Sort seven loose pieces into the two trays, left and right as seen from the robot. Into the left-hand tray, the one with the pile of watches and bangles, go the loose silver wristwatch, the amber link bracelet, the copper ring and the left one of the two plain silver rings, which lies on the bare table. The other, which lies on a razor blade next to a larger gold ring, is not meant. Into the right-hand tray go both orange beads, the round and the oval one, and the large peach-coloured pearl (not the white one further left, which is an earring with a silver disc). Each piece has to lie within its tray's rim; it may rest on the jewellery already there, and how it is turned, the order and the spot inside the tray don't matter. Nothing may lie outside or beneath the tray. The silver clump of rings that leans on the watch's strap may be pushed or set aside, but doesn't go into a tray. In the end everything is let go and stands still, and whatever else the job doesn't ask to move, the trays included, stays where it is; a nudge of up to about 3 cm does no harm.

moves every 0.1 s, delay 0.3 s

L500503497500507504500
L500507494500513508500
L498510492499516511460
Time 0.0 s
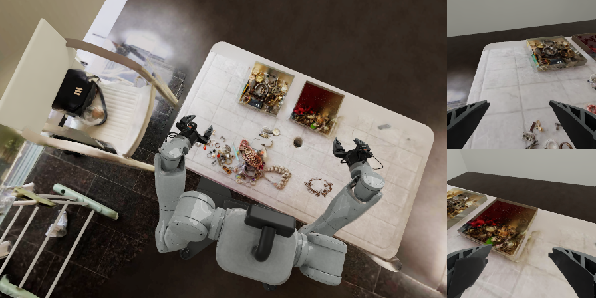C580 R624780310501556583600501497079e578776203 L471780330542558570585502447079e442767210

L498510492498516511460
L498509493499516511463
L498510493499515511483
L498510492499515511494
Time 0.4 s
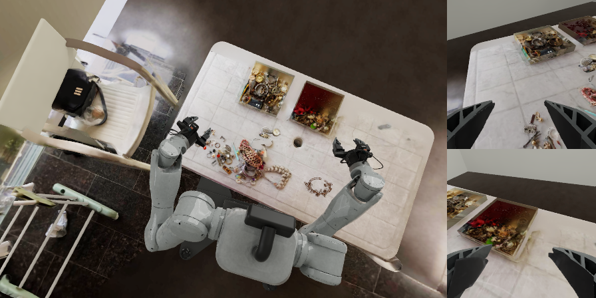C580 R624780310501556583600501497079e578776203 L472782328548563561573511432056e433763212

L499510492499516510500
L499510492499516510500
L499510492498516511500
L499510492498516511500
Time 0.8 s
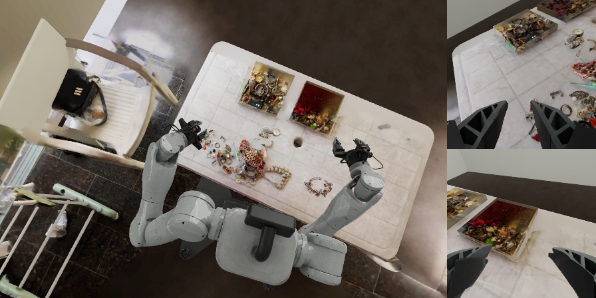C580 R624780310501556583600501497079e578776203 L471785325550571550553520418030e422756217

L499510492499516510500
L499510491499516510500
L499510492499516511500
L499510492499516511500
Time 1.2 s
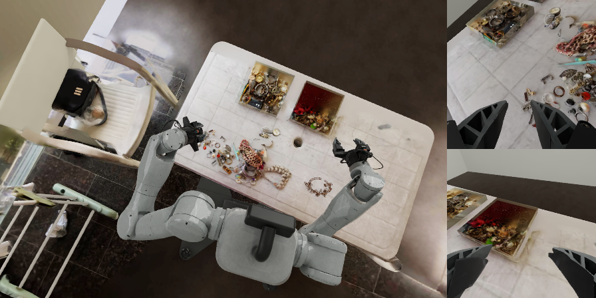C580 R624780310501556583600501497079e578776203 L471789322549579537529525408030e414749224

L500509492499516510500
L499509493499516510500
L499509493499516510500
L499509493499516511500e489474525
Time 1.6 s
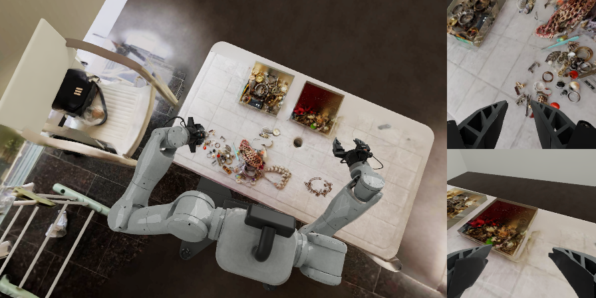C580 R624780310501556583600501497079e578776203 L471792318544586525503527404030e408742231

L499508492499517511500e490471526
L499508492499517510500
L499509492499516510500
L498509493499516511500
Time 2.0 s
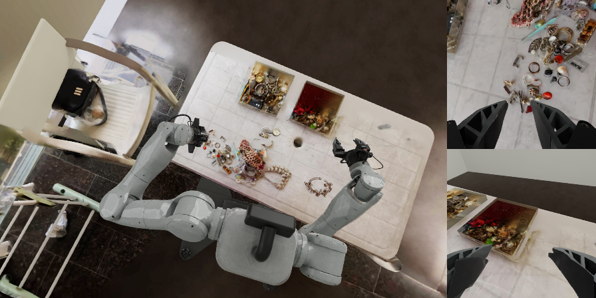C580 R624780310501556583600501497079e578776203 L471796315536592515477524406030e404734240

L499508494499516511500
L499508494499516510500
L498508493500516510500
L499507494500515510500e507518509
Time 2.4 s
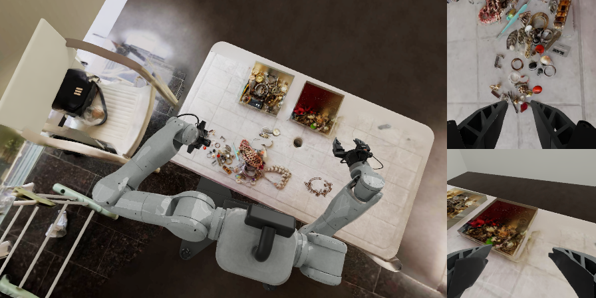C580 R624780310501556583600501497079e578776203 L471799312524597506452518414030e402724250

L504505495499513507500
L504504497500510505500
L502502499500505503500
L501502497500505503500e502499506
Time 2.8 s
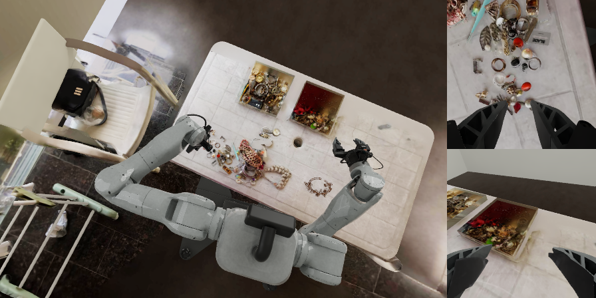C580 R624780310501556583600501497079e578776203 L470802309511599502432508427030e404723257

L500503497500507504500e503499508
L500504497500509505500
L501503497499508505500
L502502498499504502500
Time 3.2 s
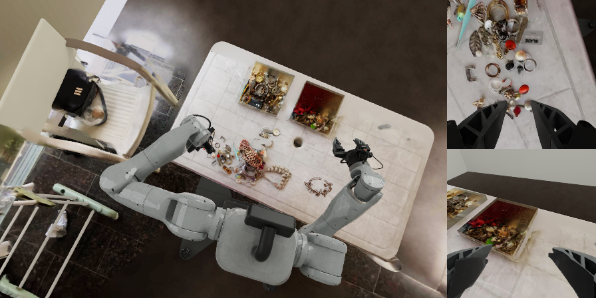C580 R624780310501556583600501497079e578776203 L470804308504600501424503435030e406727259

Le500495503
Le499493503
hold
hold
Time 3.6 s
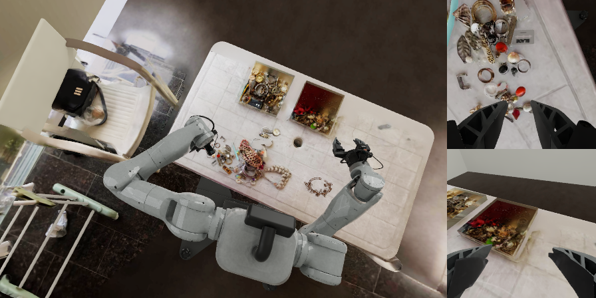C580 R624780310501556583600501497079e578776203 L470805307501600499420500440030e407729261

Le498485506
Le497472512
L497499501e499468514
L498499501e500472512
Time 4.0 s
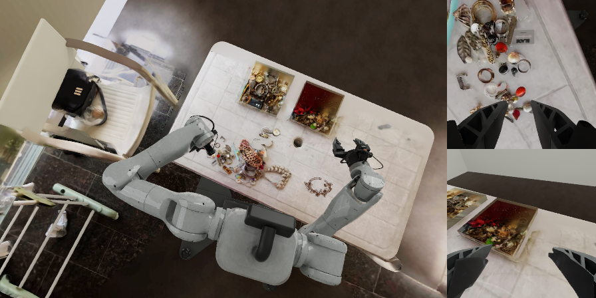C580 R624780310501556583600501497079e578776203 L470805307501600499420500440030e407726262

L498499501e502476511
L499499501e503477511
L499498502e504476511
L499498502e505473512
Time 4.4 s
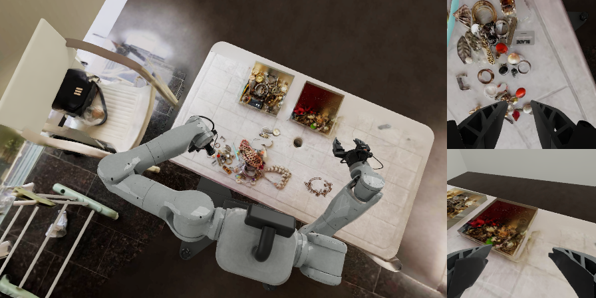C580 R624780310501556583600501497079e578776203 L470805307501600499420500440030e407715266

L499498502e508468514
L497499502e511465515
L496498502e513464515
L495498502e515466513
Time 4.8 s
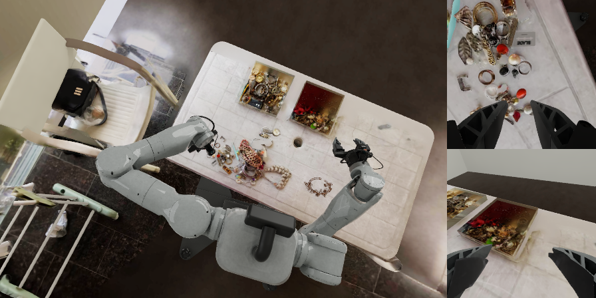C580 R624780310501556583600501497079e578776203 L471805307501600499420500440030e408706271

L497499501e516469513
L497500501e518470513
L497500500e520471512
L497499500e522472512
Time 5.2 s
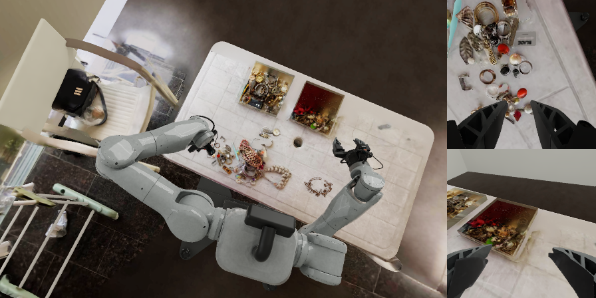C580 R624780310501556583600501497079e578776203 L471805307501600499420501440030e415692277

L497499500e520477509
L498500500
hold
hold
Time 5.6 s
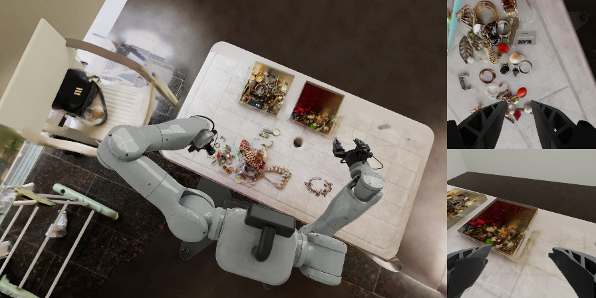C580 R624780310501556583600501497079e578776203 L470805307501600499420500440030e421682281

hold
L500502498500508501500
L500504497500516501500
L500506496500519500500
L499506497500519500500
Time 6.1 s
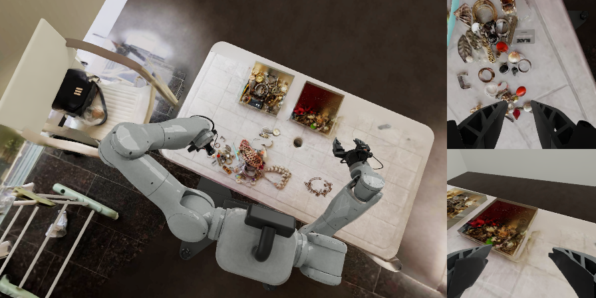C580 R624780310501556583600501497079e578776203 L470805308500600500419500442030e424680282

L499506497500519501500
L499506498500519501500
L499508498500513500500
L499510499500507500500
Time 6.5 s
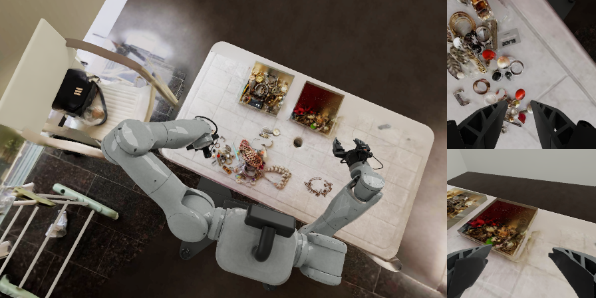C580 R624780310501556583600501497079e578776203 L470807307500600500406500465030e426679284

L499512499499503500500
L500512500
L500510501
L500507501
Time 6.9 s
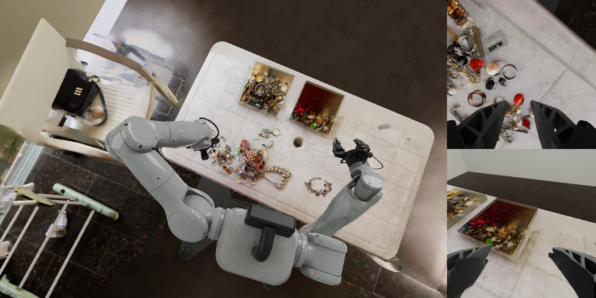C580 R624780310501556583600501497079e578776203 L470810306500600500402500481030e429679287

L500504502
L501503502
L501501502501501500495
L501500501501501500495
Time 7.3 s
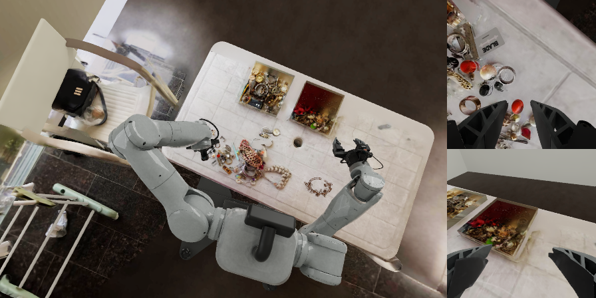C580 R624780310501556583600501497079e578776203 L470814306500600499402500481030e430682288

L501500501501500500494
L501500501500500500494
L501499500500500500494
L501499501500500500494
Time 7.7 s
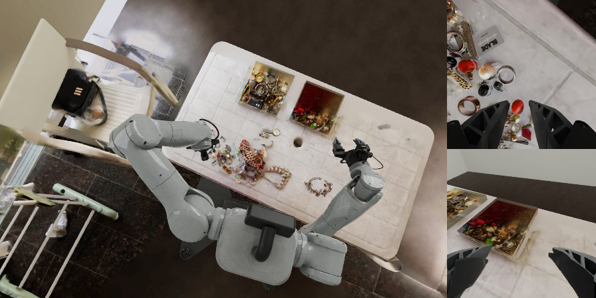C580 R624780310501556583600501497079e578776203 L470814306500600500402500481024e430682289

L500499501500500500494
L500500501500500500494
L500500501500500500494
L500499501500500500495
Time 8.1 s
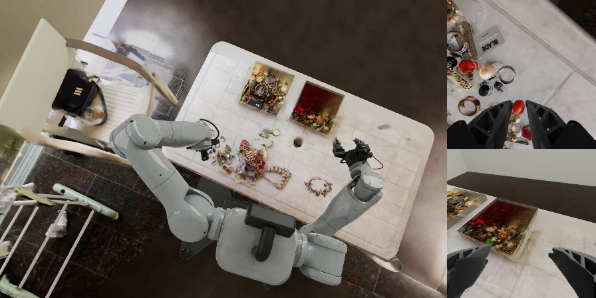C580 R624780310501556583600501497079e578776203 L470814306500600500402500481016e430682289

L500499501500500500495
L500494501501500500507
L500489501
L500481500
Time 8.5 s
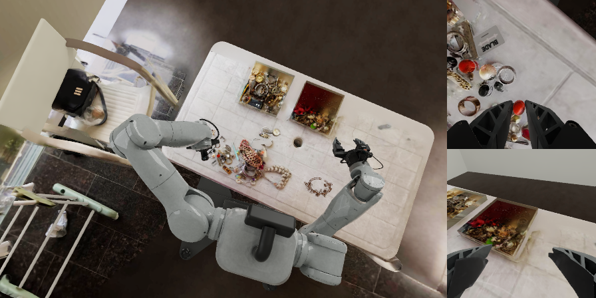C580 R624780310501556583600501497079e578776203 L470814306500600500402500481015e430682289

L500476500
L501483501
L500494501
hold
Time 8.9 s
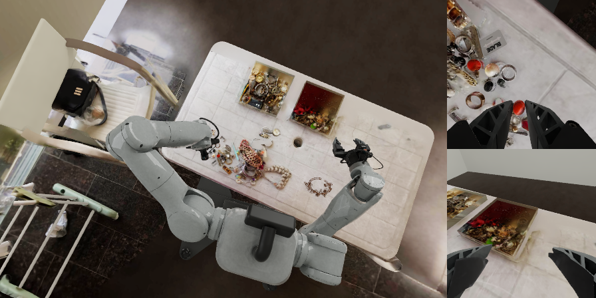C580 R624780310501556583600501497079e578776203 L470809306500600500402500481015e429679286

hold
L508496503
L517492506499499500500
L527489512500493497500
L531489514500488494500
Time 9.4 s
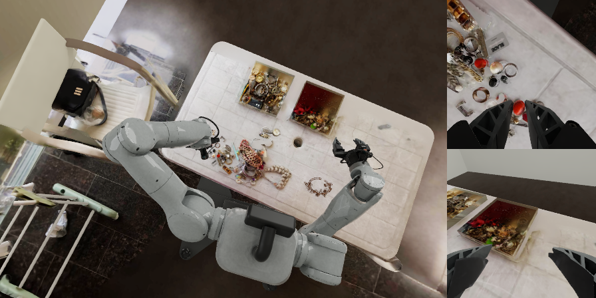C580 R624780310501556583600501497079e578776203 L471806306500600500402500481015e428677285

L533491515500487494500
L533493515501487494500
L533496514501486494500
L534497513500486494500
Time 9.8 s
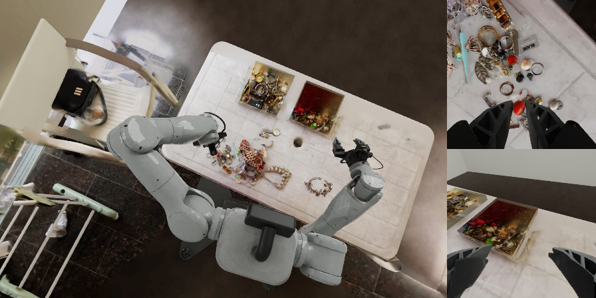C580 R624780310501556583600501497079e578776203 L481802310505600499405505469015e431677287

L535498514500487493500
L535499515500487493500
L534500514500486494500
L535500514500486494500
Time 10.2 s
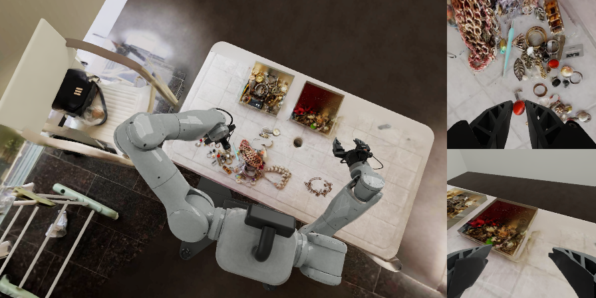C580 R624780310501556583600501497079e578776203 L494801315514599501414512450015e434680290

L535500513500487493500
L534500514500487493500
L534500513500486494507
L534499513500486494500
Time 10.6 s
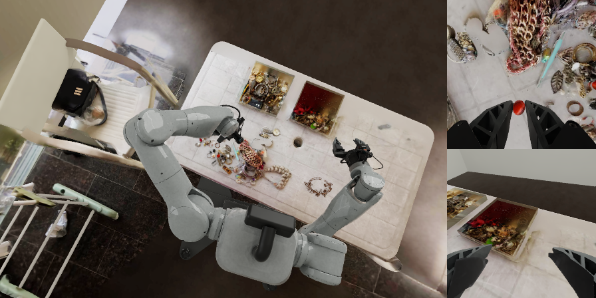C580 R624780310501556583600501497079e578776203 L508801320522597504428519433014e439684295

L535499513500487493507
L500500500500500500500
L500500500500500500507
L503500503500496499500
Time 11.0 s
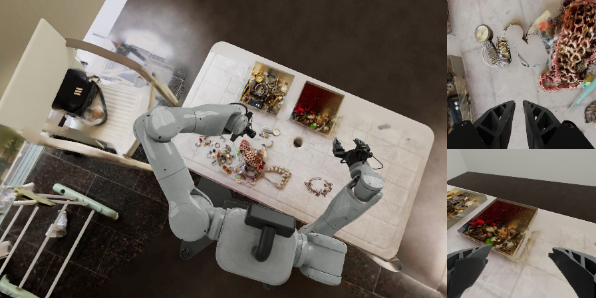C580 R624780310501556583600501497079e578776203 L521801326529595510445525420010e443688298

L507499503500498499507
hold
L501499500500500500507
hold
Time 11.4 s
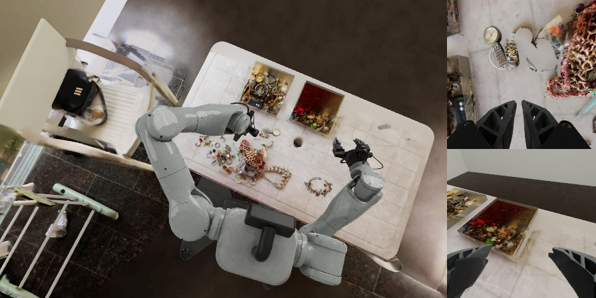C580 R624780310501556583600501497079e578776203 L522801326530595510448525419006e444689299

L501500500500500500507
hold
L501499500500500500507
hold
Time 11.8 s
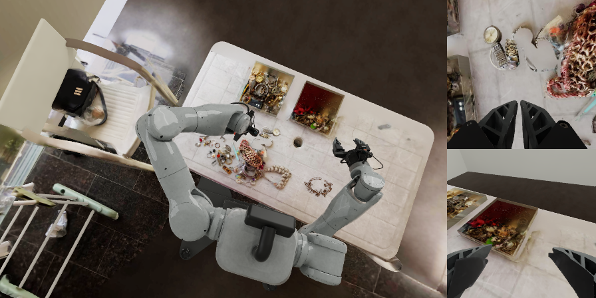C580 R624780310501556583600501497079e578776203 L522801326530595510448525418003e444689299

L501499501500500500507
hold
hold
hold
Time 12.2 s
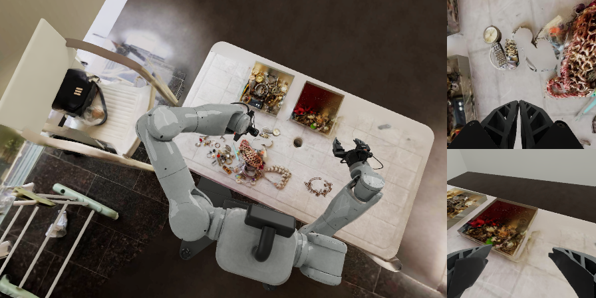C580 R624780310501556583600501497079e578776203 L522801327530595510448525418000e444689299

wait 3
L493502499498495503529
L486503499496490507529
L483504499495488510518
L483504499495488510500
L484504499495489509500
L486504499495490508500
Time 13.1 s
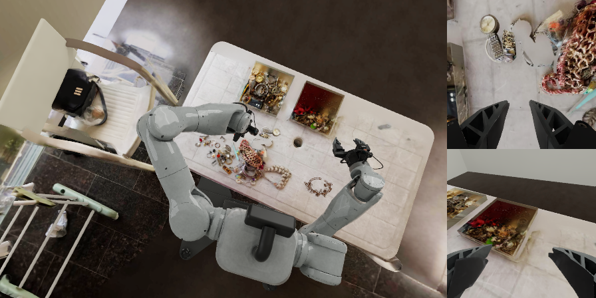C580 R624780310501556583600501497079e578776203 L519802326522597508455518413028e445689299

L489503500497492507500
L494502500499496504500
L495501499498497502500
L493502499498496503500
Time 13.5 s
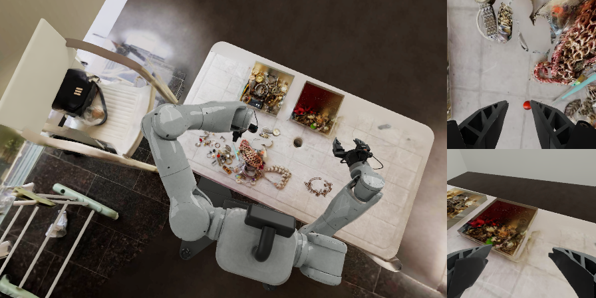C580 R624780310501556583600501497079e578776203 L512803326509600504467507406029e448689300

L493502500499496503500
L494502499499497503500
L494502500498497502500
L494502499498497502500
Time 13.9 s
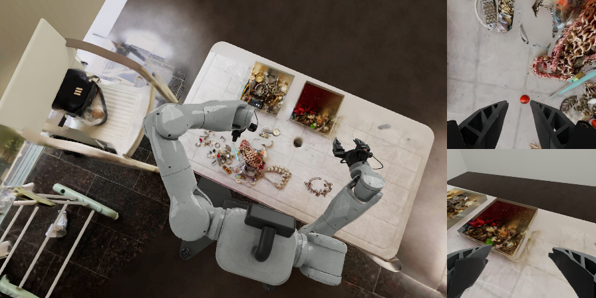C580 R624780310501556583600501497079e578776203 L510803325504600502472503404029e449689301

L494502500499497502500
L496502499e505496500
L498502499e505496500
L498500502
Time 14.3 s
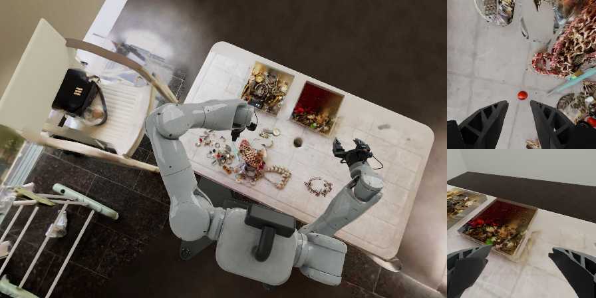C580 R624780310501556583600501497079e578776203 L508804325501600500477500403029e450689301

hold
hold
hold
hold
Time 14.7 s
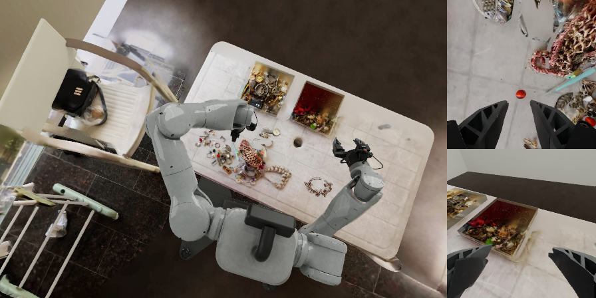C580 R624780310501556583600501497079e578776203 L507804325501600500477500403029e451688301

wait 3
L500502500500508500500
L500503500500515500500
L498503499500517501500
L498503499500516501500
L498503499500516501500
L498503499500517501500
L498502499500517500500
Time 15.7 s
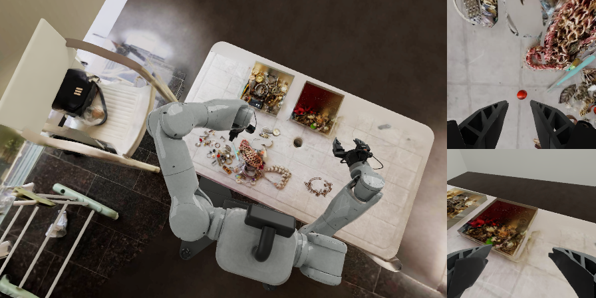C580 R624780310501556583600501497079e578776203 L508805325501600500458500409029e453686301

L499503499499517500500
L498503499499517501500
L498503500500517501500
L498503500500517501500
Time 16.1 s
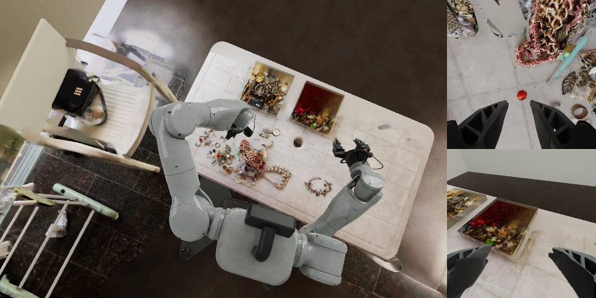C580 R624780310501556583600501497079e578776203 L508806325501600500434500425029e456685301

L499503499500517501500
L499503500500516500500
L499503500500516500500
L499506501500510500500
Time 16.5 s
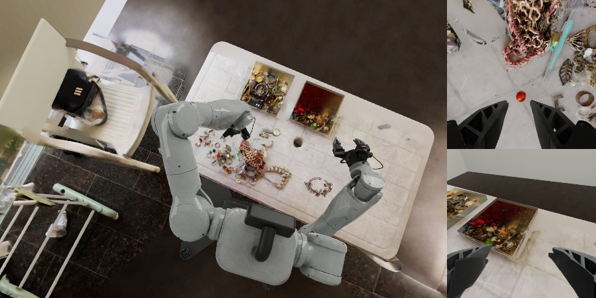C580 R624780310501556583600501497079e578776203 L507807325500600500419500441029e458684301

L499508500500504500500
L499511499
L499512499
L500511499
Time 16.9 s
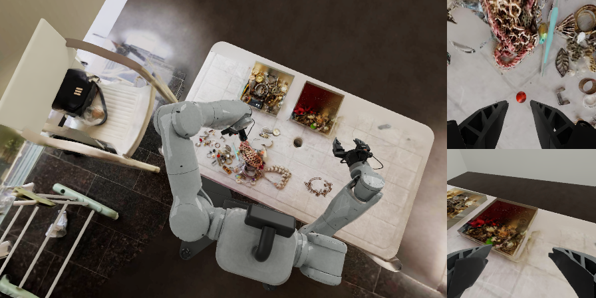C580 R624780310501556583600501497079e578776203 L507809325500600500410500457029e460684301

L499509499
L500506499
L499503500
L500502500500500500495
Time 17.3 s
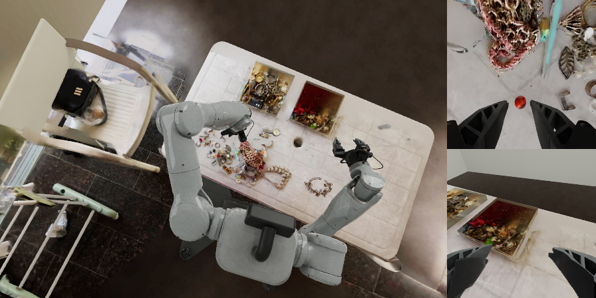C580 R624780310501556583600501497079e578776203 L507813325500600500410500457029e461686302

L500501500500500500495
L500501500500500500494
L500501500500500500494
L500501500500500500494
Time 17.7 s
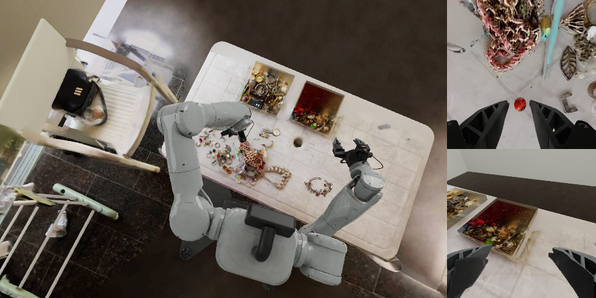C580 R624780310501556583600501497079e578776203 L507814325500600500410500457026e461687303

L500501499500500500494
L500501499500500500494
L500500499500500500494
L500500499500500500494
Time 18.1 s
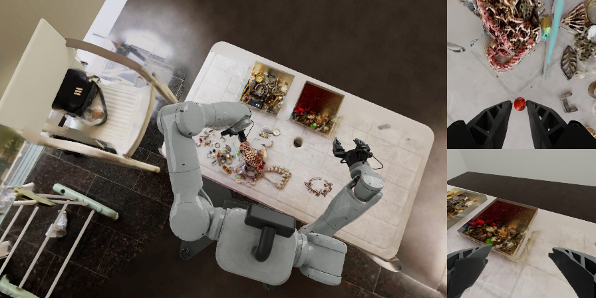C580 R624780310501556583600501497079e578776203 L507814325500600500410500457017e461687303

L500501499500500500495
L500501499500500500495
L500495499500500500507
L500489499
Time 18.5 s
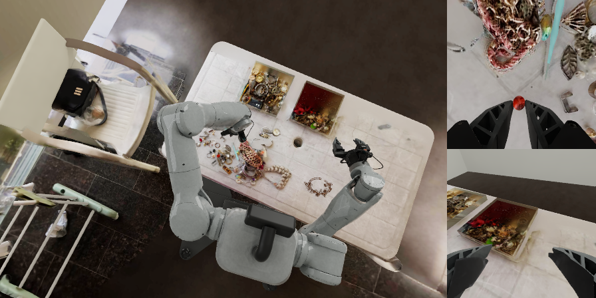C580 R624780310501556583600501497079e578776203 L507814325500600500410500457014e461687302

L499481500
L500476499
L501483500
L501493500
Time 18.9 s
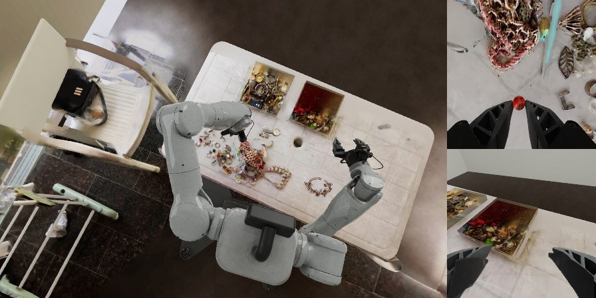C580 R624780310501556583600501497079e578776203 L507811325500600500410500457014e461685302

hold
hold
hold
hold
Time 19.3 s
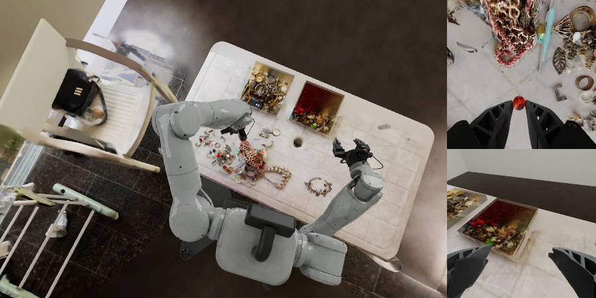C580 R624780310501556583600501497079e578776203 L507806325500600500410500457014e459682301

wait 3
L510496502500498499500
L518492505500496498500
L527490510501490495500
L529491511501485493500
L532493511501484492500
L532495512501484491500
L532497512501484491500
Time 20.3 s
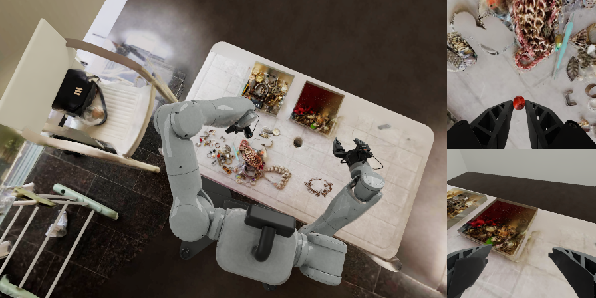C580 R624780310501556583600501497079e578776203 L514803327505600500415504447014e460682301

L532498512501484491500
L533499511500484491500
L533500511500483492500
L533501511501483492500
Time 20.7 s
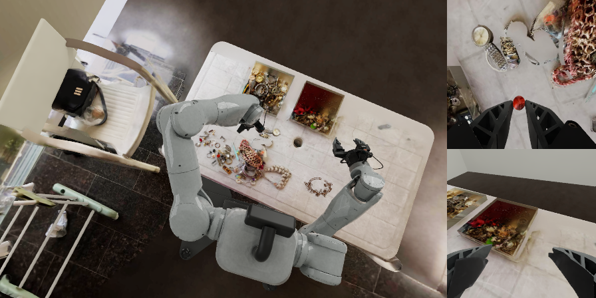C580 R624780310501556583600501497079e578776203 L527801332517599504431514429014e461686302

L533501510501484492500
L532501510500484492500
L533500511501484491500
L532501511501484491500
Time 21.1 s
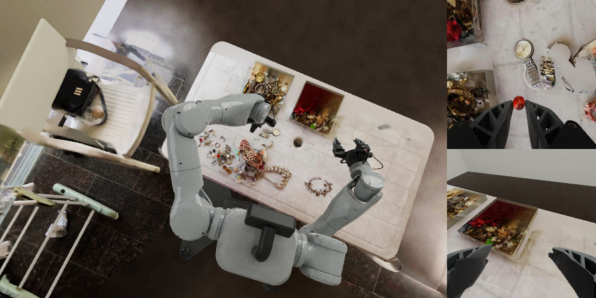C580 R624780310501556583600501497079e578776203 L540800336527596510453522415014e463692304

L532501509500484492500
L532501510500484492500
L533501510500484492500
L532502510500483492500
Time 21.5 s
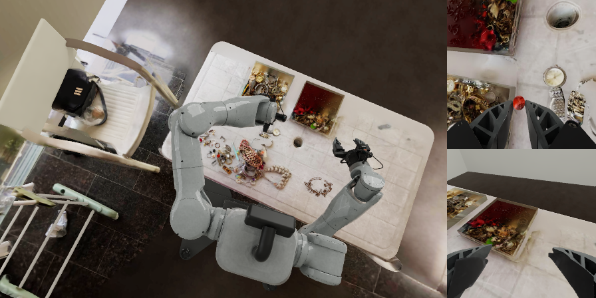C580 R624780310501556583600501497079e578776203 L553800341535592518477527406014e467699305

L533501510501483491500
L532502509501484491500
L532504509500484492500
L531506509499483492500
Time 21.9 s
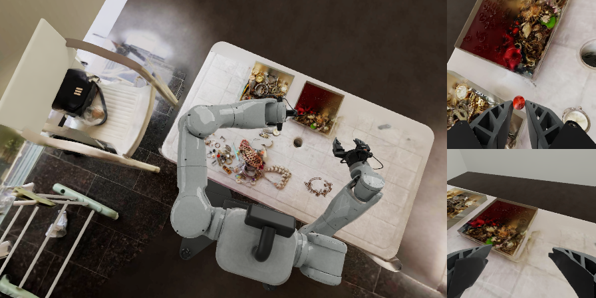C580 R624780310501556583600501497079e578776203 L566800346540587528504529404014e472707305

L529507509500485492500
L518507505500490495500
L514508504500495498500
L513508506
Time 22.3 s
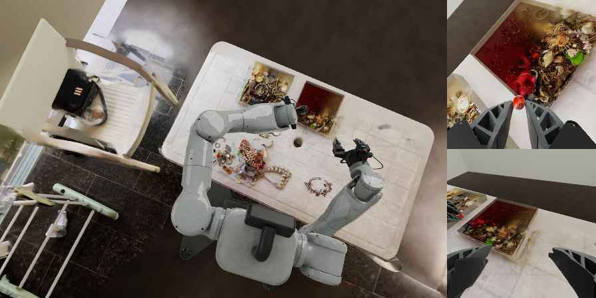C580 R624780310501556583600501497079e578776203 L579801350543582538530527408014e480717304

L513508504500498499500
L510508504
L507506502
L505505502
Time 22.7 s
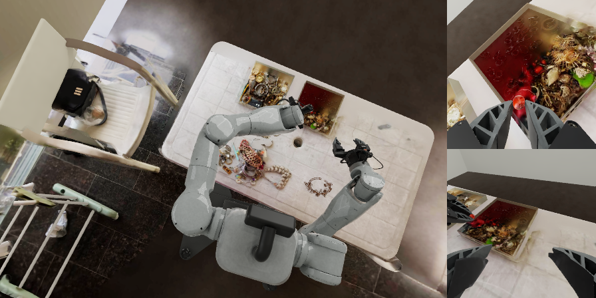C580 R624780310501556583600501497079e578776203 L585803352543580541537526411014e487721302

L504506502
L503506502
L503506501
L503506502
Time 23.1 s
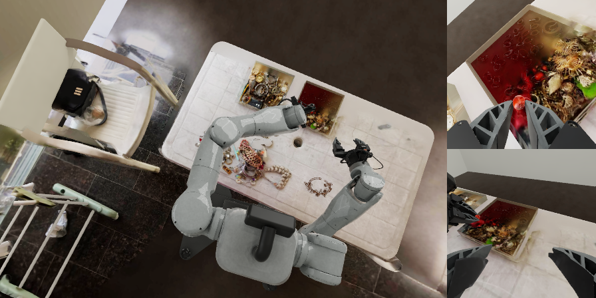C580 R624780310501556583600501497079e578776203 L588805353543580542538526411014e491723300

L504506501
L502505501
L501503500500499500514
L500502500500499500513
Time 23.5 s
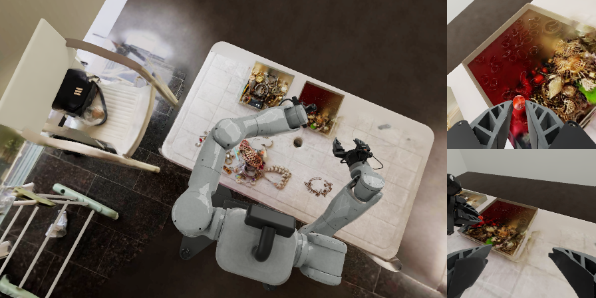C580 R624780310501556583600501497079e578776203 L590806353543580542538526411014e493724299

L500501500500500500508
hold
hold
hold
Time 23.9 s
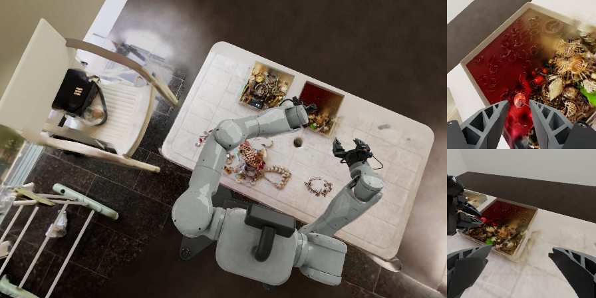C580 R624780310501556583600501497079e578776203 L590807354543580542539525411026e494724298

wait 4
L496495497
L491488495
L483483492
L477482489
L473487485498499502500
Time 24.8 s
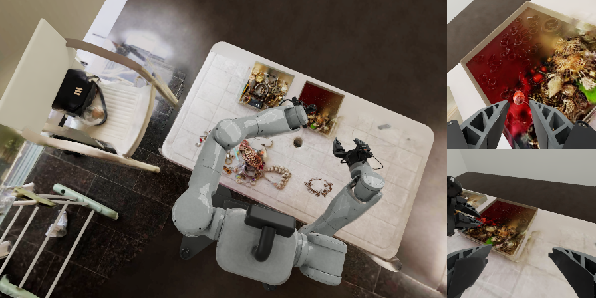C580 R624780310501556583600501497079e578776203 L589807353543580542538526411027e492724299

L472490484496499503500
L472493483496499503500
L470496485496499503500
L471498483496499503500
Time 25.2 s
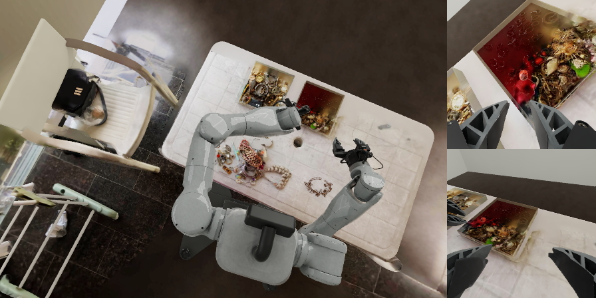C580 R624780310501556583600501497079e578776203 L579802348540582541539525411027e481720303

L469497485496498503500
L470497484496499503500e478484502
L470497485496499503500e479481502
L468498486497499504507
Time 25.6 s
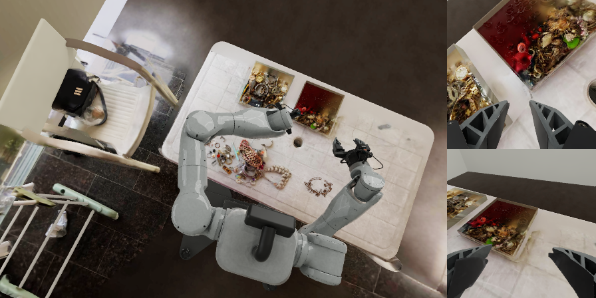C580 R624780310501556583600501497079e578776203 L566801342535586536540521411027e470718304

L467499486497499504507
L468500484496499504500
L468499484496498504500e480484498
L468499485496498504500e482481498
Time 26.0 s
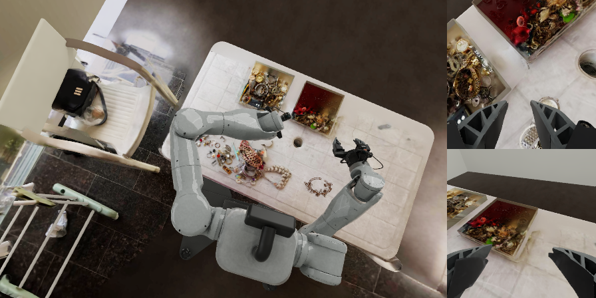C580 R624780310501556583600501497079e578776203 L554800335531590532541518410031e461713304

L467498486497499504500
L467499486497499504500
L468500484496499504500
L468499484496499503500e482484494
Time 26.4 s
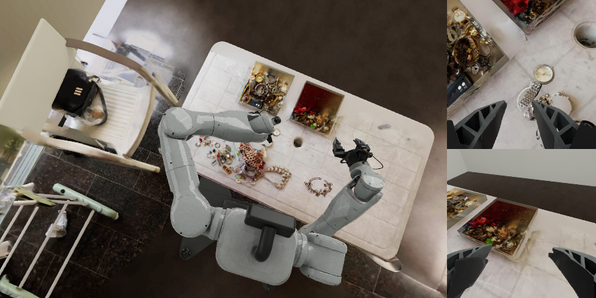C580 R624780310501556583600501497079e578776203 L539801328525593526542514411033e451708303

L468499485496498503500e483481493
L467499485496498504500
L468499485496499504500
L468499485496499504500
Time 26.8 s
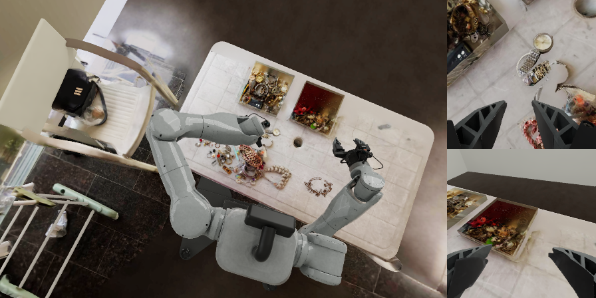C580 R624780310501556583600501497079e578776203 L528801323520595522543511411033e444704301

L468499484496498504500e483485490
L468500483496498504500e485483490
L468499485496499504500
L468499484495499503500
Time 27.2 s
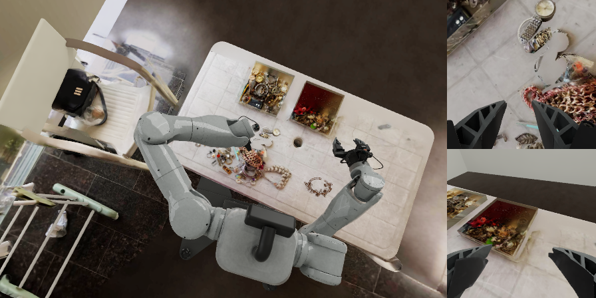C580 R624780310501556583600501497079e578776203 L514801315514598515545508411033e435700296

L468499484496498503500
L468500484496498504500e485487487
L469501484496499504500e488484487
L468502485496499504500
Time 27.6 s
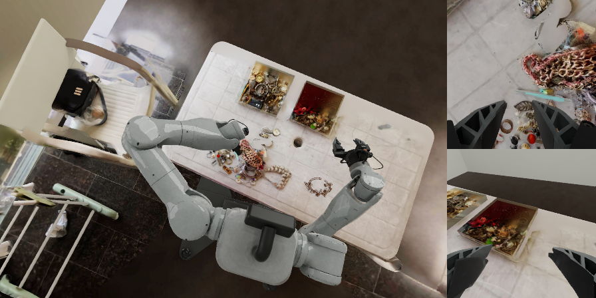C580 R624780310501556583600501497079e578776203 L501801309509599510547504412033e428696291

L468505485496498504500
L481503490497499502500
L485504491497499501500e499488496
L484506491498499502500e502484498
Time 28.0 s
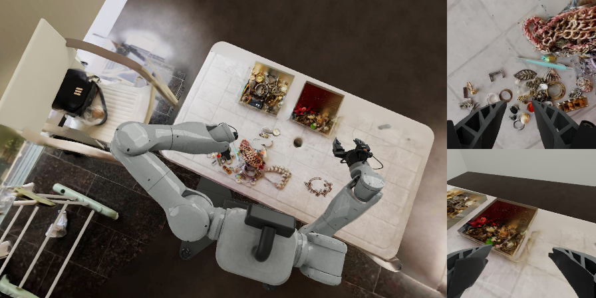C580 R624780310501556583600501497079e578776203 L489802304504600505548502412033e423693287

L480506492498499503500
L488503494
L491503495e503490499
L492504495e506486502
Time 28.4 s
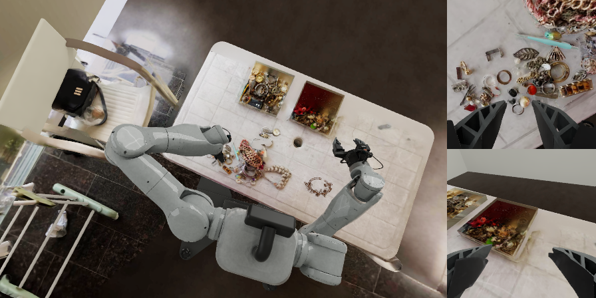C580 R624780310501556583600501497079e578776203 L482804300501600501549500413033e421691284

L490504496
L493504496
L495503496
L496502497e507490503
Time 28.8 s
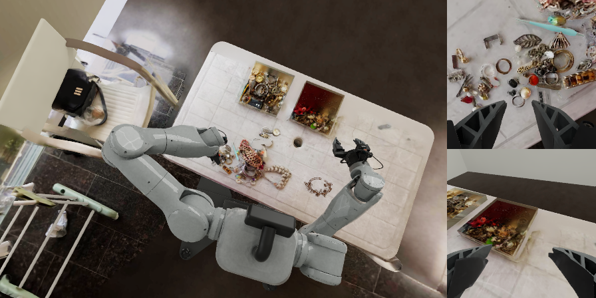C580 R624780310501556583600501497079e578776203 L479806298501600500550500413033e421688283

L496502497e509487504
L494502498
L495502497
L498500498
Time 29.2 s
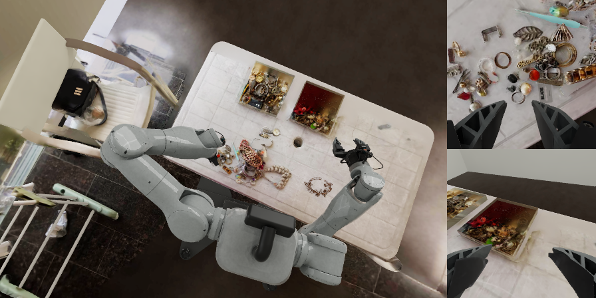C580 R624780310501556583600501497079e578776203 L477807297501600500550500413033e421687283

Le504496502
Le504496503
hold
hold
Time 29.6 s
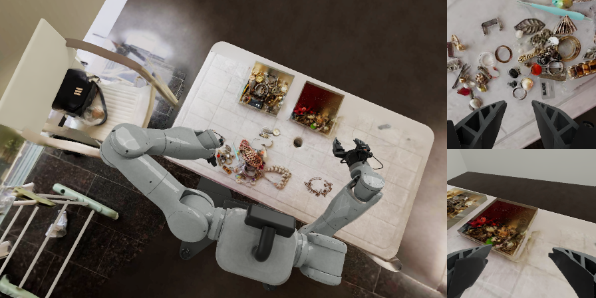C580 R624780310501556583600501497079e578776203 L475808297501600500550500413033e422685283

hold
L501502499
L501504500
L501506501
L501506503e509499507
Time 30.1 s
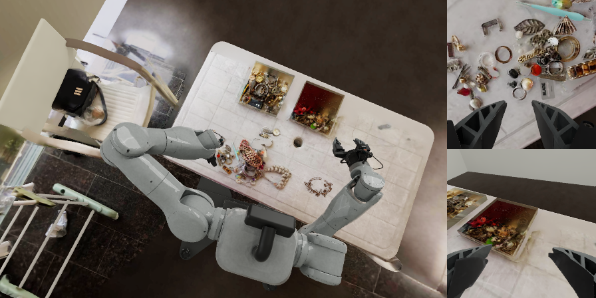C580 R624780310501556583600501497079e578776203 L475808296501600500550500413033e423684283

L501505503e509498507
L499505502
L500506501
L501505501
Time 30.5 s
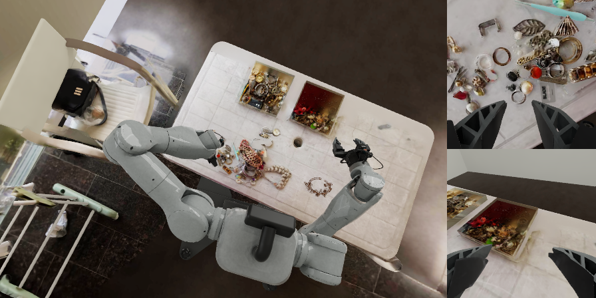C580 R624780310501556583600501497079e578776203 L476810297501600500550500413033e424685285

L501504501
L500505501
L500506502
L500505502
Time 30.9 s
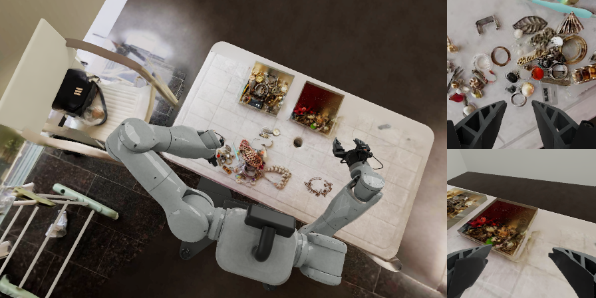C580 R624780310501556583600501497079e578776203 L476812297501600499550499413033e426685287

L500504502
L500504502
L500503502
L500502502
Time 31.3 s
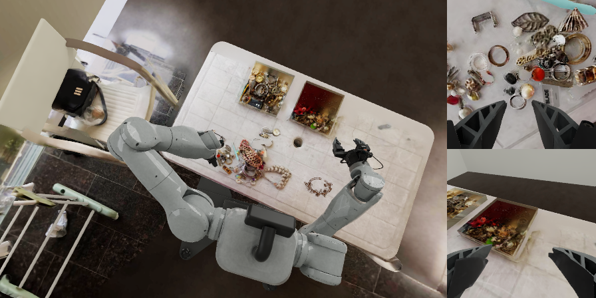C580 R624780310501556583600501497079e578776203 L476814297501600499550499413033e427686288

L500501503
L500501503
L501502502
L501502501
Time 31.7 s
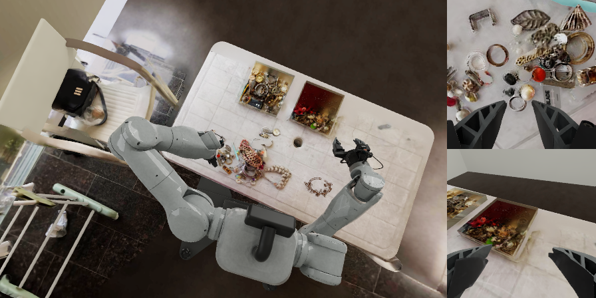C580 R624780310501556583600501497079e578776203 L476815297501600499550499413033e427687288

L500500500
L500500500
hold
hold
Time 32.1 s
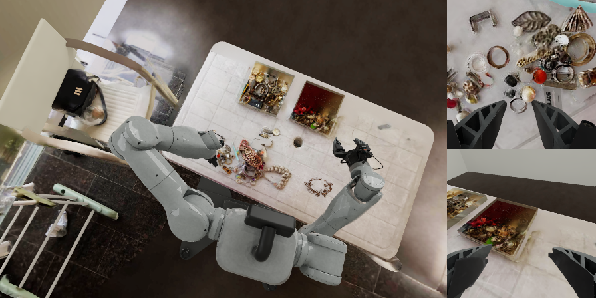C580 R624780310501556583600501497079e578776203 L476815297501600500550500413033e427687289

L500500501500500500495
L500500501500500500495
L500500500500500500494
L500500500500500500494
L500500500500500500494
L500500500500500500494
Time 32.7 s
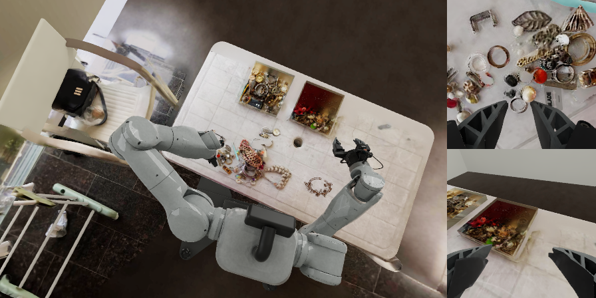C580 R624780310501556583600501497079e578776203 L476815297501600500550500413028e427687289

L500500500500500500494
L500500500500500500495
L500500500500500500495
L500495500500500500507
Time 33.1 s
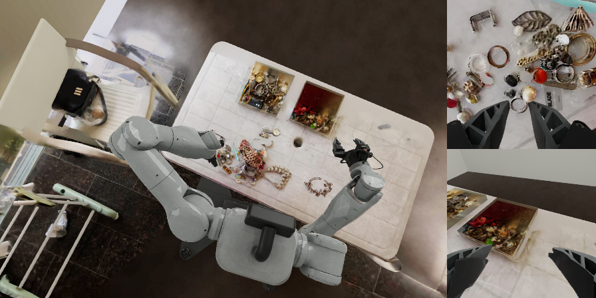C580 R624780310501556583600501497079e578776203 L476815297501600500550500413023e427687289

L500489500
L501481500
L501476500
L501484501
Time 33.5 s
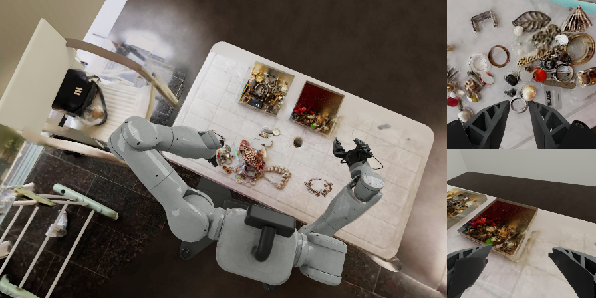C580 R624780310501556583600501497079e578776203 L476814297500600500550500413023e427686288

L501494501
hold
hold
L506495506
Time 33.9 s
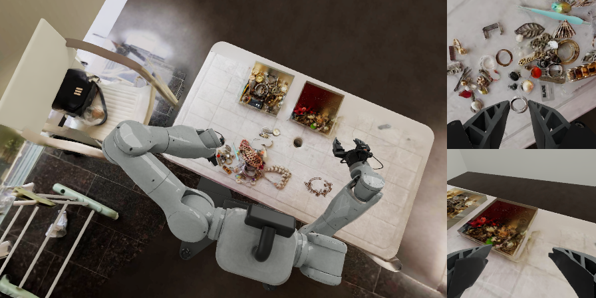C580 R624780310501556583600501497079e578776203 L476807297501600500550500413023e425682285

L512491514
L519488525502500499500
L521488527503499499500
L523490528503499499500e525489512
L523493529502499499500e528490513
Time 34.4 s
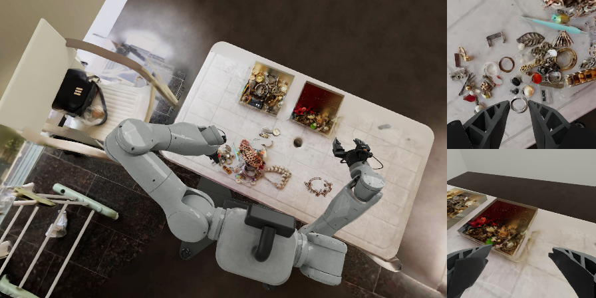C580 R624780310501556583600501497079e578776203 L479805300501600500550499413023e427681286

L523495530502499499500
L524497530503499499500
L525499529
L525500529502499499500
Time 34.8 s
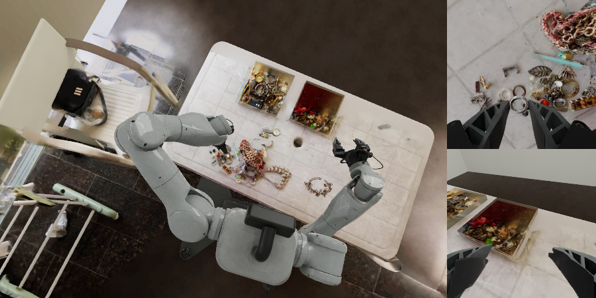C580 R624780310501556583600501497079e578776203 L488801311502600502552501414023e436678291

L524500529502498499500
L524500529502499499500
L524500529502499499500e528501509
L524500529502499498500e528501508
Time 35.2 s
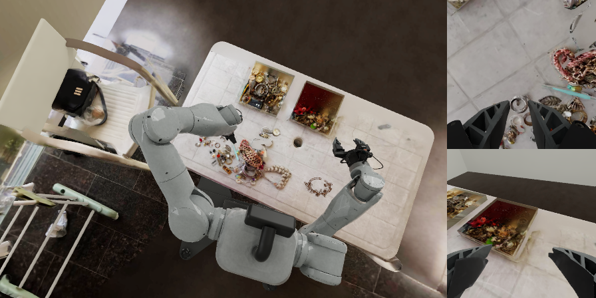C580 R624780310501556583600501497079e578776203 L498801324503600505554503416023e446679296

L523500530503499499500
L523500529503498499500
L525500528
L525500528502499499500
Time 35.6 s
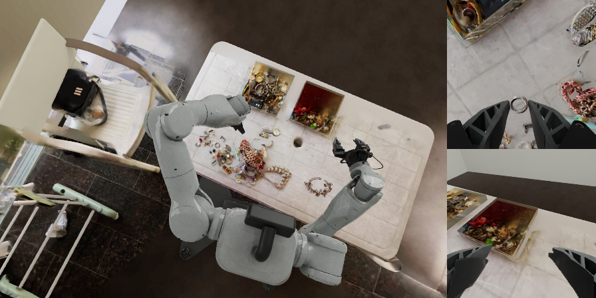C580 R624780310501556583600501497079e578776203 L506801334505600508555504416023e455680299

L525501529
L525501528502499499500
L524504529503498499500e530512503
L522506526502498499500e530513502
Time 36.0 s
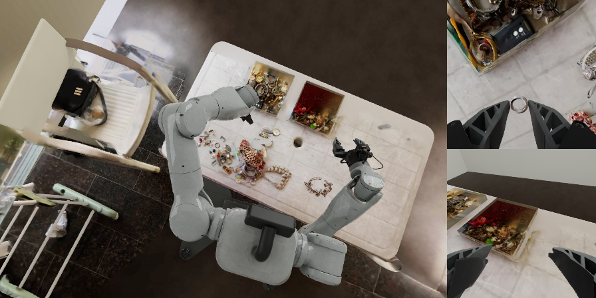C580 R624780310501556583600501497079e578776203 L515801345505599511556506418023e465684302

L513506517
L508507514
L509508513
L510509513
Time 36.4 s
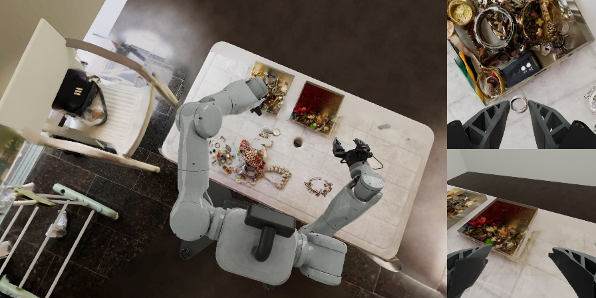C580 R624780310501556583600501497079e578776203 L524802355507599513558507419023e475689303

L509507510501500499500
L506505507e512504498
L505504505e513502498
L502504506
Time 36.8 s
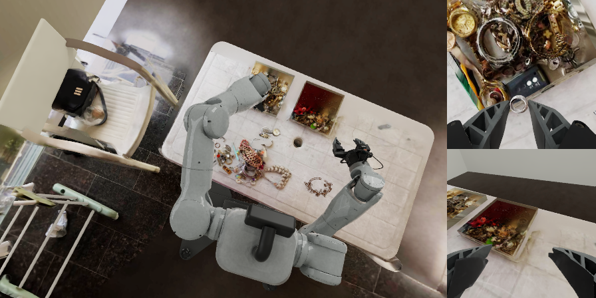C580 R624780310501556583600501497079e578776203 L528805360506599513558507419023e480694304

L502504505
L503505503
L503504503
L503504504
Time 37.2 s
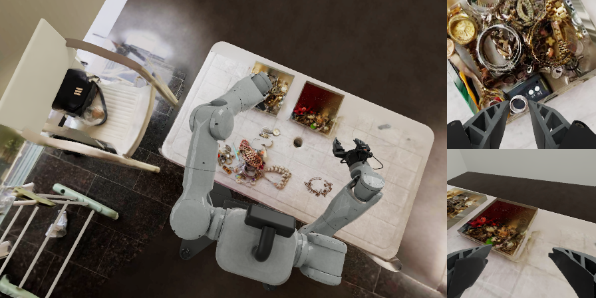C580 R624780310501556583600501497079e578776203 L530806362507599514558507419023e484696303

L503504504
L501503502500500500514
L500501500500500500513e506499498
L500500500500500501508e506498498
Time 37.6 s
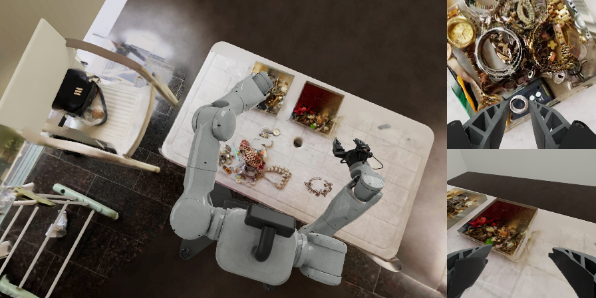C580 R624780310501556583600501497079e578776203 L531808363507599514558507419023e486698303

hold
hold
hold
hold
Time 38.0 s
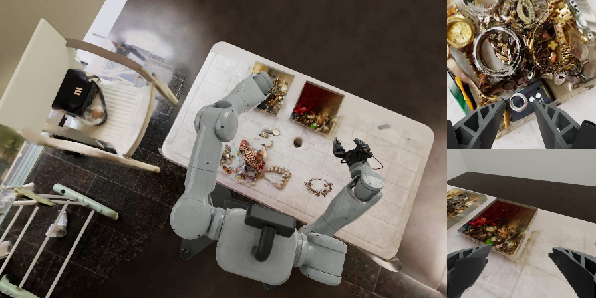C580 R624780310501556583600501497079e578776203 L531808364507599514559507419035e487698303

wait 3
L497494496
L494487493
L488482486
L484481480499499499500
L480486474498499500500
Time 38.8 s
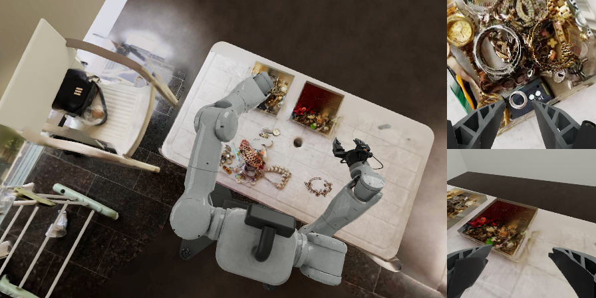C580 R624780310501556583600501497079e578776203 L530807363506599514558507419035e486696303

L479490474498499501500
L478496472497499501500
L477498473497498501500
L476499473498498501500e485482494
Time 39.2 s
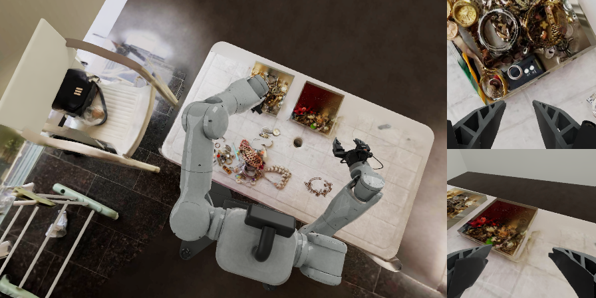C580 R624780310501556583600501497079e578776203 L523801354506599512559506420035e479686302

L477499473498498501500e485482493
L475499472498498501500
L476499472497498501500
L476499472497499501500
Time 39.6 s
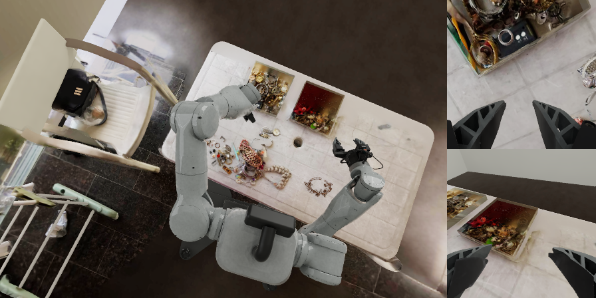C580 R624780310501556583600501497079e578776203 L515801343505599509561504421035e472679300

L477499473498499501500
L476500473498498501500
L477500472498498501500
L477502472498498501500
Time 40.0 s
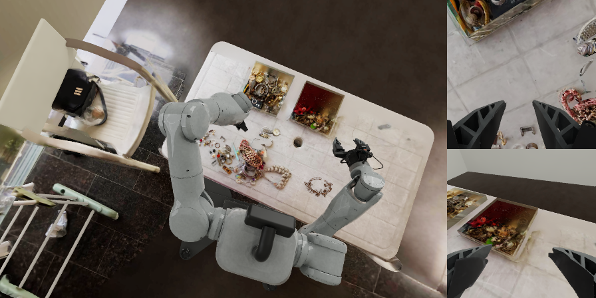C580 R624780310501556583600501497079e578776203 L504801331503600505562503422035e464673297

L477504472497498501500
L485503483
L488504487
L488505486499499500500
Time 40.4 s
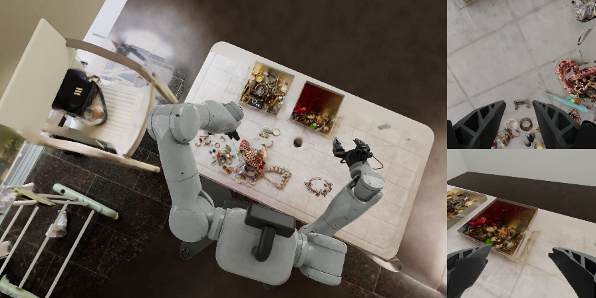C580 R624780310501556583600501497079e578776203 L496802321501600503564501423035e459670295

L485506483
L491503491
L493503492
L494503493
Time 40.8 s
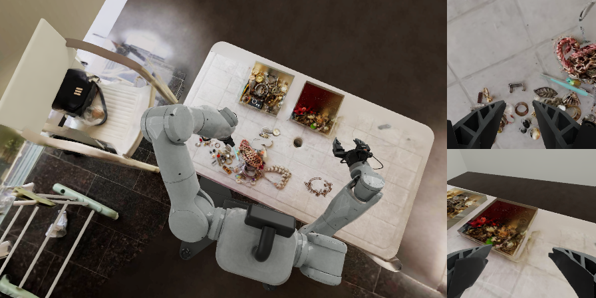C580 R624780310501556583600501497079e578776203 L491804315501600500565500424035e455670294

L493504492
L494503494500499500500
L495502495
L496502496
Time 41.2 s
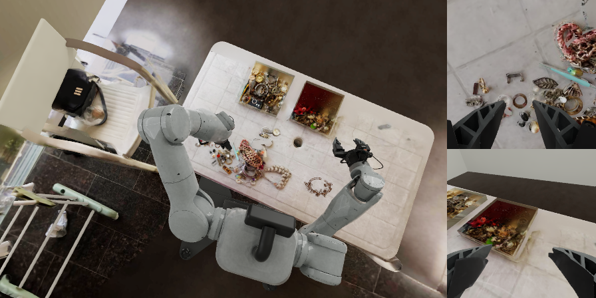C580 R624780310501556583600501497079e578776203 L488805312501600500565500424035e453670294

L496502496
L496502496
L496502496
L498501498
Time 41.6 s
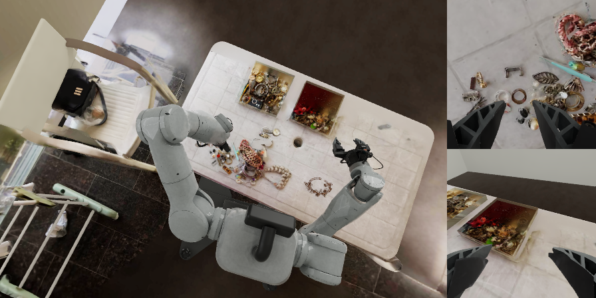C580 R624780310501556583600501497079e578776203 L487806310501600500566499424035e452671294

hold
hold
hold
L500507500
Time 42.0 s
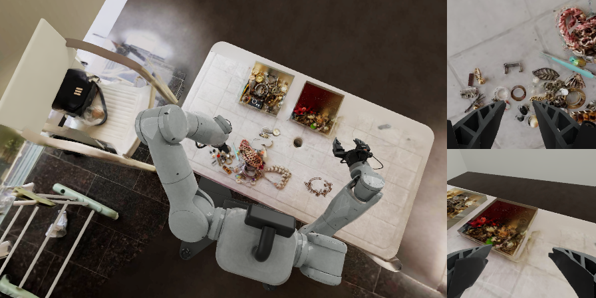C580 R624780310501556583600501497079e578776203 L486807309501600500566499424035e452671294

L501514501
L501516501
L501514501
L500510501
L500508501
L501505501
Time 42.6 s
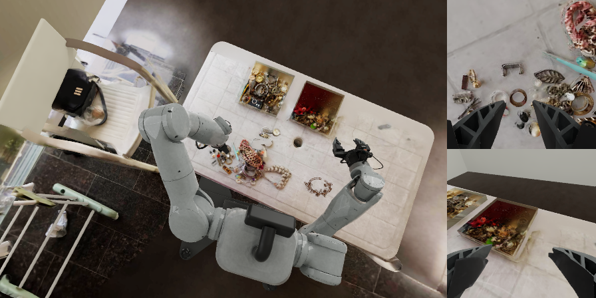C580 R624780310501556583600501497079e578776203 L486811309501600500566499425035e453674296

L501503500
L501501501500500501495
L501500501500500501495
L502500501500500500494
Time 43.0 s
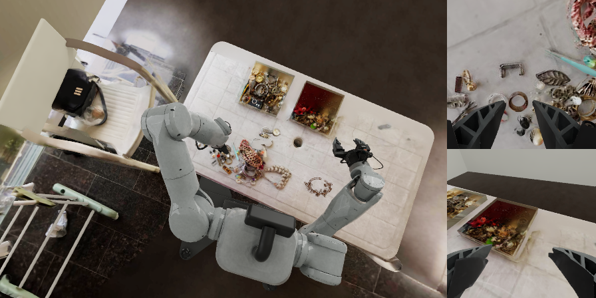C580 R624780310501556583600501497079e578776203 L485814309501600500566499425035e454677297

L501500501500500500494
L501500501500500500494
L501500500500500500494
L501500500500500500494
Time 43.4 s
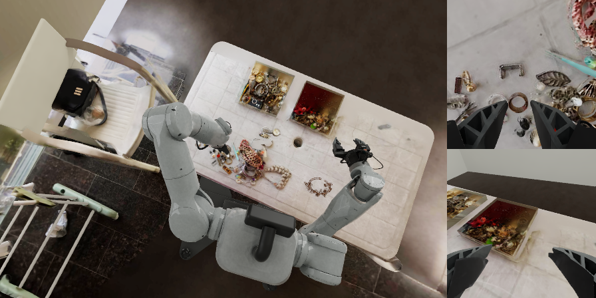C580 R624780310501556583600501497079e578776203 L486814309500600500566500425028e454677298

L501500500500500500495
L501500500500500500495
L501494500500500500507
L500489500
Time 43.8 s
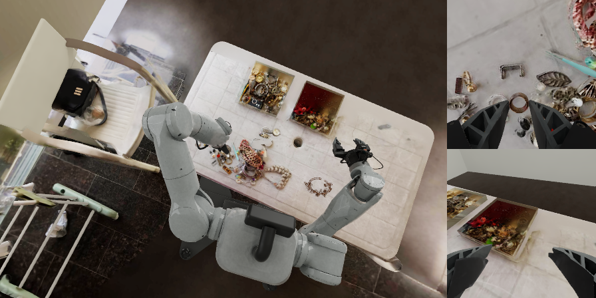C580 R624780310501556583600501497079e578776203 L486814309500600500566500425024e454677298

L500481500
L500476500
L501483500
L500494501
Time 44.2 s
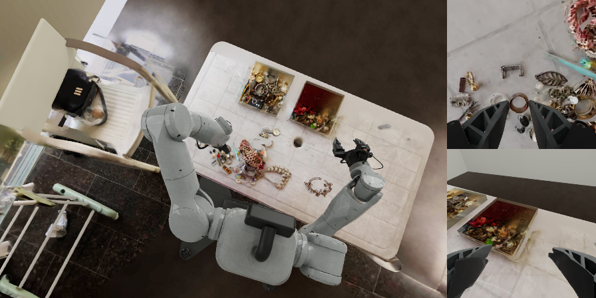C580 R624780310501556583600501497079e578776203 L486812309500600500566500425024e454675297

hold
hold
hold
L504496507500502499500
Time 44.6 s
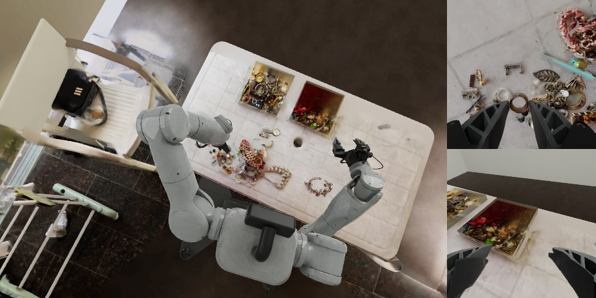C580 R624780310501556583600501497079e578776203 L486806309500600500566500425024e453671294

L510491515500504499500
L516488525502507500500
L519488529503510500500
L520491530503511500500
L519493529503511500500
L520496529503511499500
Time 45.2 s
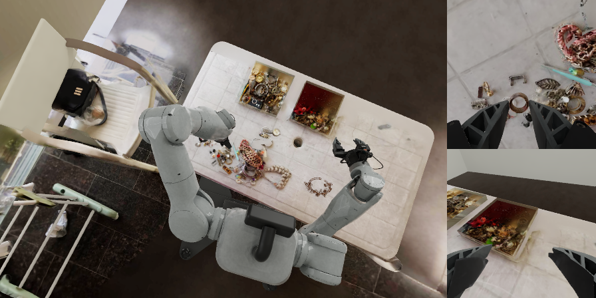C580 R624780310501556583600501497079e578776203 L491803317500600501558501419024e456670294

L520497530502511499500
L520499530502511500500
L520499530503511500500
L520500529503511500500
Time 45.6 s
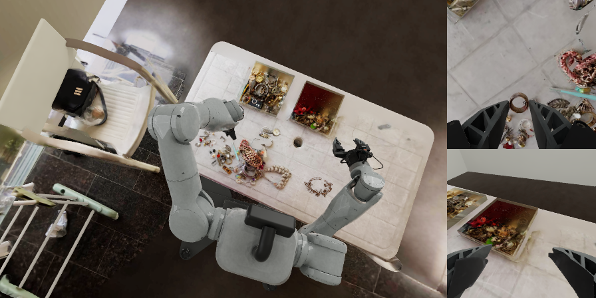C580 R624780310501556583600501497079e578776203 L498801328501600504544503410024e462671296

L520500530503511500500
L521500530502511499500
L520500529502511499500
L520501530503511500500
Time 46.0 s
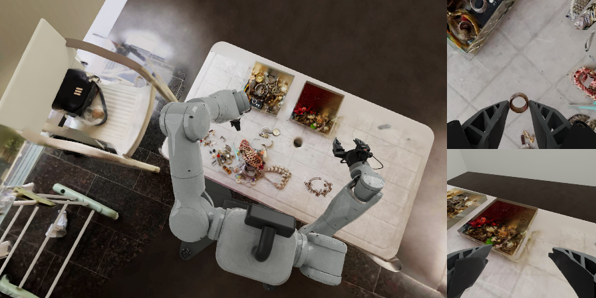C580 R624780310501556583600501497079e578776203 L504800339501600507531506405024e468674298

L520502529503511500500
L520505529502511500500
L518507527502510500500
L511506518502506500500
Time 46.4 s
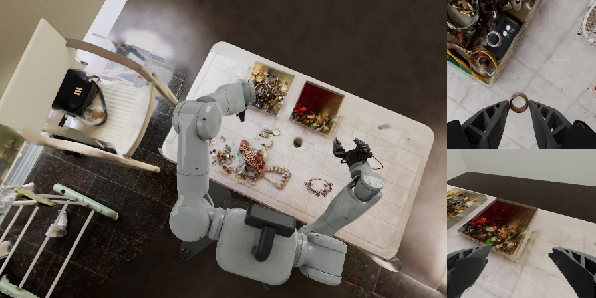C580 R624780310501556583600501497079e578776203 L512801351503599510515509402024e475679300

L508507513501503500500
L507508513501503500500
L508508512501503500500
L506507510500503500500
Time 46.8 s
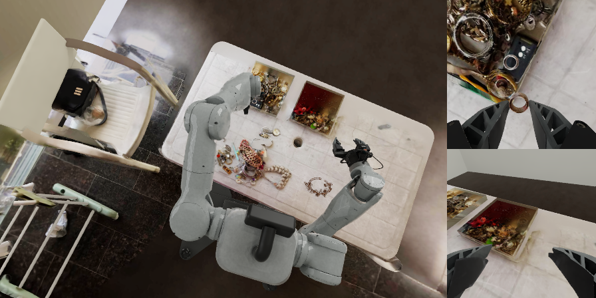C580 R624780310501556583600501497079e578776203 L518803360505599512504511401024e482687302

L505505507
L503505506
L503504504
L503504503
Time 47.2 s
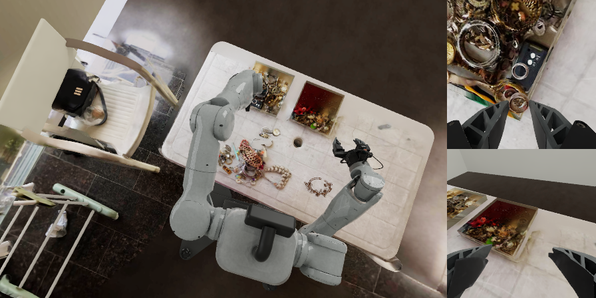C580 R624780310501556583600501497079e578776203 L521805364505599512500512401024e485691302

L503504503
L502505504
L502505504
L502503503
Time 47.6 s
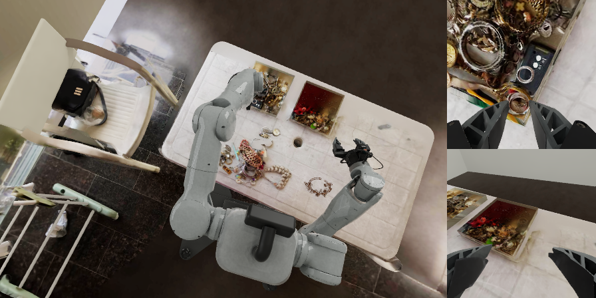C580 R624780310501556583600501497079e578776203 L522807366505599512500512401024e486694303

L502502501500500500514
L501501500501500500510
L501501499500500500505
L501500499
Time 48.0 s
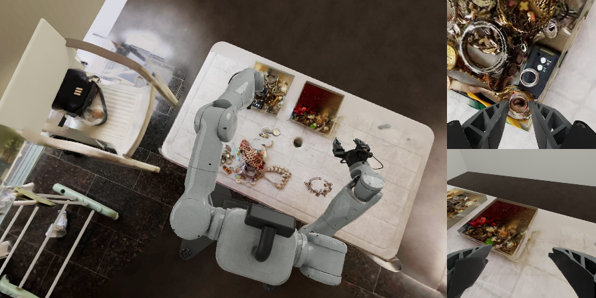C580 R624780310501556583600501497079e578776203 L522808367505599512500512401027e487697303

hold
hold
hold
hold
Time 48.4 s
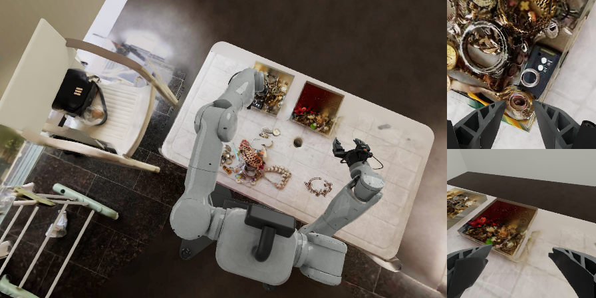C580 R624780310501556583600501497079e578776203 L522808367505599512500512401035e487697303

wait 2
L499494495
L497487491
L494482484501502500500
L493482477500503500500
L492487470499506501500
L492491469499508501500
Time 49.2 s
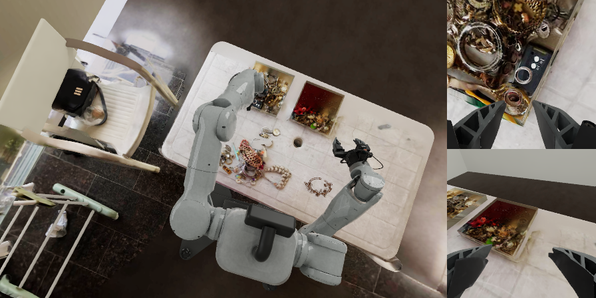C580 R624780310501556583600501497079e578776203 L521806364505599512500512401035e486692302

L490495467499509501500
L488497468499509501500
L488498467498509501500
L489499467499508501500
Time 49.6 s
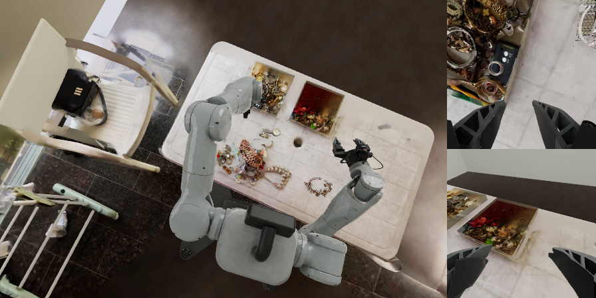C580 R624780310501556583600501497079e578776203 L519801353505599511490511401035e481681300

L489499468499508501500
L489499466498509502500e487487495
L489499468499509502500e487488495
L492499467499508500500
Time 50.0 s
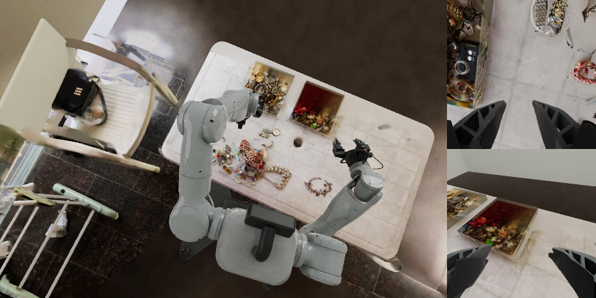C580 R624780310501556583600501497079e578776203 L514801339505600508478509403035e478674297

L491499466499508500500
L489499467499509501500
L489499467498509501500
L490499467499508501500
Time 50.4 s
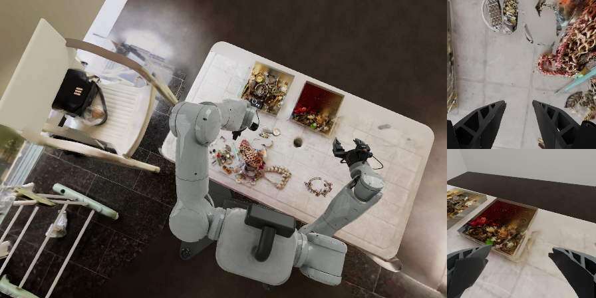C580 R624780310501556583600501497079e578776203 L510801326504600506466507406035e474669295

L490499467499508501500
L489499466498509501500
L489500468499509501500
L489500467499509501500
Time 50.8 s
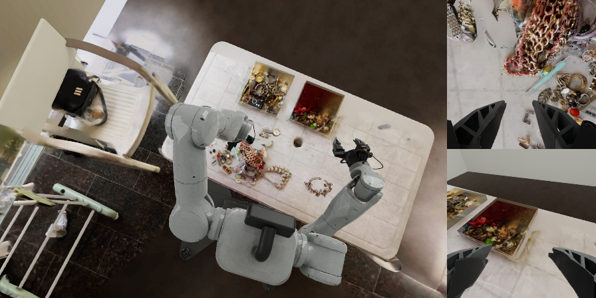C580 R624780310501556583600501497079e578776203 L506801311502600503454504411035e472664293

L489501466499509501500
L490502467499508501500
L493501480499505501500e496500500
L494502483499505501500e496501501
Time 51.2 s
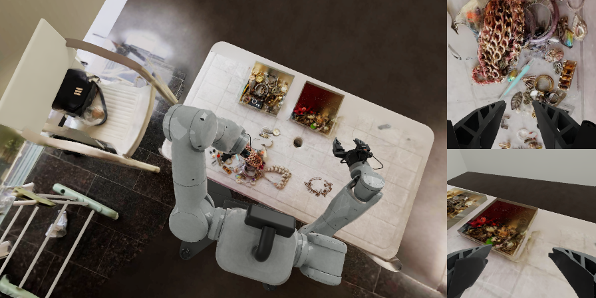C580 R624780310501556583600501497079e578776203 L502801300502600502444502417035e472662291

L496503481499505500500
L495503478499505500500
L497502487500503500500
L498502490
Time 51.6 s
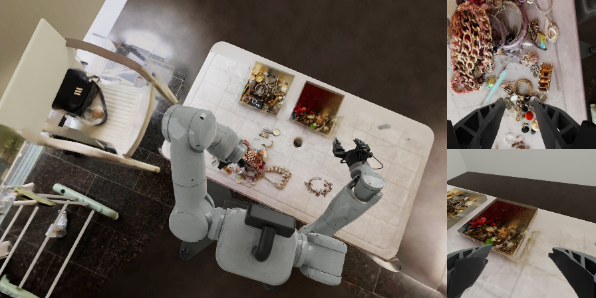C580 R624780310501556583600501497079e578776203 L499802291500600501437501422035e471662291

L498502490500502500500
L498502489
L498502492
L499502493
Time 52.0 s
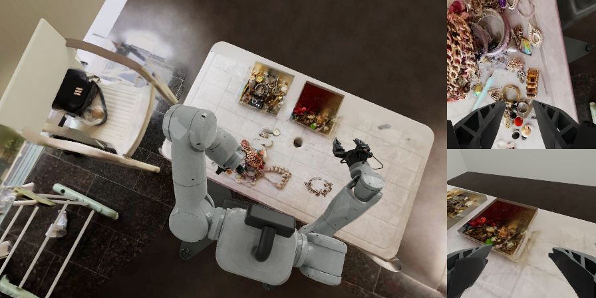C580 R624780310501556583600501497079e578776203 L498803286500600500435500424035e472662291

L499501493
L499501493
L500501494
L500501495
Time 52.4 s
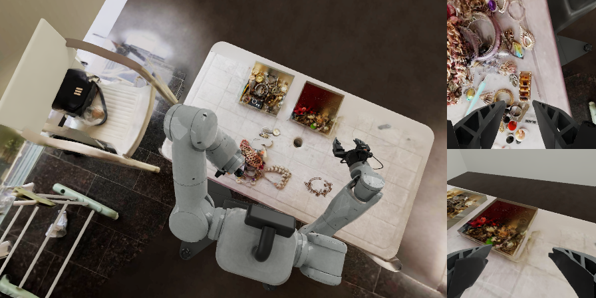C580 R624780310501556583600501497079e578776203 L497804283500600500434500425035e472663292

L500501497
hold
hold
hold
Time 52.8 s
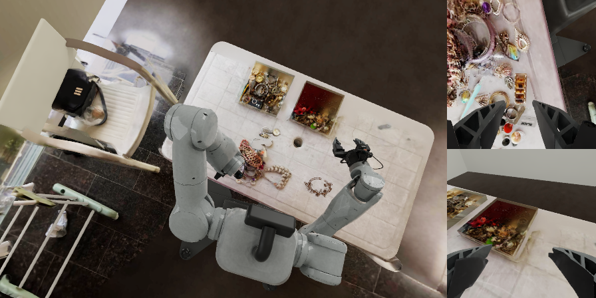C580 R624780310501556583600501497079e578776203 L496804281500600500434500425035e472664292

L500505499500501500495
L499511500500501500495
L498515501
L497516501
L498515500
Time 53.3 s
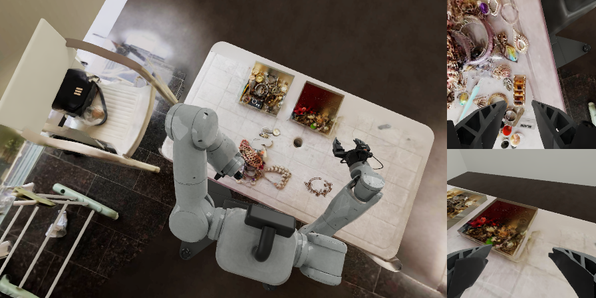C580 R624780310501556583600501497079e578776203 L496805280500600500433500425031e473665293

L499514500
L500511501
L500508501
L500505501
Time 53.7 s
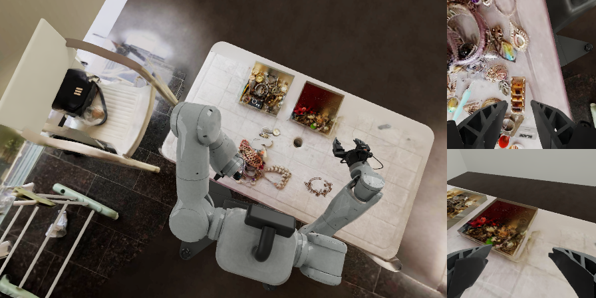C580 R624780310501556583600501497079e578776203 L496811280500600500433500426030e475671296

L500503501
L500501502500500500495
L500501502500500500495
L499500501500500500490
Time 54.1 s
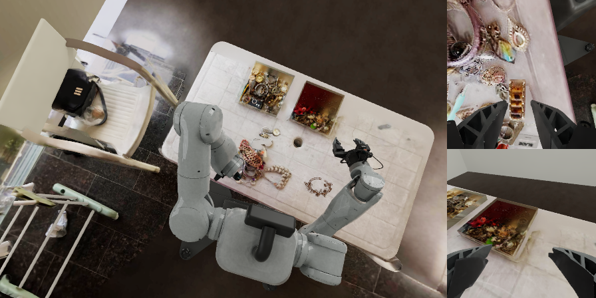C580 R624780310501556583600501497079e578776203 L496814280500600500433500426030e476674298

L499500500500501500490
L500500500500501500490
L500500500500500500490
L500500500500500500495
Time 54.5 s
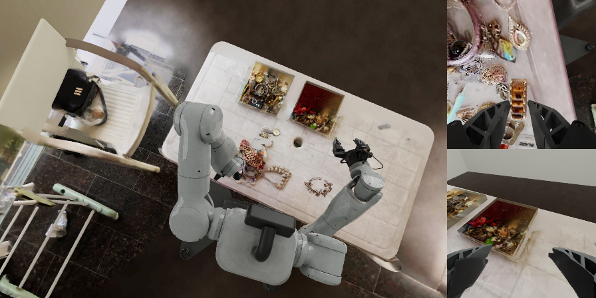C580 R624780310501556583600501497079e578776203 L496814281500600500433500426022e476674298

L500500500500500500495
L500494500500500500495
L500489500500500500505
L500481501
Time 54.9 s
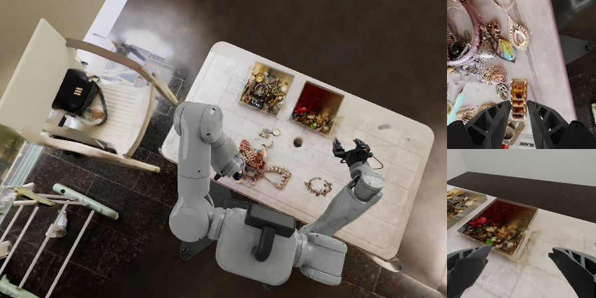C580 R624780310501556583600501497079e578776203 L496814281500600500433500426021e476673298

L501476500
L502483501
L502493501
hold
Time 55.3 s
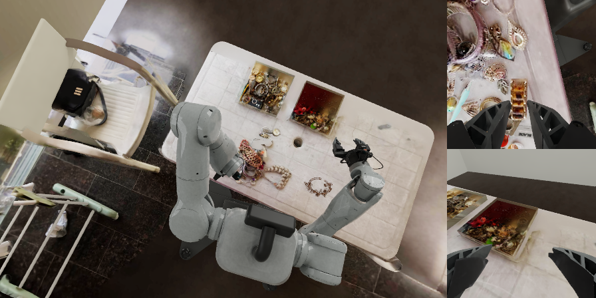C580 R624780310501556583600501497079e578776203 L495809280499600500433499426021e475669296

hold
L506495507
L510492515
L516490527502499499500
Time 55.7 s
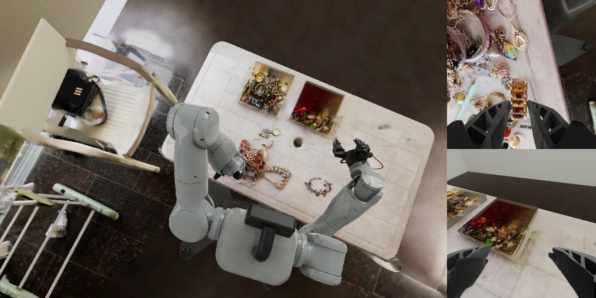C580 R624780310501556583600501497079e578776203 L496806281500600500433500426021e473665293

L518489531503499499500
L520491533503500498500
L520493533503500498500
L519495533503499498500
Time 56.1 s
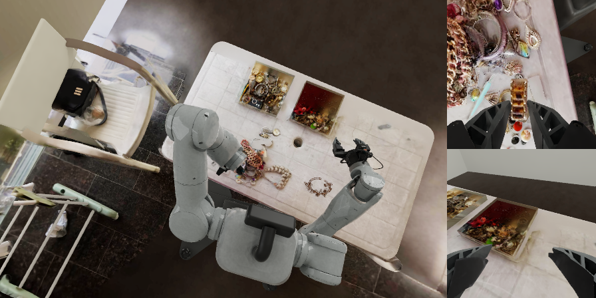C580 R624780310501556583600501497079e578776203 L499803287500600500433499425021e473663292

L520496533503499498500
L519499532
L519500531502500499500
L520500532503499499500
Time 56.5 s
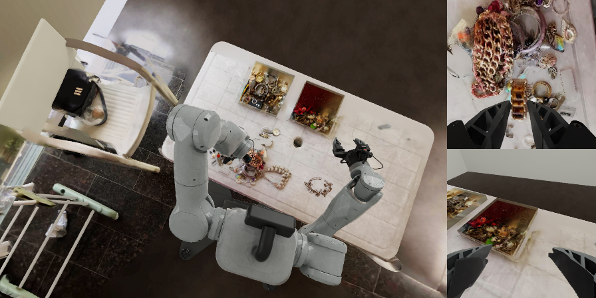C580 R624780310501556583600501497079e578776203 L507801299502600503434504425021e475662291

L520500531e504511507
L520500531502500498500e504512507
L520501532502499498500
L518501532502499499500
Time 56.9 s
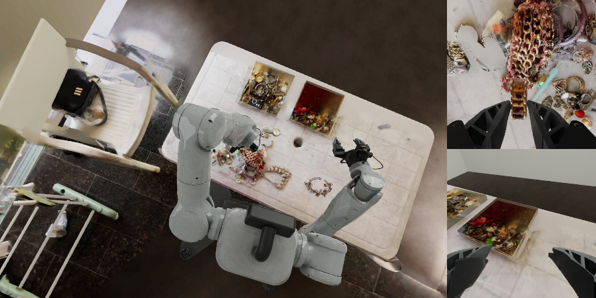C580 R624780310501556583600501497079e578776203 L514800312503600506435506424021e478665292

L520500531502499499500
L519500531503500498500
L520500531503500498500
L518501531
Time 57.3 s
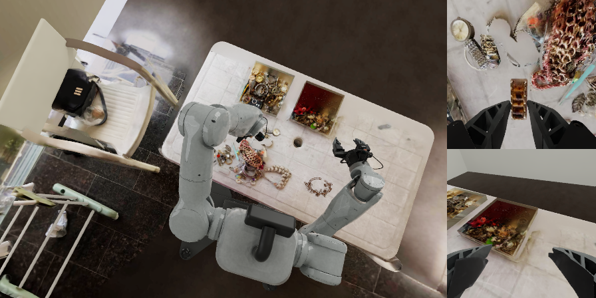C580 R624780310501556583600501497079e578776203 L521801324505600508436509424021e480670295

L520500532502499499500
L520501532503499499500
L520502531502499498500
L519505530502499498500e509523507
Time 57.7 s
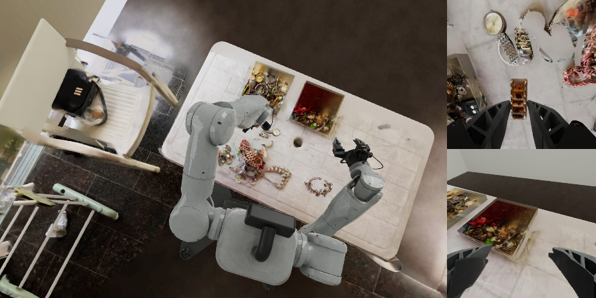C580 R624780310501556583600501497079e578776203 L530800338507599511437513424021e485676297

L517506529
L512505517
L510506514
L509508514
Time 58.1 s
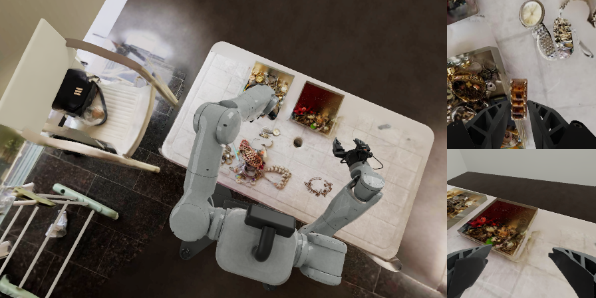C580 R624780310501556583600501497079e578776203 L536801348508599514438516423021e489682299

L508508514
L506507512
L504505508
L502505506
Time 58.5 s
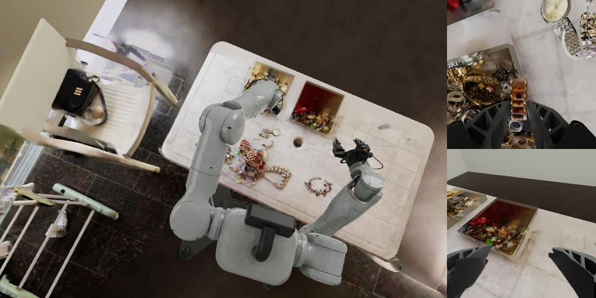C580 R624780310501556583600501497079e578776203 L540804354509599514438516423021e492689300

L502504505
L502504505
L502504505
L501505505
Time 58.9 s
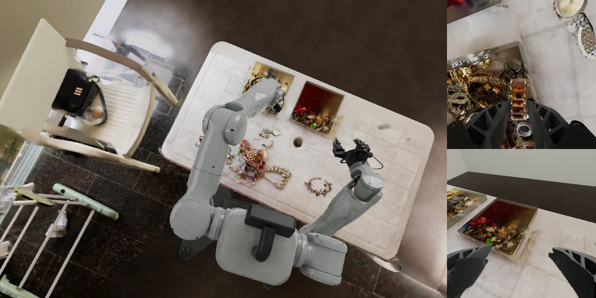C580 R624780310501556583600501497079e578776203 L542806357509599514438516423021e494693300

L501505504
L501504503
L501502502501500500514
L500501502501500500509
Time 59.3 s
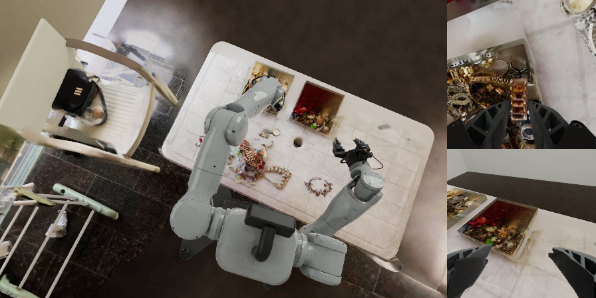C580 R624780310501556583600501497079e578776203 L543807359509599514438516423021e495696300

hold
hold
hold
hold
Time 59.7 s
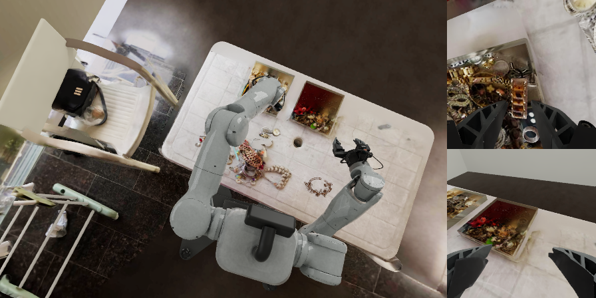C580 R624780310501556583600501497079e578776203 L543808359509599514439517423030e495697300

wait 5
L496493496
L492487492
L485482486
L480483480499501500500
L477487475498502501500
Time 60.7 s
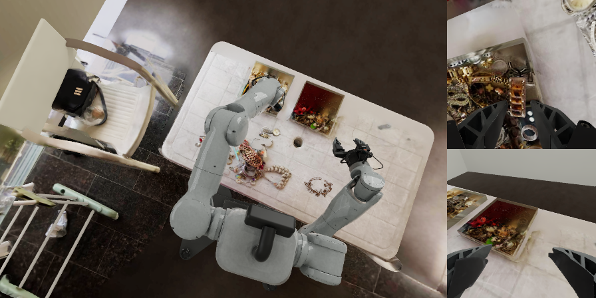C580 R624780310501556583600501497079e578776203 L542807359509599515438517423030e494695300

L475491474498502502500
L473496473498502502500
L473498474498502501500
L473499473497502501500
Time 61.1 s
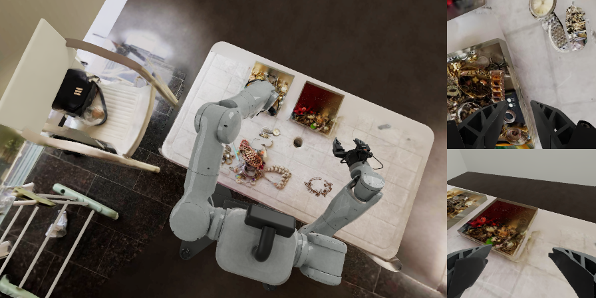C580 R624780310501556583600501497079e578776203 L534801351508599514437516424030e488683299

L473499473497501502500
L473499474498501502500
L473499474498502501500
L473499473498502501500
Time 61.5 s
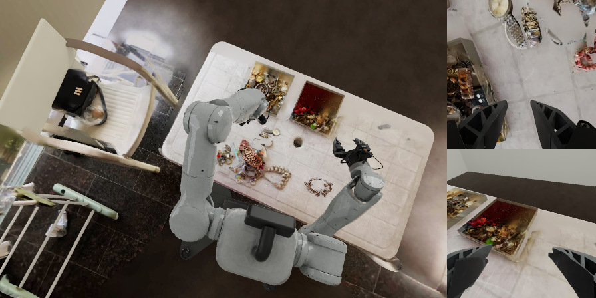C580 R624780310501556583600501497079e578776203 L524801340507599511434512426030e481676298

L473499473498502502500
L473499473498502502500e480490495
L473499474498501501500e479491495
L474499473497501501500
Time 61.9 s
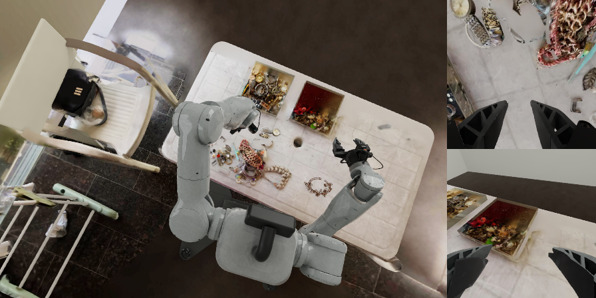C580 R624780310501556583600501497079e578776203 L513801330505600508432509427030e475670296

L474499473497502502500
L474500473498502501500
L474500473498502501500
L473502473497501502500
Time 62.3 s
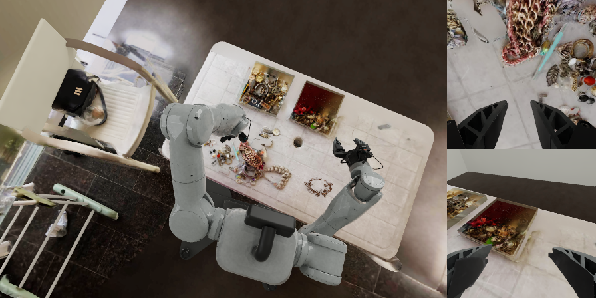C580 R624780310501556583600501497079e578776203 L503801320503600505430506429030e469666294

L474503474498501501500
L484503483
L486504485498500501500
L486505486
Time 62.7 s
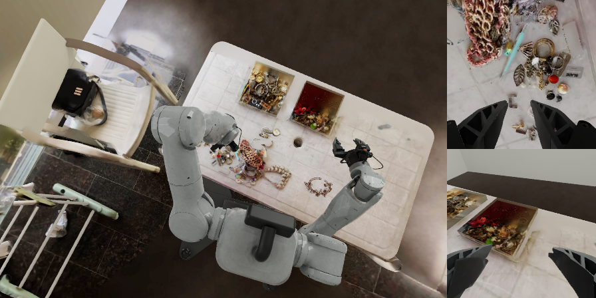C580 R624780310501556583600501497079e578776203 L493801309501600502428503431030e464663292

L485505484499501501500
L490503489
L493503492e492503501
L493504493e491503501
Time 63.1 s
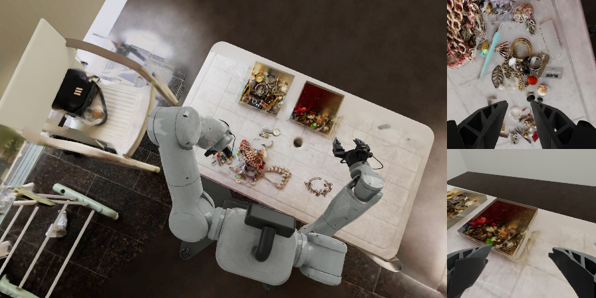C580 R624780310501556583600501497079e578776203 L486803303500600501427501432030e461663291

L493504491
L494503492
L495503494
L496503495499500500500
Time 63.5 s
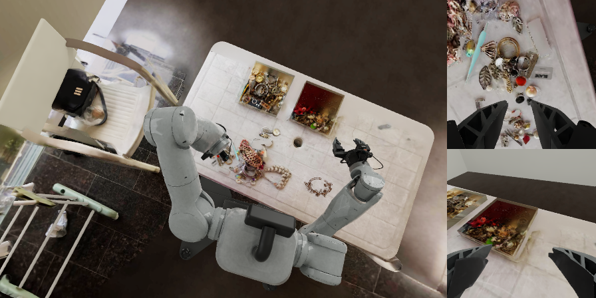C580 R624780310501556583600501497079e578776203 L483805300500600501426501432030e459664291

L496502495
L496502494
L496502494
L498502496
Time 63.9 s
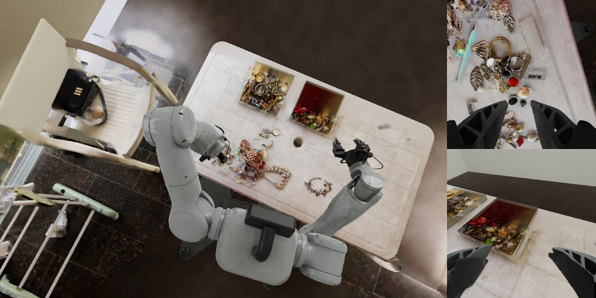C580 R624780310501556583600501497079e578776203 L481806299500600500426500432030e459664292

L499501498
hold
hold
hold
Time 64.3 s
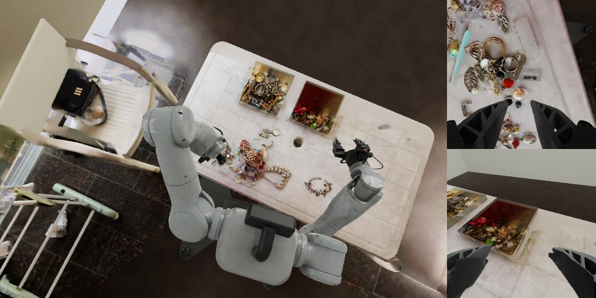C580 R624780310501556583600501497079e578776203 L480807297500600500426500432030e458665292

L502507498
L503514497
L502515498
L501512499
L501509500
L502507500
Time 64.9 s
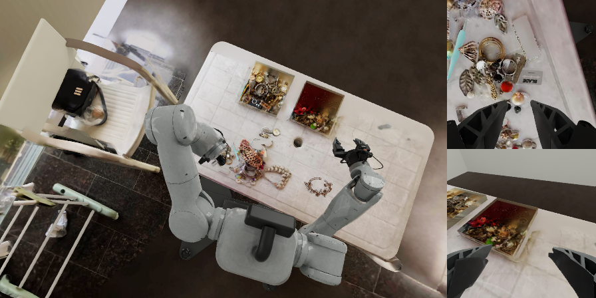C580 R624780310501556583600501497079e578776203 L481810297500600500426500432030e459668294

L502504501
L501502501
L501501501500501500495
L501500500500500500495
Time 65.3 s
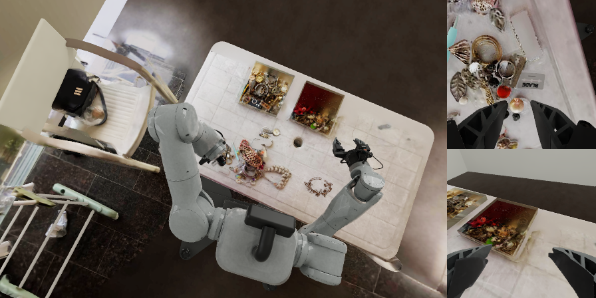C580 R624780310501556583600501497079e578776203 L481813296500600500427500432030e459671296

L501500500500500500494
L501500500500500500494
L501500500500500500494
L501500500500500500494
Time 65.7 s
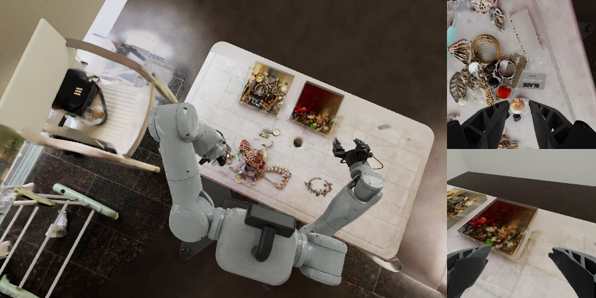C580 R624780310501556583600501497079e578776203 L481814297500600500426500432025e460672296

L501500500500500500494
L501500500500500500495
L501500500500500500495
L500494500500500500507
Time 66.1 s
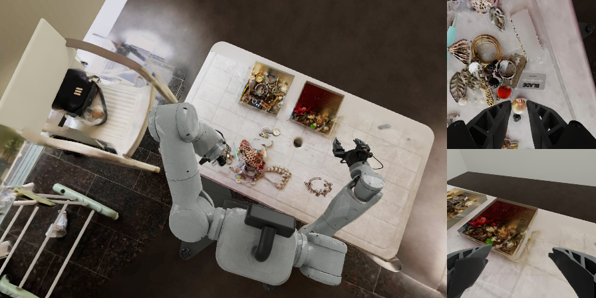C580 R624780310501556583600501497079e578776203 L481814297500600500426500432018e460671296

L500489500
L499481500
L499476499
L499484500
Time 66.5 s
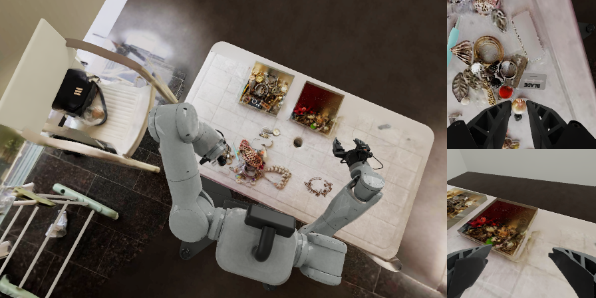C580 R624780310501556583600501497079e578776203 L481812297500600500426500432018e459670295

L499494500
L498499499
hold
hold
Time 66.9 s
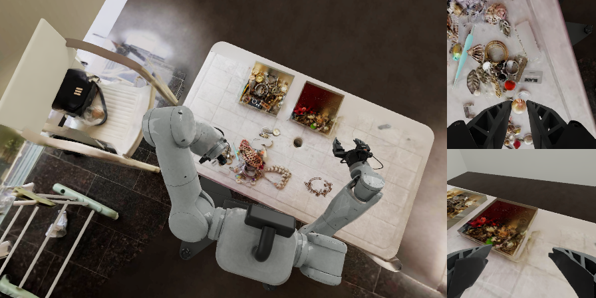C580 R624780310501556583600501497079e578776203 L481806297500600500426500432018e458664291

hold
L508496503
L517492507500498499500
L528490514501494497500
L532490517501491496500
L535492518502490495500
L535494516502490495500
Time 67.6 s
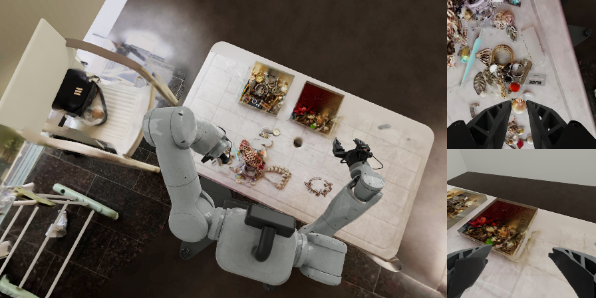C580 R624780310501556583600501497079e578776203 L485804298500600499429500430018e459664291

L534496515501490494500
L535497516501490494500
L534499517502489495500
L535500517502489495500
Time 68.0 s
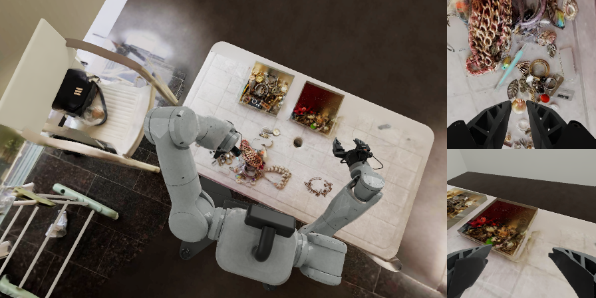C580 R624780310501556583600501497079e578776203 L498801304506600501440505420018e460665292

L535500516501490495500
L535500516501490495500
L535500516502490495500
L535500516502490495500
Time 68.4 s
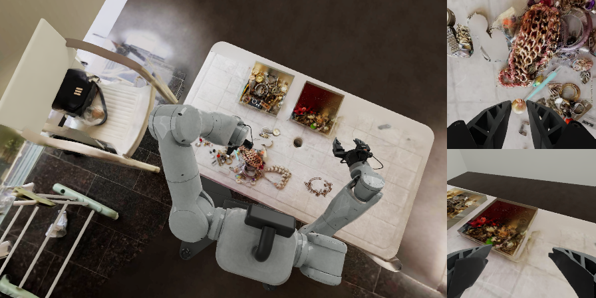C580 R624780310501556583600501497079e578776203 L511801310513599504454510412018e461669295

L535500516501490495500e507517509
L535500516501489495500e507517508
L536500515501489494500
L535500515501490494500
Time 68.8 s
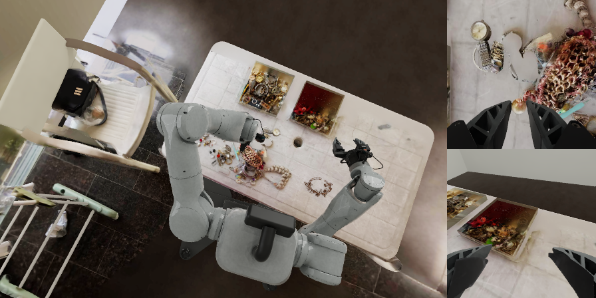C580 R624780310501556583600501497079e578776203 L524801317518598508469514406018e465674298

L534500516501489495500
L534500516502489495500
L535500515502490495500
L534500515501490495500
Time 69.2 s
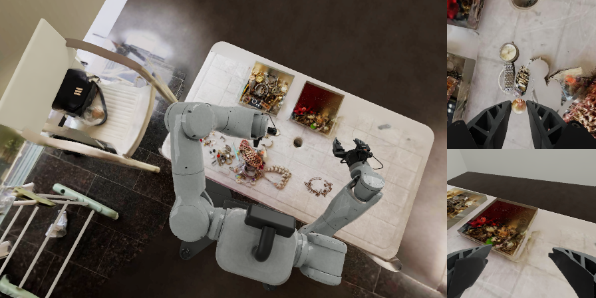C580 R624780310501556583600501497079e578776203 L538801323524596513486516402018e469680301

L535500516501489495500
L535500516501489495500
L535500515501489495500
L534499515501489495500
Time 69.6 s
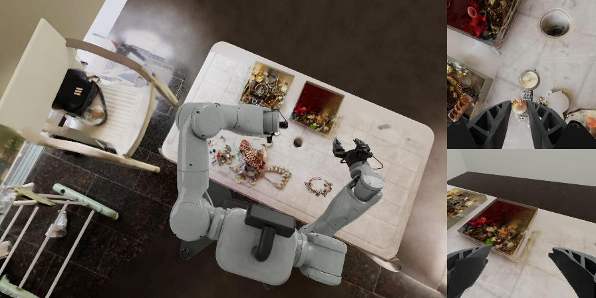C580 R624780310501556583600501497079e578776203 L553800330528594519504519402018e477687303

L534500515501489495500
L533501515501489495500
L533504515501490496500
L530506514501491496500
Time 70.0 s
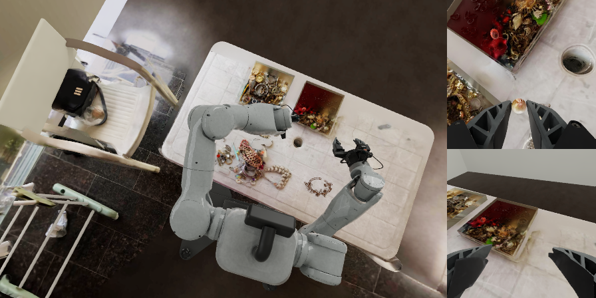C580 R624780310501556583600501497079e578776203 L564800335530592524519519404018e484692303

L520505509501494497500
L515506507500497499500
L515507508
L515507507
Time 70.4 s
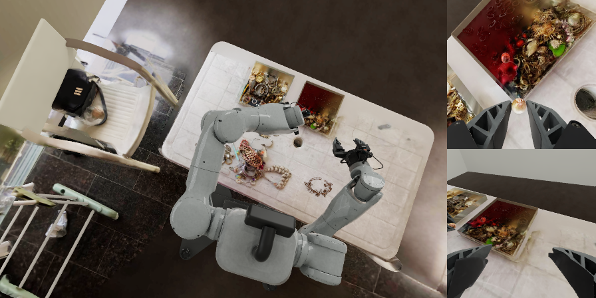C580 R624780310501556583600501497079e578776203 L576802341532590529532519407018e492699302

L511506506
L506505504
L504505503
L504505503
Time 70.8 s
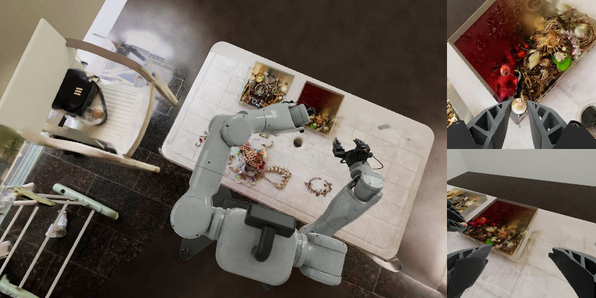C580 R624780310501556583600501497079e578776203 L582804343532590530534518408018e498704300

L504505502
L503505503
L503505503
L503505502
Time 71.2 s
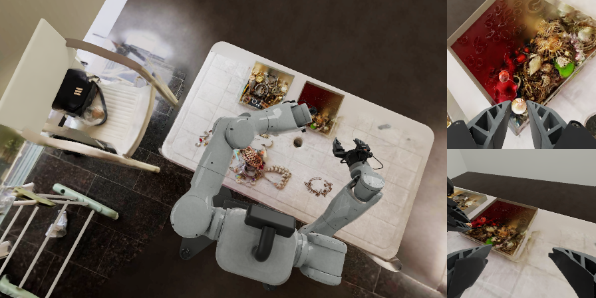C580 R624780310501556583600501497079e578776203 L584806344532590530534518408018e501706299

L503504501
L501503501500500500514
L500502501501500500509
hold
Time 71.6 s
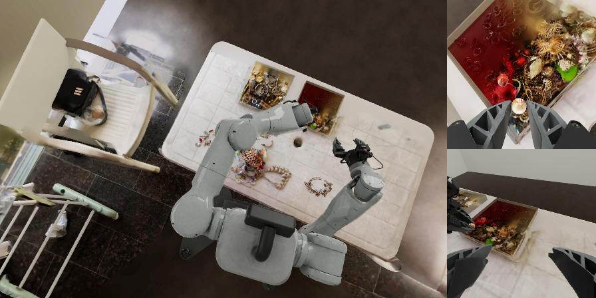C580 R624780310501556583600501497079e578776203 L586807345532590530534518408018e502708298

hold
hold
hold
hold
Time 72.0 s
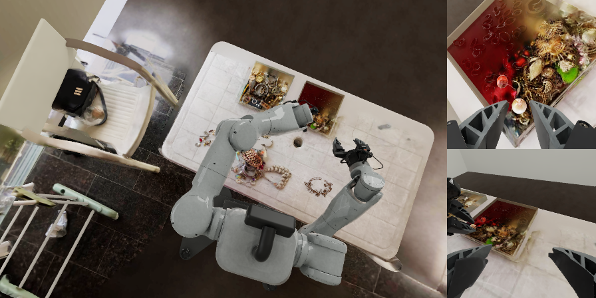C580 R624780310501556583600501497079e578776203 L586808345532590530534519408028e503708297

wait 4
L495493498
L490486496
L483481492499500500500
L477482487499501500500
L472487484498503502500
L471491482497504503500
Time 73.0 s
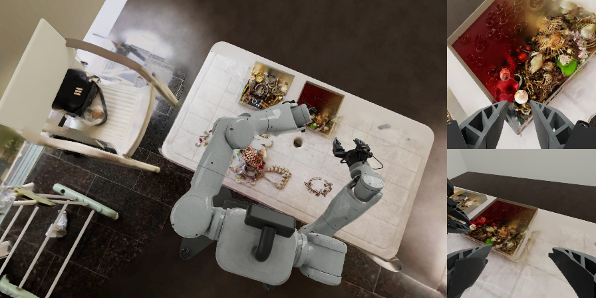C580 R624780310501556583600501497079e578776203 L583805344531590531534519408028e499705299

L469495483497503504500
L467497484497503504500
L467498484497503504500
L467499484497504504500
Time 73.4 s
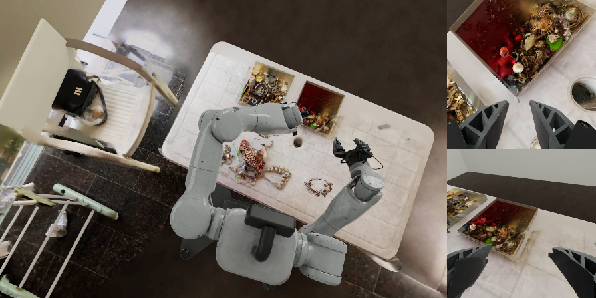C580 R624780310501556583600501497079e578776203 L571801338530592527531518406028e489697302

L467499483497504504500
L467499484497503504500
L467499484497503504500
L467499483497504504500
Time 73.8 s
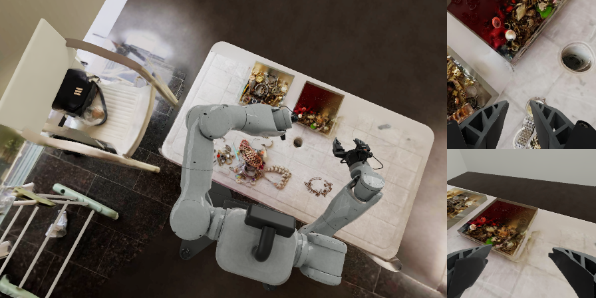C580 R624780310501556583600501497079e578776203 L558801332526594522525515404028e480691303

L467499483497504504500
L467499483497503504500
L467499484497503504500
L467499483497503504500
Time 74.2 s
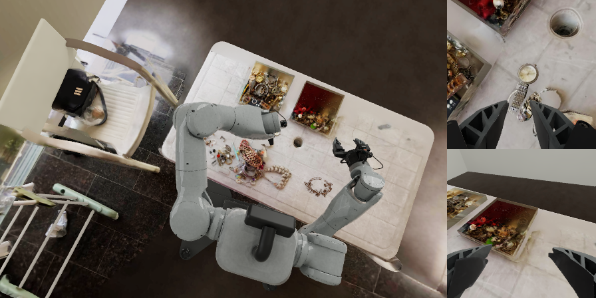C580 R624780310501556583600501497079e578776203 L545801325521596517520513403028e471687303

L467499484497503504500
L467499483497504504500
L467499484497503505500
L467499483497503505500
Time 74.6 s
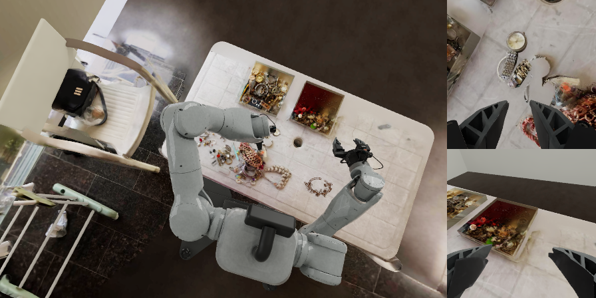C580 R624780310501556583600501497079e578776203 L530801317516598512514510401028e462683301

L467499484497503504500
L466499483497503504500
L467500484497503504500
L467500483497503504500
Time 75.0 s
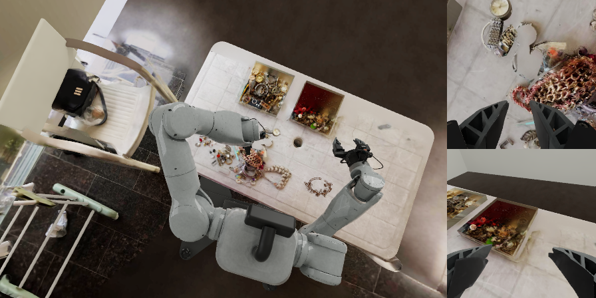C580 R624780310501556583600501497079e578776203 L518801312511599508509507401028e456680299

L467502484497503504500
L467503484497503504500
L480502490498501502500
L483503491498501502500e499494497
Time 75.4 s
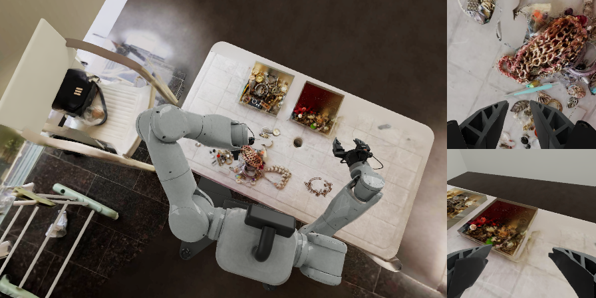C580 R624780310501556583600501497079e578776203 L505801305506600504504504400028e449677296

L482505491499502502500e500494497
L480506491498502503500
L488503494
L491503496
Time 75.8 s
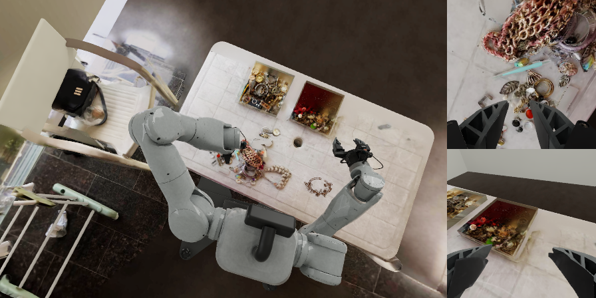C580 R624780310501556583600501497079e578776203 L496803301503600501501501400028e445676294

L491503496
L491503496
L493503497
L495502498
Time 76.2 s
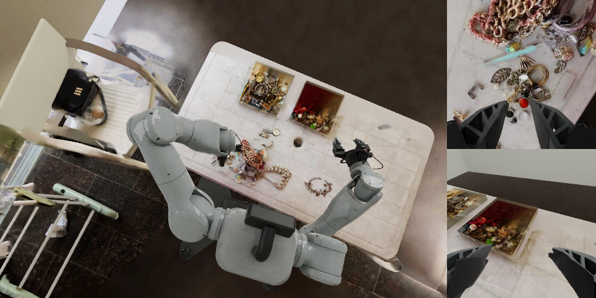C580 R624780310501556583600501497079e578776203 L491805298501600499499499400028e444675293

L495502498
L496502498500500501500
L495502498
L495502498
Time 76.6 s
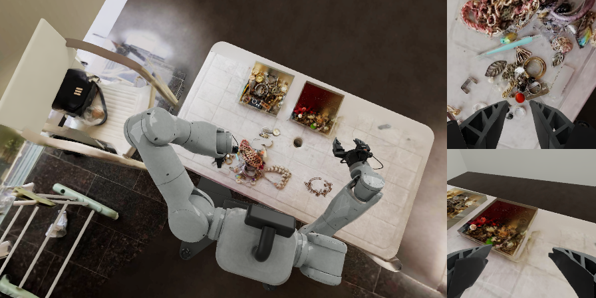C580 R624780310501556583600501497079e578776203 L488806297501600499499499400028e442676293

L497501499
hold
hold
hold
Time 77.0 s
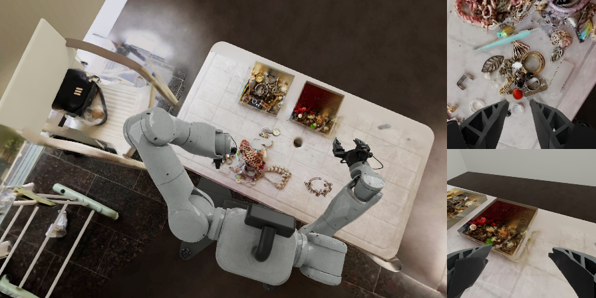C580 R624780310501556583600501497079e578776203 L486807296500600499499499400028e442676293

hold
L501506501500502500500
L503513502
L502515501
L501513500
L500509500
L501507500
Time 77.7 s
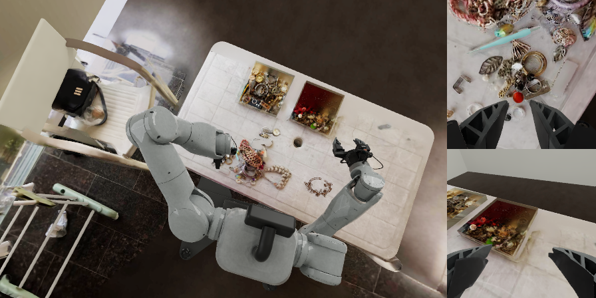C580 R624780310501556583600501497079e578776203 L487810296500600499498499400028e443678294

L501504501
L501503501
L501502501500501500495
L501501501500501500495
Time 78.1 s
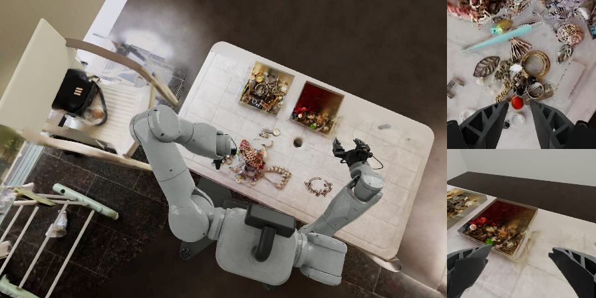C580 R624780310501556583600501497079e578776203 L487813296500600499498499400028e444681296

L500500500500500500494
L500500500500500500494
L500500500500500500494
L501500500500500500494
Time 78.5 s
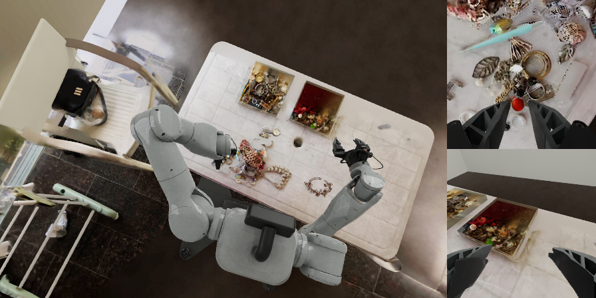C580 R624780310501556583600501497079e578776203 L487814296500600499497499400023e445681296

L501500500500500500494
L500500500500500500494
L500500500500500500495
L500500500500500500495
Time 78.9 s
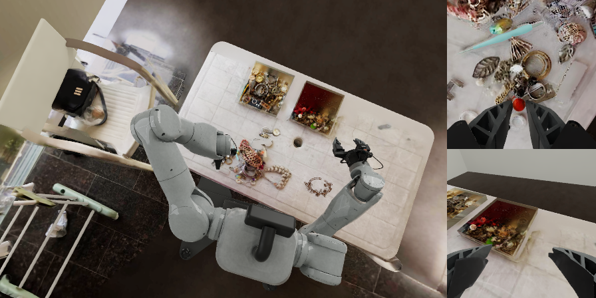C580 R624780310501556583600501497079e578776203 L487814296500600499497499400016e445681296

L500494500500500500507
L500489500
L500481500
L500476499
L500484500
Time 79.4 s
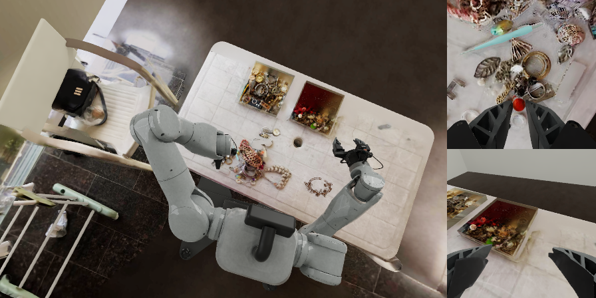C580 R624780310501556583600501497079e578776203 L487812296500600500497500400016e444680296

L500495500
hold
hold
L508496503
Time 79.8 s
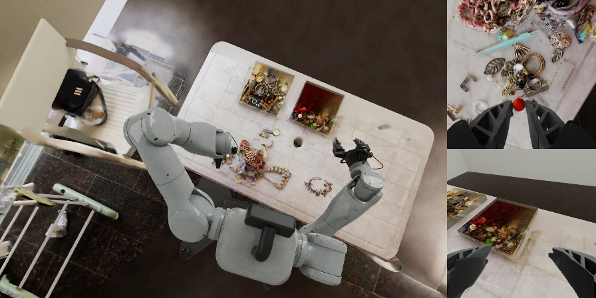C580 R624780310501556583600501497079e578776203 L487806296500600500497500400016e442675293

L517492507500500499500
L528490513502499497500
L532490513503498496500
L535492515504498495500
L535494515503498495500
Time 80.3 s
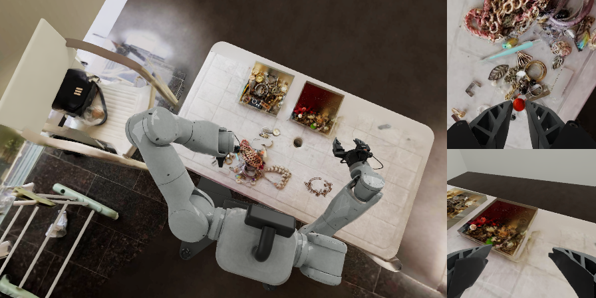C580 R624780310501556583600501497079e578776203 L491804298501600500498500400016e444675293

L534496515503497495500
L535498516504497495500
L535499515503498495500
L536500514503498495500
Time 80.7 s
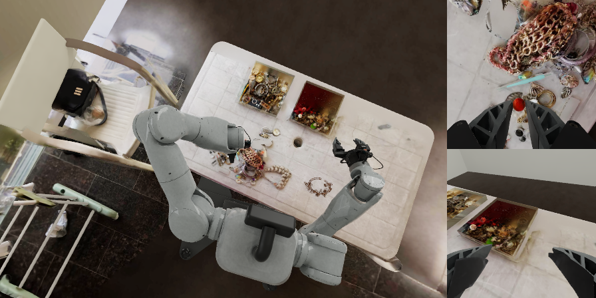C580 R624780310501556583600501497079e578776203 L504801303507600504502504400016e449676295

L535500515503497495500
L535500514503498495500
L535499515503498495500
L536500514503497495500
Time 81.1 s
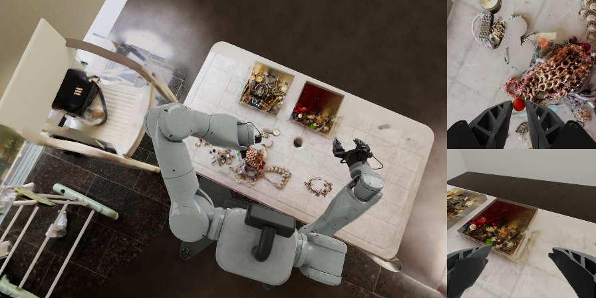C580 R624780310501556583600501497079e578776203 L518801309513599509507508401016e455678298

L536500515504497495500
L535500514503498495500
L535499514503497495500
L535499514503497495500
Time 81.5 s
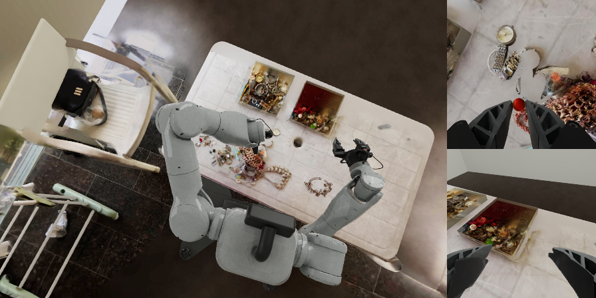C580 R624780310501556583600501497079e578776203 L532801315520597514511512401016e462682301

L536500513503498495500
L535500514503497495500
L535500514503497495500
L535500514503497495500
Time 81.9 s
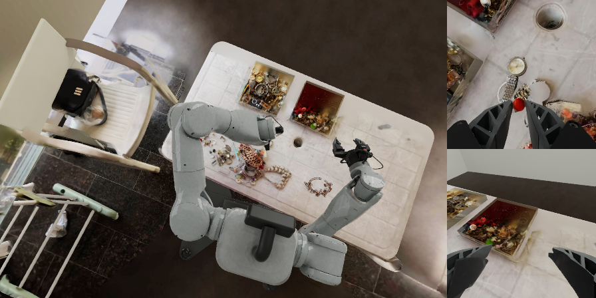C580 R624780310501556583600501497079e578776203 L545800321525595519516515402016e470686303

L535500514503497495500
L535499514503497495500
L535499514503497495500
L536500514503497495500
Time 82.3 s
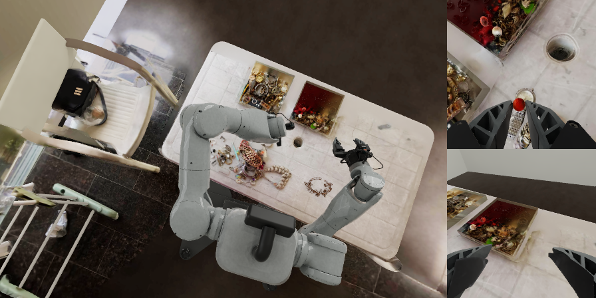C580 R624780310501556583600501497079e578776203 L559801327531592524521518404016e478690303

L535501514503497495500
L535501514503497495500
L534503514503497495500
L532505513502498495500
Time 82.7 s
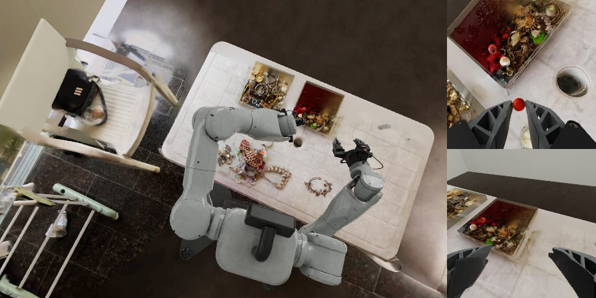C580 R624780310501556583600501497079e578776203 L574801333536588530527521406016e487696302

L521504508501499497500
L516505506
L516506506
L516507505
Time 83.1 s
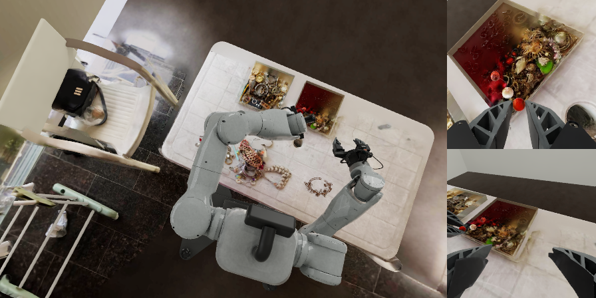C580 R624780310501556583600501497079e578776203 L584802338540585534530523407016e495701301

L512507505
L508505503
L505505503
L505505502
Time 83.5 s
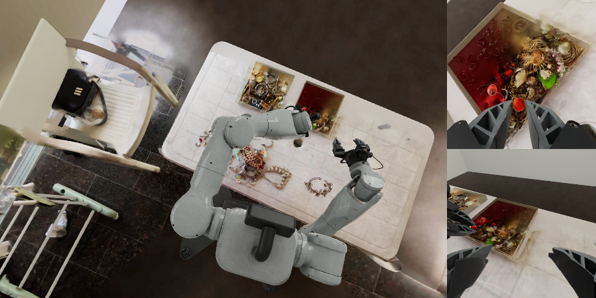C580 R624780310501556583600501497079e578776203 L591804340541585534531522408016e500705299

L505505501
L505504501
L504504502
L504504502
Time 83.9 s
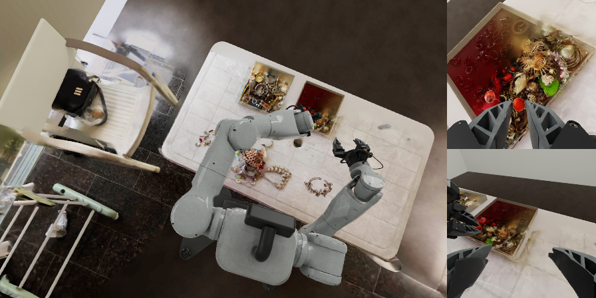C580 R624780310501556583600501497079e578776203 L593806341541585534531523408016e503708297

L504504501
L502503500500500500514
L500502500500500500513
L500500500500500500508
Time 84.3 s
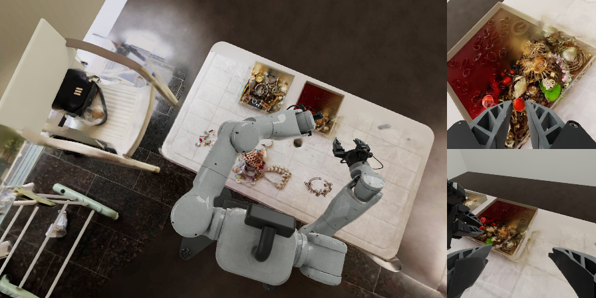C580 R624780310501556583600501497079e578776203 L595807342541585534531523408016e505710296

hold
hold
hold
hold
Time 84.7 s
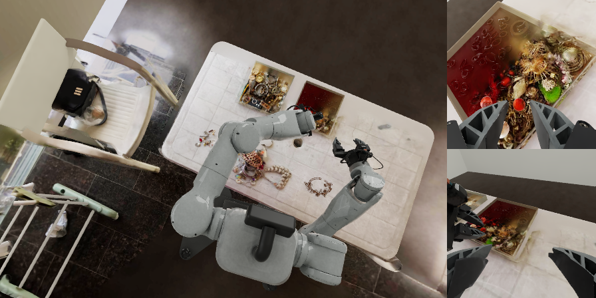C580 R624780310501556583600501497079e578776203 L595807342540585534531522408028e505710296

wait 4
L495494498
L490487496500500501500
L482483493497505506500
L475483490494510510500
L469487492495511511518
L466492492495510512518
L466497489494511513510
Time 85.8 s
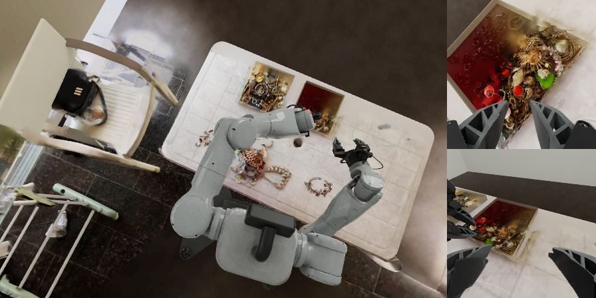C580 R624780310501556583600501497079e578776203 L588802339536589527522520405028e501703298

L466498490494511512500
L465501490495511512500
L465502490495510512500
L479502495497506508500
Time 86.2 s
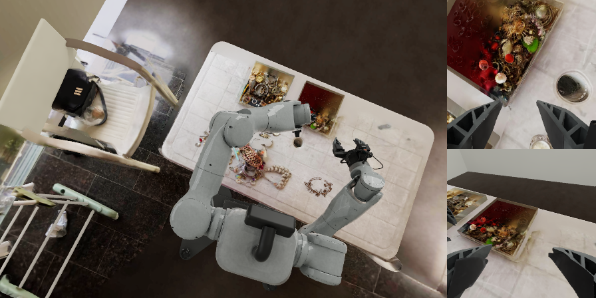C580 R624780310501556583600501497079e578776203 L576801334525596516506515401045e498695299

L482502496497505507500
L480503493496507507500
L480503495497506507500
L488502496498504505500
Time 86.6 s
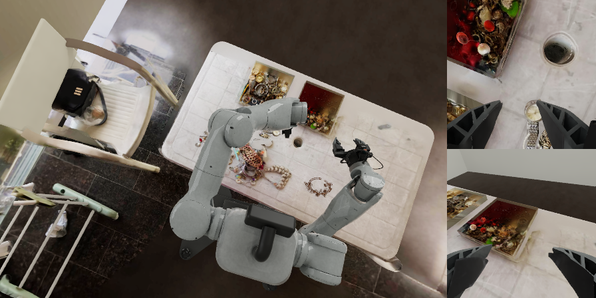C580 R624780310501556583600501497079e578776203 L564802330512599506491507401045e498691298

L490502496499503503500
L490502498499502502500
L490502497499502502500
L492502498499502502500
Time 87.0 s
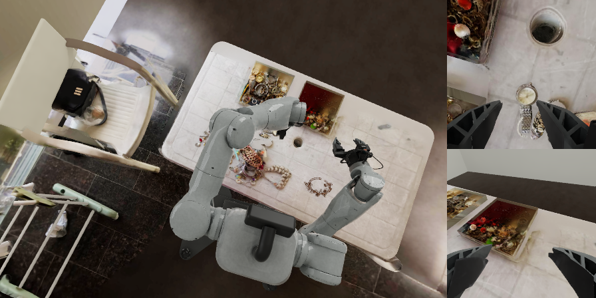C580 R624780310501556583600501497079e578776203 L559803328505600502485503401045e499690298

L493502498
L494502498499501502500
L494501498e503497498
L495501499499501502500
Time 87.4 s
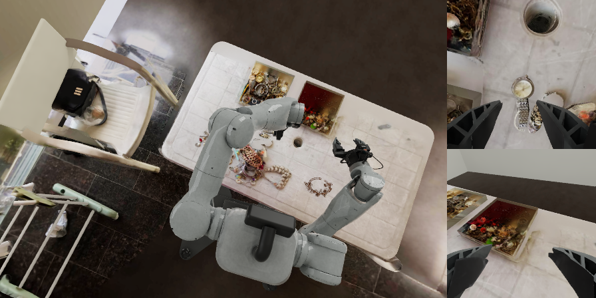C580 R624780310501556583600501497079e578776203 L555803327503600501482501402045e498689298

L494501500
L497501500
hold
hold
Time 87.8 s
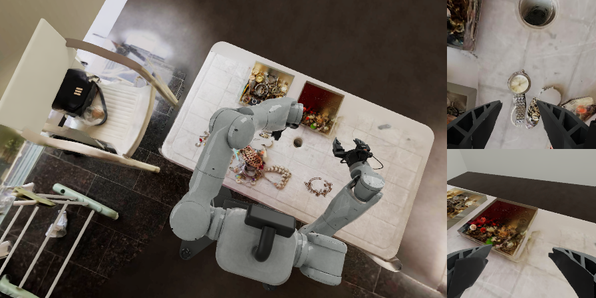C580 R624780310501556583600501497079e578776203 L553804327500600499481499402045e499689297

hold
L502505500
L503511500
L504516498500499500500
L503517498
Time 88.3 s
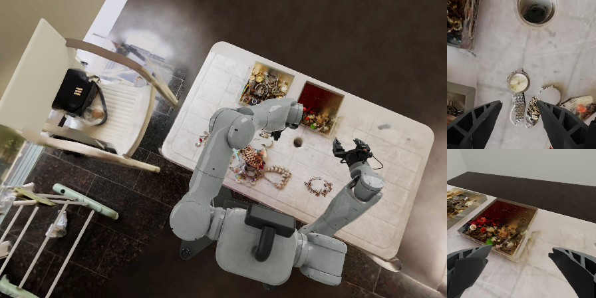C580 R624780310501556583600501497079e578776203 L553804327500600499481499402045e499689297

L502515498
L501514499
L501511500
L500509500
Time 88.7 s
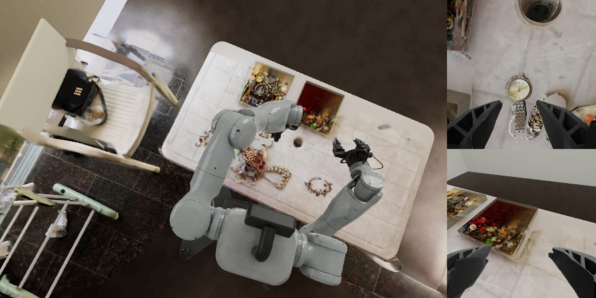C580 R624780310501556583600501497079e578776203 L554810326500600500482500402045e501693297

L500506500
L500504500
L501502500500500500492
L501501500500500500492
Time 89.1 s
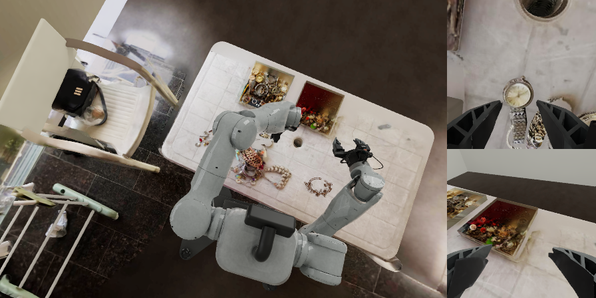C580 R624780310501556583600501497079e578776203 L554814326500600499482499402045e501696298

L501500499500500500484
L501500499500500500484
L501501499500500500484
L500501499500500500492
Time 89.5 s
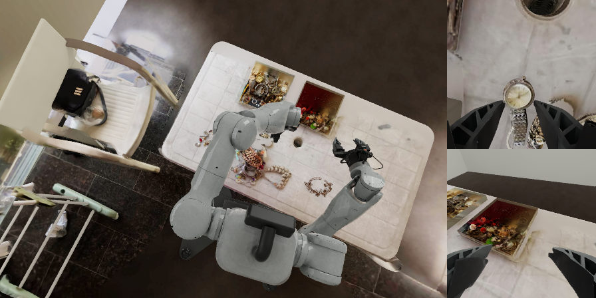C580 R624780310501556583600501497079e578776203 L554814326500600499482499402037e501697298

L501500499500500500492
L501495499500500500492
L500489499
L501480499
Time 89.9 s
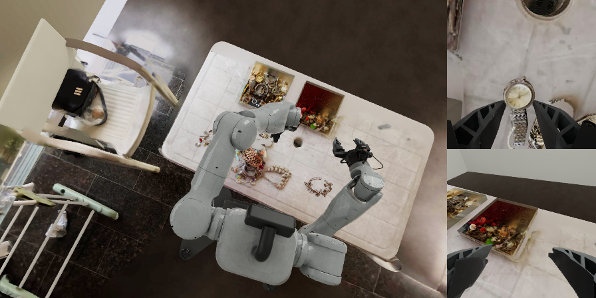C580 R624780310501556583600501497079e578776203 L554814326500600500482500402035e501696298

L501475500
L502483499
L502494499
L501500498
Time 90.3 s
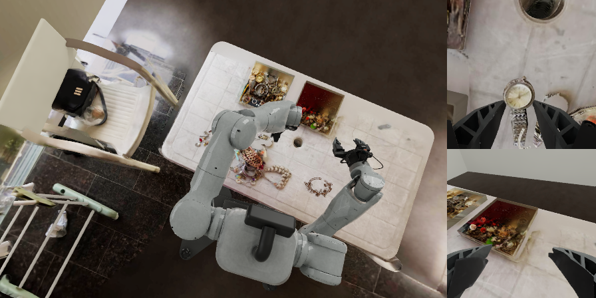C580 R624780310501556583600501497079e578776203 L553809326500600500482500402035e501693297

hold
hold
hold
hold
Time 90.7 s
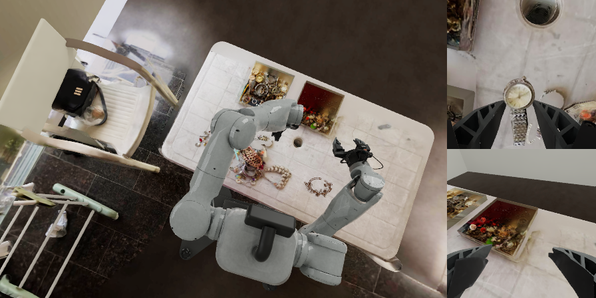C580 R624780310501556583600501497079e578776203 L554806327500600500482500402035e500690297

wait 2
L499496507501500499490
L497492516503500499490
L495489527506500497490
L494489532507500496490
L492490534508499496490
L492492534508499496490
L492494534508500497490
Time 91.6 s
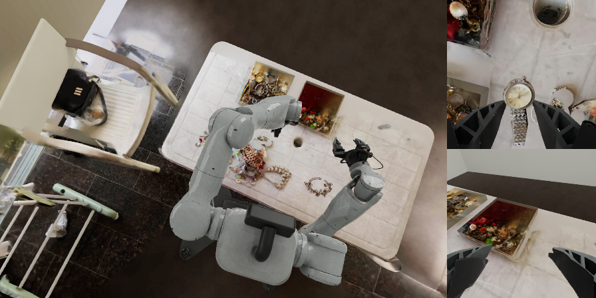C580 R624780310501556583600501497079e578776203 L553804333503600504482505402035e498689298

L492496534508500497490
L492499535508500496490
L491501534508500496490
L491504534508499496490
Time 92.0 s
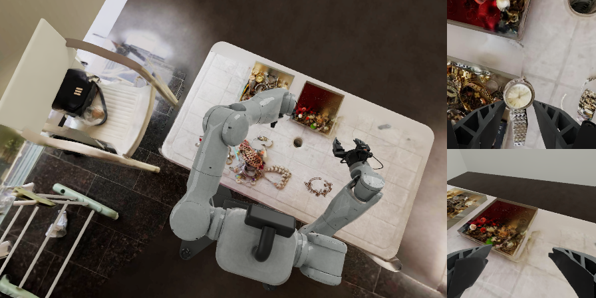C580 R624780310501556583600501497079e578776203 L551801346509599515483516403035e494688299

L492505531507499496490
L493505520504500498490
L495505516503500499490
L496506516503500499490
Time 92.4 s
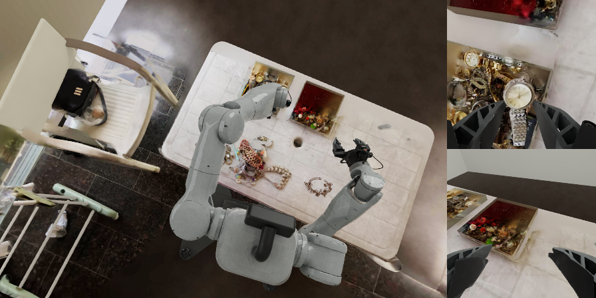C580 R624780310501556583600501497079e578776203 L548801359515596525484528405035e491691301

L495506516504500499490
L496505513503500499490
L497503509
L497503508
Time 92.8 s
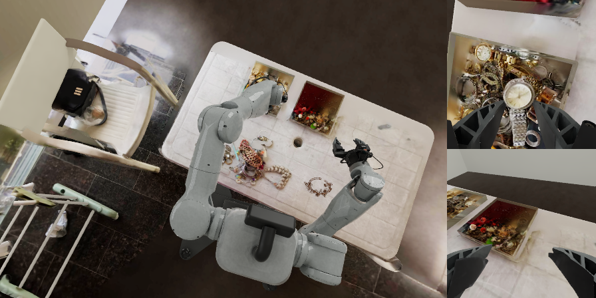C580 R624780310501556583600501497079e578776203 L547803365517594530485532407035e490694302

L497503507
L497504506
L498504505
L498504505
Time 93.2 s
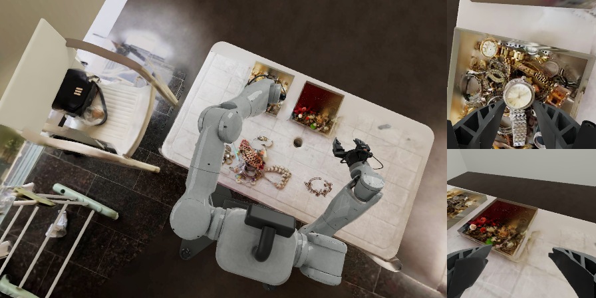C580 R624780310501556583600501497079e578776203 L546805369518593531485534407035e490697302

L498503505
L498502504
L499501503501500500514
L500501501501500500513
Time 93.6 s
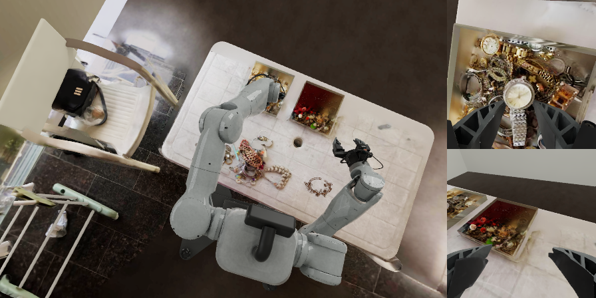C580 R624780310501556583600501497079e578776203 L546806371518593531485534407035e491699302

L500500501501500500510
hold
hold
hold
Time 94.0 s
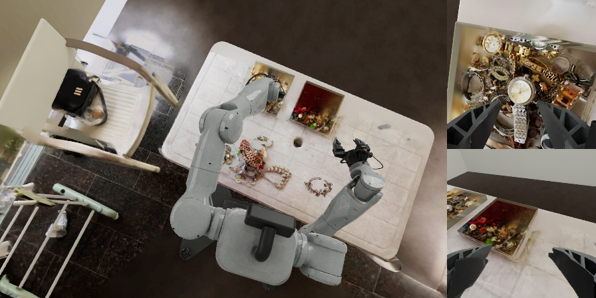C580 R624780310501556583600501497079e578776203 L545806372518593532485535407047e491699302

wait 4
L498493498
L497485495
L494477490500500500531
L492473485500500500531
L490475480500500499519
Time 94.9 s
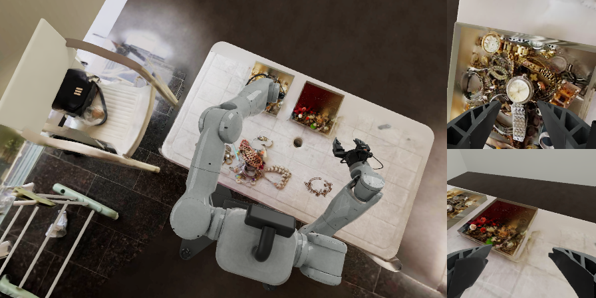C580 R624780310501556583600501497079e578776203 L545805371517593532485535407047e490697302

L489478476
L488484475
L491488480
L493491484
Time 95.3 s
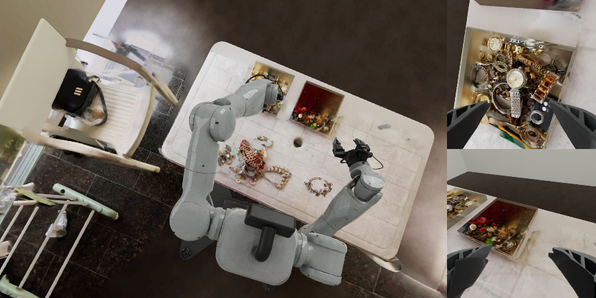C580 R624780310501556583600501497079e578776203 L541795365518593533486535408078e484686301

L495494488
L496495490
L496496492
L497496493
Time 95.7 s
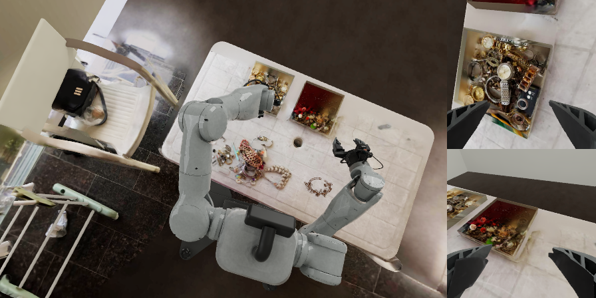C580 R624780310501556583600501497079e578776203 L537791357518593532486535407078e478678300

L498497494
L498498495
L498498495
L498497495
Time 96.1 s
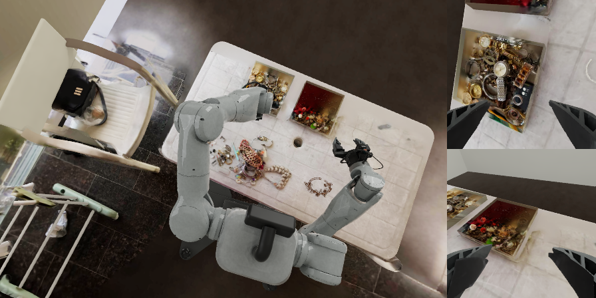C580 R624780310501556583600501497079e578776203 L535790354518593532485535407078e476676299

L498497495
L499498498
hold
hold
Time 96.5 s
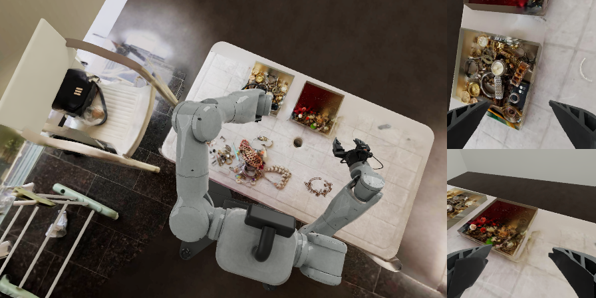C580 R624780310501556583600501497079e578776203 L534789352518593532485535407078e474675298

hold
hold
hold
hold
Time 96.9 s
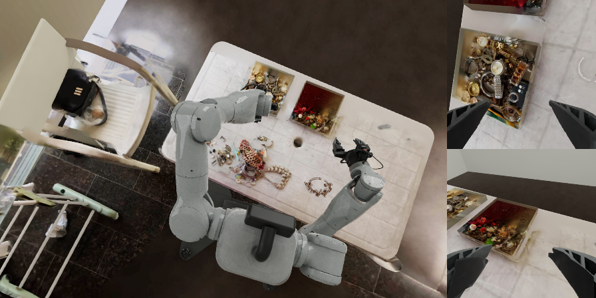C580 R624780310501556583600501497079e578776203 L534789352518593532485535407078e474674298

hold
hold
hold
hold
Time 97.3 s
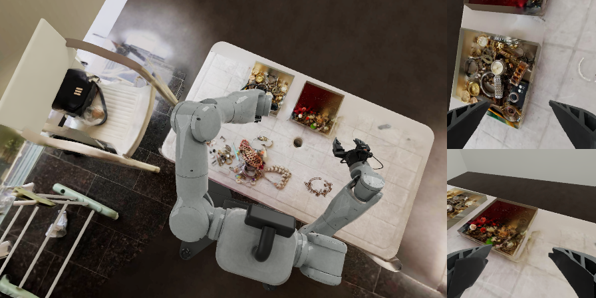C580 R624780310501556583600501497079e578776203 L534789352518593532486535407078e474674298

hold
hold
hold
hold
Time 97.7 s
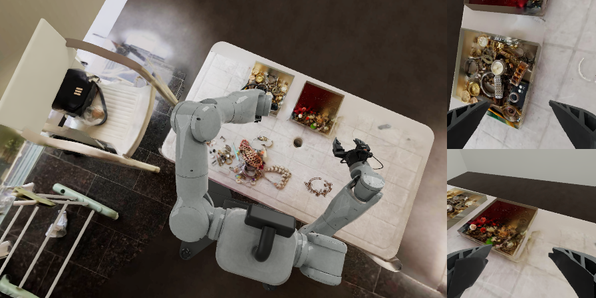C580 R624780310501556583600501497079e578776203 L534789352518593532486535407078e474674298

done
